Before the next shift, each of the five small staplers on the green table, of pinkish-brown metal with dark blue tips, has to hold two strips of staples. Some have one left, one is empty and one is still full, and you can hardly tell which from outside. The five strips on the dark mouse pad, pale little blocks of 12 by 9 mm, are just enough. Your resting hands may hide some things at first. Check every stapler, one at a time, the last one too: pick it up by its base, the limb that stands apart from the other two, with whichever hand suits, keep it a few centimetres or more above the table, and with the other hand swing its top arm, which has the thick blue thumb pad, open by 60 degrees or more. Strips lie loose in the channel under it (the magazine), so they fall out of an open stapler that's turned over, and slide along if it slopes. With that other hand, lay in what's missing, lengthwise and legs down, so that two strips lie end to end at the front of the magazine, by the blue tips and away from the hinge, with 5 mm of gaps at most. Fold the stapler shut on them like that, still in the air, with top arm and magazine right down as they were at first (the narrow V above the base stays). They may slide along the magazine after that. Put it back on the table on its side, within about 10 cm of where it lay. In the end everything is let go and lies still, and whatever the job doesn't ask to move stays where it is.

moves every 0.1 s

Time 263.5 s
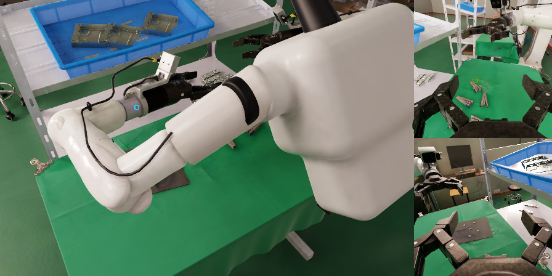C541 R520640516403508477478512597100e650627498 L504645483571514569570491429100e457634369

R500503500501499499460
R501506499502499497460
R502519498506496491460
R505531496509494486460
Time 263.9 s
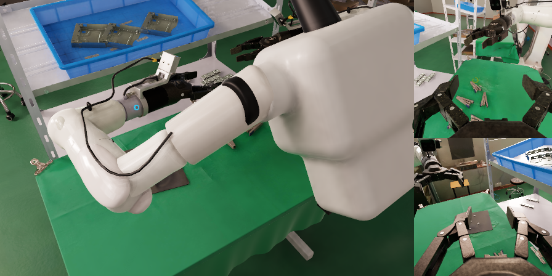C541 R521646515405518474475509596053e649624501 L504645483571514569570491429100e457634369

R507541497512492482460
R508548495514490479471
R508549495514488479487
R508549494513488479500
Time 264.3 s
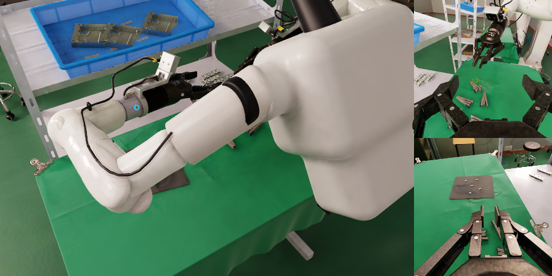C541 R524663513417545468465501593018e643618508 L504645483571514569570491429100e457634369

R509549494513488478500
R509548493513486478500
R509547492513485478500
R509547492514485478500e456478519
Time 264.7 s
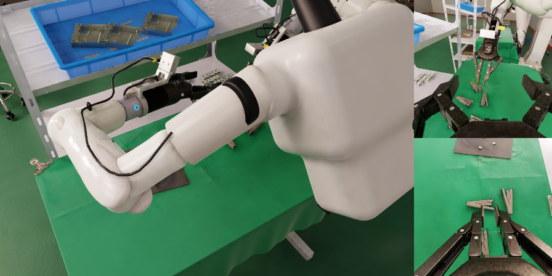C541 R529686511445577466447499585018e626611517 L504645483571514569570491429100e457634369

R511544491515484478500e454476516
R512542492516484477500
R512540491517483478500
R511539489517482479500
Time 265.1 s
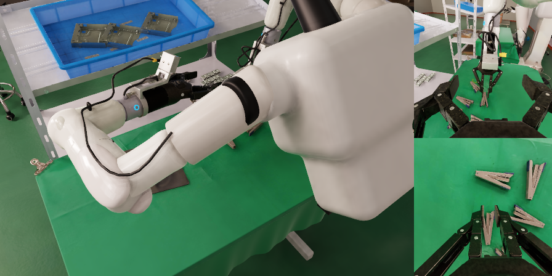C541 R535703508479595478430501572018e605605521 L504645483571514569570491429100e457634369

R511538490516484482500e444489497
R509537491514485485500e448491493
R506527496509490491500
R501517497505494496500
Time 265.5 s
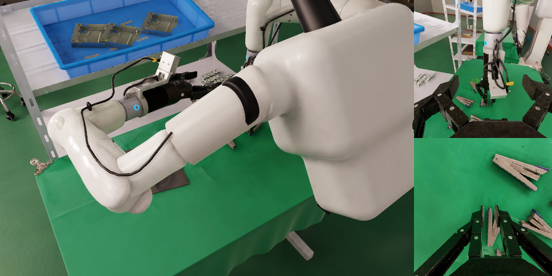C541 R538716505499600492420504560018e588603519 L504645483571514569570491429100e457634369

R500508500502498499500
R500503499e498495500
Re499493501
hold
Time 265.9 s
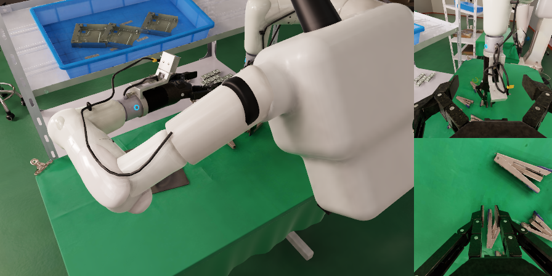C541 R538718505500600493419504559018e587602519 L504645483571514569570491429100e457634369

hold
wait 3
R500503500500501500500
R500505500500502500500
R500508500500503500500
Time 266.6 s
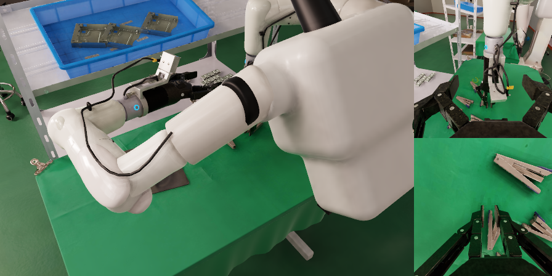C541 R538718505500600493420504560018e587602519 L504645483571514569570491429100e457634369

R500510501
R500509501e499497500 Le496492496
R500507501e498495500 Le496491496
R499505500 L497499500
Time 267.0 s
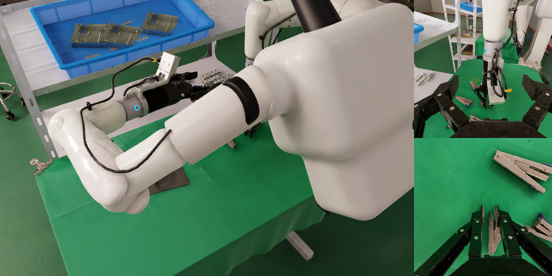C541 R539722505500600493421504561018e587603518 L504645483571514569570491429100e456632368

R499506500
R501505500
R502503502
R503501504
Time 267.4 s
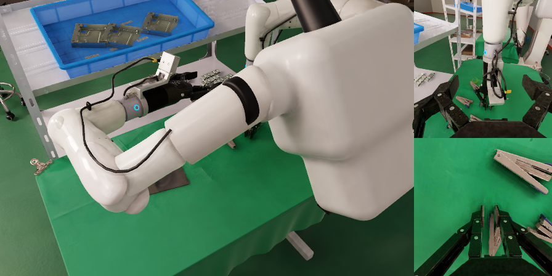C541 R539723505499600493421504561018e587603518 L504645483571514569570490429100e456632368

R505500504 Le496492497
R504500503 Le496491497
R501501501 L498500501
R500501501500500500482
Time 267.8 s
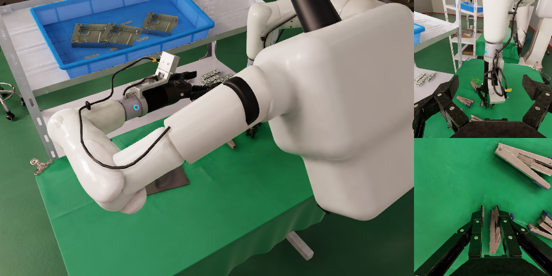C541 R540723506500600493421504561014e588603519 L504645483571514569570491430100e455630367

R500501500500500500482
R500500500500501500491
R500500500500500500494
R500500500500500500494
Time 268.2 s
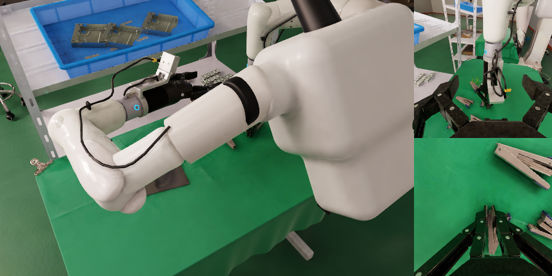C541 R540723506499600493421504562008e588603519 L504645483571514569570490429100e455630368

R500500500500500500494
hold
hold
R500494500
R500487500
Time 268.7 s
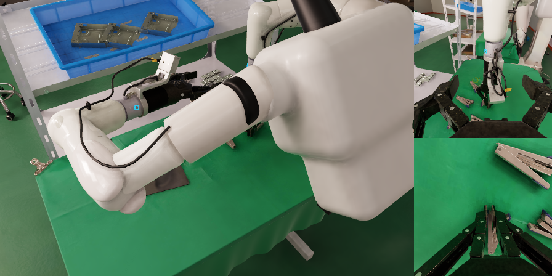C541 R541722506500600493421504562007e588602519 L504645483571514569570491429100e455630368

R493482502501491502494 L499502500501501503460
R487480503501482504494 L498504501503502507460e495491502
R476484504501470507494 L495510503507506519460e490487511
R468489505500461510494e500494501 L490515506511508529460
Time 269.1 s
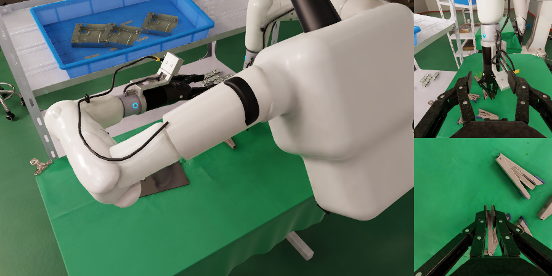C541 R534716508495600493405497531007e589599519 L502649484571523566566508426054e453626371

R462492505500460515494 L487517508515513537468
R460492504500462517494 L489522507516517540480
R462493502499466520494 L487521509516520540493
R460493499498470523494 L487522509515522540500e489473532
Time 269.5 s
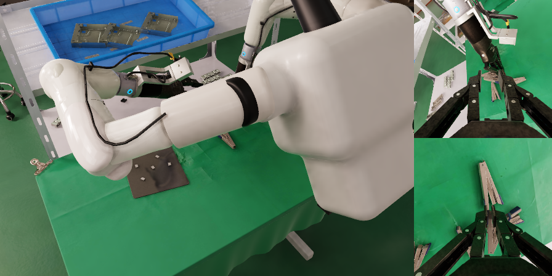C541 R518713508475596484408472475007e595603520 L497659486566549557528553420029e448620383

R463493496497478527494 L487521509514526539500e490469537
R463493492496483528494 L484519509514527539500
R468493491496490529494 L485519509511531538500
R467491490495495530494 L486522507509534538500
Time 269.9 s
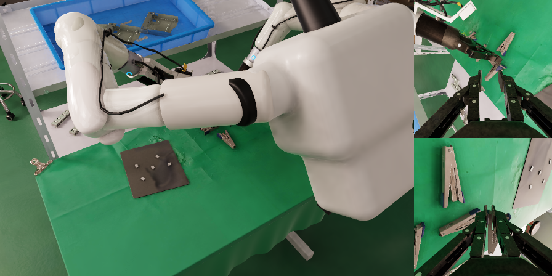C541 R503710504444578471436437455007e610617517 L490669488552574542463564433029e446608399

R472491490496500528494 L486520509506536537500e506462551
R472489490496504528494 L486520507504538536500e510460548
R474487487497506527494 L485515509502539534500
R476489486496508526494 L486515508500540532500
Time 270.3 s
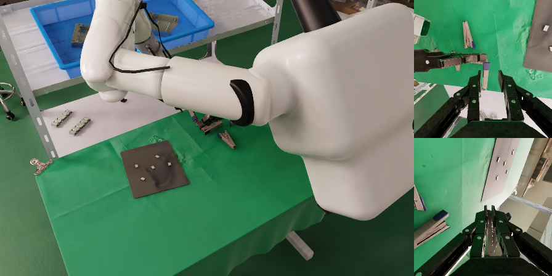C541 R492705499418549471465416458007e623637504 L482678489527593523410534472029e450595417

R476487484497511525494 L490513506498534526500
R475487481496514523494 L492511505497527521500
R477487480497516520494 L496506504498516512500
R478486482496517519494 L500502503499508505500e507484508
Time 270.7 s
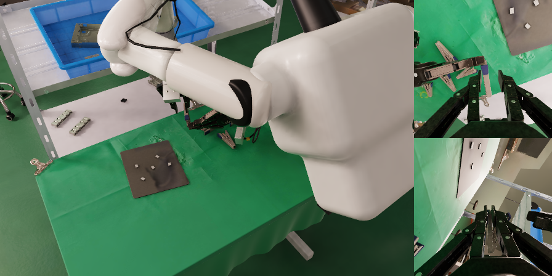C541 R483701493403521488485408463007e626656481 L479683490510599514401510502029e457588429

R484489487496513513494 Le502483500
R489492492496509508494 L501498502
R494494500499505504494 L501498502
R497497499
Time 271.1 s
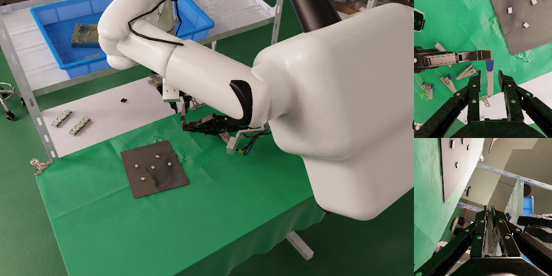C541 R479698489401511498491406468007e624663465 L479683491510599514400509503029e457584429

R499498502
R499498502
R499498501
R500498501
R499498501
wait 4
L500500498
L499500497499500501500
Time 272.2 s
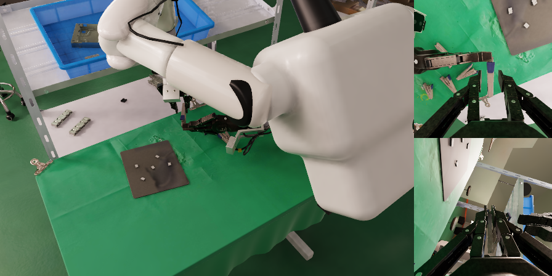C541 R479698490401510498491406468007e624663465 L479683490509599513400509503029e457584429

L499503495
L499506495498500500500e501489498
L499512497e501490499
L500513503
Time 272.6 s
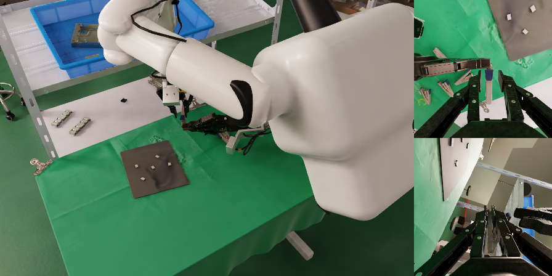C541 R479698490401510498491406468007e624663465 L479686489509599511400509503029e457582428

L502515504
L502518501
L502515501500500500483e501498502
L502511501500500500483e502494502
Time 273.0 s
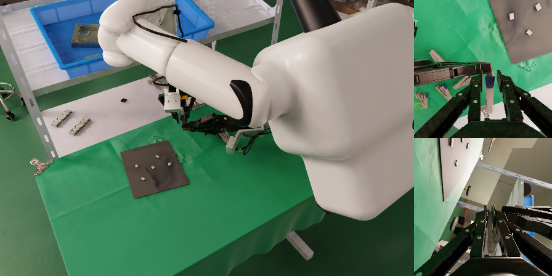C541 R479698490401510498491406468007e624663465 L480692489509599511400509503020e457583429

L501502503500500500488
L500499503
L500496502
L500493502
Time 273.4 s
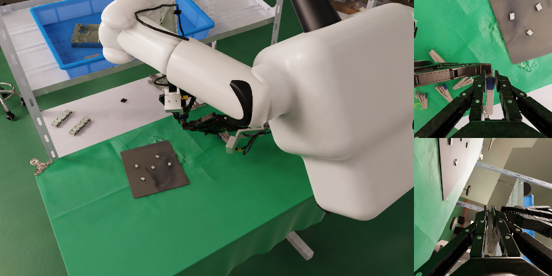C541 R479698490401510498491406468007e624663465 L480692489509599511400509503016e458582429

L498481506502500500506
L498471510504500500500
R501502500 L498466519506500500500
R501502499 L498467523506500500500e505477498
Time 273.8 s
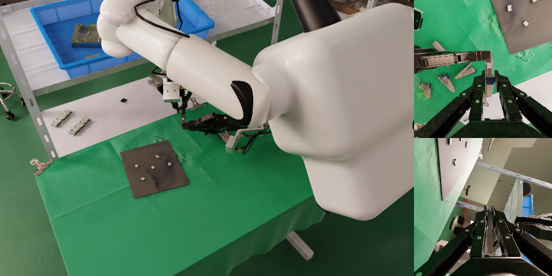C541 R479697490401510498491406468007e624663465 L479682493509598515400509503016e458577428

R501502499 L499471529507500500500e507480501
L500474534508499500500
L500483532508499500500
L501488528507500500500
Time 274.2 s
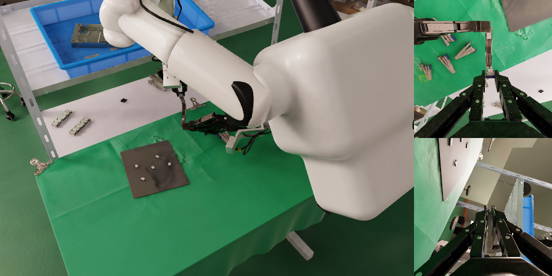C541 R479698490401510498491406468007e624663465 L478674503509597523400508502016e460572429

L501494517504500500500
L501497510
L501498505
L501499503
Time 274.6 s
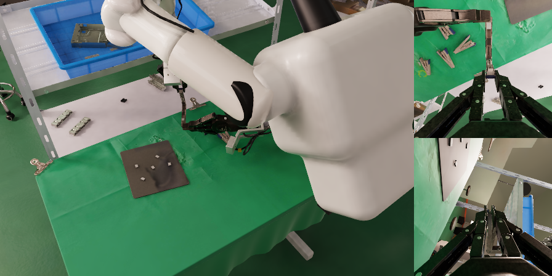C541 R479698490401510498491406468007e624663465 L478673507508596526400508502016e461572429

L500499502
L500499503
L501499503
L501499502
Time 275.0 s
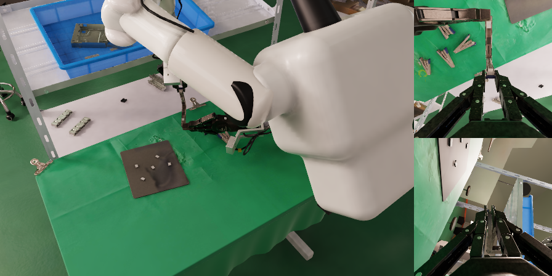C541 R479698490401510498491406468007e624663465 L478673507508596526400508503016e461572430

hold
hold
hold
L500500500500500499514
L500500500500500499512
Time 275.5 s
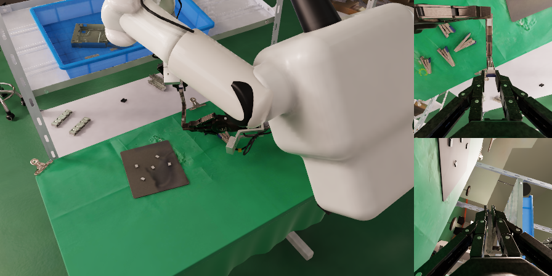C541 R479698490401510498491406468007e624663465 L479672508509596527400509503022e461572429

L500501499500500500509
L499501498
L498501498
L498501499
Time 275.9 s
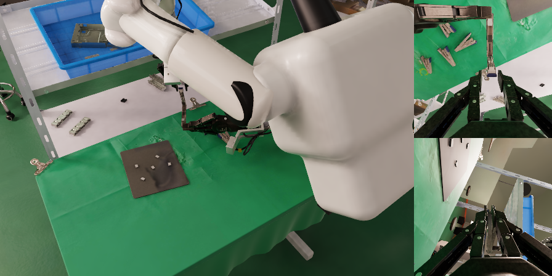C541 R479698490401510498491406468007e624663465 L479672508509596527400509503027e460572429

hold
L499500499
L500499498
L499495491
L499491485
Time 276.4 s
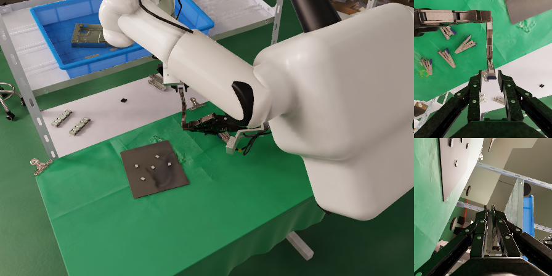C541 R479698490401510498491406468007e624663465 L479672505509596526400508503027e460571428

L497492483499500500500
L497495482
L495513478495498500500
L492529475491496500500e500505503
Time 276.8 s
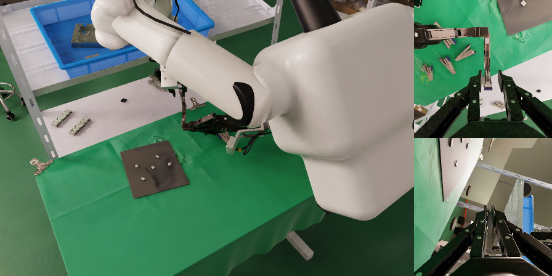C541 R479698490401510498491406468007e624663465 L477672499509597524400508502027e458570424

L490545470488495500500e502513511
L491550468487495500500
L490554466486494500500
L490555465486494501500
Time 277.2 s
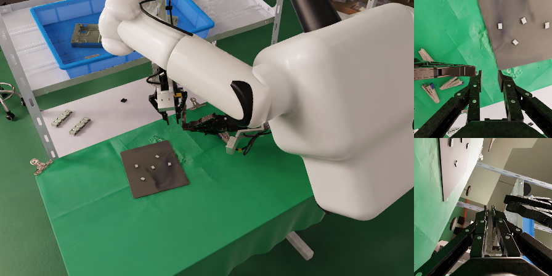C541 R479698490401510498491406468007e624663465 L471693484507600505401507491027e459579430

L492553465486495502500
L493552465486495503500
L496546473489496503500
L498542480492497502500
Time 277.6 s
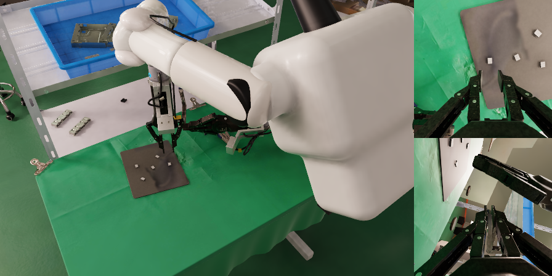C541 R479698490401510498491406468007e624663465 L467713472503599488401501483027e462590436

L500525491496498501500
L502511496
L502501502
hold
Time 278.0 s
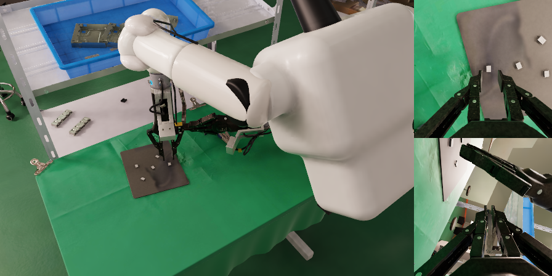C541 R479698490401510498491406468007e624663465 L467717470503599486402500482027e464594438

hold
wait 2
L501502500
L501504500
L501506499
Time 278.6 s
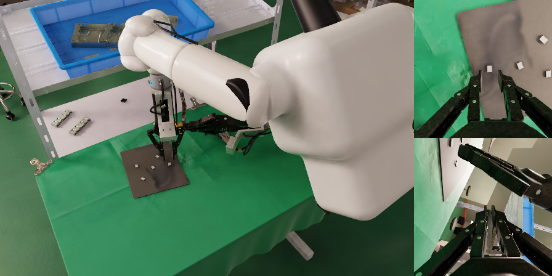C541 R479698490401510498491406468007e624663465 L468718470503599486402500482027e464594438

L500508499
L500508499499499500500
L500508498
L501505499
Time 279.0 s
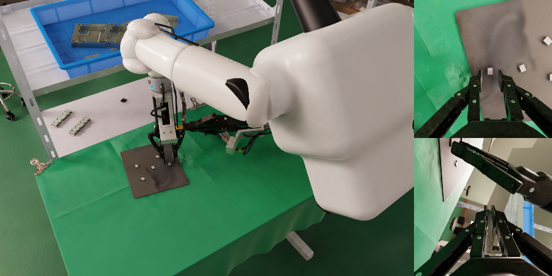C541 R479698490401510498491406468007e624663465 L468721470503599485402500481027e464596439

L500503499
L499502500
L499502500
L499503500
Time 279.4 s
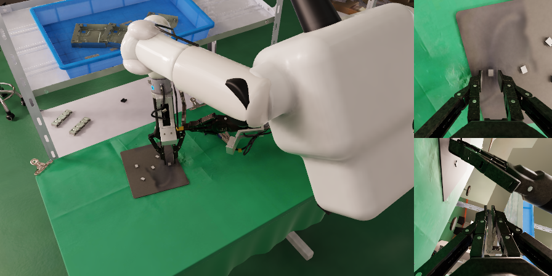C541 R479698490401510498491406468007e624663465 L468722470503599485402500481027e464597439

L499503500
L499503500
L499502500
hold
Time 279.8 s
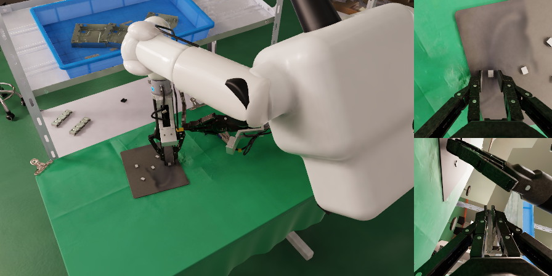C541 R479698490401510498491406468007e624663465 L468723470503599485402500481027e464597439

hold
L499500501501500500473
L499500501501500500473
L499500500500499500482
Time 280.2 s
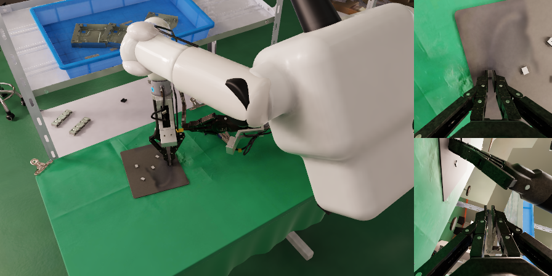C541 R479698490401510498491406468007e624663465 L468723470503599486402500481007e464597439

L499500500500499500494
L501500500500500500494
L501500500500500500494
hold
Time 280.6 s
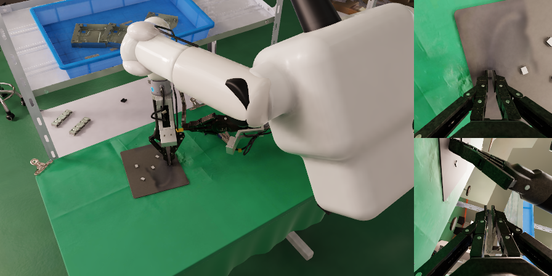C541 R479698490401510498491406468007e624663465 L468723470503599486402500481007e464597439

hold
L500496500
L500492500
L501481503501501499494
L502472506503501498494
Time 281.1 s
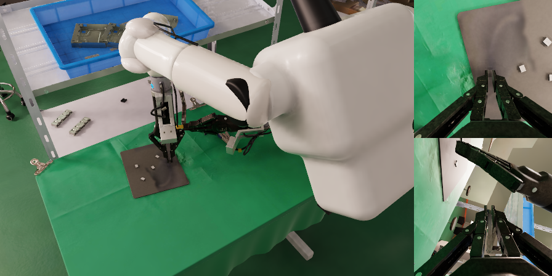C541 R479698490401510498491406468007e624663465 L469718470504599486402501481007e463594438

L504459515507503496494
L505451520510504495494
L507444526511506496493
L508442528512507498493
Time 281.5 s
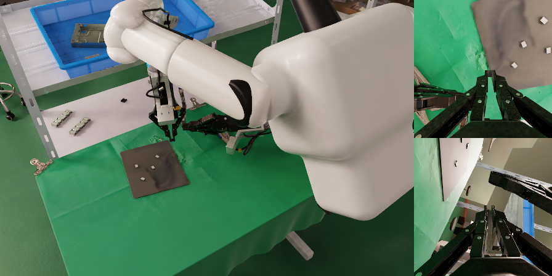C541 R479698490401510498491406468007e624663465 L472699479509600499401509489008e459583432

L513448534512508499493
L516454538511508500493
L517473532508507501493
L516488526506505501493
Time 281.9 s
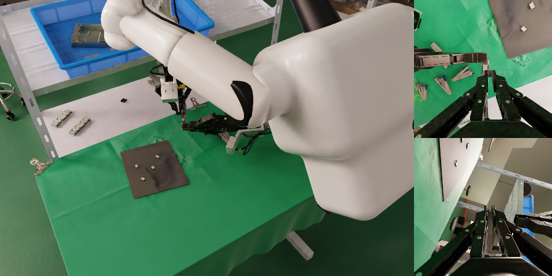C541 R479698490401510498491406468007e624663465 L478684492509599511400509500008e460575430

L510505515503503500493
L505514508
L503513501
L502506499
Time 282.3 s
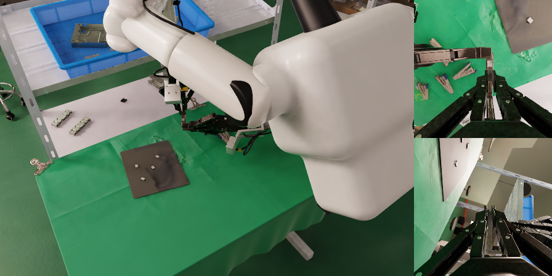C541 R479698490401510498491406468007e624663465 L479688495510599513400509502008e461577432

hold
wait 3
L500501502
L500500503
L501502505
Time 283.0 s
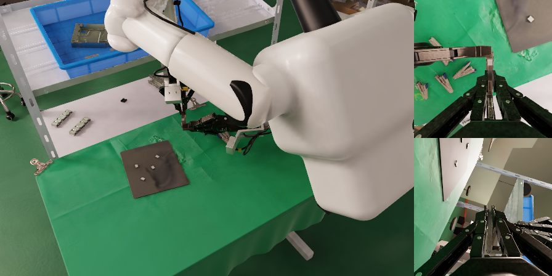C541 R479698490401510498491406468007e624663465 L479688496509599513400509502008e461577432

L501504506
L502507505
L501508503
L501507501
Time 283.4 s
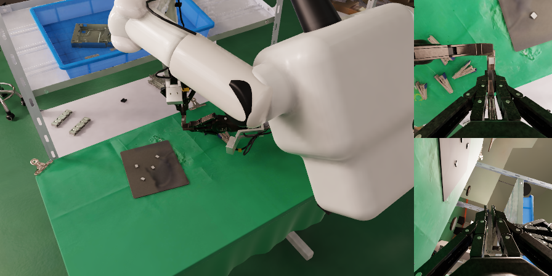C541 R479698490401510498491406468007e624663465 L480690498510599513400509502008e462579434

L499506500
L498504500
L497504500
R499498499 L496503499
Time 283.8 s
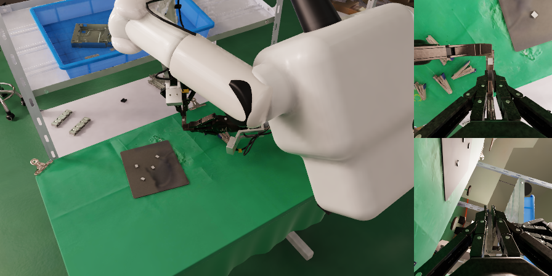C541 R480699490401511498490406468007e624663465 L480691498510599513400510502008e462580434

R499498499 L497502499
L497501499
L498501499
L498501499
L498501499
L498501499
L498501499
L498501499
L498501499
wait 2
L499500500500500501521
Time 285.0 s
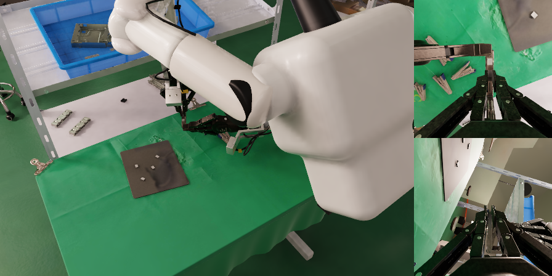C541 R479699490401511498490406468007e624663465 L480692498510599513400510502008e462580434

L499500500500500501521
L499500500500500500518
L504500499500500499506
L505500499
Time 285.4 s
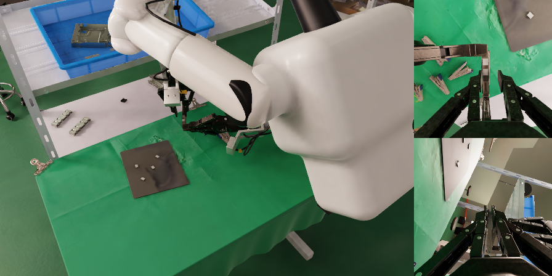C541 R479699490401511498490406468007e624663465 L478692498508599513400508502027e462580434

L504500500
L504499500
L504499500
L503499500
L503498500
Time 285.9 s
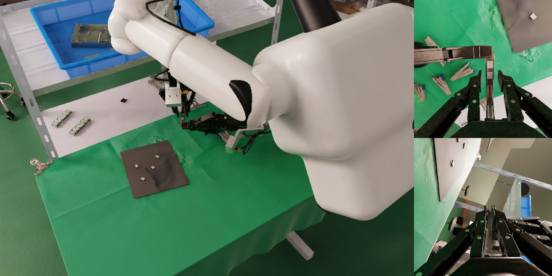C541 R479696489400509498492406468007e623663465 L479692497510599513400509502027e462579434

R503511507507500498494 L498491501
R504516511514499498494 L497485502
R503516513516499498494 L497475509504500500500
R502514512515499498494 L498469514506500500500
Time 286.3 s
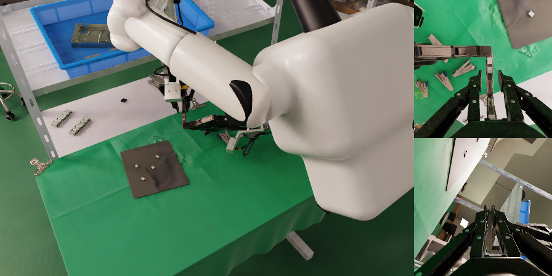C541 R480700494401511498492413451007e621663466 L479686499510598515400509503027e462577433

R501510507509499499494 L497465520508499500500
R501506503 L497465524509499501500
R501504500 L498472520508499501500
R501504500 L497479515506500500500
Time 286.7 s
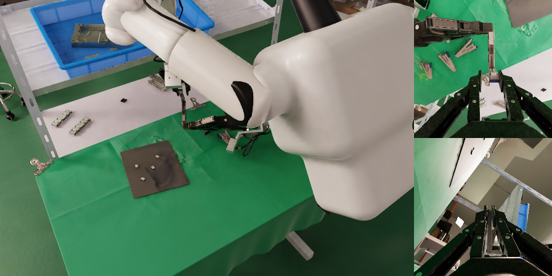C541 R479701495401511498492416446007e620663467 L480675506509596525400509504027e461572430

R501501497495501499494 L496489508503500500500
R501499494491501499494 L497494504
R501494488486501500494 L498497501
R501492487481502500494 L498498501
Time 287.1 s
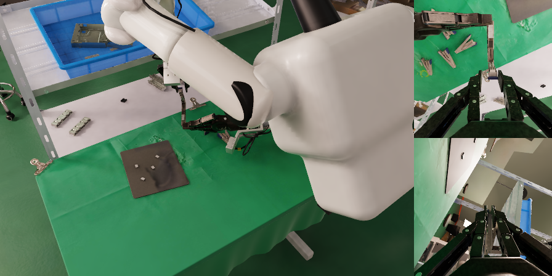C541 R479699492401510498491408461007e622663466 L479673507509596526400509504027e461571429

R501495490488501500494e513496504 L499498501
R501500496496500499494e509496507 L499498501
R502504502 L499498501
R501502501
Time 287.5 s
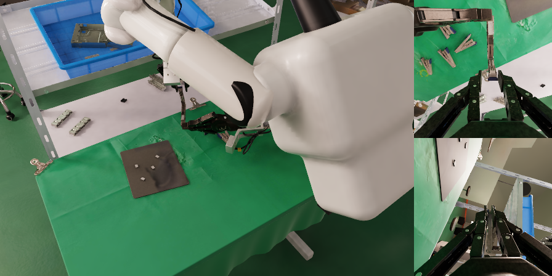C541 R479697490401510498491405469007e624662467 L479673508509596527400509504027e461571429

R502503500
R502503500
R501502499
hold
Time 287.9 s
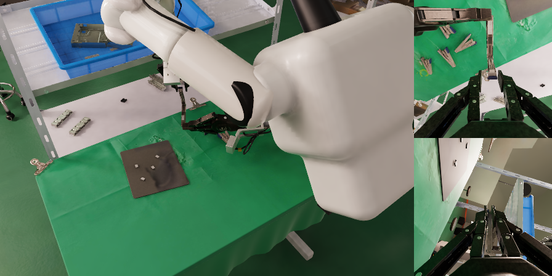C541 R479698490401510498491406468007e625662467 L479673508509596527400509504027e461571429

hold
hold
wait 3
L500500500500500500484
L500500500500500500484
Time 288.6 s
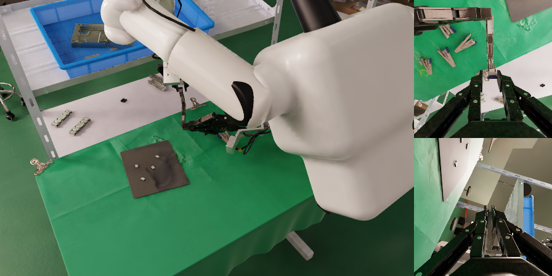C541 R479698490401511498491406468007e625662467 L479673508509596527400508503020e461571429

L500500500500500500488
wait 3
L501500500500500500506
hold
L500502492498500500500
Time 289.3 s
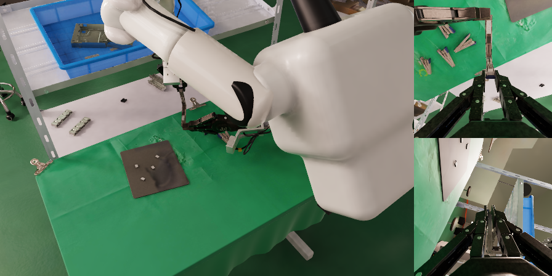C541 R479698490401511498491406468007e625662467 L478672507509596527400508503016e461571429

L500504485496500500500
L500511474493500500500
L500517468492501500500
L500525468492501500500
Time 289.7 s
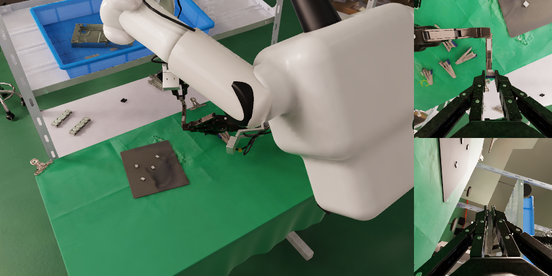C541 R479698490401511497490406468007e625662467 L479676499509598519400509503016e461571429

L501530471492500500500
L501534478493500500500
L502536483494500500500
L502530490496500501500
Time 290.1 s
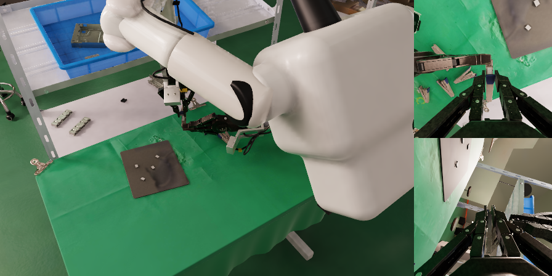C541 R479698490401511498490406468007e625662467 L479687491509599511400509502016e460576430

L501522494
L500512497
L500506498
L500503498499500500514
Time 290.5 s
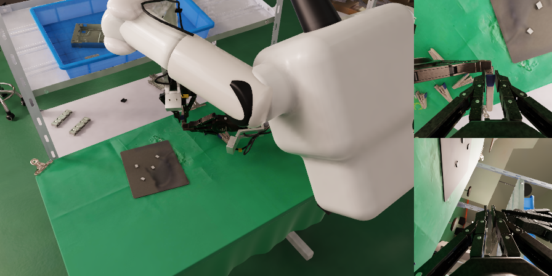C541 R479698490401511498490406469007e625662467 L480692490509599510400509502017e460578431

L499503498499500500512
L499503499499501500509
L498501500
hold
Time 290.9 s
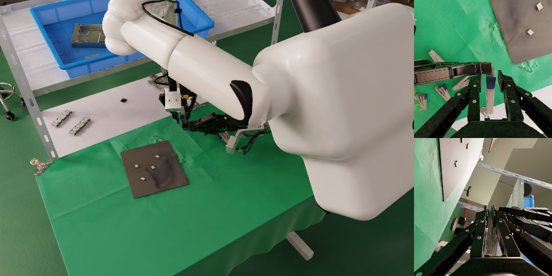C541 R479698490401511498490406468007e625662467 L480693490509599509400509503027e460579431

hold
hold
hold
L500499500
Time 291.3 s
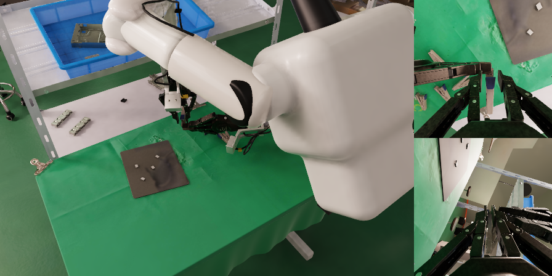C541 R479698490401511498491406468007e625662467 L480693490509599509400509503027e460578431

L499488501502500500500
L498477502
L496472503503499500500
L497475504503499500500
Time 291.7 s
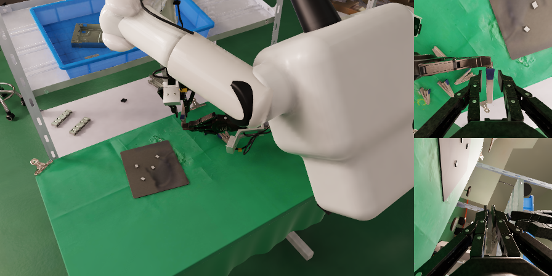C541 R479698490401511498491406468007e625662467 L479685490509599511400509503027e459575429

L498485502
L499494502
hold
hold
R503501502501499499494
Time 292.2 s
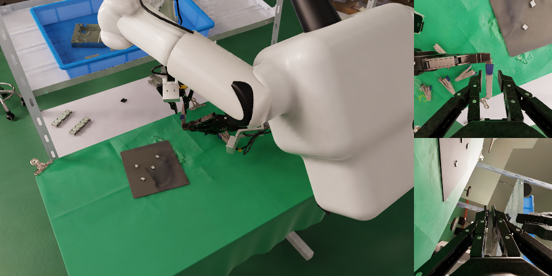C541 R479698490401511497491406468007e625662469 L479683491509599512400509503027e459574428

R505502503501498498494
R518507509503493494494
R529511513505488489494
R542514522508485484494
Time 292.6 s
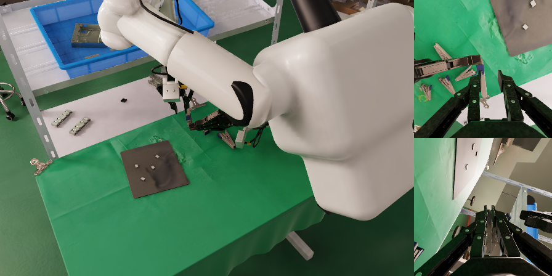C541 R487701492403521486485408464007e629654481 L479683491509599512400509503027e459574428

R547515523509484481494
R550515524508485478494
R550514524508487477494
R549513523509488477494
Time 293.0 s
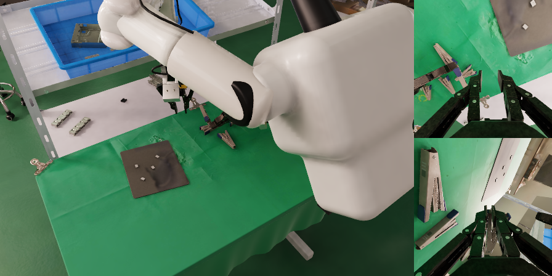C541 R506706500419550471467419452007e633634503 L479683491509599512400509503027e459573428

R549513523508490477494
R548511522509491476494
R549510521509492476494
R548508520510492476494
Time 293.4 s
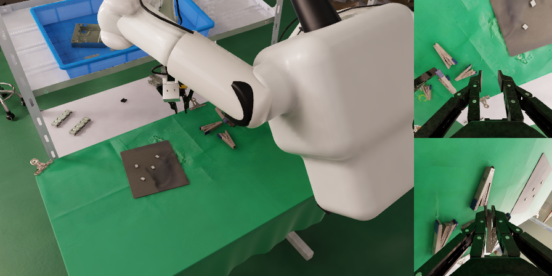C541 R525711508445577469449439439007e628617515 L479683491509599512400509503027e459573428

R548509520510493475494
R545507518512492475494
R545507517512492475494
R543507515513492477494
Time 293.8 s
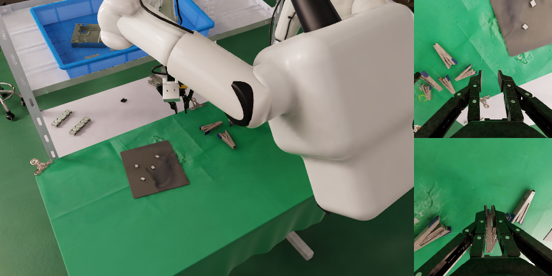C541 R545715514478595479439470427007e616605520 L479683491509599512400509503027e459573428

R540507515512493478494
R528510510509494484494
R516512507506496490494
R508513504503498496494
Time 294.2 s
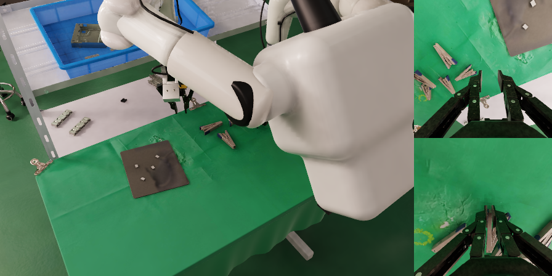C541 R555718518498599489440490421007e606602521 L479683491509599512400509503027e459573428

R503513502
R501511501e498499500
R501508502e497497500
R499503502
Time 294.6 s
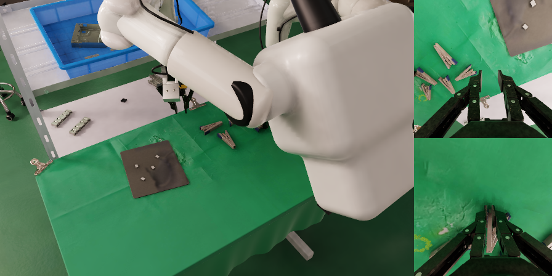C541 R555723518499599490441491420007e605603521 L479683491509599512400509503027e459573428

R499501502
hold
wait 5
R500500501500501500514
R500500501500500500505
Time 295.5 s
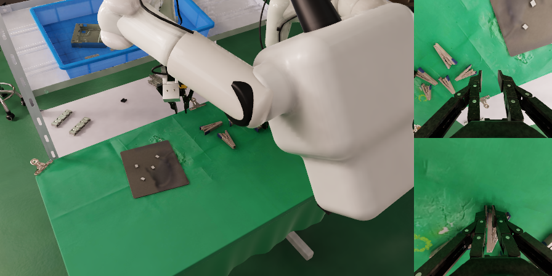C541 R555723518499599490440491420008e605603521 L479683491509599512400509503027e459573428

hold
hold
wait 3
R501500499
R502500498
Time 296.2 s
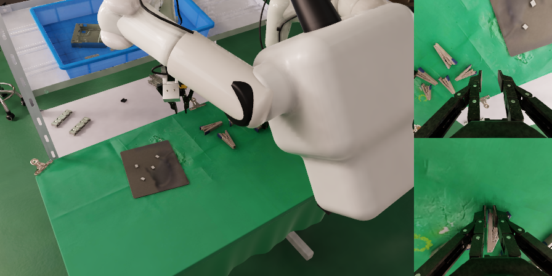C541 R555723518499599490441491420012e605602521 L479683491509599512400509503027e459573428

R505496496
R507493496
R505487498
R502483499
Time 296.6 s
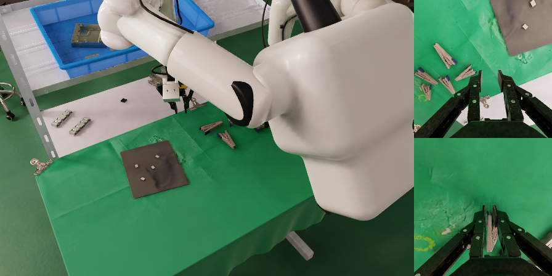C541 R557720517499599490441491420012e607601522 L479683491509599512400509503027e459573428

R493486500500504500500
R487492500500508499500
R468496500500517499506e470493499
R453497500500525499506e459493497
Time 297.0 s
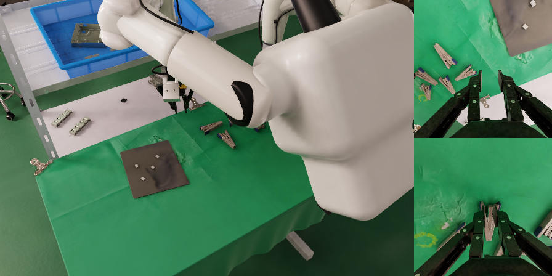C541 R549716517499599490426492434014e600598521 L479683491509599512400509503027e459573428

R441497498503526502500
R439497496505525503500
R442498494508519504500
R445500494510515504500
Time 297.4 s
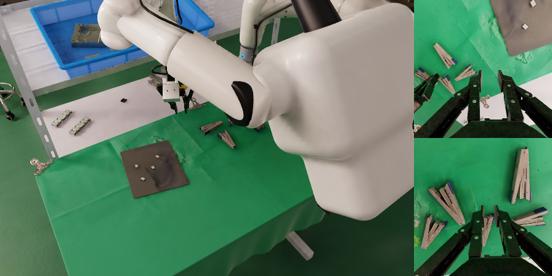C541 R526715516493600500407493464017e584597518 L479683491509599512400509503027e459573428

R460506493509508503500
R473511495506503502500
R490509498503501500500
R497503499
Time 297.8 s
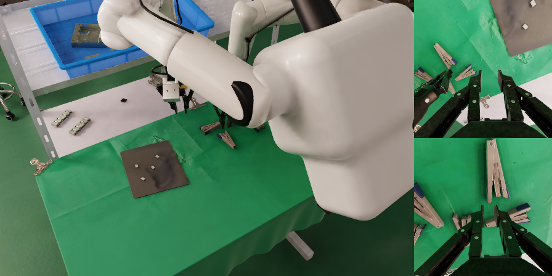C541 R517718514491599507405493469017e575598515 L479683491509599512400509503027e459573428

hold
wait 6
R500502500
R500503500
R500506500
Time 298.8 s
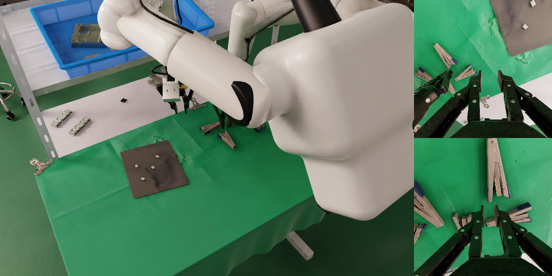C541 R517719515491599508405494469017e575599514 L479683491509599512400509503027e459573428

R500508500
R500508499
R500507499
R499507499 Le501494498
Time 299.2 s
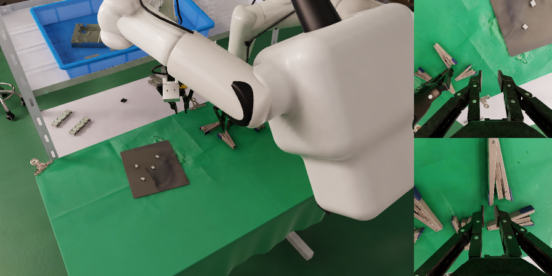C541 R517721515491599508405494469017e575601514 L479683491509599512400509502027e459573428

R500507499e503510500 Le501493498
R501504498e504508501
R502502496
R503501495
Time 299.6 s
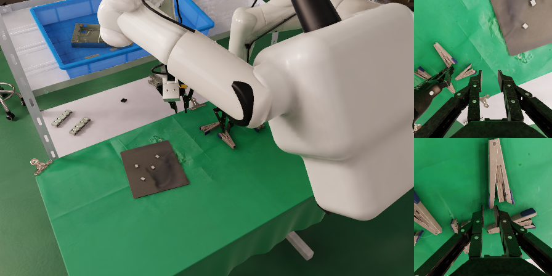C541 R518723514491599508405494469017e575603514 L479683491509599513400509502027e460572428

R503501494
R503501496 L500500497499491499500
R503501498 L500500497498483498500
R502501499500500501483 L501500494496469496500
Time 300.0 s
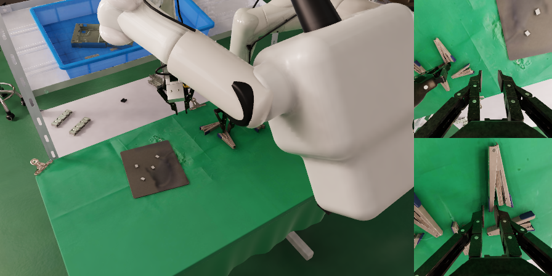C541 R518723513490599508405493469014e576603514 L479683490509599512402511483027e460571428

R502501500500500501483 L501500492494457494500
R501501500500500500491 L502499491493453494500
R501500499500500500494 L501499492493451495500
R501494499499500500494 L502499492492451496500
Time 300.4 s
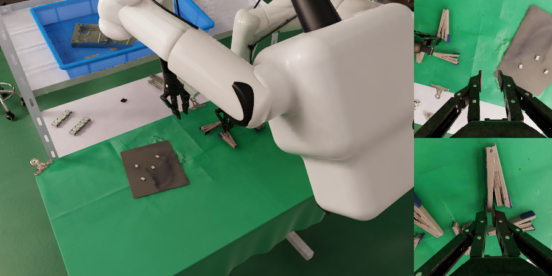C541 R519723512490599508405493469007e577603515 L480683486510599508438513423027e461568428

R500487499499500500494 L502499492492451496500
R494481496496500504494 L502499492492450496500
R489480491492500507494e520499508 L502499492493450496500
R483485485485500512494e536510511 L502499492492450497500e500498499
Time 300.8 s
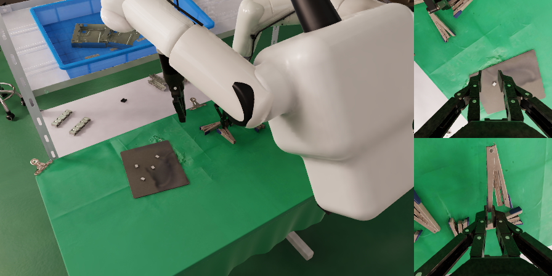C541 R515716509483599499407484467007e583602517 L481683482511599504508503400027e463565428

R477489480481500517494 L502499491492450497500e500500500
R476491480480502521494 L502501490491451498500
R474490478480502522494 L502501489491451498500
R476489477481503523494 L502499492491450498500
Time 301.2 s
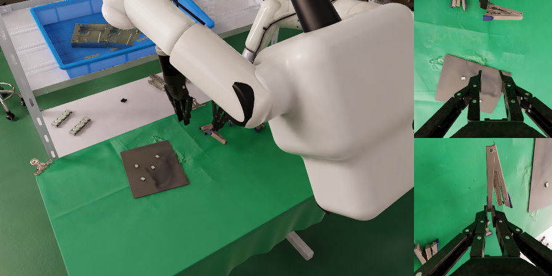C541 R506713500460588475415454472007e599611519 L482684478513599501567492426027e463564429

R475488477482504524494 L502499492491450499500
R478488476484505523494 L502500492491450499500
R478488476485507523494 L503499492491450500500e499500498
R478486474486508523494 L502499492491453500500e498501498
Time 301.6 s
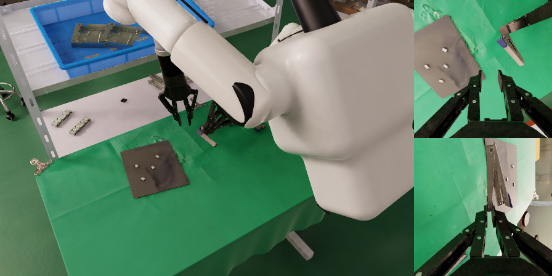C541 R495707488430559460439421491007e615631510 L483683474515599497599485502027e465562429

R479487475486509522494 L502501491491457500500
R479486474486511522494 L500501493494470500500
R479485472486512521494 L500499498497483500500
R483488474488511517494 L500499500499492500500
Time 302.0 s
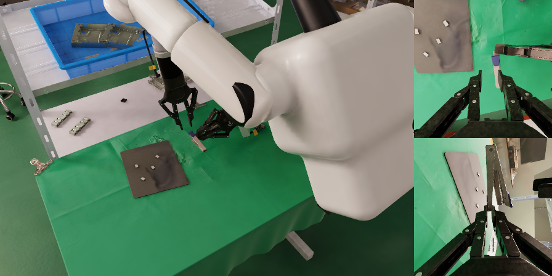C541 R487702478411528463466407512007e622649493 L484683471517598496591486539027e465562429

R485488480490510513494 L499500500500497500500
R491492489494506508494 Le496505498
R496495496497503503494 Le496506499
R498497502
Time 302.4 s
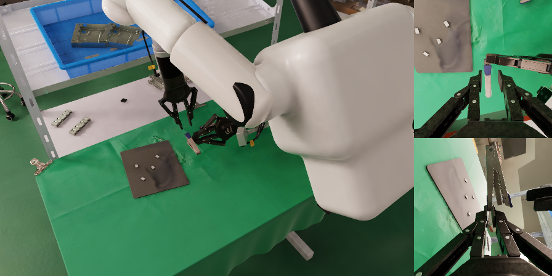C541 R484700473407518468475405520007e623656483 L483683472517599496591486540027e464563428

R499497501 L500501498
R500498501
R500498501
hold
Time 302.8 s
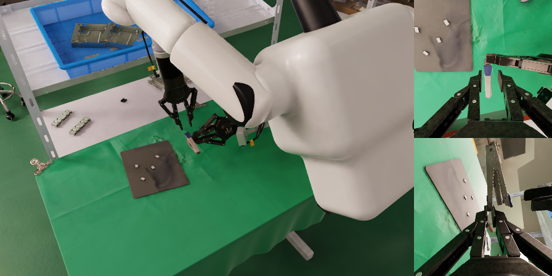C541 R484699473407517468476405521007e623656483 L483683472517599496590486541027e464563428

hold
hold
hold
L499502500501500500500
L499503500503499501500
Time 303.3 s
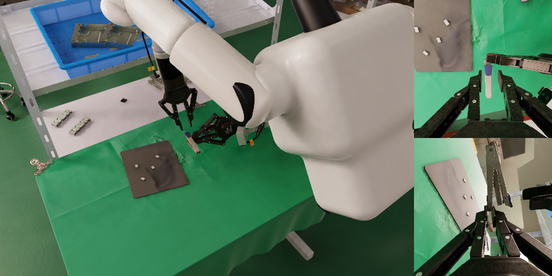C541 R484699473407517469476405521007e623656483 L484684471517599497590486541027e463563427

L499508501504499502500
L499512501504500502500
L500516501
L501516501e492513499
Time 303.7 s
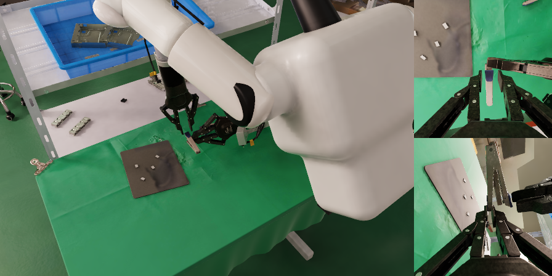C541 R484699473407517469476405521007e623656483 L484689472515599501590486541027e461563424

L501515500500499500484e493515500
L502513498500500499484
L501508499500500500488
L500503500
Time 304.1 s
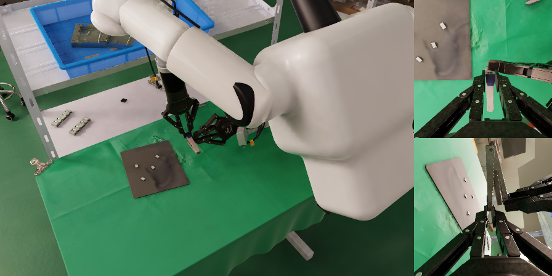C541 R484699474407518469475405521007e623656483 L484693472515599501590486541016e459567424

L500498499
R499498499 L499494498
L499482494498501499506
L500472490e499493494
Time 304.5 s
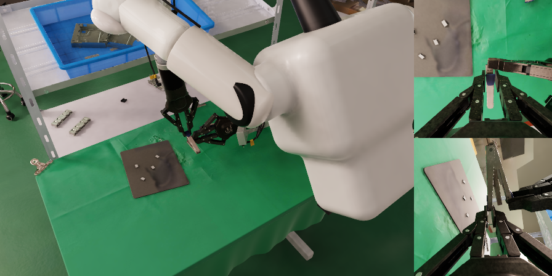C541 R484698473407517468476405521007e623656483 L484689470515599500590486541016e460565424

R500503502 L503469483496500498500e500490492
R500502502 L505470478495501498500
R500502502 L508475473494501497500
L510478470494501497500
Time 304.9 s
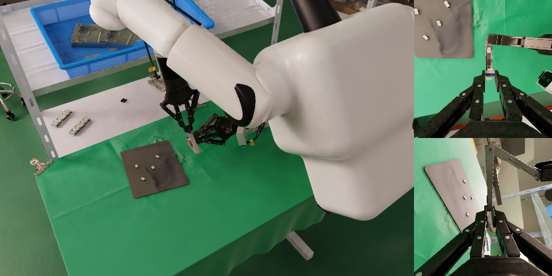C541 R484699473407517468476405521007e623656483 L486678461519598493590486541016e460561421

L511486472494501497500
L510491475495501498500
L506496485497501499500
L503498493
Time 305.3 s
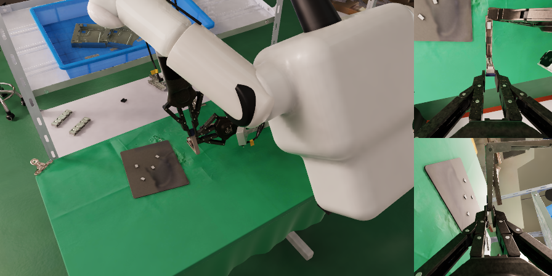C541 R484699473407517469475405521007e623656483 L490675453521597487590486541016e460559419

Le504494501
Le504494501
hold
hold
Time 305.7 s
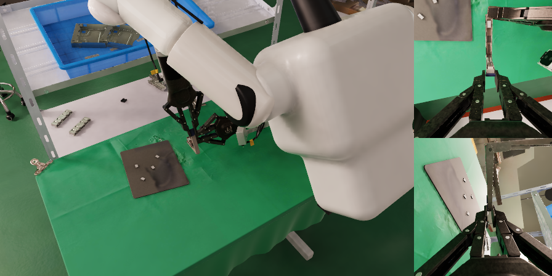C541 R484699474407517469476405521007e623656483 L490675453521597487590486541016e461558419

hold
hold
L500500500500500500514
L500500500500500500512
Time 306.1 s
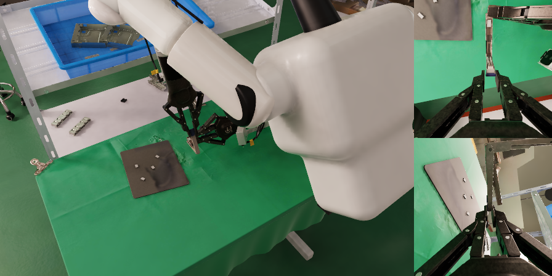C541 R484699474407517469476405521007e623656483 L490675453521597487590486541022e461558419

L500500501500500500509
hold
hold
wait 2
L499499501
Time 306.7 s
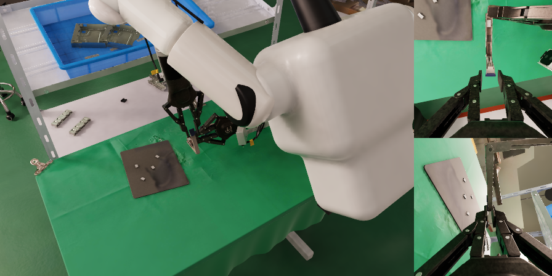C541 R484699474407517469476405521007e623656483 L490675453521597487590486541027e461558420

hold
L496495506
L493491511
R500501499499500500494 L490492514500498500500
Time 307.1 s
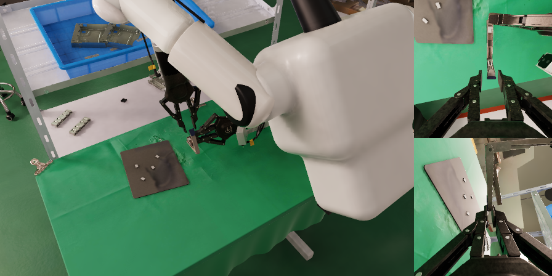C541 R484699474407517469476405521007e623656483 L488673456521597487590486541027e462558421

R500501499498500500494 L489495513500497500500e508499512
R503506495491502496494 L480511510499491501500e502505508
R506511491484503493494 L471524507498485502500
R508512489485502493494 L463538500497482503500
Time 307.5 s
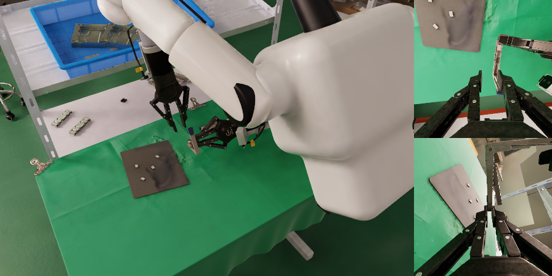C541 R485701471407518468471411535007e624656482 L478678460520597489583489554027e462562424

R506510493489502495494 L459546495496482503500
R504506497495501497494 L459550491496482503500
R502502498 L460551488496481503500
L461551486497481503500
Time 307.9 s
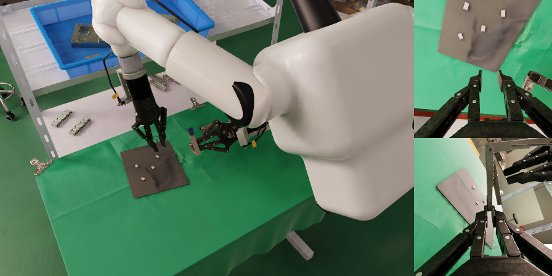C541 R486703469407519468468415542007e625656482 L461696457518598490567495574027e457574425

L460551486497481503500
R499497504506499503494 L466549487498484503500
R496492508512498506494 L471549487498486503500
R494489511514498507494e496498506 L483536491498491501500
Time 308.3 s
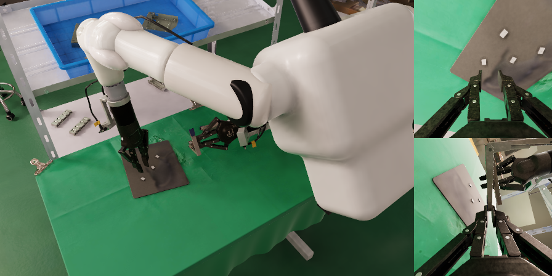C541 R485701471407518468472409530007e624656482 L448715454516598491550500586027e454586424

R493488510515498507494e496497507 L491524493499495500500
R496494507508499503494 L500511497
R499500504 L501504499
hold
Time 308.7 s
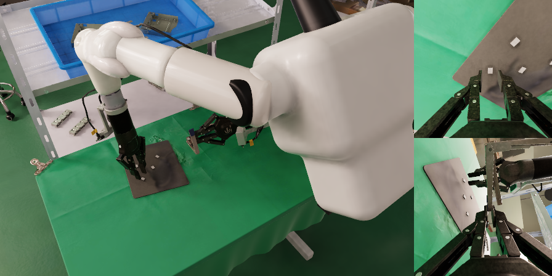C541 R484699473407517469476405521007e623655484 L447719452516598491548500588027e454591425

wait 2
L501502500
L500503500
L500504501
L500505501
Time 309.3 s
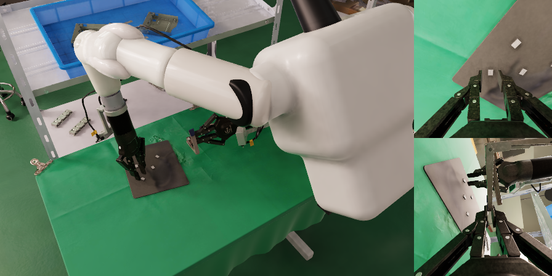C541 R484699473407517469476405521007e623655484 L446720452516598491548500588027e454592425

L502505501
L501505501
L500504501
L500504501
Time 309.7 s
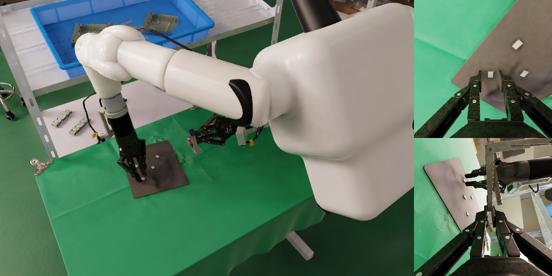C541 R484699473407517469476405521007e623655484 L447722452517598491548500588027e454593425

L500503501
L500502501
L501501501500500501473
L501500501500500501473
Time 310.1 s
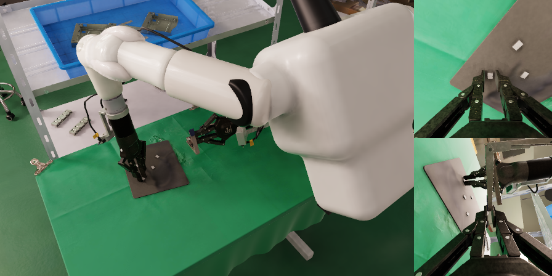C541 R484699473407517469476405521007e623655484 L447723452516598491548500588018e454594425

L499499501500500500482
L497499500500500500494
L502500500500500500494
L503500500500500500494
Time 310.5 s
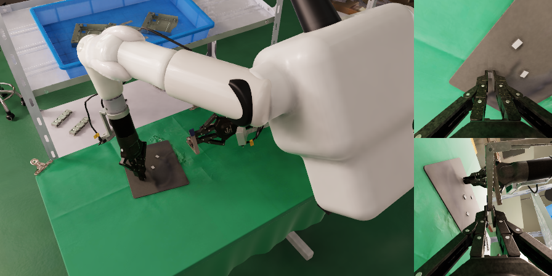C541 R484699473407517469476405521007e623655484 L448723453516598491548500588007e454593425

L498499501
L497500500
L499496499
L500492499
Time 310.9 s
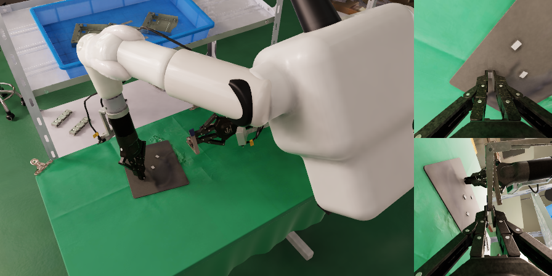C541 R484699473407517469476405521007e623655484 L447722453516598491548500588008e454592425

L505483502500502499493
L509477504500505499493
L522471509502511498493
L533467514504516498493
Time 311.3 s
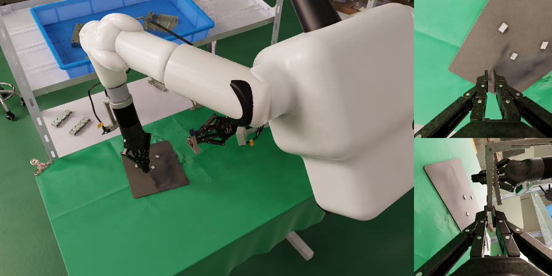C541 R484699473407517469476405521007e623655484 L453713454517598490557498582008e454585424

L540463518505519498493
L541461520506520498493
L543460520507521499493e505470493
L544460519508521500493e505472492
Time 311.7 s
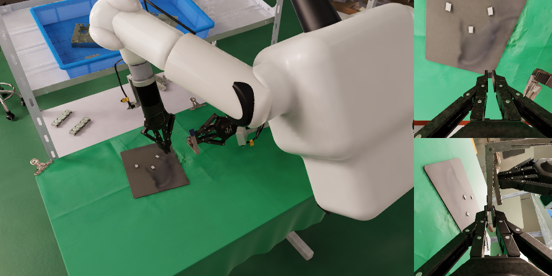C541 R484699473407517469476405521007e623655484 L471698461518598493577491563008e456572423

L542465516508520500493
L539470514508519501493
L529484511506513501493
L520496508504508501493
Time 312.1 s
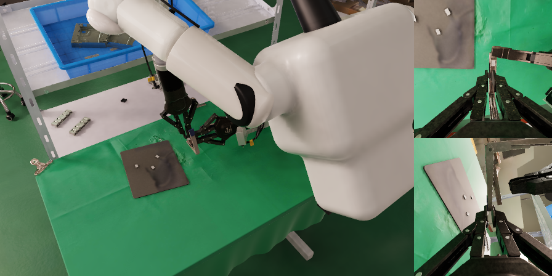C541 R484699473407517469476405521007e623655484 L485689466516599498589486543008e459564421

L508502503501504501493
L504500502
Le498503499
Le497503498
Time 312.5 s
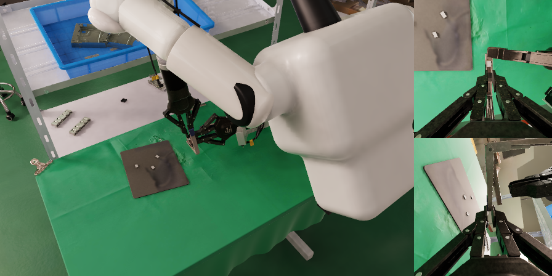C541 R484699473407517469476405521007e623655484 L486689467515599498590487541008e459564422

hold
hold
hold
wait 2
L501500499
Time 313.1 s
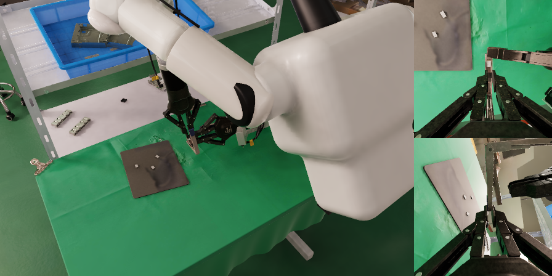C541 R484699473407517469476405521007e623655484 L486689467515599498590487541008e459565422

L501500498
L501503497
L501505498
L502507498
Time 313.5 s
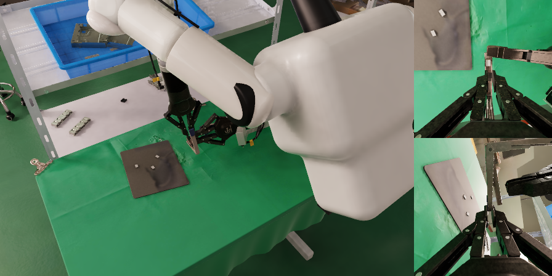C541 R484699473407517469476405521007e623655484 L487690466515599498590487541008e459565422

L501508498e495508498
L501507498e495509498
L501506498
L499504497
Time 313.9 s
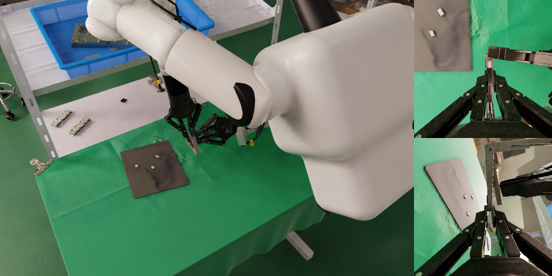C541 R484699473407517469475405521007e623655484 L487692466515599499590487541008e457568422

L498503497
L498503497
L498502498
L498502498
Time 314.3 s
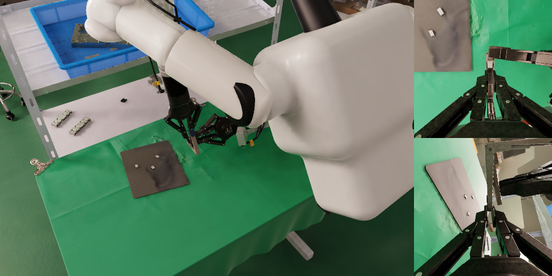C541 R484699473407517469475405521007e623655484 L487693465516599499590486541008e457568421

L498501498
L498501498
L498501498
L498501498
L498501498
L498501499
L499501499
L499501499
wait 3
L499500499500499500521
L499500499500499500521
L499500499500500500518
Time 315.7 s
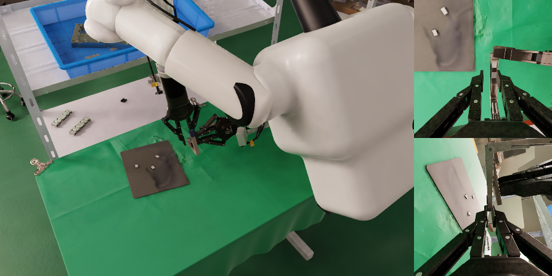C541 R484700473407518469475405521007e623655484 L485694464515599498590487541024e457568421

L504499502501500499506
L505499502
L504499502
L503499502
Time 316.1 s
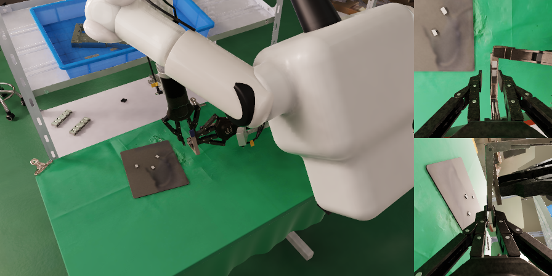C541 R484700473407518469475405521007e623655484 L485694464515599499590487541027e457568421

L503499502
L502498501
L502498501
R503507496494501497494 L499492501
R508517492488502493494 L497486500
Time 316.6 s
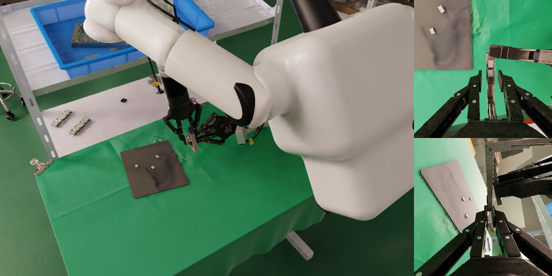C541 R484698472407516468475407527007e623655484 L486692464516599499590486541028e457568420

R509518490485502492494 L499477494498500499500
R509517491486502492494 L501473488496501498500
R507513495492502495494 L504470481495501498500
R505509498498501497494 L507470477494501498500
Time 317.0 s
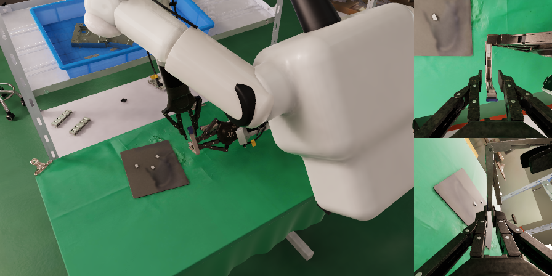C541 R486702469407518468469415542007e625656483 L488683459519598494590486541028e458564419

R503506500 L506474480494501498500
R503506501 L504480486496501498500
R502504504505499501494 L502489492
R500501506509499503494 L500495497
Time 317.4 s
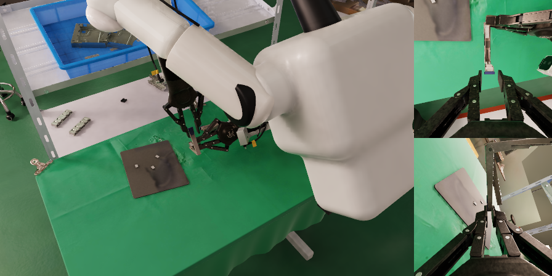C541 R486702470407518468470413538007e625655483 L490675453522597488590485541028e459561419

R496494510514498505494 L498498499e506491501
R493490510517497507494 L498499499e506491502
R495493508511498505494 L498499502
R498500503504500501494
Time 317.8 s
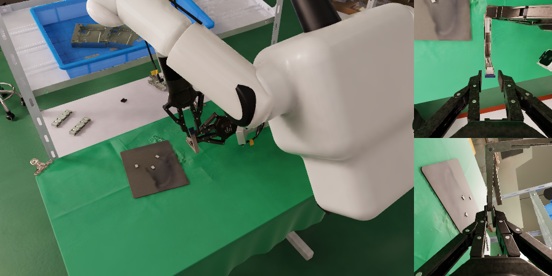C541 R484698474406516469477405522007e623656484 L490675453522597488590485541028e460559419

R501504500
R501503500
R502504500
R502504500
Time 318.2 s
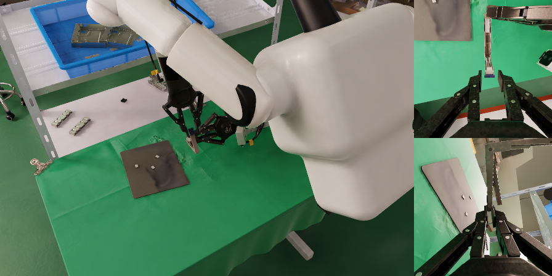C541 R484698474406516469476405521007e623656483 L490675453521597488590485541028e460558419

R502503500
R501502500
hold
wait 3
L500500500500500500484
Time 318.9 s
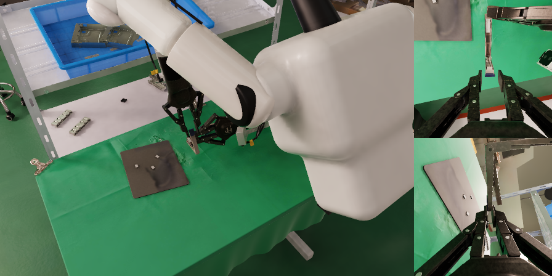C541 R484699474406517469476405521007e624656483 L490675453521597488590485541026e460558419

L500500500499500500484
L500500500500500500488
hold
hold
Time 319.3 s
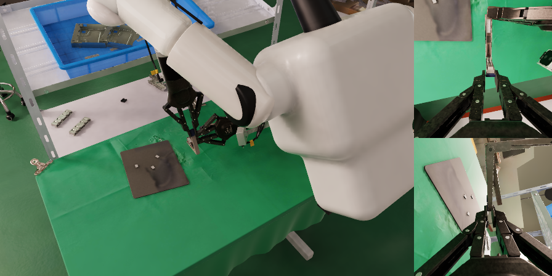C541 R484699473406517469476405521007e624656483 L490675453521597487590486541016e461558419

hold
L500499500500500500506
hold
L497501507501500501500
L494503514503500502500
L491509525505500503500
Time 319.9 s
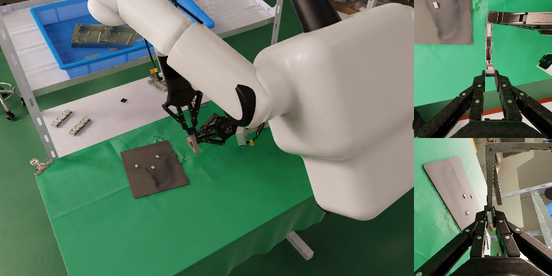C541 R484699474406517469476405521007e624656483 L488675456520597490590486541016e461559420

L488514531507499503500
L490521530507499503500
L491526527506500503500
L494530521504500502500
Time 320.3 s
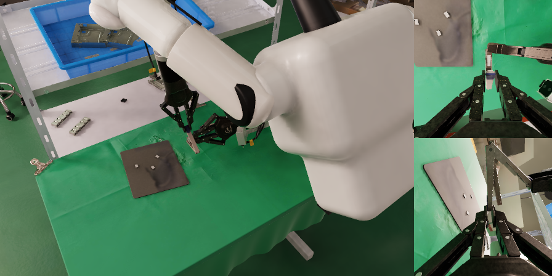C541 R484699474406517469476405521007e624656483 L485684468516599499590486541016e460562422

L497533517504500502500
L499528510
L500521505
L500511502
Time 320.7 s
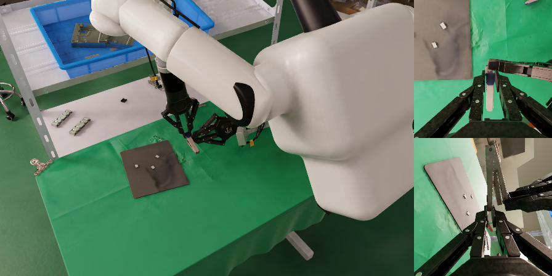C541 R484699474406517469476405521007e624656483 L484693471515599501590486541016e459566424

L499505501
R499497500 L499503501500500501514
R499497500 L499503501500500501512
L499502500500501500509e498504499
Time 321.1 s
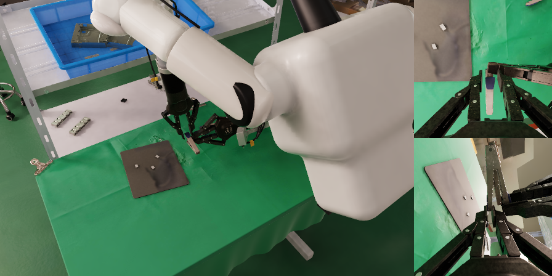C541 R484699473407517469476405521007e624656483 L484693472514599502590486541026e459567424

Le497504498
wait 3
L500499500
L500498499
L499487497499500500500
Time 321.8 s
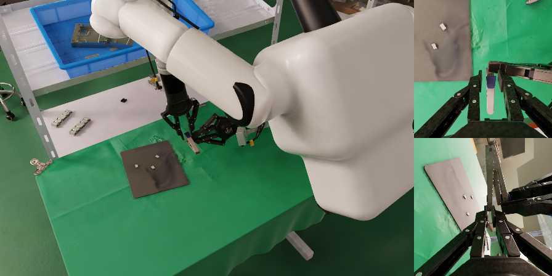C541 R484699473406517469476405521007e624656483 L484693471515599501590486540027e459567424

L498477496498500500500
L498474499498500499500
L499477498e501496499
L500487499e499500499
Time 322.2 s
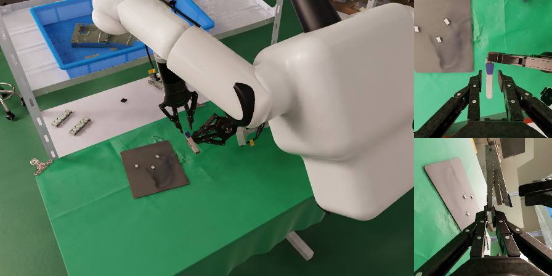C541 R484699473406517469476405521007e624656483 L484685470516599498591486540027e460565424

L499495500
hold
hold
hold
R501501502501499499494
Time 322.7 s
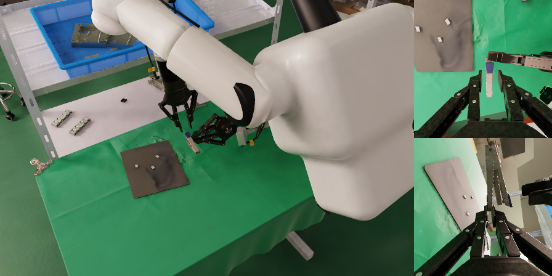C541 R484699474406517469476405521007e623655485 L483684470516599499590486540027e460565423

R503502504501498498494
R509507512505494492494
R515513518508490486494
R520513530513489482494
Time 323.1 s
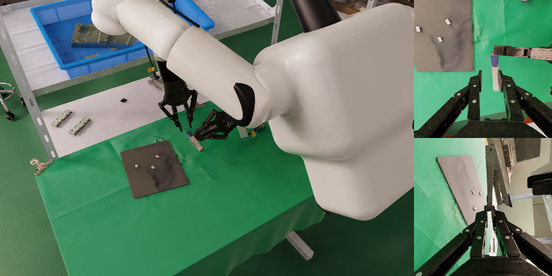C541 R487701479413531462461409513007e622646496 L483684470516599499590486540027e460565423

R523515532514489479494
R525515533515490478494
R525515533515491477494
R525514531515493476494
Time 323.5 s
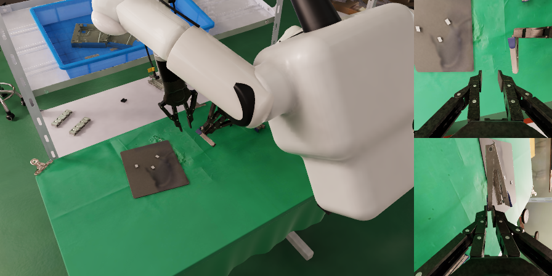C541 R497708491433564461434426492007e614625513 L483684470516599499590486540027e460565423

R524513530516495476494
R525511527517496476494
R526511528518497476494
R526510527520498477494
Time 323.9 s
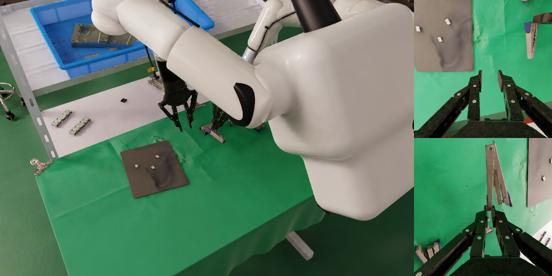C541 R507712503461589478413456478007e598606520 L483684470516599499590486541027e460565423

R526510526520499477494
R524510523520500480494
R521510522519501483494
R515513513513499489494
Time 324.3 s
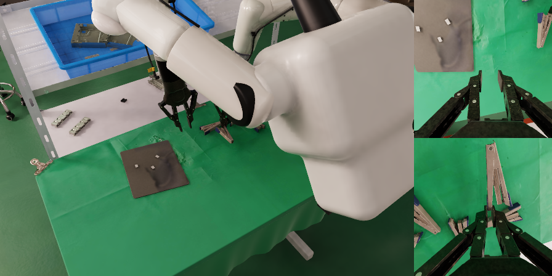C541 R516716512485599502405486473007e581597517 L483684470516599499590486541027e460565423

R508514508508498494494
R505514504503499498494
R503514501e500516498
R501510501e501514499
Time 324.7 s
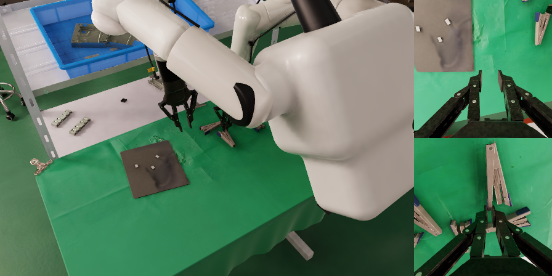C541 R517721512488599506405490471007e577599515 L483684470516599499590486541027e460565423

R502507503
R502503504
R501502503
R501501503
R501501503
R501501502
R501501502
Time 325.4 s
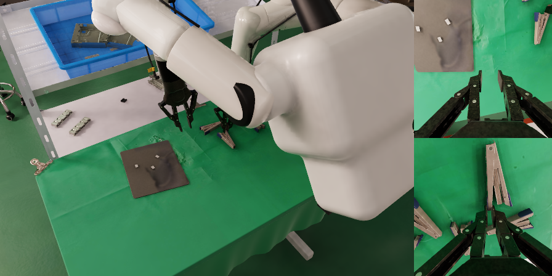C541 R517722513488599506405491471007e577601515 L483684470516599499590486541027e460565423

R501501502
hold
R501500501501501500514
R501500501501500499505
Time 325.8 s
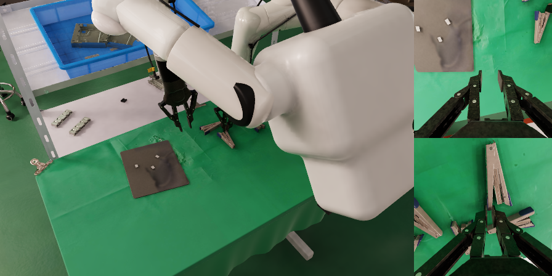C541 R517722513488599507404491472011e577601515 L483684470516599499590486541027e460565423

hold
hold
hold
hold
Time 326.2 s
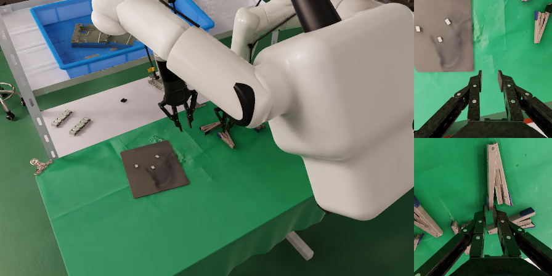C541 R518723513489599507405491471012e577601515 L483684470516599499590486541027e460565423

hold
R499500501
R499500502
R499497505
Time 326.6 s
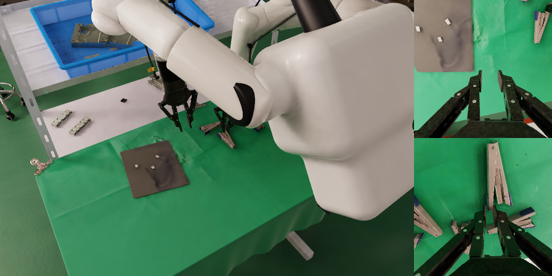C541 R517723514489599507405492471012e576601515 L483684470516599499590486541027e460565423

R498493507
R498486506
R499483503
R496486500497506503500
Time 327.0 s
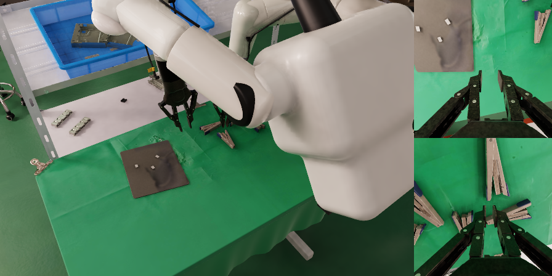C541 R517717515489599507404491473012e577598516 L483684470516599499590486541027e460565423

R494491498494511505500
R487494497487524509506
R481495494480536513506
R474495494476544511500e524522505
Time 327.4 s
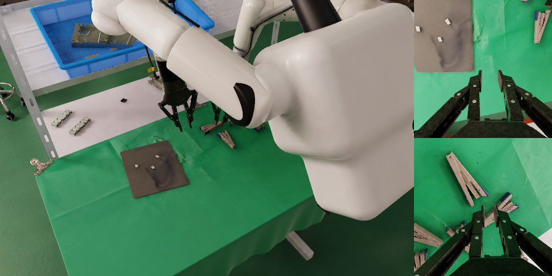C541 R510715512476597493404477514016e584601518 L483684470516599499590486541027e460565423

R470495492475547507500e510522499
R467498488478541501500
R469502488482534496500
R476507489488522495500
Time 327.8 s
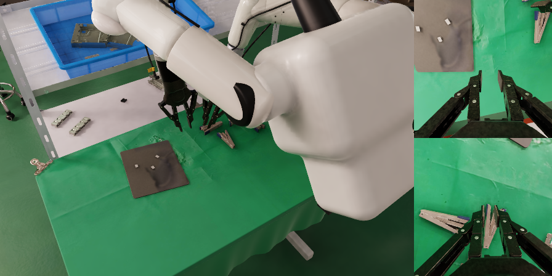C541 R500714510468593483426487565017e582606516 L483684470516599499590486541027e460565423

R484511491493512497500
R494509496497506498500
R498504497
hold
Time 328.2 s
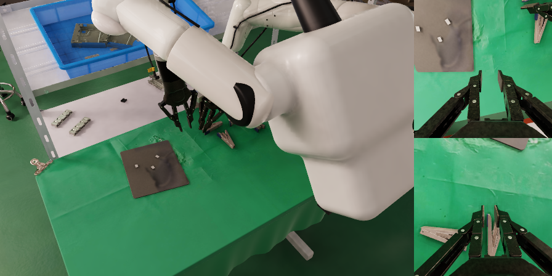C541 R496717507469593480433493574017e576608513 L483684470516599499590486541027e460565423

hold
hold
R500503501
R500505501500499501500
R500509500
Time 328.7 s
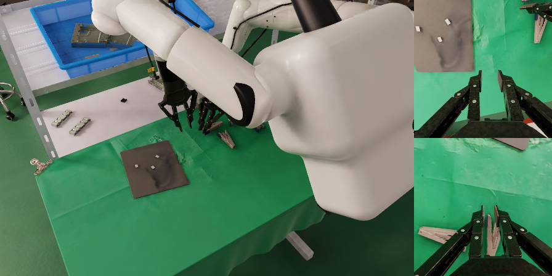C541 R496718507469593480432493573017e576609513 L483684470516599499590486541027e460565423

R500510500
R500509501
R500507501
R500507501
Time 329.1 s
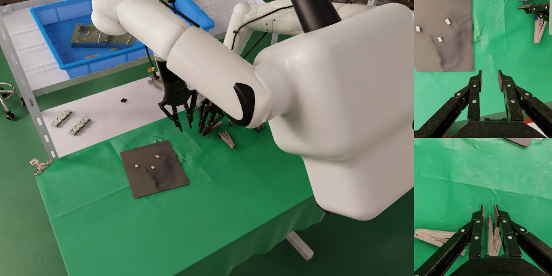C541 R496721507469593480432493573017e576610512 L483684470516599499590486541027e460565423

R500507500
R502505501
R504502502
R505501504 L500500500500502500500
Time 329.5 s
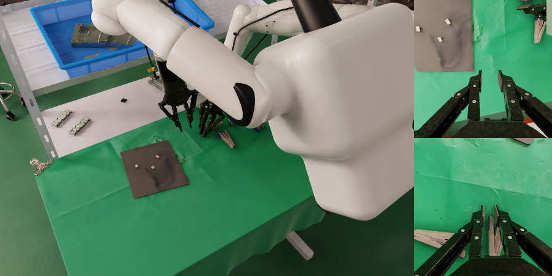C541 R496723507469593480432493573017e576611512 L483684470516599499591486540027e460565423

R506501504 L500500500500504500500
R505501503 L499500503503517500500
R503501502 L499500506505529501500
R502501501500499500483 L499500508507539501500
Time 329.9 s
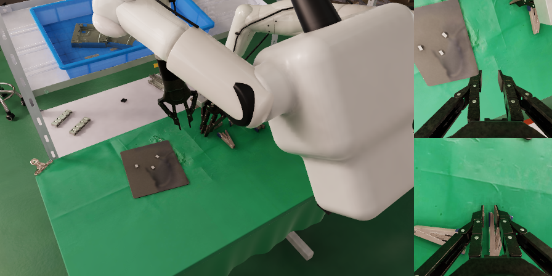C541 R497723508469593480432493573013e577611513 L483683472515599499598486510027e459566424

R501500501500499500483 L499501509509547501500
R501500500500500500491 L498501509509550501500
R500500499500500500494 L498501508508550502500
R500493500500500500494 L498500509508549503500
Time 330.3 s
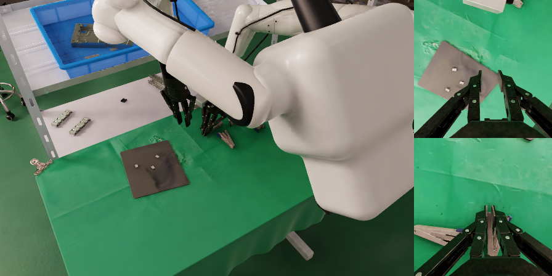C541 R498722508469593480432493573007e577611513 L482683476513599502579491440027e458570425

R500487501500500500494 L499500510508550503500
R497481500503491504494 L499501509508550503500
R495479497504483507494 L498501509508550503500
R491483496507473513494 L498501509508550503500
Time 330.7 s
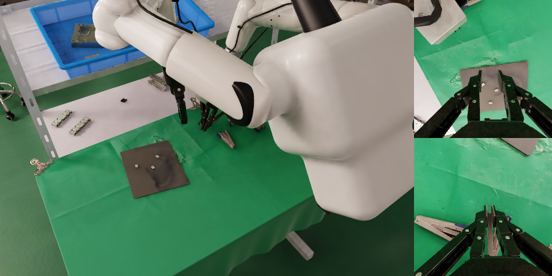C541 R497717507467592479423487563007e579609515 L481683480511599505526502403027e458572425

R488487494510464519494 L498501509508549504500
R487490491511464524494 L498501510507549504500
R487489490510466526494 L499500509507550505500e501501502
R487488488509473528494 L499501510507550505500e501500502
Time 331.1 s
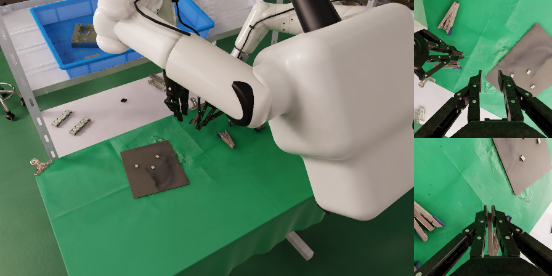C541 R490711503449581470415448506007e592617516 L480683484510599509445513417027e457575426

R485487487506478530494 L499499511508550505500
R489488486505484530494 L498499512508549506500
R487485487504489532494 L499500510507549506500
R490487486504495531494 L499501508506542505500
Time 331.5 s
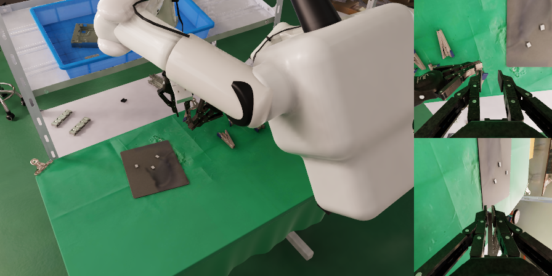C541 R485705497426556462448417481007e604633509 L480683489510599513404512476027e457576426

R490486485504498531494 L499501507505534505500
R492487483506500529494 L500501504503520503500e502495500
R490485484507503527494 L501500502501509501500e502492500
R492488485505503520494 L501498502501504501500
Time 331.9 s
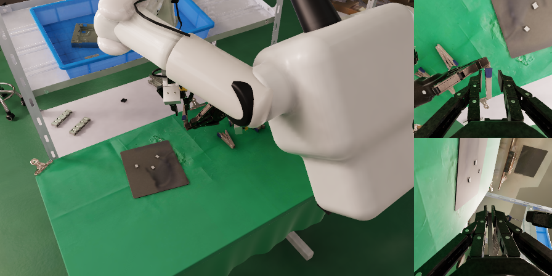C541 R481701492411529465481407470007e611648497 L479684490510599513400510501027e457576426

R495492490503503513494 L501498503
R496493496502502507494
R498497498
R499497500
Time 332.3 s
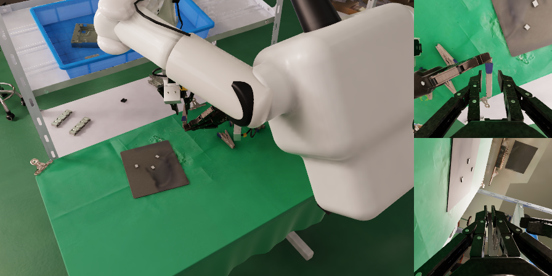C541 R480699489407520468491406468007e611653491 L480683490509599514400509503027e457575426

R499497500e503498503
R499497500
R500498501
R499498501
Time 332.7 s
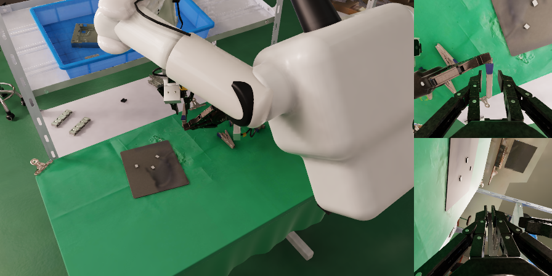C541 R480699489407520469491406468007e611652491 L480683490509599514400509503027e458575426

hold
hold
hold
hold
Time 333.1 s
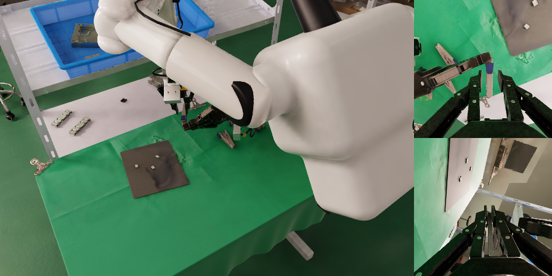C541 R480698489407519468491406468007e611652491 L480683490509599514400509503027e458575427

hold
L499500498499500500500
L499500497
L500503496498500500500
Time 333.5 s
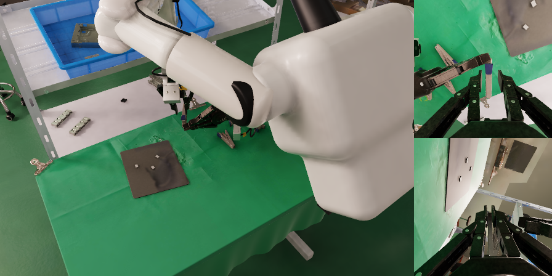C541 R480698489407520468491406468007e611652492 L479683490509599513400508503027e458575427

L501506496497500500500
L502512497
L504516498e503502505
L503518499e502503504
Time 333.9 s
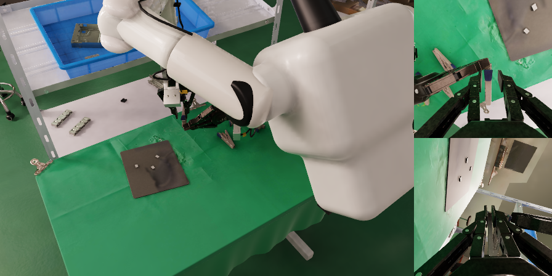C541 R480698489407520468491406468007e611652492 L479688489508599511400508503027e459576429

L503516501
L503513501499500500484
L502511499499500500484
L502505500500499500488
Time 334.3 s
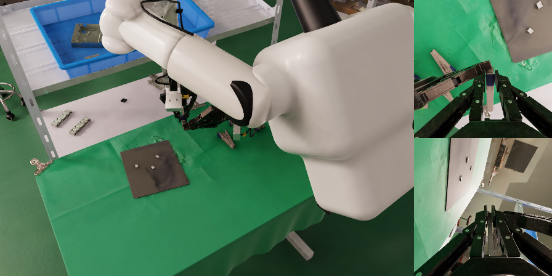C541 R480699490407520469491406468007e611652492 L480692490508599511400508503016e459577430

L500503499
L499498499
L499495499
L498483503501500499506
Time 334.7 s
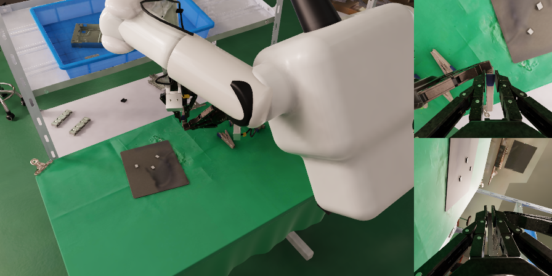C541 R480698489407519468491406468007e611652492 L480691490509599511400508503016e459577430

L497472508502500499500
R501502500 L497466517504499500500
R501503500 L498467522506499500500
R501502499 L499472528507499500500
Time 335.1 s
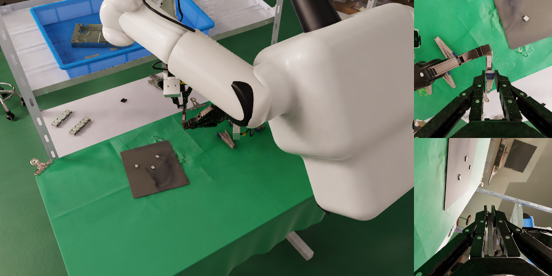C541 R480698490407519469491406468007e611652492 L479679496509598516400509502016e461572429

R501502498 L500476532508499500500
L500484530507500500500
L501489529507500500500
L501495517504499499500
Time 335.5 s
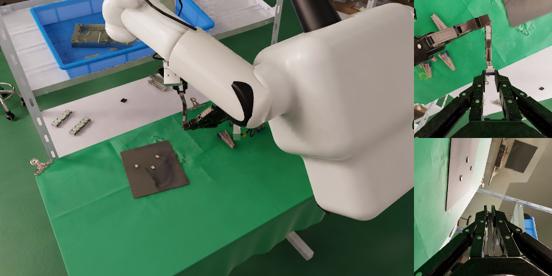C541 R480699490407520469491406468007e611652492 L479673506509596525400508503016e462570430

L501498508
L501500502
hold
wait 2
L501501497
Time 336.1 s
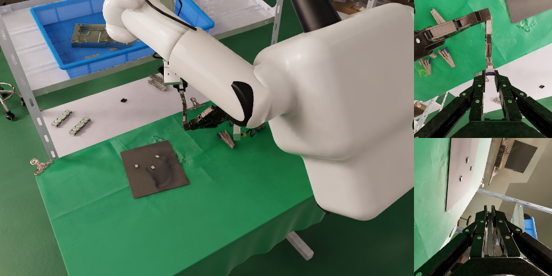C541 R480699489407520469491406468007e611652492 L479673508509596526400509502016e462570430

L500501495499500500500
L500505484496500500500
R500499502 L500509474494500500500
R500499502 L501517467492501500500
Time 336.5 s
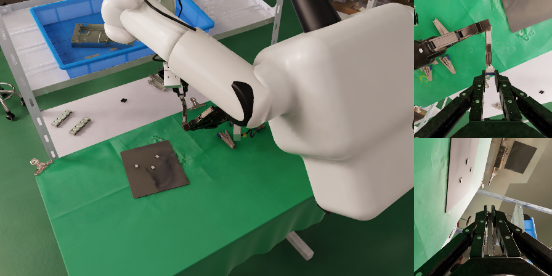C541 R480699489407520468491406468007e611652491 L479675502509597521400509503016e461571429

R500499502 L501522467492500500500
R500500503 L501530471493500500500
R500500502 L502533476494500500500
L502533483495500500500
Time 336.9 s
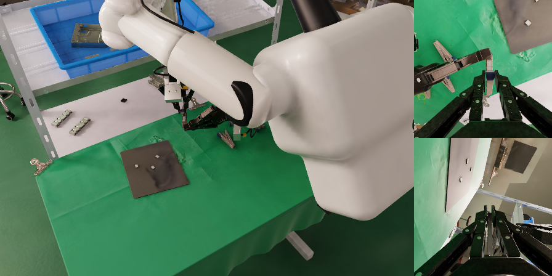C541 R480699489407520468491406468007e611652491 L480686492509599513400509502016e460574429

L502531488496500500500
L501521493
L501512495
L500505496499500500514
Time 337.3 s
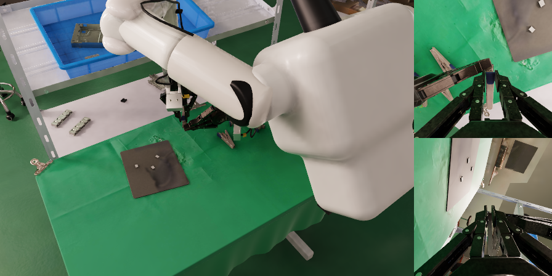C541 R480699490407520469491406468007e611652492 L480692491509599511400509502017e459578430

L500504496499500500512
L500502497499500500509
L500501498
L500501498
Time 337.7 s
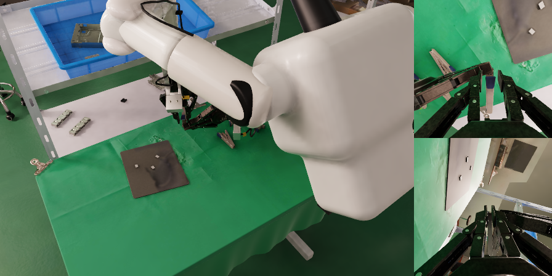C541 R480698490407519469491406468007e611652492 L480693490509599510400509502027e459578430

L500501498
hold
L500500499
L500498500
L499488501502500500500
L498477502503500500500
L496472504503499500500
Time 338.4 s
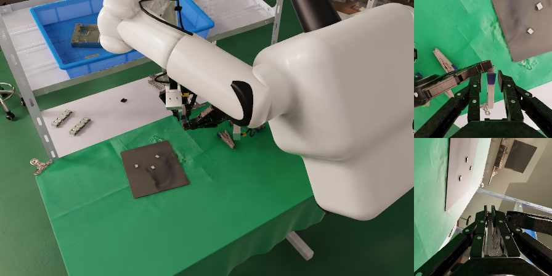C541 R480698490407519469491406468007e611652492 L480688490509599512400509502027e459576428

L496474504503499500500
L497485503
L498494502
hold
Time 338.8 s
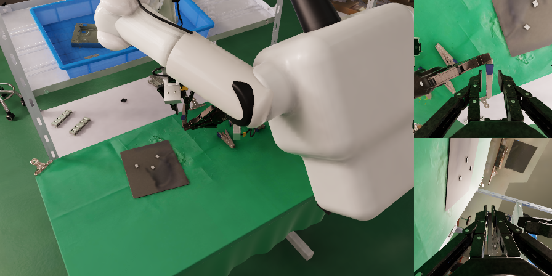C541 R480698490407519469491406468007e611652492 L480683490509599514400509502027e458573427

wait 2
R501501501499500498494
R501502503498499496494
R504506511495499489494
R506509516491499481494
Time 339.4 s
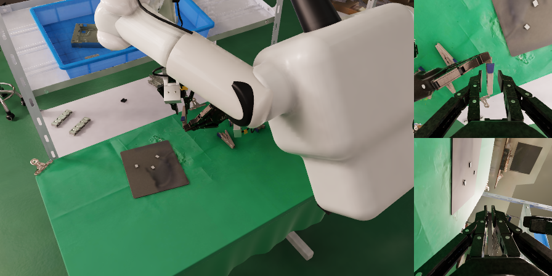C541 R481700490410528465480405476007e611648496 L480683490509599514400509502027e458573427

R508510521492500476494
R509511524492502472494
R510512525494506471494
R510511524496508471494
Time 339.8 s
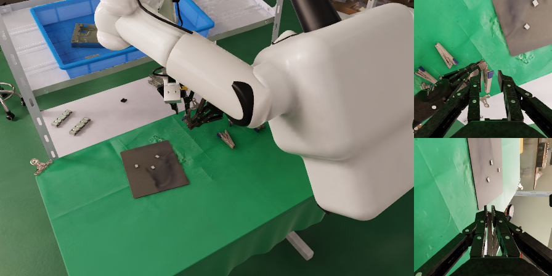C541 R485706498426556464443419491007e607631510 L480683490509599514400509502027e458573427

R512511521497511472494
R510509521497515473494
R510509517495520475494
R509508517494524476494
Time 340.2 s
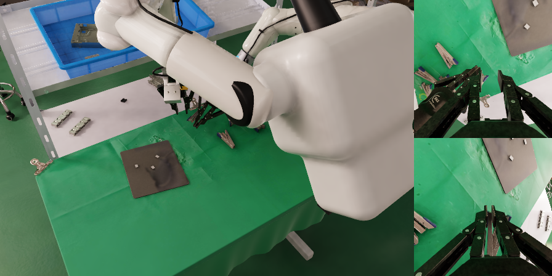C541 R489710505442577473418443512007e599616518 L480683490509599514400509502027e458573427

R509508515492530478494
R507506512490534480494
R507507509488538483494
R506506508489540484494
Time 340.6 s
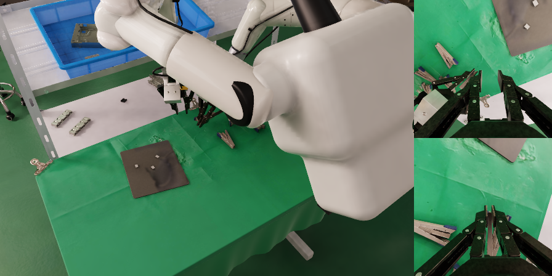C541 R494714510459590486429478567007e587605518 L480683490509599514400509502027e458573427

R505510505491533488494
R501512502493527492494
R502514503496516495494
R500513502499506498494
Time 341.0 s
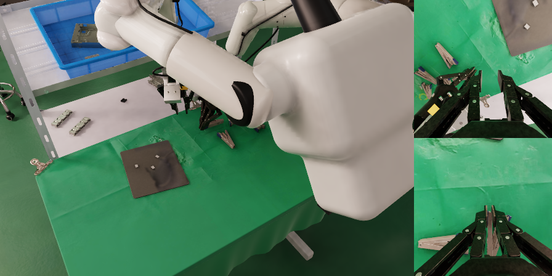C541 R495718511465593490452491587007e581604516 L480683490509599514400509502027e458573427

R499512501
R499512501
R499507502
R499504502
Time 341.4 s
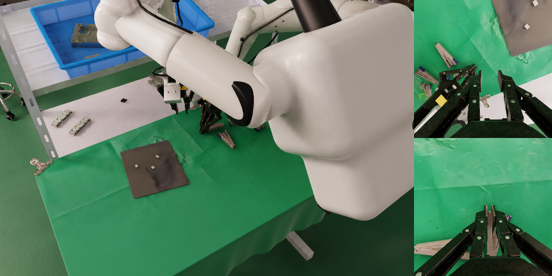C541 R495722510465593490453492588007e580606515 L480683491509599514400509502027e458573427

R499501502
hold
hold
hold
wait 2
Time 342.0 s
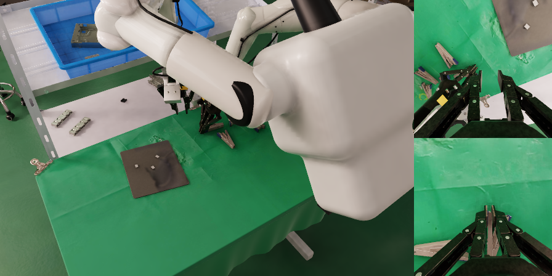C541 R495722511465593490453492588007e580606515 L480683491509599514400509502027e458573427

hold
R500500500500500500514
R500500500500500500505
hold
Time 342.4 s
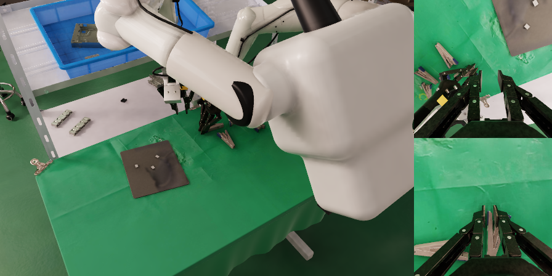C541 R495722511465593490453492588013e580606515 L480683491509599514400509502027e458573427

hold
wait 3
R498500499
R497500499
R495496497
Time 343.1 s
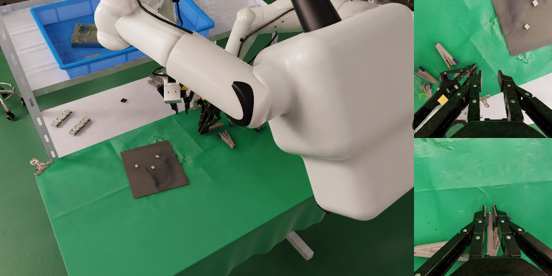C541 R494722511465593490453492588012e579606515 L480683491509599514400509502027e458573427

R494492497
R495486498
R497483497
R503486499498505499500
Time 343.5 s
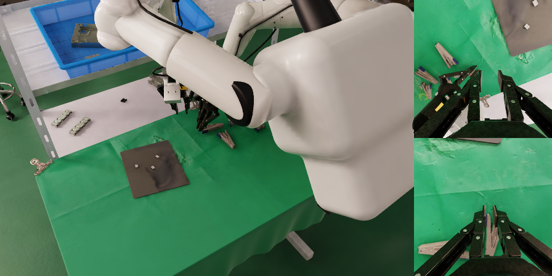C541 R493717510465593491455492589012e579603516 L480683491509599514400509502027e458573427

R509491502496510498500
R523495507492522496506
R534496510488534493506
R543497513488540490500
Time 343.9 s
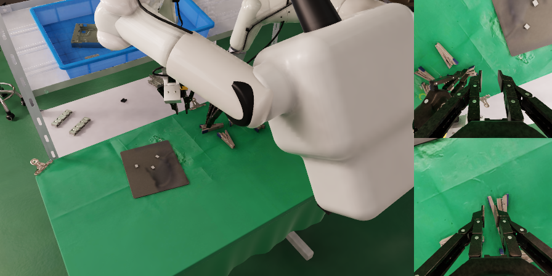C541 R503715513469595491492507599017e584600518 L480683491509599514400509502027e458573427

R544496513489543489500
R544497512491544487500
R544497513493544485500
R540497510497543484500
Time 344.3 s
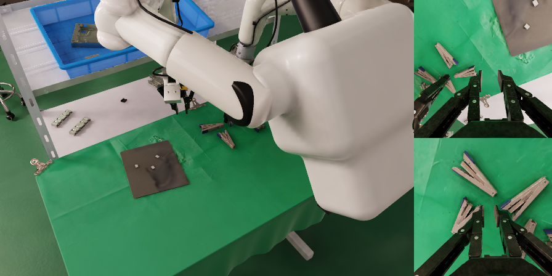C541 R521714518484599495557513581017e586595519 L480683491509599514400509502027e458573427

R538498510499543484500e482494495
R529505507501532487500e484503495
R522512506501524491500
R511510501501512495500
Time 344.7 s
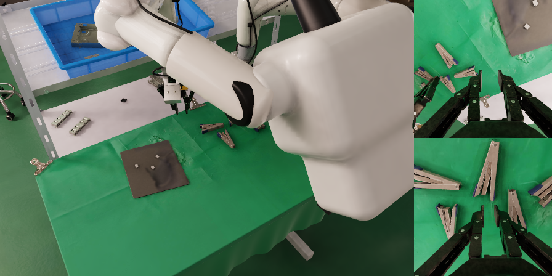C541 R532717521499600500587501549017e581594517 L480683491509599514400509502027e458573427

R506505501501504498500
hold
hold
hold
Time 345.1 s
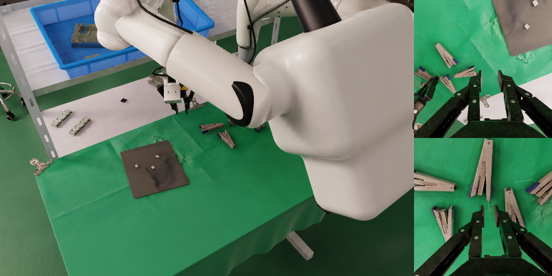C541 R532717521500600501588500547017e580595517 L480683491509599514400509502027e458573427

hold
R500503501
R500506502
R500509502
R499510501499501500500
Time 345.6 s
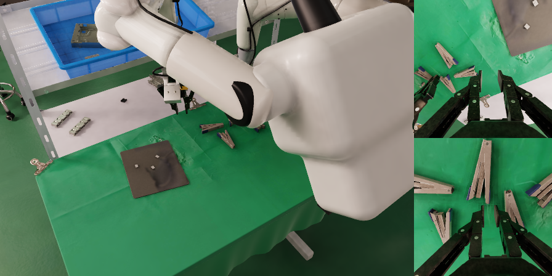C541 R533720522500600500588500547017e580596517 L480683491509599514400509502027e458573427

R499509500
R499507500
R498506499
R499506500
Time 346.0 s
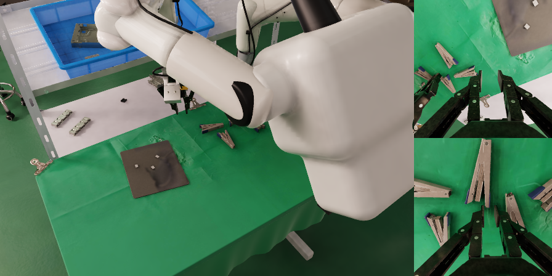C541 R533723522500600500589501546017e580598517 L480683491509599514400509502027e458573427

R499504501
R499502503
R498500505
R497500505
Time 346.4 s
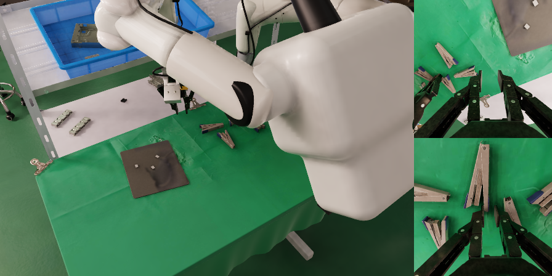C541 R532724524500600500589500547017e579599516 L480683491509599514400509502027e458573427

R497500502e497506498
R498500500e498506498
R499500500500500499483
R500500500500500499483
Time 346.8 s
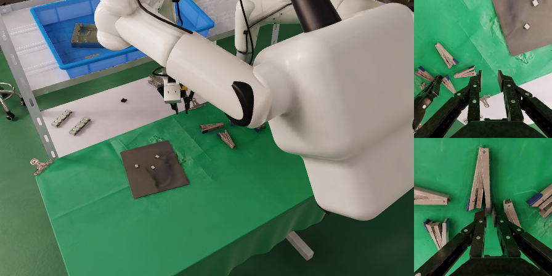C541 R532724525500600500589500546010e579601516 L480683491509599514400509502027e458573427

R499500499500499500491
R500500499500500500494
R500500500500500500494
R500500500500500500494
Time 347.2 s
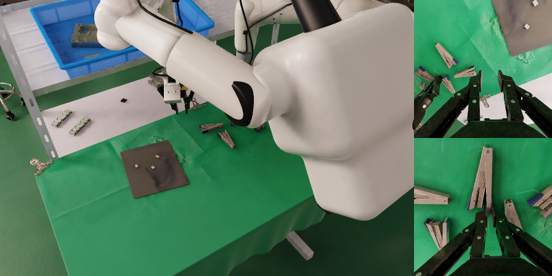C541 R532724524500600500589500547007e579600516 L480683491509599514400509502027e458573427

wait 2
R500493500
R499487499
R493481497497499505494
R488480494494498509494
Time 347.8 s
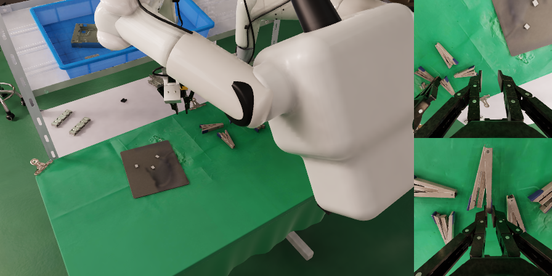C541 R530719523497600497588504548007e582599517 L480683491509599514400509502027e458573427

R480484493490498517494
R471489488488498523494
R471492486488500526494
R469492484488499527494
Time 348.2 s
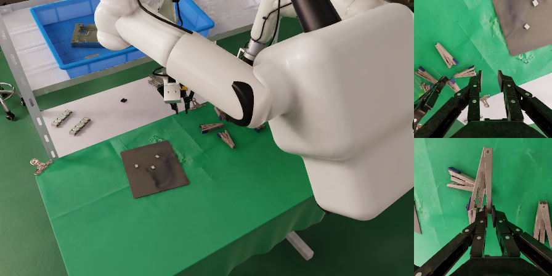C541 R519714517466592481577539549007e601605520 L480683491509599514400509502027e458573427

R469490484490500528494
R469490485491503528494
R470490483493503527494
R469490482494504526494
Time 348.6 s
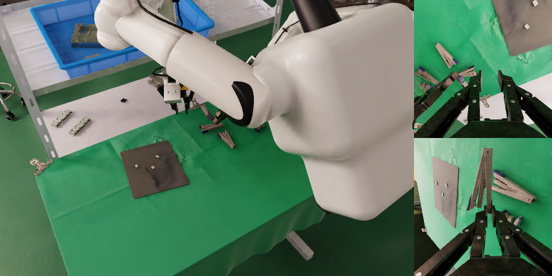C541 R505710510433569472555571544007e618621515 L480683491509599514400509502027e458573427

R470489482496506526494
R471489481497508525494
R471488479498509524494
R469486477498510523494
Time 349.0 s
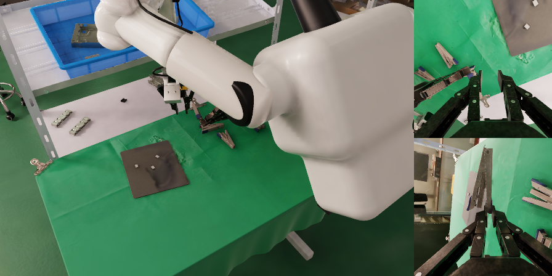C541 R494705502411541478531587539007e627641499 L480683491509599514400509502027e458573427

R468485473497512522494
R468483473497514522494
R471484475497515518494
R475487479497516514494
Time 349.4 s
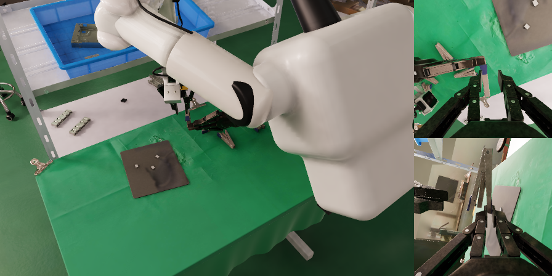C541 R484701494402518493514593535007e627658477 L480683491509599514400509502027e458573427

R484489487498510509494
R490492492497505505494
R496495503499503502494
R499498500
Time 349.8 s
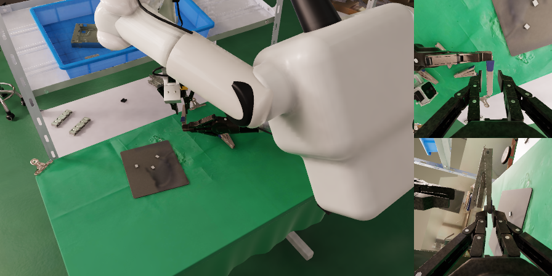C541 R479699490401510503510594532007e625663463 L480683491509599514400509502027e458573427

R499497501
R499497501
R499497502
R499497501
R499498501
hold
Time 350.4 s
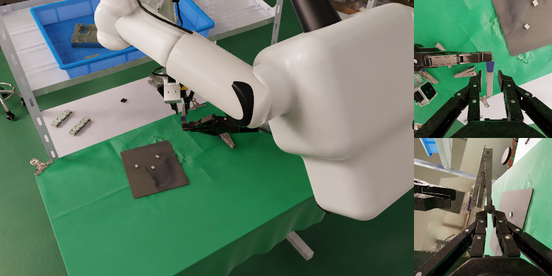C541 R479698490400509503510594532007e625663463 L480683491509599514400509502027e458573426

hold
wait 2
L499500498
L499500497
L499503496498501500500
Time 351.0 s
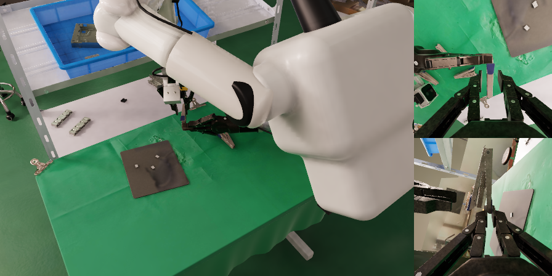C541 R479698490400509503510594532007e625663463 L479683490509599514400509502027e458573426

L499506496
L501512496
L502516497
L501518500
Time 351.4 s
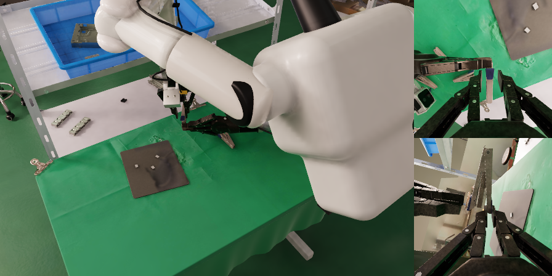C541 R479698490400509503510594532007e625663463 L479687489509599513400509503027e458575427

L501518501
L501514500499500500484
L502510500499500500484
L502505501499500500488
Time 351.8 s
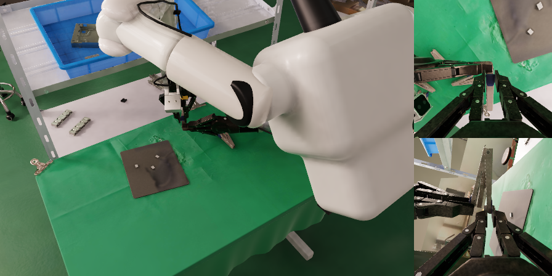C541 R479698490400509503510594532007e625663463 L480692489509599512400509503016e458578428

L500503500
L500498500
L499495500
L498483504501500500506
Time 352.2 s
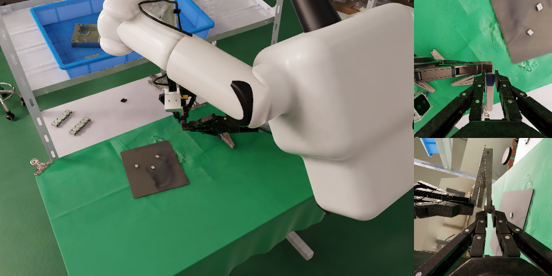C541 R479698490400509503509594532007e625663463 L480691489510599511400509502016e458577429

L497472508503500500500
R501502500 L497466517505500500500
R501502500 L498467523506500500500
L499472529507500500500
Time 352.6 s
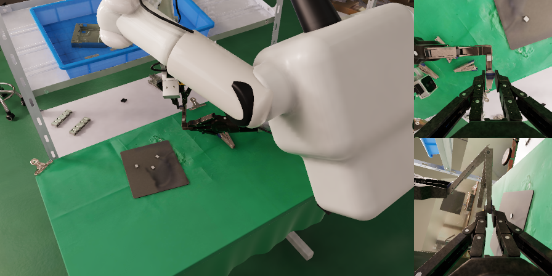C541 R479698491400509504510594532007e624663463 L479679495510598517400509503016e459572428

L499476532508500500500
L500483531507499500500
L500488529507499500500
L501494518504500500500
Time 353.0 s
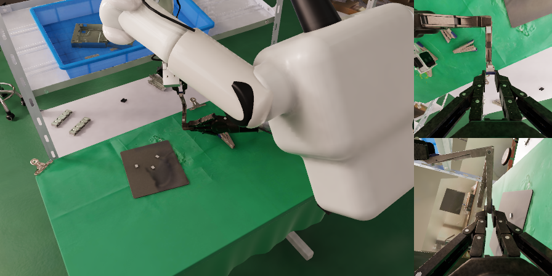C541 R479698490400509504510594532007e625663463 L478673506510596526400509502016e460570428

L500497508
L500500503
hold
hold
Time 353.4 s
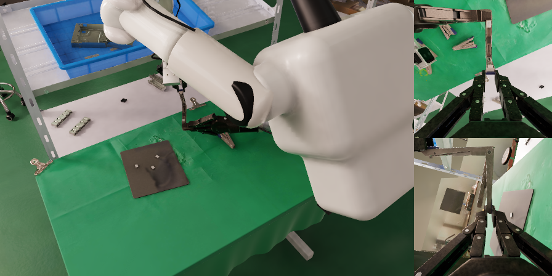C541 R479698490400509503510594532007e625663463 L478673507510596526400509502016e461570429

hold
L500500501501501500514
L500500500501500500512
L500500499500500500509
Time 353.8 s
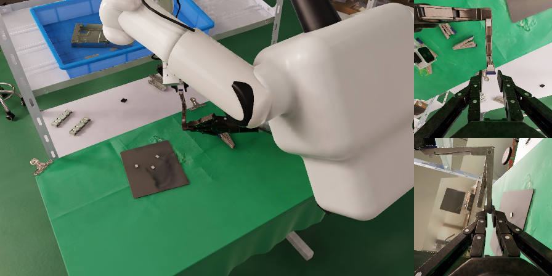C541 R479698490400509503510594532007e625663463 L478673507510596527400509503026e460571428

hold
hold
hold
hold
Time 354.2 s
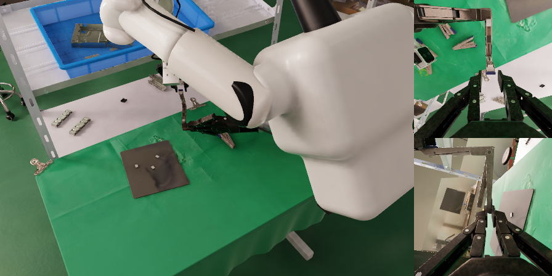C541 R479698490400509503510594532007e625663463 L478673507510596527400509503027e460571429

hold
L500499499
L499495492
L498491486
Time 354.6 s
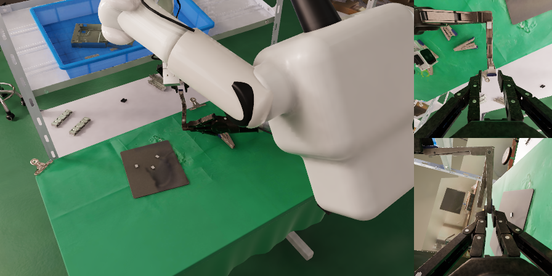C541 R479698490400509503510594532007e625663463 L479672505510596527400509503027e460570427

L495492482499498500500
L494495481498497499500
L488512478495493498500
L482527474491489497500
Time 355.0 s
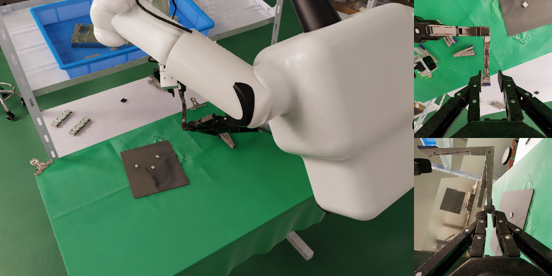C541 R479698490400509503510594532007e625663463 L475673497510597523401511496027e458570423

L478541468487486497500
L477547465486483497500
L477550464486482498500
L476550464486482498500
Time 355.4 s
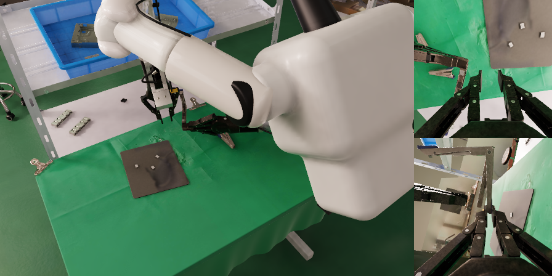C541 R479698490400509503510594532007e625663463 L465691484510599507405512470027e457578427

L477550464487482499500
L478550464487482500500
L480549467488484502500
L482548469489485502500
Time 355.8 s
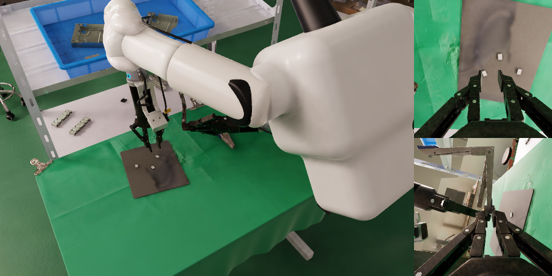C541 R479698490400509503510594532007e625663463 L456710471509599493416504446027e458590431

L490538479493491501500
L495528487496495501500
L499514496
L499506498
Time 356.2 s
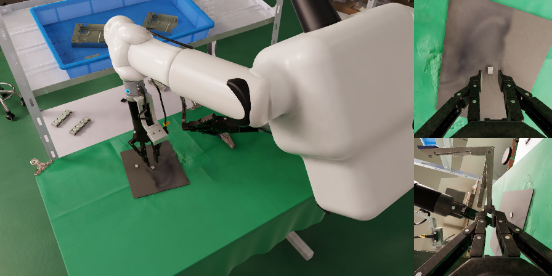C541 R479698490400509503510594532007e625663463 L454719466509599489420501440027e459597433

hold
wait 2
L500502499
L500503499
L500505499
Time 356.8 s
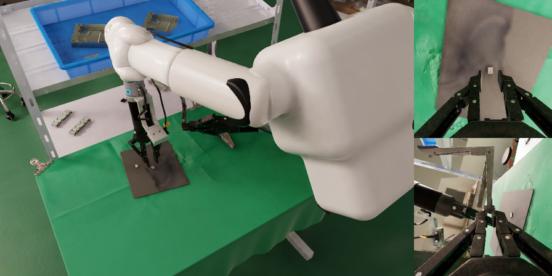C541 R479698490400509503510594532007e625663463 L454720466509599489420500440027e460597433

L500506499
L500506499
L500505499
L500504500
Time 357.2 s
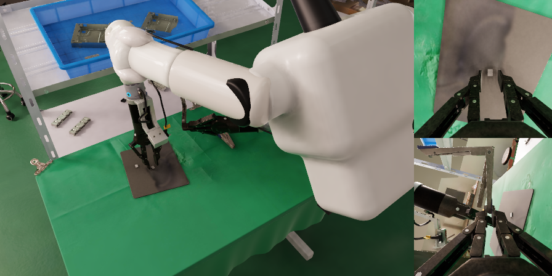C541 R479698490400509503510594532007e625663463 L454722466509599489420500440027e460598433

L499504500
L500503500
L500502500
L500501500500501500473
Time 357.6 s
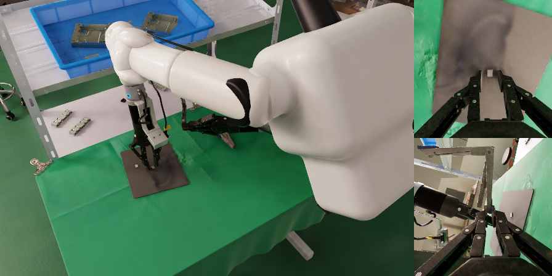C541 R479698490400509503510594532007e625663463 L454723466509599489420500440023e460599434

L500501500499501500473
L500500500499500500482
L502500500500500500493
L501500499500500500493
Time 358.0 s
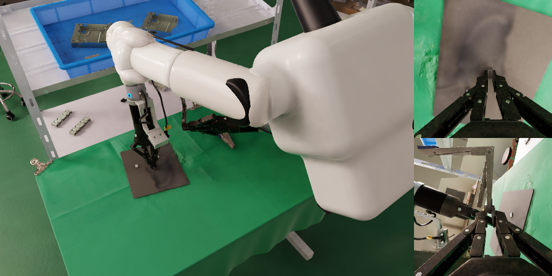C541 R479698490400509503510594532007e625663463 L454723466509599488419500441008e460599434

L498500499500500500493
hold
hold
L501496500
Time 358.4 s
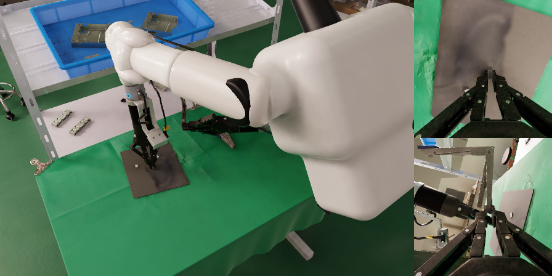C541 R479698490400509503510594532007e625663463 L454723466509599488420500441008e460599434

L501493500
L503482505501502500493
L506475509503504499493
L514466521506511498493
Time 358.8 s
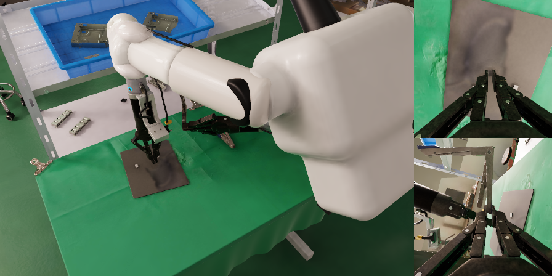C541 R479698490400509503510594532007e625663463 L456716468509599489416502446008e459594433

L521462528508516498493
L527458536510520498493
L529457537512522499493
L530456538512522500493
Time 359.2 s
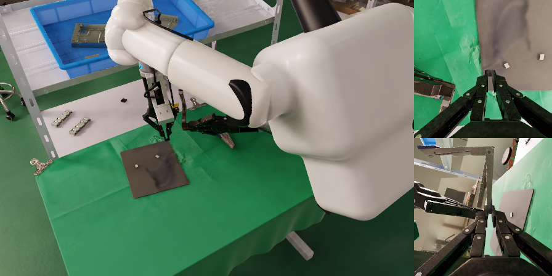C541 R479698490400509503510594532007e625663463 L466703479510599498406509468008e459585432

L530455538512523501493
L526465535511520502493
L525475530510517502493
L515489519507510501493
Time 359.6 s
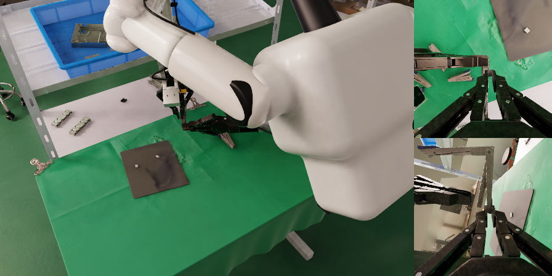C541 R479698490400509503510594532007e625663463 L478689493510599511400510499008e461577432

L508496512504505501493
L501500505e502496501
L500499502
L500498502
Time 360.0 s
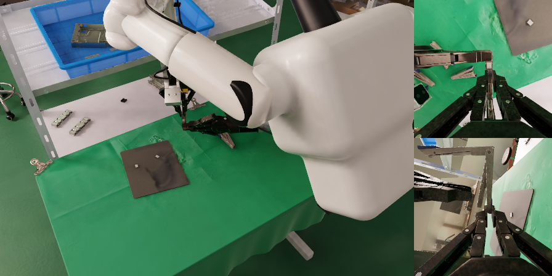C541 R479698490400509503510594532007e625663463 L479689494509599512400509502008e461576432

L500498502
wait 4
L500500503
L501499506
L502502509
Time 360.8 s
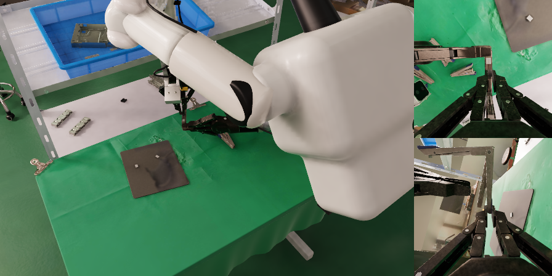C541 R479698490400509503510594532007e625663463 L479688497509599513400509502008e462576433

L503505510
L503507507
L504508503
L502507501
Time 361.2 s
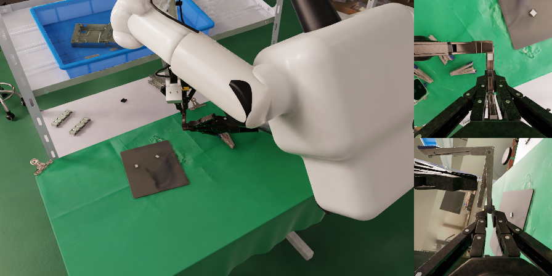C541 R479698490400509503510594532007e625663463 L480690499509599513400509503008e463577435

L501507501
L499505500
L497504500
L497503499
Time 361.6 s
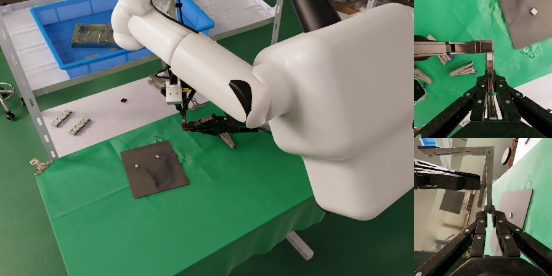C541 R479698490400509503510594532007e625663463 L480691499509599513400509503008e463578436

L498503499
L498502499
L498502499
L498501499
L498501499
L498501499
L498501499
L498501499
L498501499
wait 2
L499500500500500500521
L499500500500500500521
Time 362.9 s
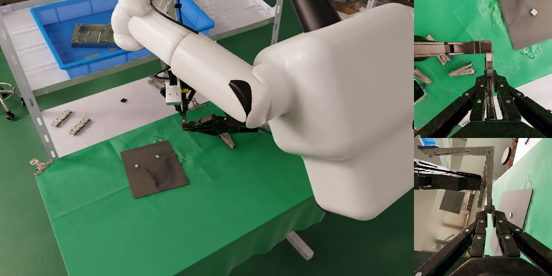C541 R479698490400509503510594532007e625663463 L479692499509599513400509503016e463579436

L499500500500500500518
L504500500500501499506
L505500500
L504500500
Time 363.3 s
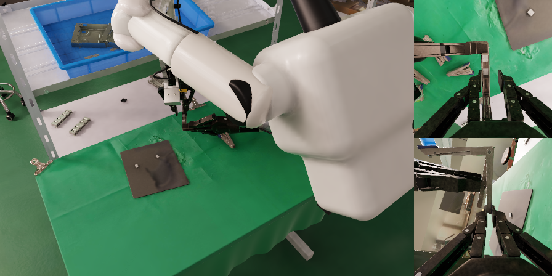C541 R479698490400509503510594532007e625663463 L478692499509599513400509503027e463579435

L504500500
L503500500
L502499500
R500503500 L498497502
R501507505507499499494 L498490502
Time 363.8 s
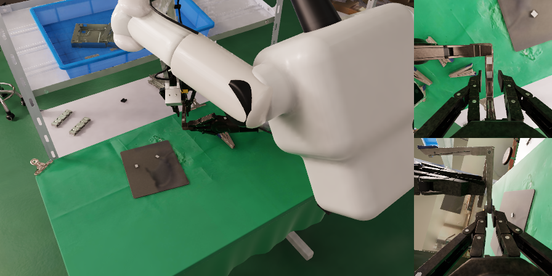C541 R479698490400509503509594534007e624663463 L480692499510599512401510503028e463578435

R502511509514499499494 L497484502
R502513513516499499494 L497473508504500500500
R501512510516498499494e490499510 L497467514507499500500
R500507507509499500494e495498510 L497464519509499500500
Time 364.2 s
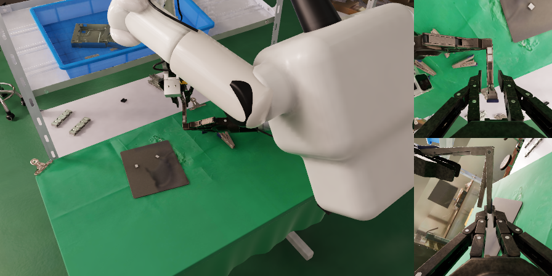C541 R479701494400509503509585553007e621664465 L479684501510598516401510503028e463574433

R501503502 L496464522510499500500
R502503500 L497474516507499500500
R502503500 L497483510505499500500
R501500497496500499494 L498492505
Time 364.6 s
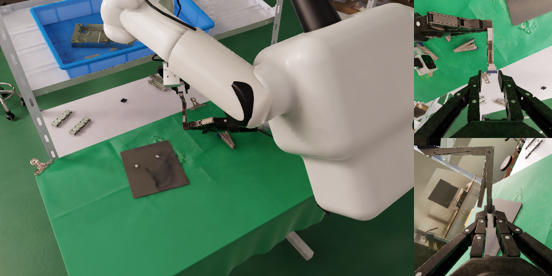C541 R479701495400508503509585552007e621663466 L479674507510596526401510504028e461570429

R500497494491501499494 L498495503
R500492489486501500494 L498498502
R500491486482501500494 L498498502
R500494490488501500494 L499498502
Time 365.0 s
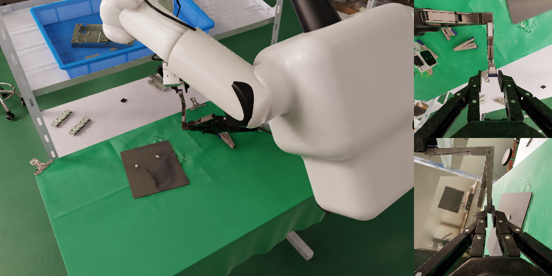C541 R479698491400509503509593535007e624663466 L479673507510596526401510503028e461570429

R501498496496501500494 L499498502
R501502499e504498505 L499498502
Re503497507
hold
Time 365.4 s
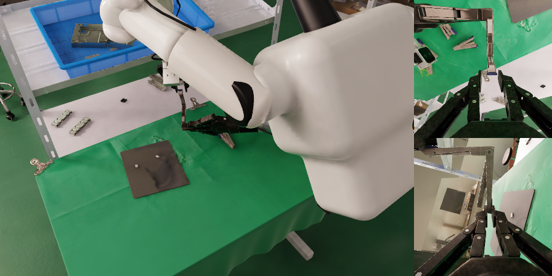C541 R479698490400509503509594532007e626662467 L479673507510596527401510503028e461570428

hold
hold
hold
hold
hold
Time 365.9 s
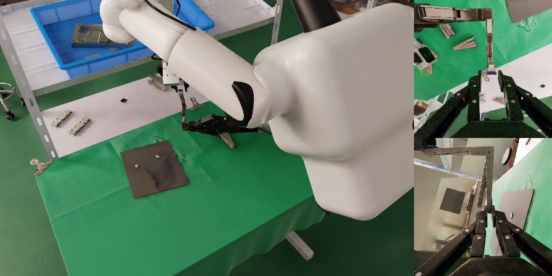C541 R479698490400509503510594532007e626662467 L479673507510596527401510503028e461570428

hold
hold
L500500500500500500483
L500500500500500500484
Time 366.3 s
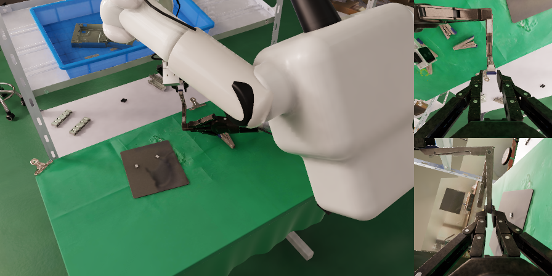C541 R479698490400509503510594532007e626662467 L479673507510596527401510503024e461570428

L500500500500500500488
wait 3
L500500499500500500506
hold
L500502491498500500500
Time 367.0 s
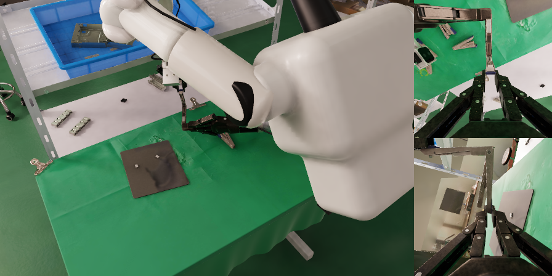C541 R479698490400509503510594532007e626662467 L478673507510596527400509503016e461570428

L500504484496500500500
L500511473493500500500
L501517467491500501500
L501525467491500501500
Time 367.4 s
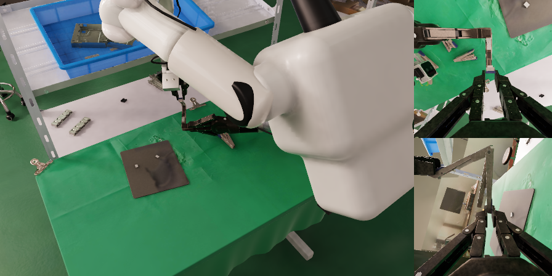C541 R479698490400509503509594532007e626662467 L478677498509598519400509503016e461570428

L502530470492501500500
L503534476493501500500
L503536481494500500500
L502530488496500500500
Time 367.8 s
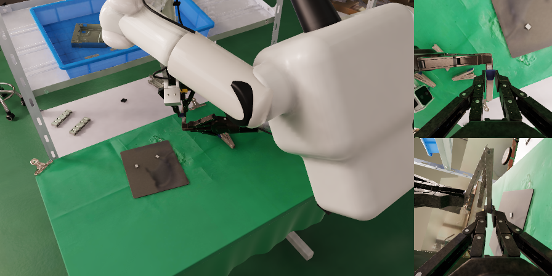C541 R479698490400509503510594532007e626662467 L479688491509599512400509502016e460575430

L502523492
L501513494
L500507494
R499496499 L499505494498500500514
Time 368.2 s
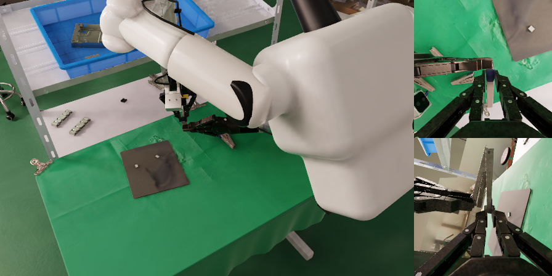C541 R479699490401510504510594532007e626662467 L480692491509599511400509503017e459577430

R499496499 L499505494498500500512
R499497499 L499504494498500500509
R501502499
R501502499
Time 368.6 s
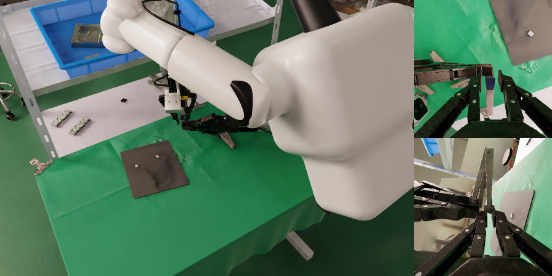C541 R479697490400509503509594532007e626662467 L480693489510599510400509502027e459577430

R500502499
hold
L500499500
L500498500
L499488501501500500500
L498477503503500500500
L497473504503500500500
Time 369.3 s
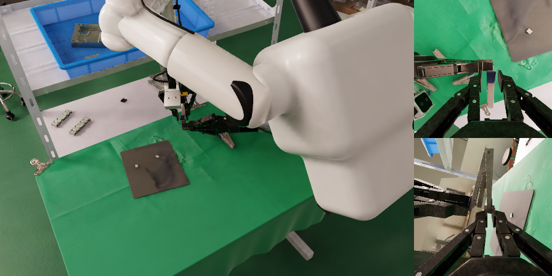C541 R479698490400509503509594532007e626662467 L480688490510599511400509503027e459575429

L496475503503499500500
L497485502
L498494501
hold
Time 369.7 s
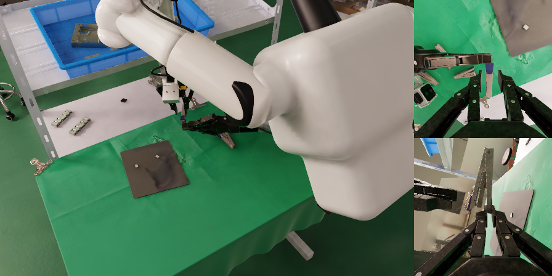C541 R479698490400509503509594532007e626662468 L479683490510599513400509503027e459572427

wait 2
R502501502500498499494
R504502503500497498494
R514506513501492493494
R522510518501488489494
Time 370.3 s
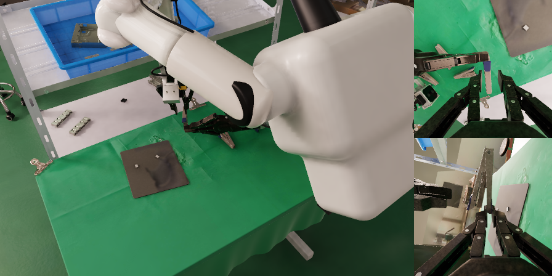C541 R481700490401513497512595530007e627659474 L479683490510599513400509502027e459572427

R530511530504486484494
R534514529503485480494
R536513531504487477494
R536512530503489476494
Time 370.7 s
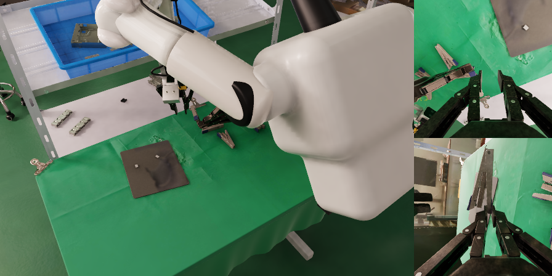C541 R495706501412543477533587535007e628636504 L479683490510599513400509502027e459572427

R535511527504491476494
R534510527504493475494
R535509526505496474494
R533507525506497473494
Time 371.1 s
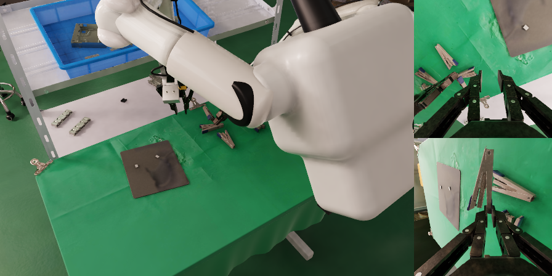C541 R509711511436572474561568540007e619613518 L479683490510599513400509502027e459572427

R533507521508497473494
R531506519509498473494
R532506518510500473494
R531505517511500473494
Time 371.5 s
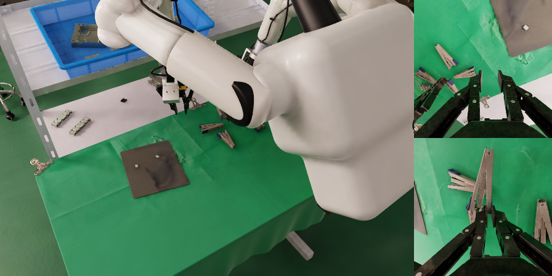C541 R523715520469594484582535545007e601595522 L479683490510599513400509502027e459572427

R527507514511500477494
R522508512511501481494
R514511507507500488494
R505512503503499494494
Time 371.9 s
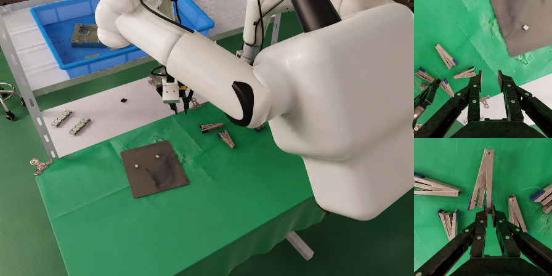C541 R530719524491599496588510546007e585589519 L479683490510599513400509502027e459572427

R503513502
R502513500
R500508501
R499504501
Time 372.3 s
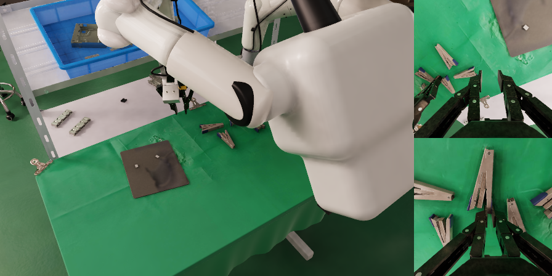C541 R531723524492600496588509546007e583592518 L479683490510599513400509502027e459572427

hold
Re504503501
Re504503501
hold
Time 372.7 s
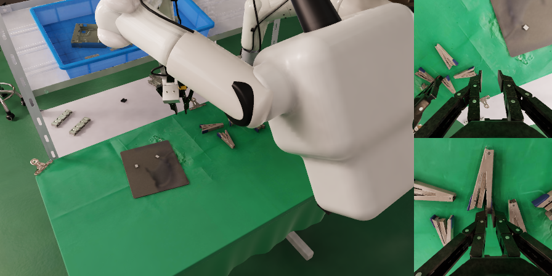C541 R531723524492600496588509547007e583593518 L479683490510599513400509502027e459572427

hold
hold
R501500500500500500514
R500500500500500500505
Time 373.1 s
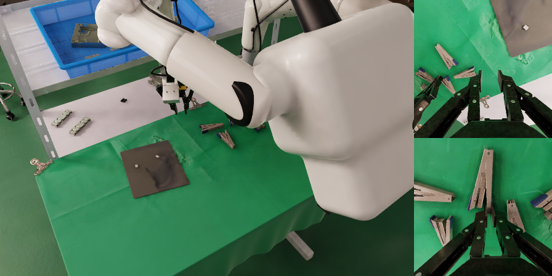C541 R531723524492600496588509546011e583593518 L479683490510599513400509502027e459572427

hold
hold
hold
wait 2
R501500499
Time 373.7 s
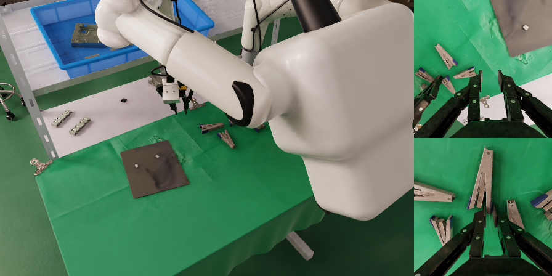C541 R531723524492600496588509546012e583593518 L479683490510599513400509502027e459572427

R501500497
R502496495
R503492495
R503486498
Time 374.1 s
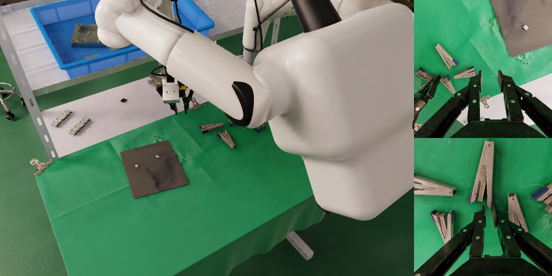C541 R532722522492600496588509546012e584591519 L479683490510599513400509502027e459572427

R502483500
R509486504500505499500
R516490506500511498500e514496504
R535495514501522496505e523496506
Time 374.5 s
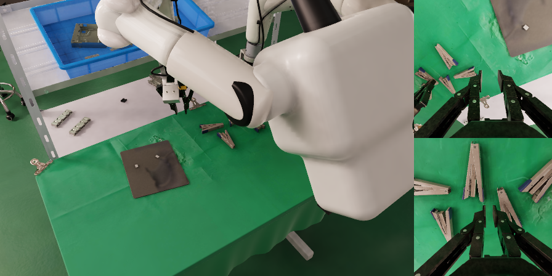C541 R535716523493600497592507539012e587588519 L479683490510599513400509502027e459572427

R548497519501530495505
R547504519501526495500
R535510515501520496500
R518508507500510498500
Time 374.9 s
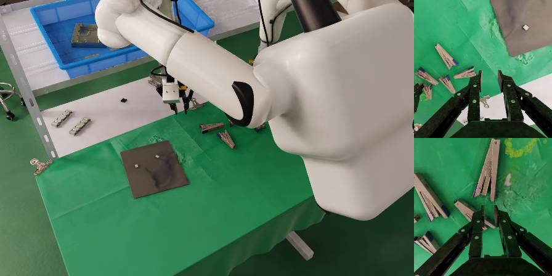C541 R552718530500600500600500502016e596587521 L479683490510599513400509502027e459572427

R507504502500503499500
hold
hold
hold
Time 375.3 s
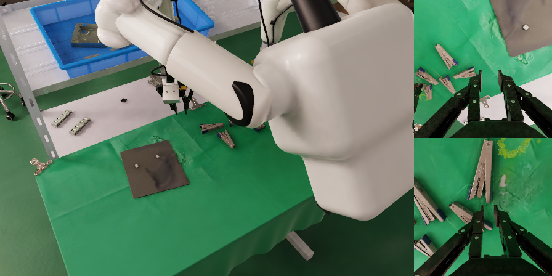C541 R553719531500600500600500500016e597587521 L479683490510599513400509502027e459572427

hold
R500501500
R500503500500501500500
R500506500
R500508500500502500500
R500507501
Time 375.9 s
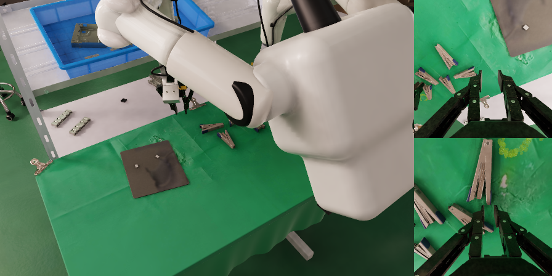C541 R553721530500600500600500499016e596589521 L479683490510599513400509502027e459572427

R500506500
R500506501
R500506501
R501504503
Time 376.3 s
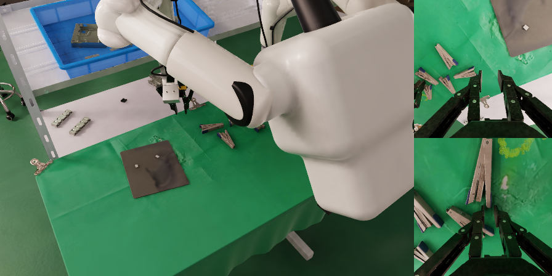C541 R553723531500600500600500498016e596590521 L479683490510599513400509502027e459572427

R501502504
R501501505
R502500505
R501500503
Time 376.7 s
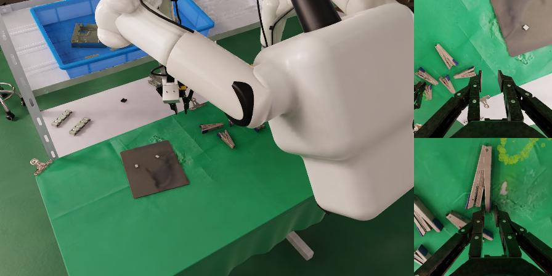C541 R553724533500600500600500499016e596590521 L479683490510599513400509502027e459572427

R501500502
R501500500500500500484e499495500
R501500500500500500484e499495500
R501500499500500500491
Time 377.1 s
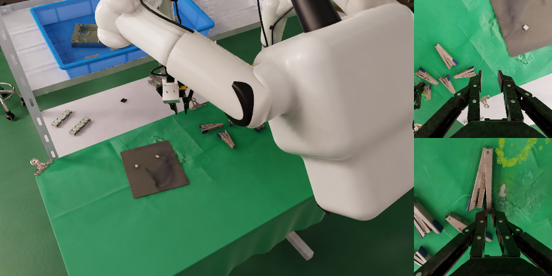C541 R554724533500600500600500498007e596590521 L479683490510599513400509502027e459572427

R499500499500500500494
R500500499500500500494
R501500500500500500494
hold
R500499500
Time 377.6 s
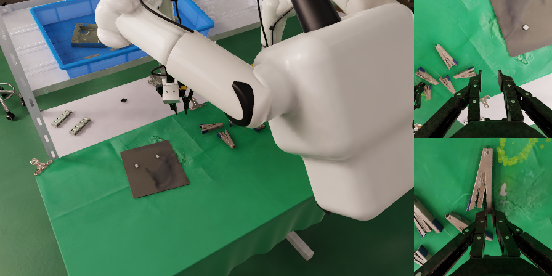C541 R554724533500600500600500498007e596589521 L479683490510599513400509502027e459572427

R500493500
R499487500
R491481498498495505494
R483479495497490509494
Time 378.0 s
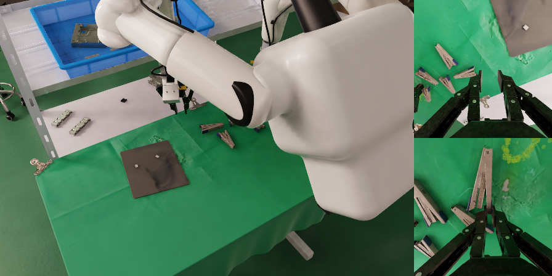C541 R551718532496600498600504505007e599588522 L479683490510599513400509502027e459572427

R470483491496485516494
R458488486495481522494
R455491483495483526494
R456492483496486527494
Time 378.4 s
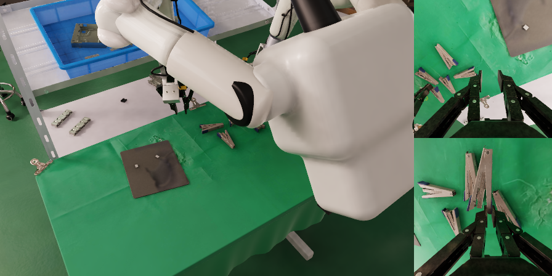C541 R535713525467594487589535531007e613593522 L479683490510599513400509502027e459572427

R457491482497490527494
R458491480497493527494
R459491479497495526494
R461492479496498525494
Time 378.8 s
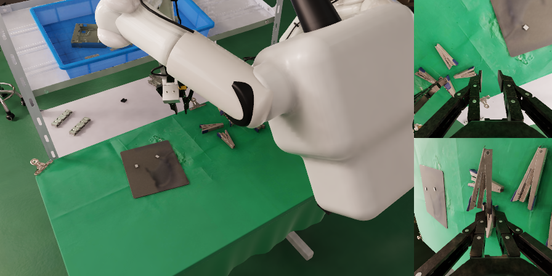C541 R517709516437574478564566540007e626609518 L479683490510599513400509502027e459572427

R461491480497501524494
R463492480497504523494
R463491478498505523494
R462491475498506523494
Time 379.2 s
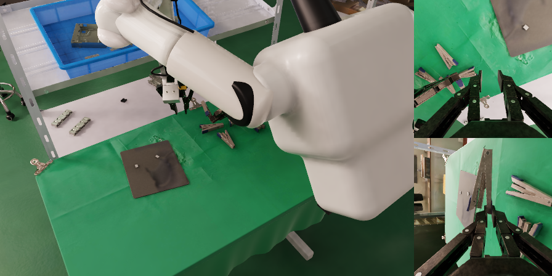C541 R504706508418552479542582538007e632626509 L479683490510599513400509502027e459572427

R461490474498508522494
R461489473498509522494
R462488471498511521494
R462488471498514520494
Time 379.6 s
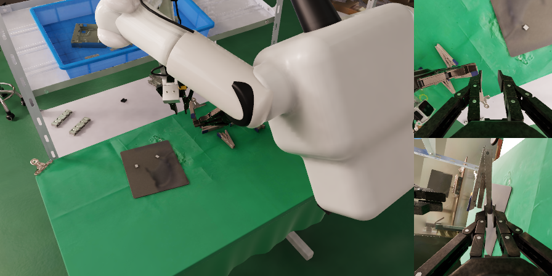C541 R487701496403521491516592536007e631651486 L479683490510599513400509502027e459572427

R470490476497513514494
R477492482496511510494
R487493493499506506494
R494497496498503502494
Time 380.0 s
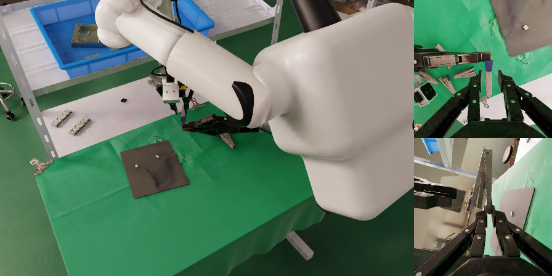C541 R479698489400509502509594532007e626662467 L479683490510599513400509502027e459572427

R499499502
hold
hold
hold
L500500499
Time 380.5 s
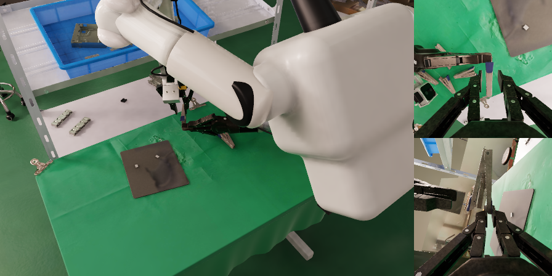C541 R479698490400509503510594531007e626662467 L479683490510599513400509502027e459572427

L500500497499500500500
L500503495
L500506494498501501500
L500512496
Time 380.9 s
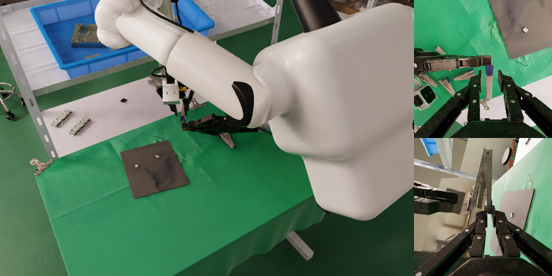C541 R479698490400509503510594531007e626662467 L479684489509599512400509503027e459573427

L501516498
L502518499
L502518500
L502514500499500500484
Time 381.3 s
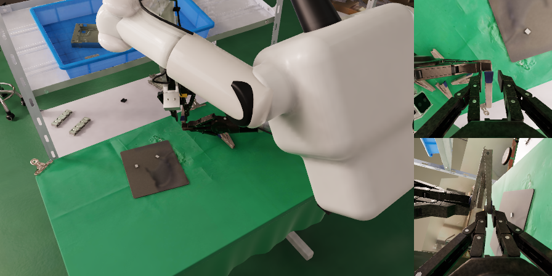C541 R479698490400509504510594531007e626662467 L479690489509599512400509503025e458576428

L502511499499500500484
L501506500500500500488
L500503499
L499498499
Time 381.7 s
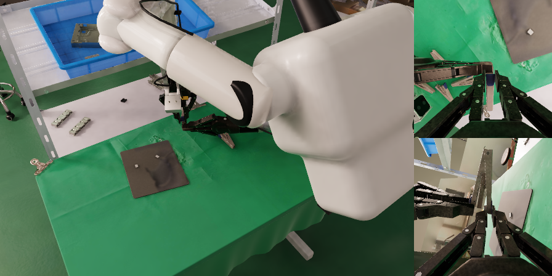C541 R479698490401509504510594531007e626662467 L480692489509599512400509503016e458576428

L499495499
L498483503501500500506
L497472508503500500500
R501503502 L497466517505500500500
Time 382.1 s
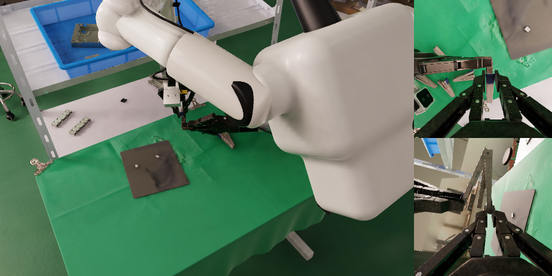C541 R479697490400509503509594532007e626662467 L479685491509599513400509503016e459573427

R501503501 L497467522506500500500
R500502500 L498472528507499500500
L498476531507499500500
L499483530507500500500
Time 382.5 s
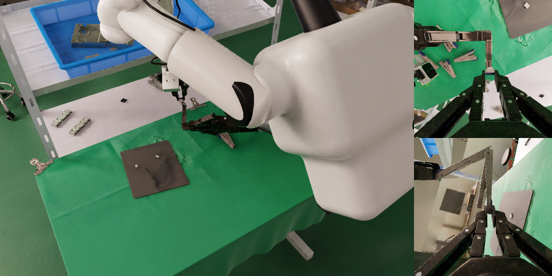C541 R479698491400509504510594531007e626662467 L478675501510597522400509502016e460570427

L500489528506500500500
L500495517504500500500
L500498508
hold
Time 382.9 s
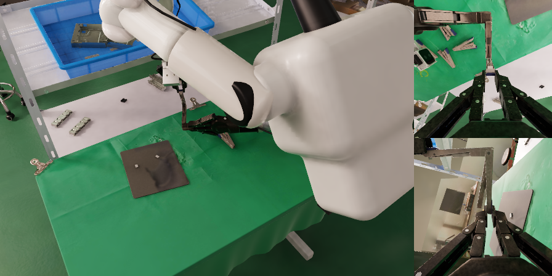C541 R479698490400509504510594531007e626662467 L478673506510596526400509503016e461569428

hold
hold
hold
L500500501500500500514
L500500501500500500513
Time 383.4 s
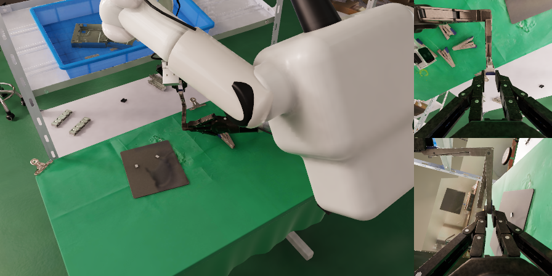C541 R479698490400509503510594531007e626662467 L478672507510596527400509503022e461569428

L501501500500500500509
hold
hold
hold
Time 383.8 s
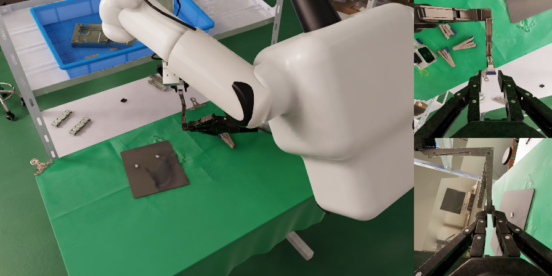C541 R479698490400509503510594531007e626662467 L478673507510596527400509503028e460569428

hold
L499500499
L499499498
L499495491
L499491485
L495491483
L492494482499499500500
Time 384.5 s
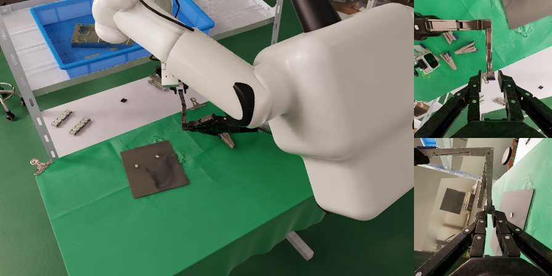C541 R479698490400509503510594531007e626662467 L478671502510596526400509503028e459568424

L483509479497495500500
L476523477496492500500
L468537472494489499500
L464542470494488499500
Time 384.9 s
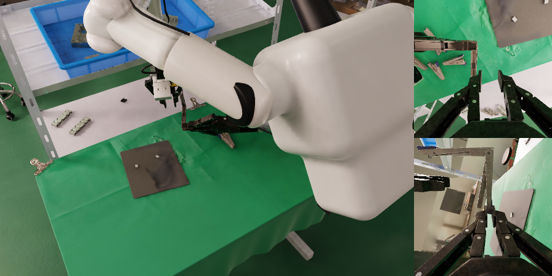C541 R479698490400509503510594531007e626662467 L468680491507598521401509491028e454572419

L462545469494487500500
L463545469495487501500
L464546468496488502500
L464546467497489502500
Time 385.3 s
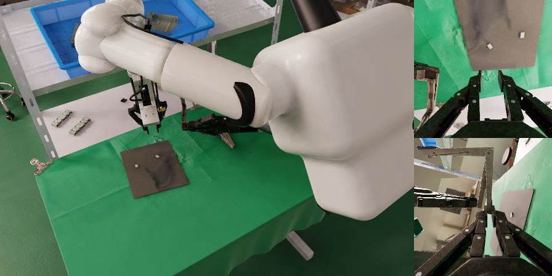C541 R479698490400509503510594531007e626662467 L453698479502599516404506473028e450580413

L465545467498491503500
L466545468498492504500
L474541475499495504500
L482538481500497503500e494526486
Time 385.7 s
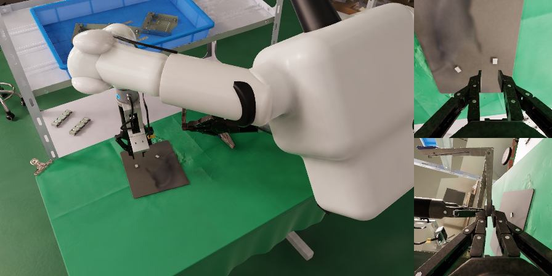C541 R479698490400509503510594531007e626662467 L441715469495599514406501465028e447588407

L492523490e496519491
L497511493
hold
hold
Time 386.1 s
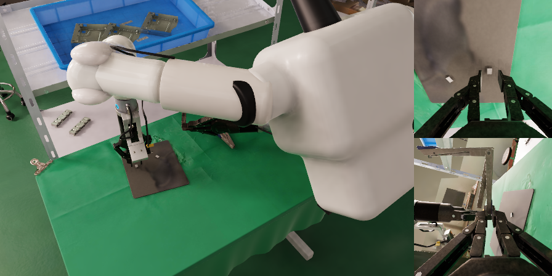C541 R479698490400509503510594531007e626662467 L440719467495599514407500464028e446592405

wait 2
L500502501
L500503500
L500505500
L500505500500499500500
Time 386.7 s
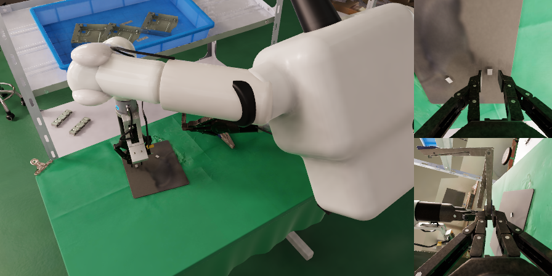C541 R479698490400509503510594531007e626662467 L440720467495599514407500464028e446593405

L500505500
L500505500
L500505500
L500504499
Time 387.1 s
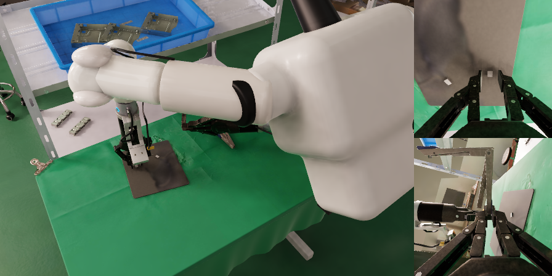C541 R479698490400509503510594531007e626662467 L440722467495599514407500463028e446594405

L500503499
L500502499
L500502499500500500472
L500501500500500500472
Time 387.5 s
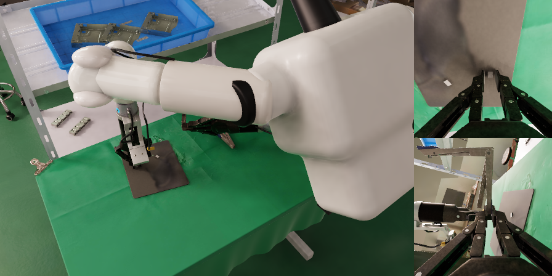C541 R479698490400509503510594531007e626662467 L440723467495599514407500463013e446594405

L500501499499500500482
L500500499499500500493
L501500499500500500493
L501500499500500500493
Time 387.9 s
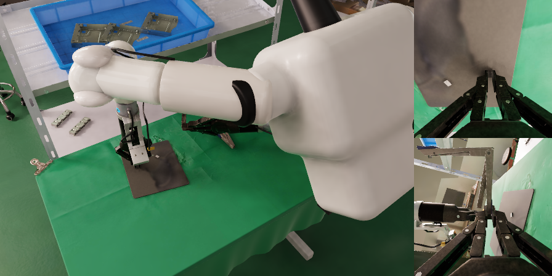C541 R479698490400509503510594531007e626662467 L440723467495599514407500463008e446594405

hold
hold
L499497499
L499493499
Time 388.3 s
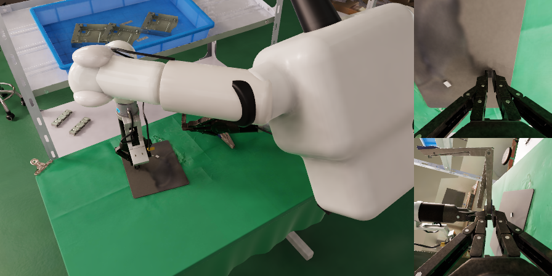C541 R479698490400509503510594531007e626662467 L440722466495599513407500463008e446594406

L504483505500501500493
L509475509500502499493
L522468521500505497493
L532465529499508496493
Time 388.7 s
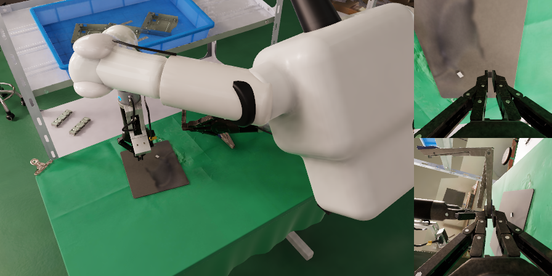C541 R479698490400509503510594531007e626662467 L446713470498599512406502467007e447589409

L541462535500511496493
L545461536500512496493
L545461534501513497493
L546460534502514498493
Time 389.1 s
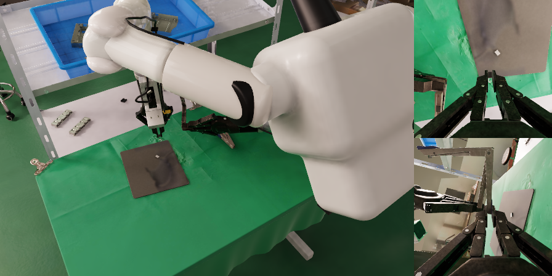C541 R479698490400509503510594531007e626662467 L463698482505599511402507482008e453582421

L545463532502514498493
L543465531503514498493e519487526
L534480524502510499493
L525494517502507500493
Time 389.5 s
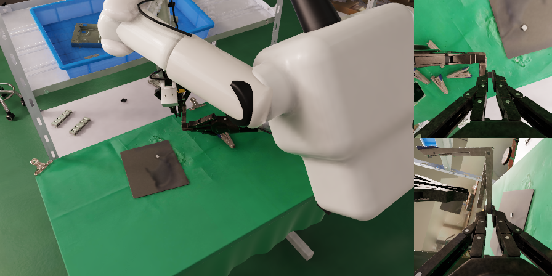C541 R479698490400509503510594531007e626662467 L477688493509599513400510498008e458577429

L513501509501504500493
L506501505
L502500502
L502500502
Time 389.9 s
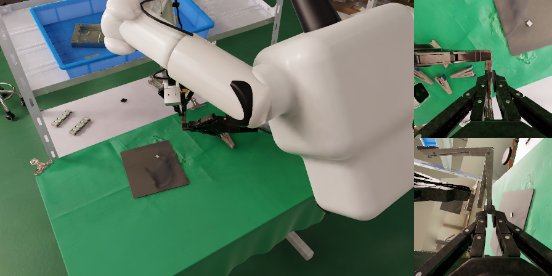C541 R479698490400509503510594531007e626662467 L479688494510599513400510501008e459578430

L501499502
hold
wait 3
L501500499
L501501497
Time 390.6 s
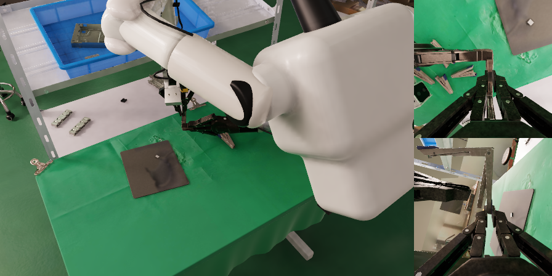C541 R479698490400509503510594531007e626662467 L480688494510599513400510501008e459578430

L501503496
L500506496
L500508497
L500509497
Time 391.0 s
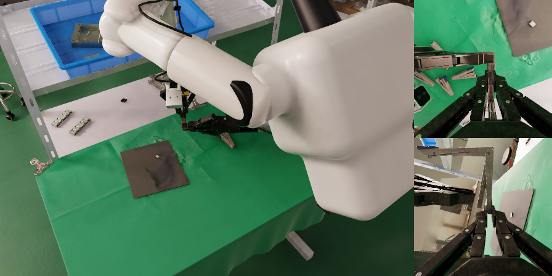C541 R479698490400509503510594531007e626662467 L480690493510599514400510501008e459579430

L499508499
L499507499
L497505499
L496504498
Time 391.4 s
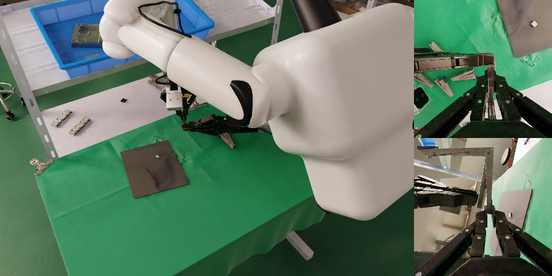C541 R479698490401510504510594531007e626662467 L480692494510599514401510501008e458580430

R500498499 L496503498
R500498499 L496503498
R500498499 L497502498
L497501498
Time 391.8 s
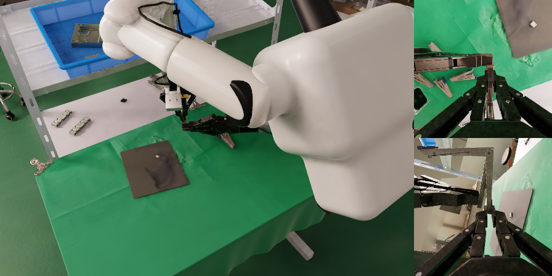C541 R479698490400509504510594531007e626662467 L480692494510599514401510501008e458580430

L497501498
L497501498
L498501499
L498501499
L498501499
L498501499
L498501499
L498501499
L498501499
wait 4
L498501499499500500521
L498501499499500500521
L499501499500500500518
L504500499500501500505
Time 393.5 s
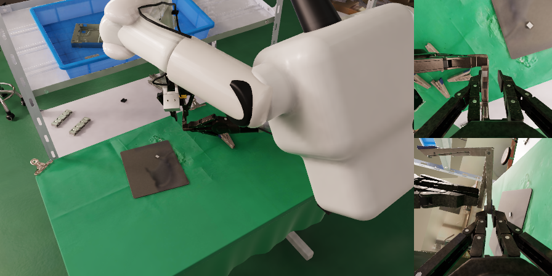C541 R479698490401509504510594532007e626662467 L478693493509599513400509501027e458580430

L504499500
L503499501
L503499501
L502499500
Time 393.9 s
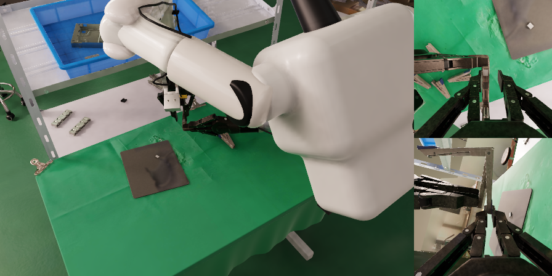C541 R479698490401509504510594532007e626662467 L478693493509599513400509501027e458580430

L502498500
L501492500
R501505501 L497487500
R502507502501500499494 L492486497499495500500
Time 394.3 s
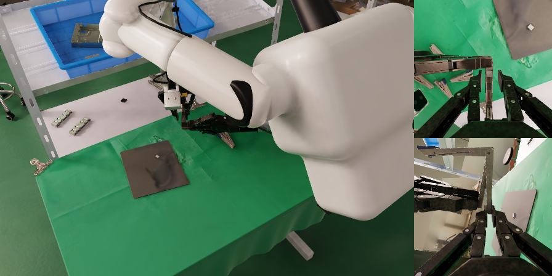C541 R479697490400508503509594532007e626662467 L479690492510599512401510500027e459579430

R501506502502500499494 L487488494498490499500
R501508507510499500494 L475504488495479498500
R501511511518498500494 L466518482491469498500
R502512512516498499494e490499510 L465535479489465499500
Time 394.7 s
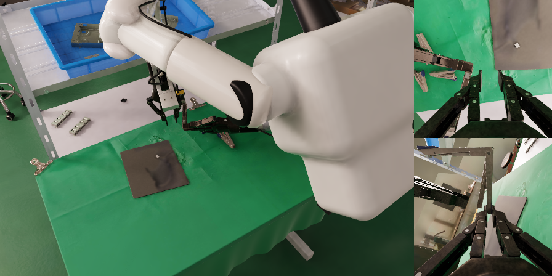C541 R479700493400508503509588547007e623663468 L469693487509599507407511466027e458581430

R500507509512499500494e493498510 L470544482489465500500
R501504505506499500494 L473550485491467501500
R501503502 L475551486491469503500
L483544489494478503500
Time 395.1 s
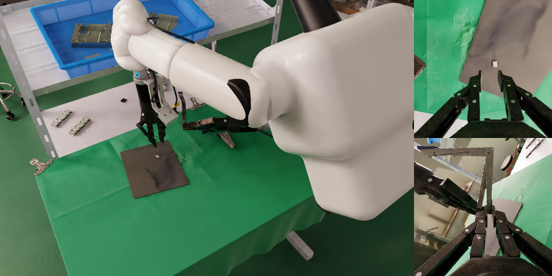C541 R479701495400508503508584554007e621662470 L458712480506600498431503427027e461591435

R502502500 L491537493496487502500
R501498495493501500494 L496520497498494501500
R501494491486502500494 L498508499
R500491487484501500494
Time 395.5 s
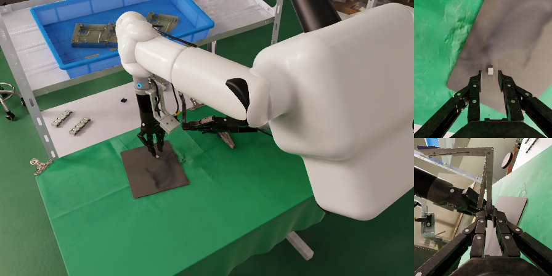C541 R479700493400508503509589544007e623662469 L456719479505600495438500422027e463597438

R500491488485501500494 L498500501
R500495494492501500494 L498500500
R501499497
hold
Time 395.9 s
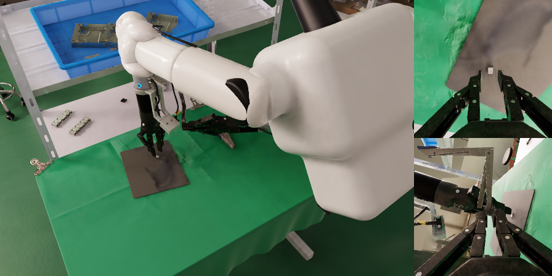C541 R479698490400508503509594532007e626661469 L456719479505600495438500422027e463597438

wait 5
L500501500
L500503500
L500504500
L500505499
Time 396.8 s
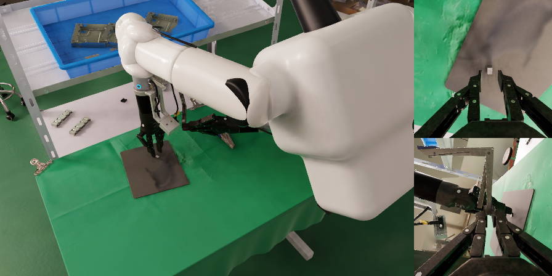C541 R479698490400509503509594532007e626661469 L456720479505600495438500422027e463598438

L500505500
L500505499
L500504500
L500504500
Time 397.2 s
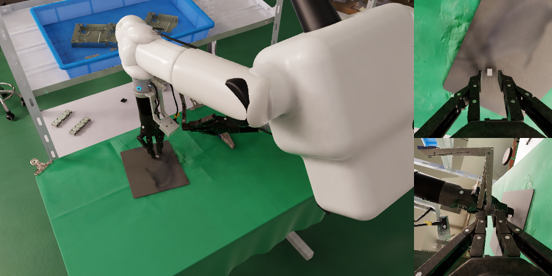C541 R479698490400509503509594532007e626661469 L456722479505600495438500421027e463599438

L501503500
L501502500
L501501500500500500473
L500501500500500500473
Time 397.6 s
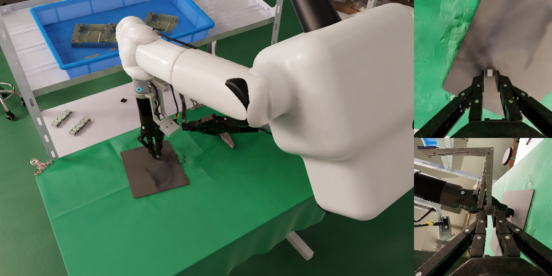C541 R479698490400508503509594532007e626661469 L456722479505600496438500422013e463599438

L500501500500500500482
L500501500500500500494
L500501500500500500494
L500501500500500500494
L500500500
hold
L501497500
L501493500
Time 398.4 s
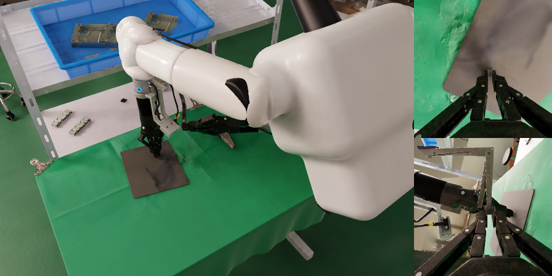C541 R479698490400508503509594532007e626661469 L456722479505600495438500422007e463598437

L503482502501503499494
L504472504503507498494
L512461511506517497494
L518456515508524497494
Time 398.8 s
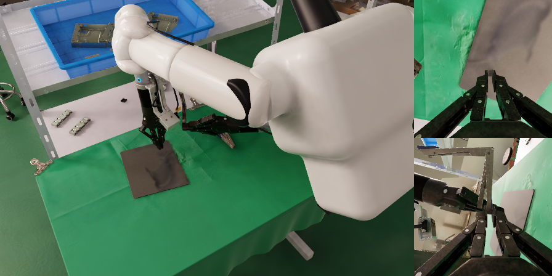C541 R479698490400508503509594532007e626661469 L461712481508600499425506435007e460592434

L524451520510530498494
L526449521511533500494
L528450521510533501494
L529453521510533503494
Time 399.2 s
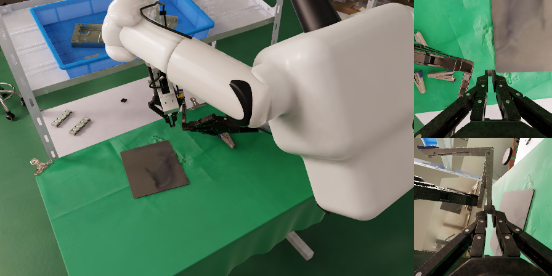C541 R479698490400508503509594532007e626661469 L472693489510599509403512477007e459581431

L526471518508526503494
L521487515506519502494
L510498507503510502494
L504499503501503501494
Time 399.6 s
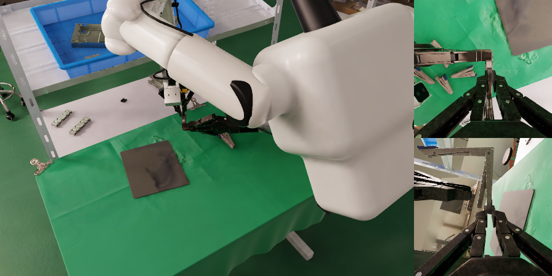C541 R479698490400508503509594532007e626661469 L479688494510599513401510501007e460578431

hold
L499498501
hold
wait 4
L501500502
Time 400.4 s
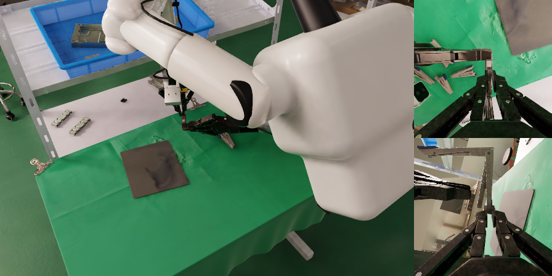C541 R479698490400508503509594532007e626661469 L479688494510599513400510501008e460578431

L501500503
L502502505
L503504506
L503507505
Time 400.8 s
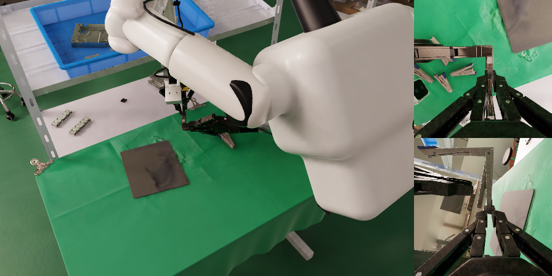C541 R479698490400508503509594532007e626661469 L480689496510599513400510501008e461578433

L502509503
L501509501
L501508500
L499505500
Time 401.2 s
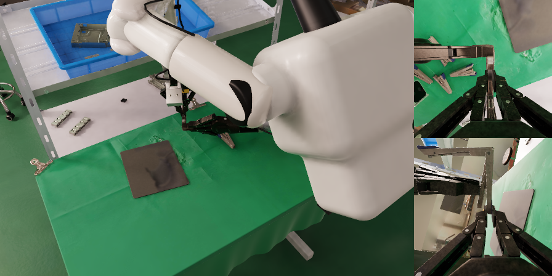C541 R479698490400508503509594532007e626661469 L480691497510599513401510501008e461580433

L498504500
L497503500
L498502499
L498502499
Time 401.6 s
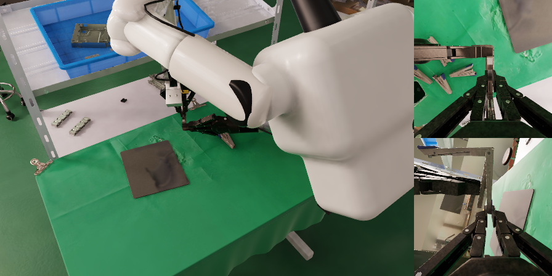C541 R479698490400509503509594532007e626661469 L480692497510599513401510501008e461580434

L498502499
L498502499
L498502499
L498501499
L498501499
L498501499
L498501500
L498501500
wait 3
L499500499500500501521
L499500499500500501521
L499500500500500501518
L503499500500500499506
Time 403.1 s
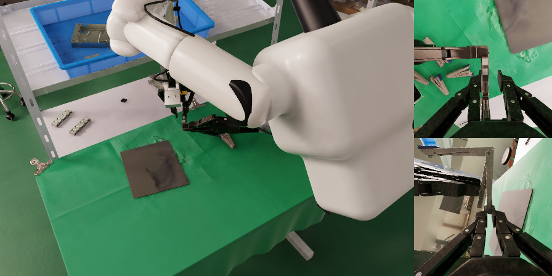C541 R479698490400509503510594532007e626661469 L478692497509599513400509500027e461580433

L504499500
L504499500
L503499501
L502500501
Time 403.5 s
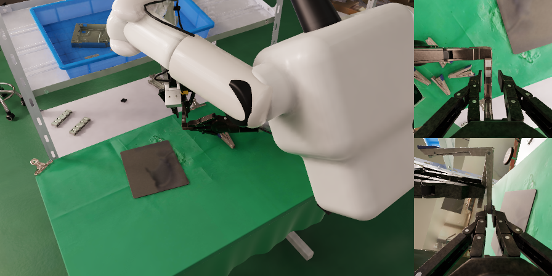C541 R479697490400508503508594532007e626661469 L479692497510599513400510501028e461580433

R501505502 L500499501
R501505502 L500498500
R501508506507500499494 L499491501
R501510509514499499494 L498485501
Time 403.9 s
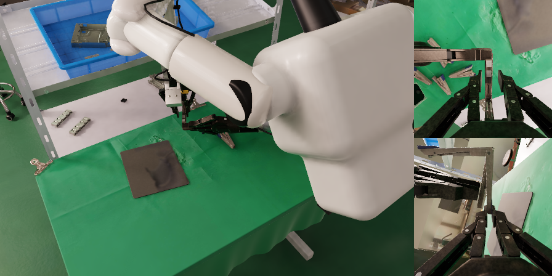C541 R479699491400508503509592539007e625662469 L479691497510599513400510500028e461579433

R501511511516498499494 L497475508504500500500
R501510511515498500494 L498470513506501500500
R501506507509499500494 L497466519508500500500
R500503502 L497465522509500500500
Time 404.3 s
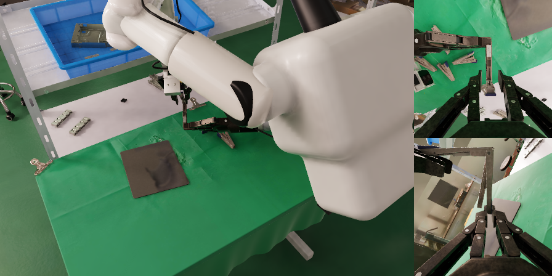C541 R480702495400508503508584553007e622662470 L479679502510597521401510502028e460574430

L497472519507500500500
L497480514505500500500
R500499496496500500494e506497505 L498490507
R500496493491501500494e509497504 L499496503
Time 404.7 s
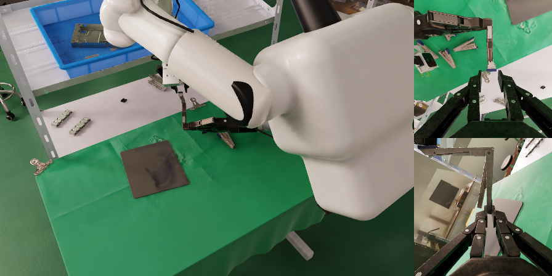C541 R479701494400508503508586550007e622662471 L479673506510596526401510503028e460572429

R500492490485501500494 L499498501
R500491487481502500494 L499499501
R501495490488501500494 L499499501
R502499495495500499494 L499499501e501494498
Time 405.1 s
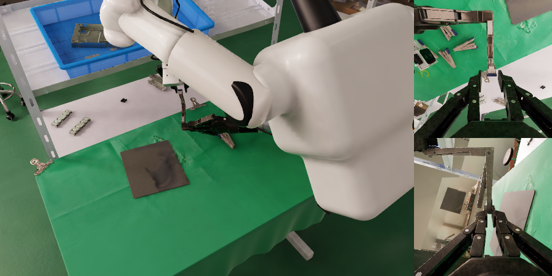C541 R479698490400508503509594533007e626661470 L479673507510596526401510503028e460572429

Le501494498
L499498501
hold
hold
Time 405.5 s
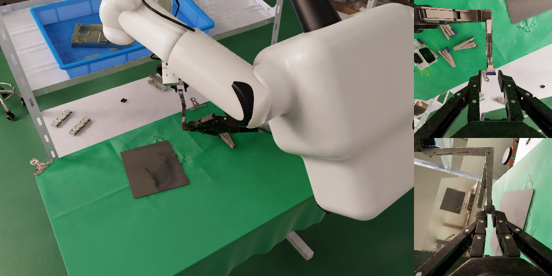C541 R479698490400509503509594532007e627661471 L478672507510596526401510503028e460570428

hold
hold
hold
hold
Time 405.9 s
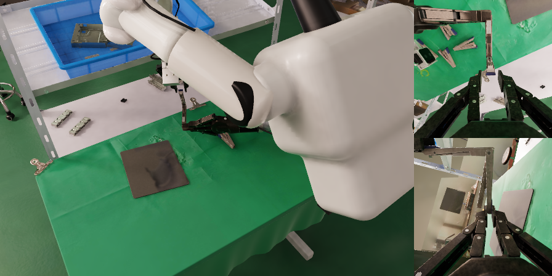C541 R479698490400509503509594532007e627661471 L478673507510596526401510503028e461570428

L500500500500500501484
L500500500500500500484
L500500500500500500488
hold
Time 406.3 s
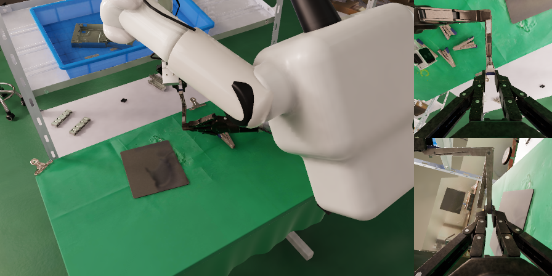C541 R479698490400509503509594532007e627661471 L478672507510596526401510503016e461570428

hold
hold
L500501499500500500506
hold
L500502492498500500500
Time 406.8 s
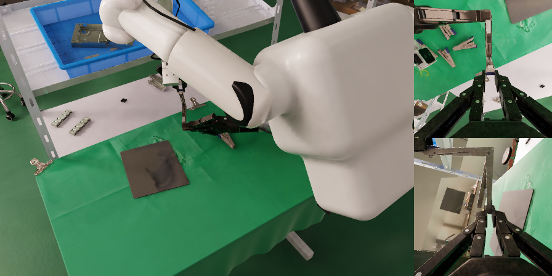C541 R479698490400509503509594532007e627661471 L478673507510596526400509503016e461570428

L500504485496500500500
L501511474494500500500
L501516468492500500500
L501523468492500500500
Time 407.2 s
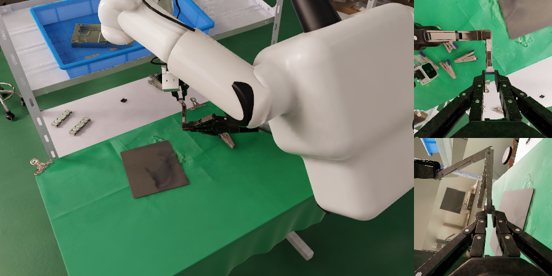C541 R479698490400509503509594532007e627661471 L479677498510598519400510502016e460571428

L502529471492500500500
L503533478494500500500
L503535483495500500500
L503529489496500500500
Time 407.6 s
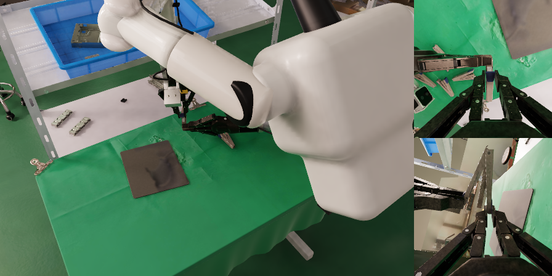C541 R479698490400509503510594532007e627661471 L480689490510599512400510501016e459575429

L502522493
L501512496
R499498500 L500506497
R498496499 L500504496499500500514
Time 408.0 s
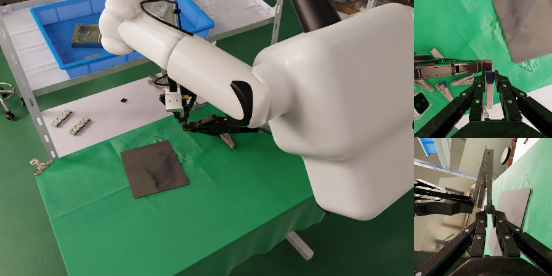C541 R479699490401510503510594532007e627660471 L480692490510599511400510501017e459578430

R499496499 L500503496499500500512
R499497499 L500503497499500500509
R500503499
R500503499
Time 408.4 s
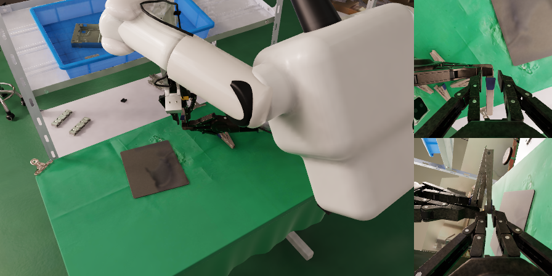C541 R479697490400509503509594532007e627660471 L480693489510599510400510501027e459578430

R500502499
R501502499
L500499500
L500498500
L499487501501500501500
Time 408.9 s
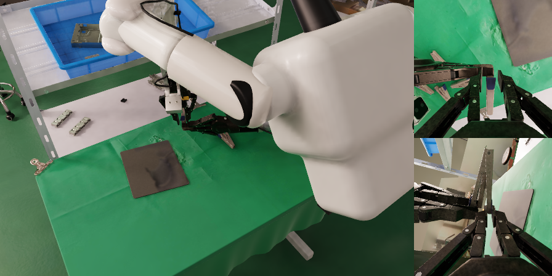C541 R479698490400509503510594532007e627661471 L480693489510599510400510501027e459578429

L497477502503500501500
L497473504503500500500
L496475503503499500500
L497485503
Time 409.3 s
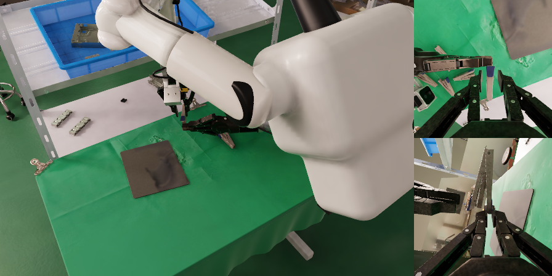C541 R479698490400509503510594532007e627661471 L479684489509599513400509501027e458573427

L498493502
L499498501
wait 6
R502501502500499500494
R505502504500498499494
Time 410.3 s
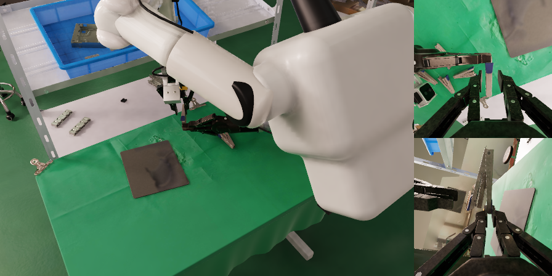C541 R479698490400509502509594532007e627659473 L479683490509599513400509501027e458572426

R516507515501494494494
R526510523501490489494
R536511534503489484494
R541512534503488482494
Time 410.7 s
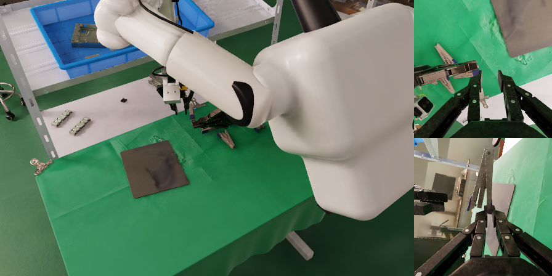C541 R490701497404525488520593532007e632646492 L479683490509599513400509501027e458572426

R544513536503490479494
R545513537502492477494
R544510535503494476494
R544509534504495476494
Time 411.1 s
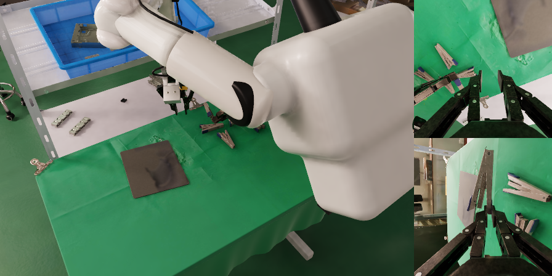C541 R508707510419555478545582536007e632621511 L479683490509599513400509501027e458572426

R543508533504498475494
R543508532503500474494
R542507530504503474494
R542507528503506474494
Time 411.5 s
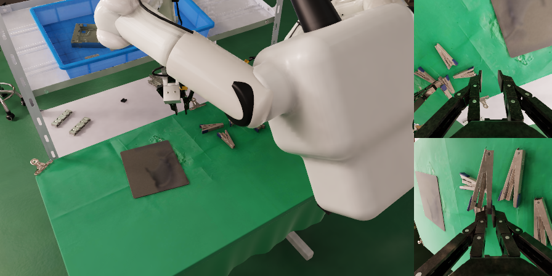C541 R526712521444581482574558534007e624598520 L479683490509599513400509501027e458572426

R541506524503510474494
R542506523503513474494
R541505519505516475494
R541505518505519476494
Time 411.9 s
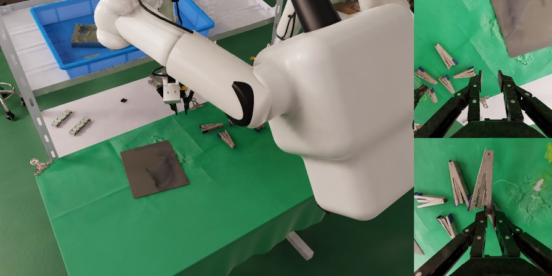C541 R545715530475597494596525513007e610581521 L479683490509599513400509501027e458572426

R531508513505515482494
R523511512505513486494
R512513505503507493494
R501512503
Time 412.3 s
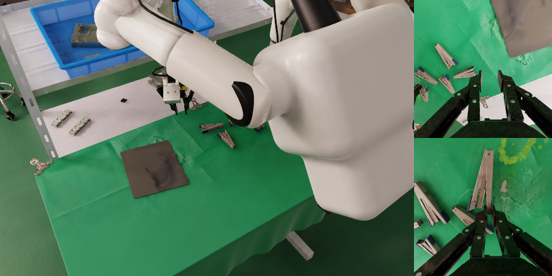C541 R553719533491600502600509499007e598576520 L479683490509599513400509501027e458572426

R499512502
R499511502
R497506504
R497502503
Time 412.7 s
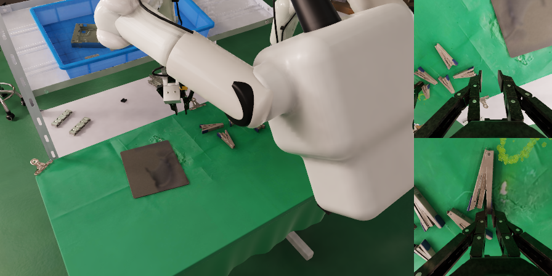C541 R553723532491600501600509499007e597579521 L479683490509599513400509501027e458572426

R497500503
R497500502
R498500502
R498500502
R499499502
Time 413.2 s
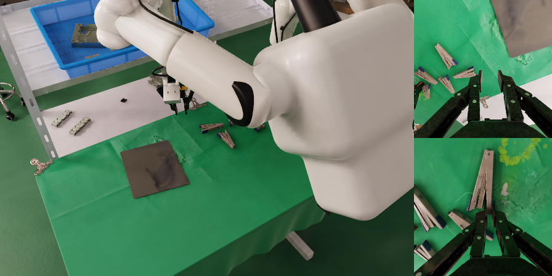C541 R553723533491600502600509499007e597579521 L479683490509599513400509501027e458572426

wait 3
R499500500500500499514
R499500500500500499505
hold
hold
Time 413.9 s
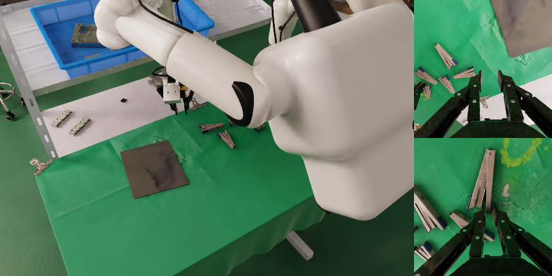C541 R553723533491600502600509499012e596579520 L479683490509599513400509501027e458572426

hold
hold
hold
R500500499
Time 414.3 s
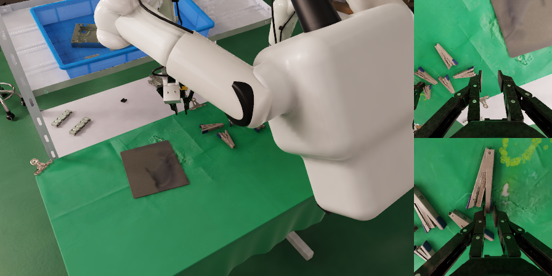C541 R553723533491600502600509499012e596579520 L479683490509599513400509501027e458572426

R500500497
R500497495
R500495493
R499491496
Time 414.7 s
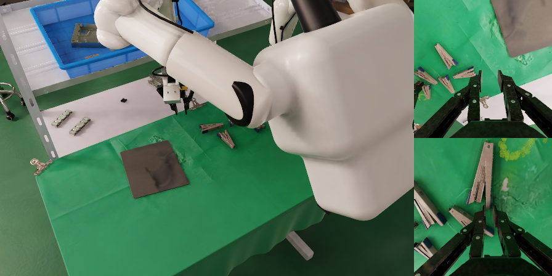C541 R553722531492600502600509499012e596577520 L479683490509599513400509501027e458572426

R500488498
R500487500500500500528
R500487499500500501528
R500491500500500501520e498488497
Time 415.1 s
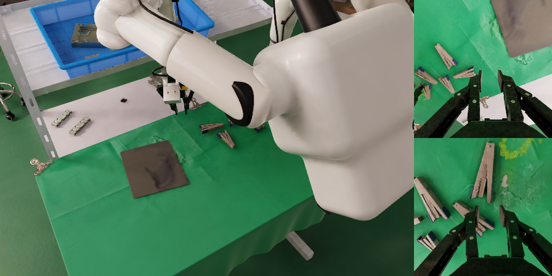C541 R553717531491600502600509499037e597573520 L479683490509599513400509501027e458572426

R501494500500500500505e495490497
R500497500
hold
hold
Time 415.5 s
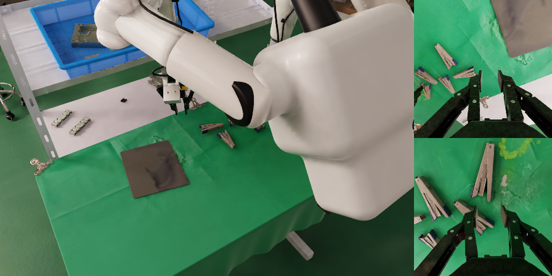C541 R553716531491600502600509499039e596571519 L479683490509599513400509501027e458572426

hold
R500497500
R500493500500500499500
R500483500499500496500
R499475500499500495500
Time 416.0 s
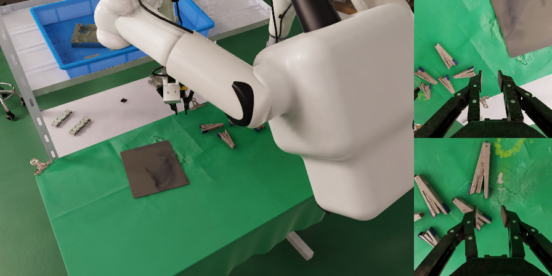C541 R554712531495600501600505499039e595569518 L479683490509599513400509501027e458572426

R496470502499500495500
R499471501499500495500
R498479501499500497500
R499487500
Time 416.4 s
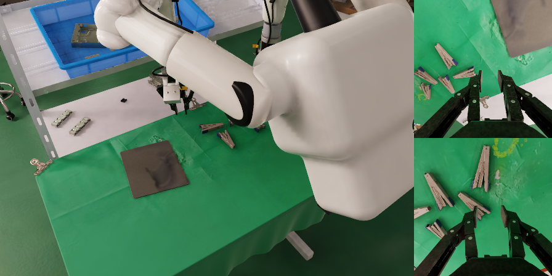C541 R553702531501600499600499499039e591565516 L479683490509599513400509501027e458572426

R499495500
R498498501
hold
hold
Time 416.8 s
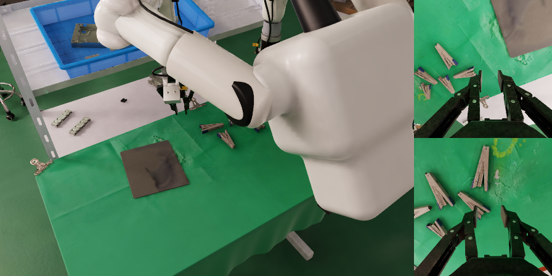C541 R553701531501600499600499499039e591564515 L479683490509599513400509501027e458572426

hold
hold
hold
hold
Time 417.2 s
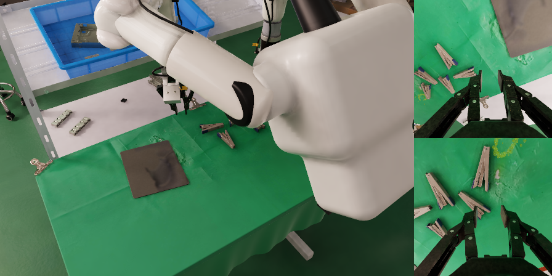C541 R553701531501600500600499499039e591564515 L479683490509599513400509501027e458572426

hold
hold
hold
hold
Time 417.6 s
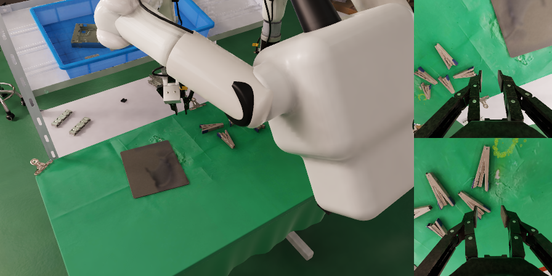C541 R553701531501600499600499499039e591564515 L479683490509599513400509501027e458572426

hold
hold
hold
hold
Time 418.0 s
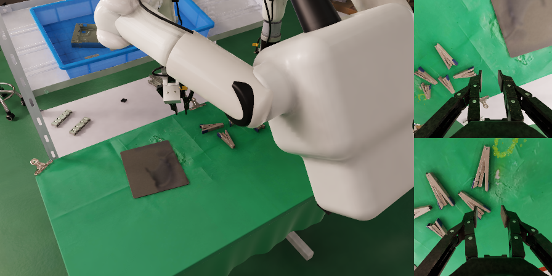C541 R553701531501600499600499499039e591564515 L479683490509599513400509501027e458572426

done
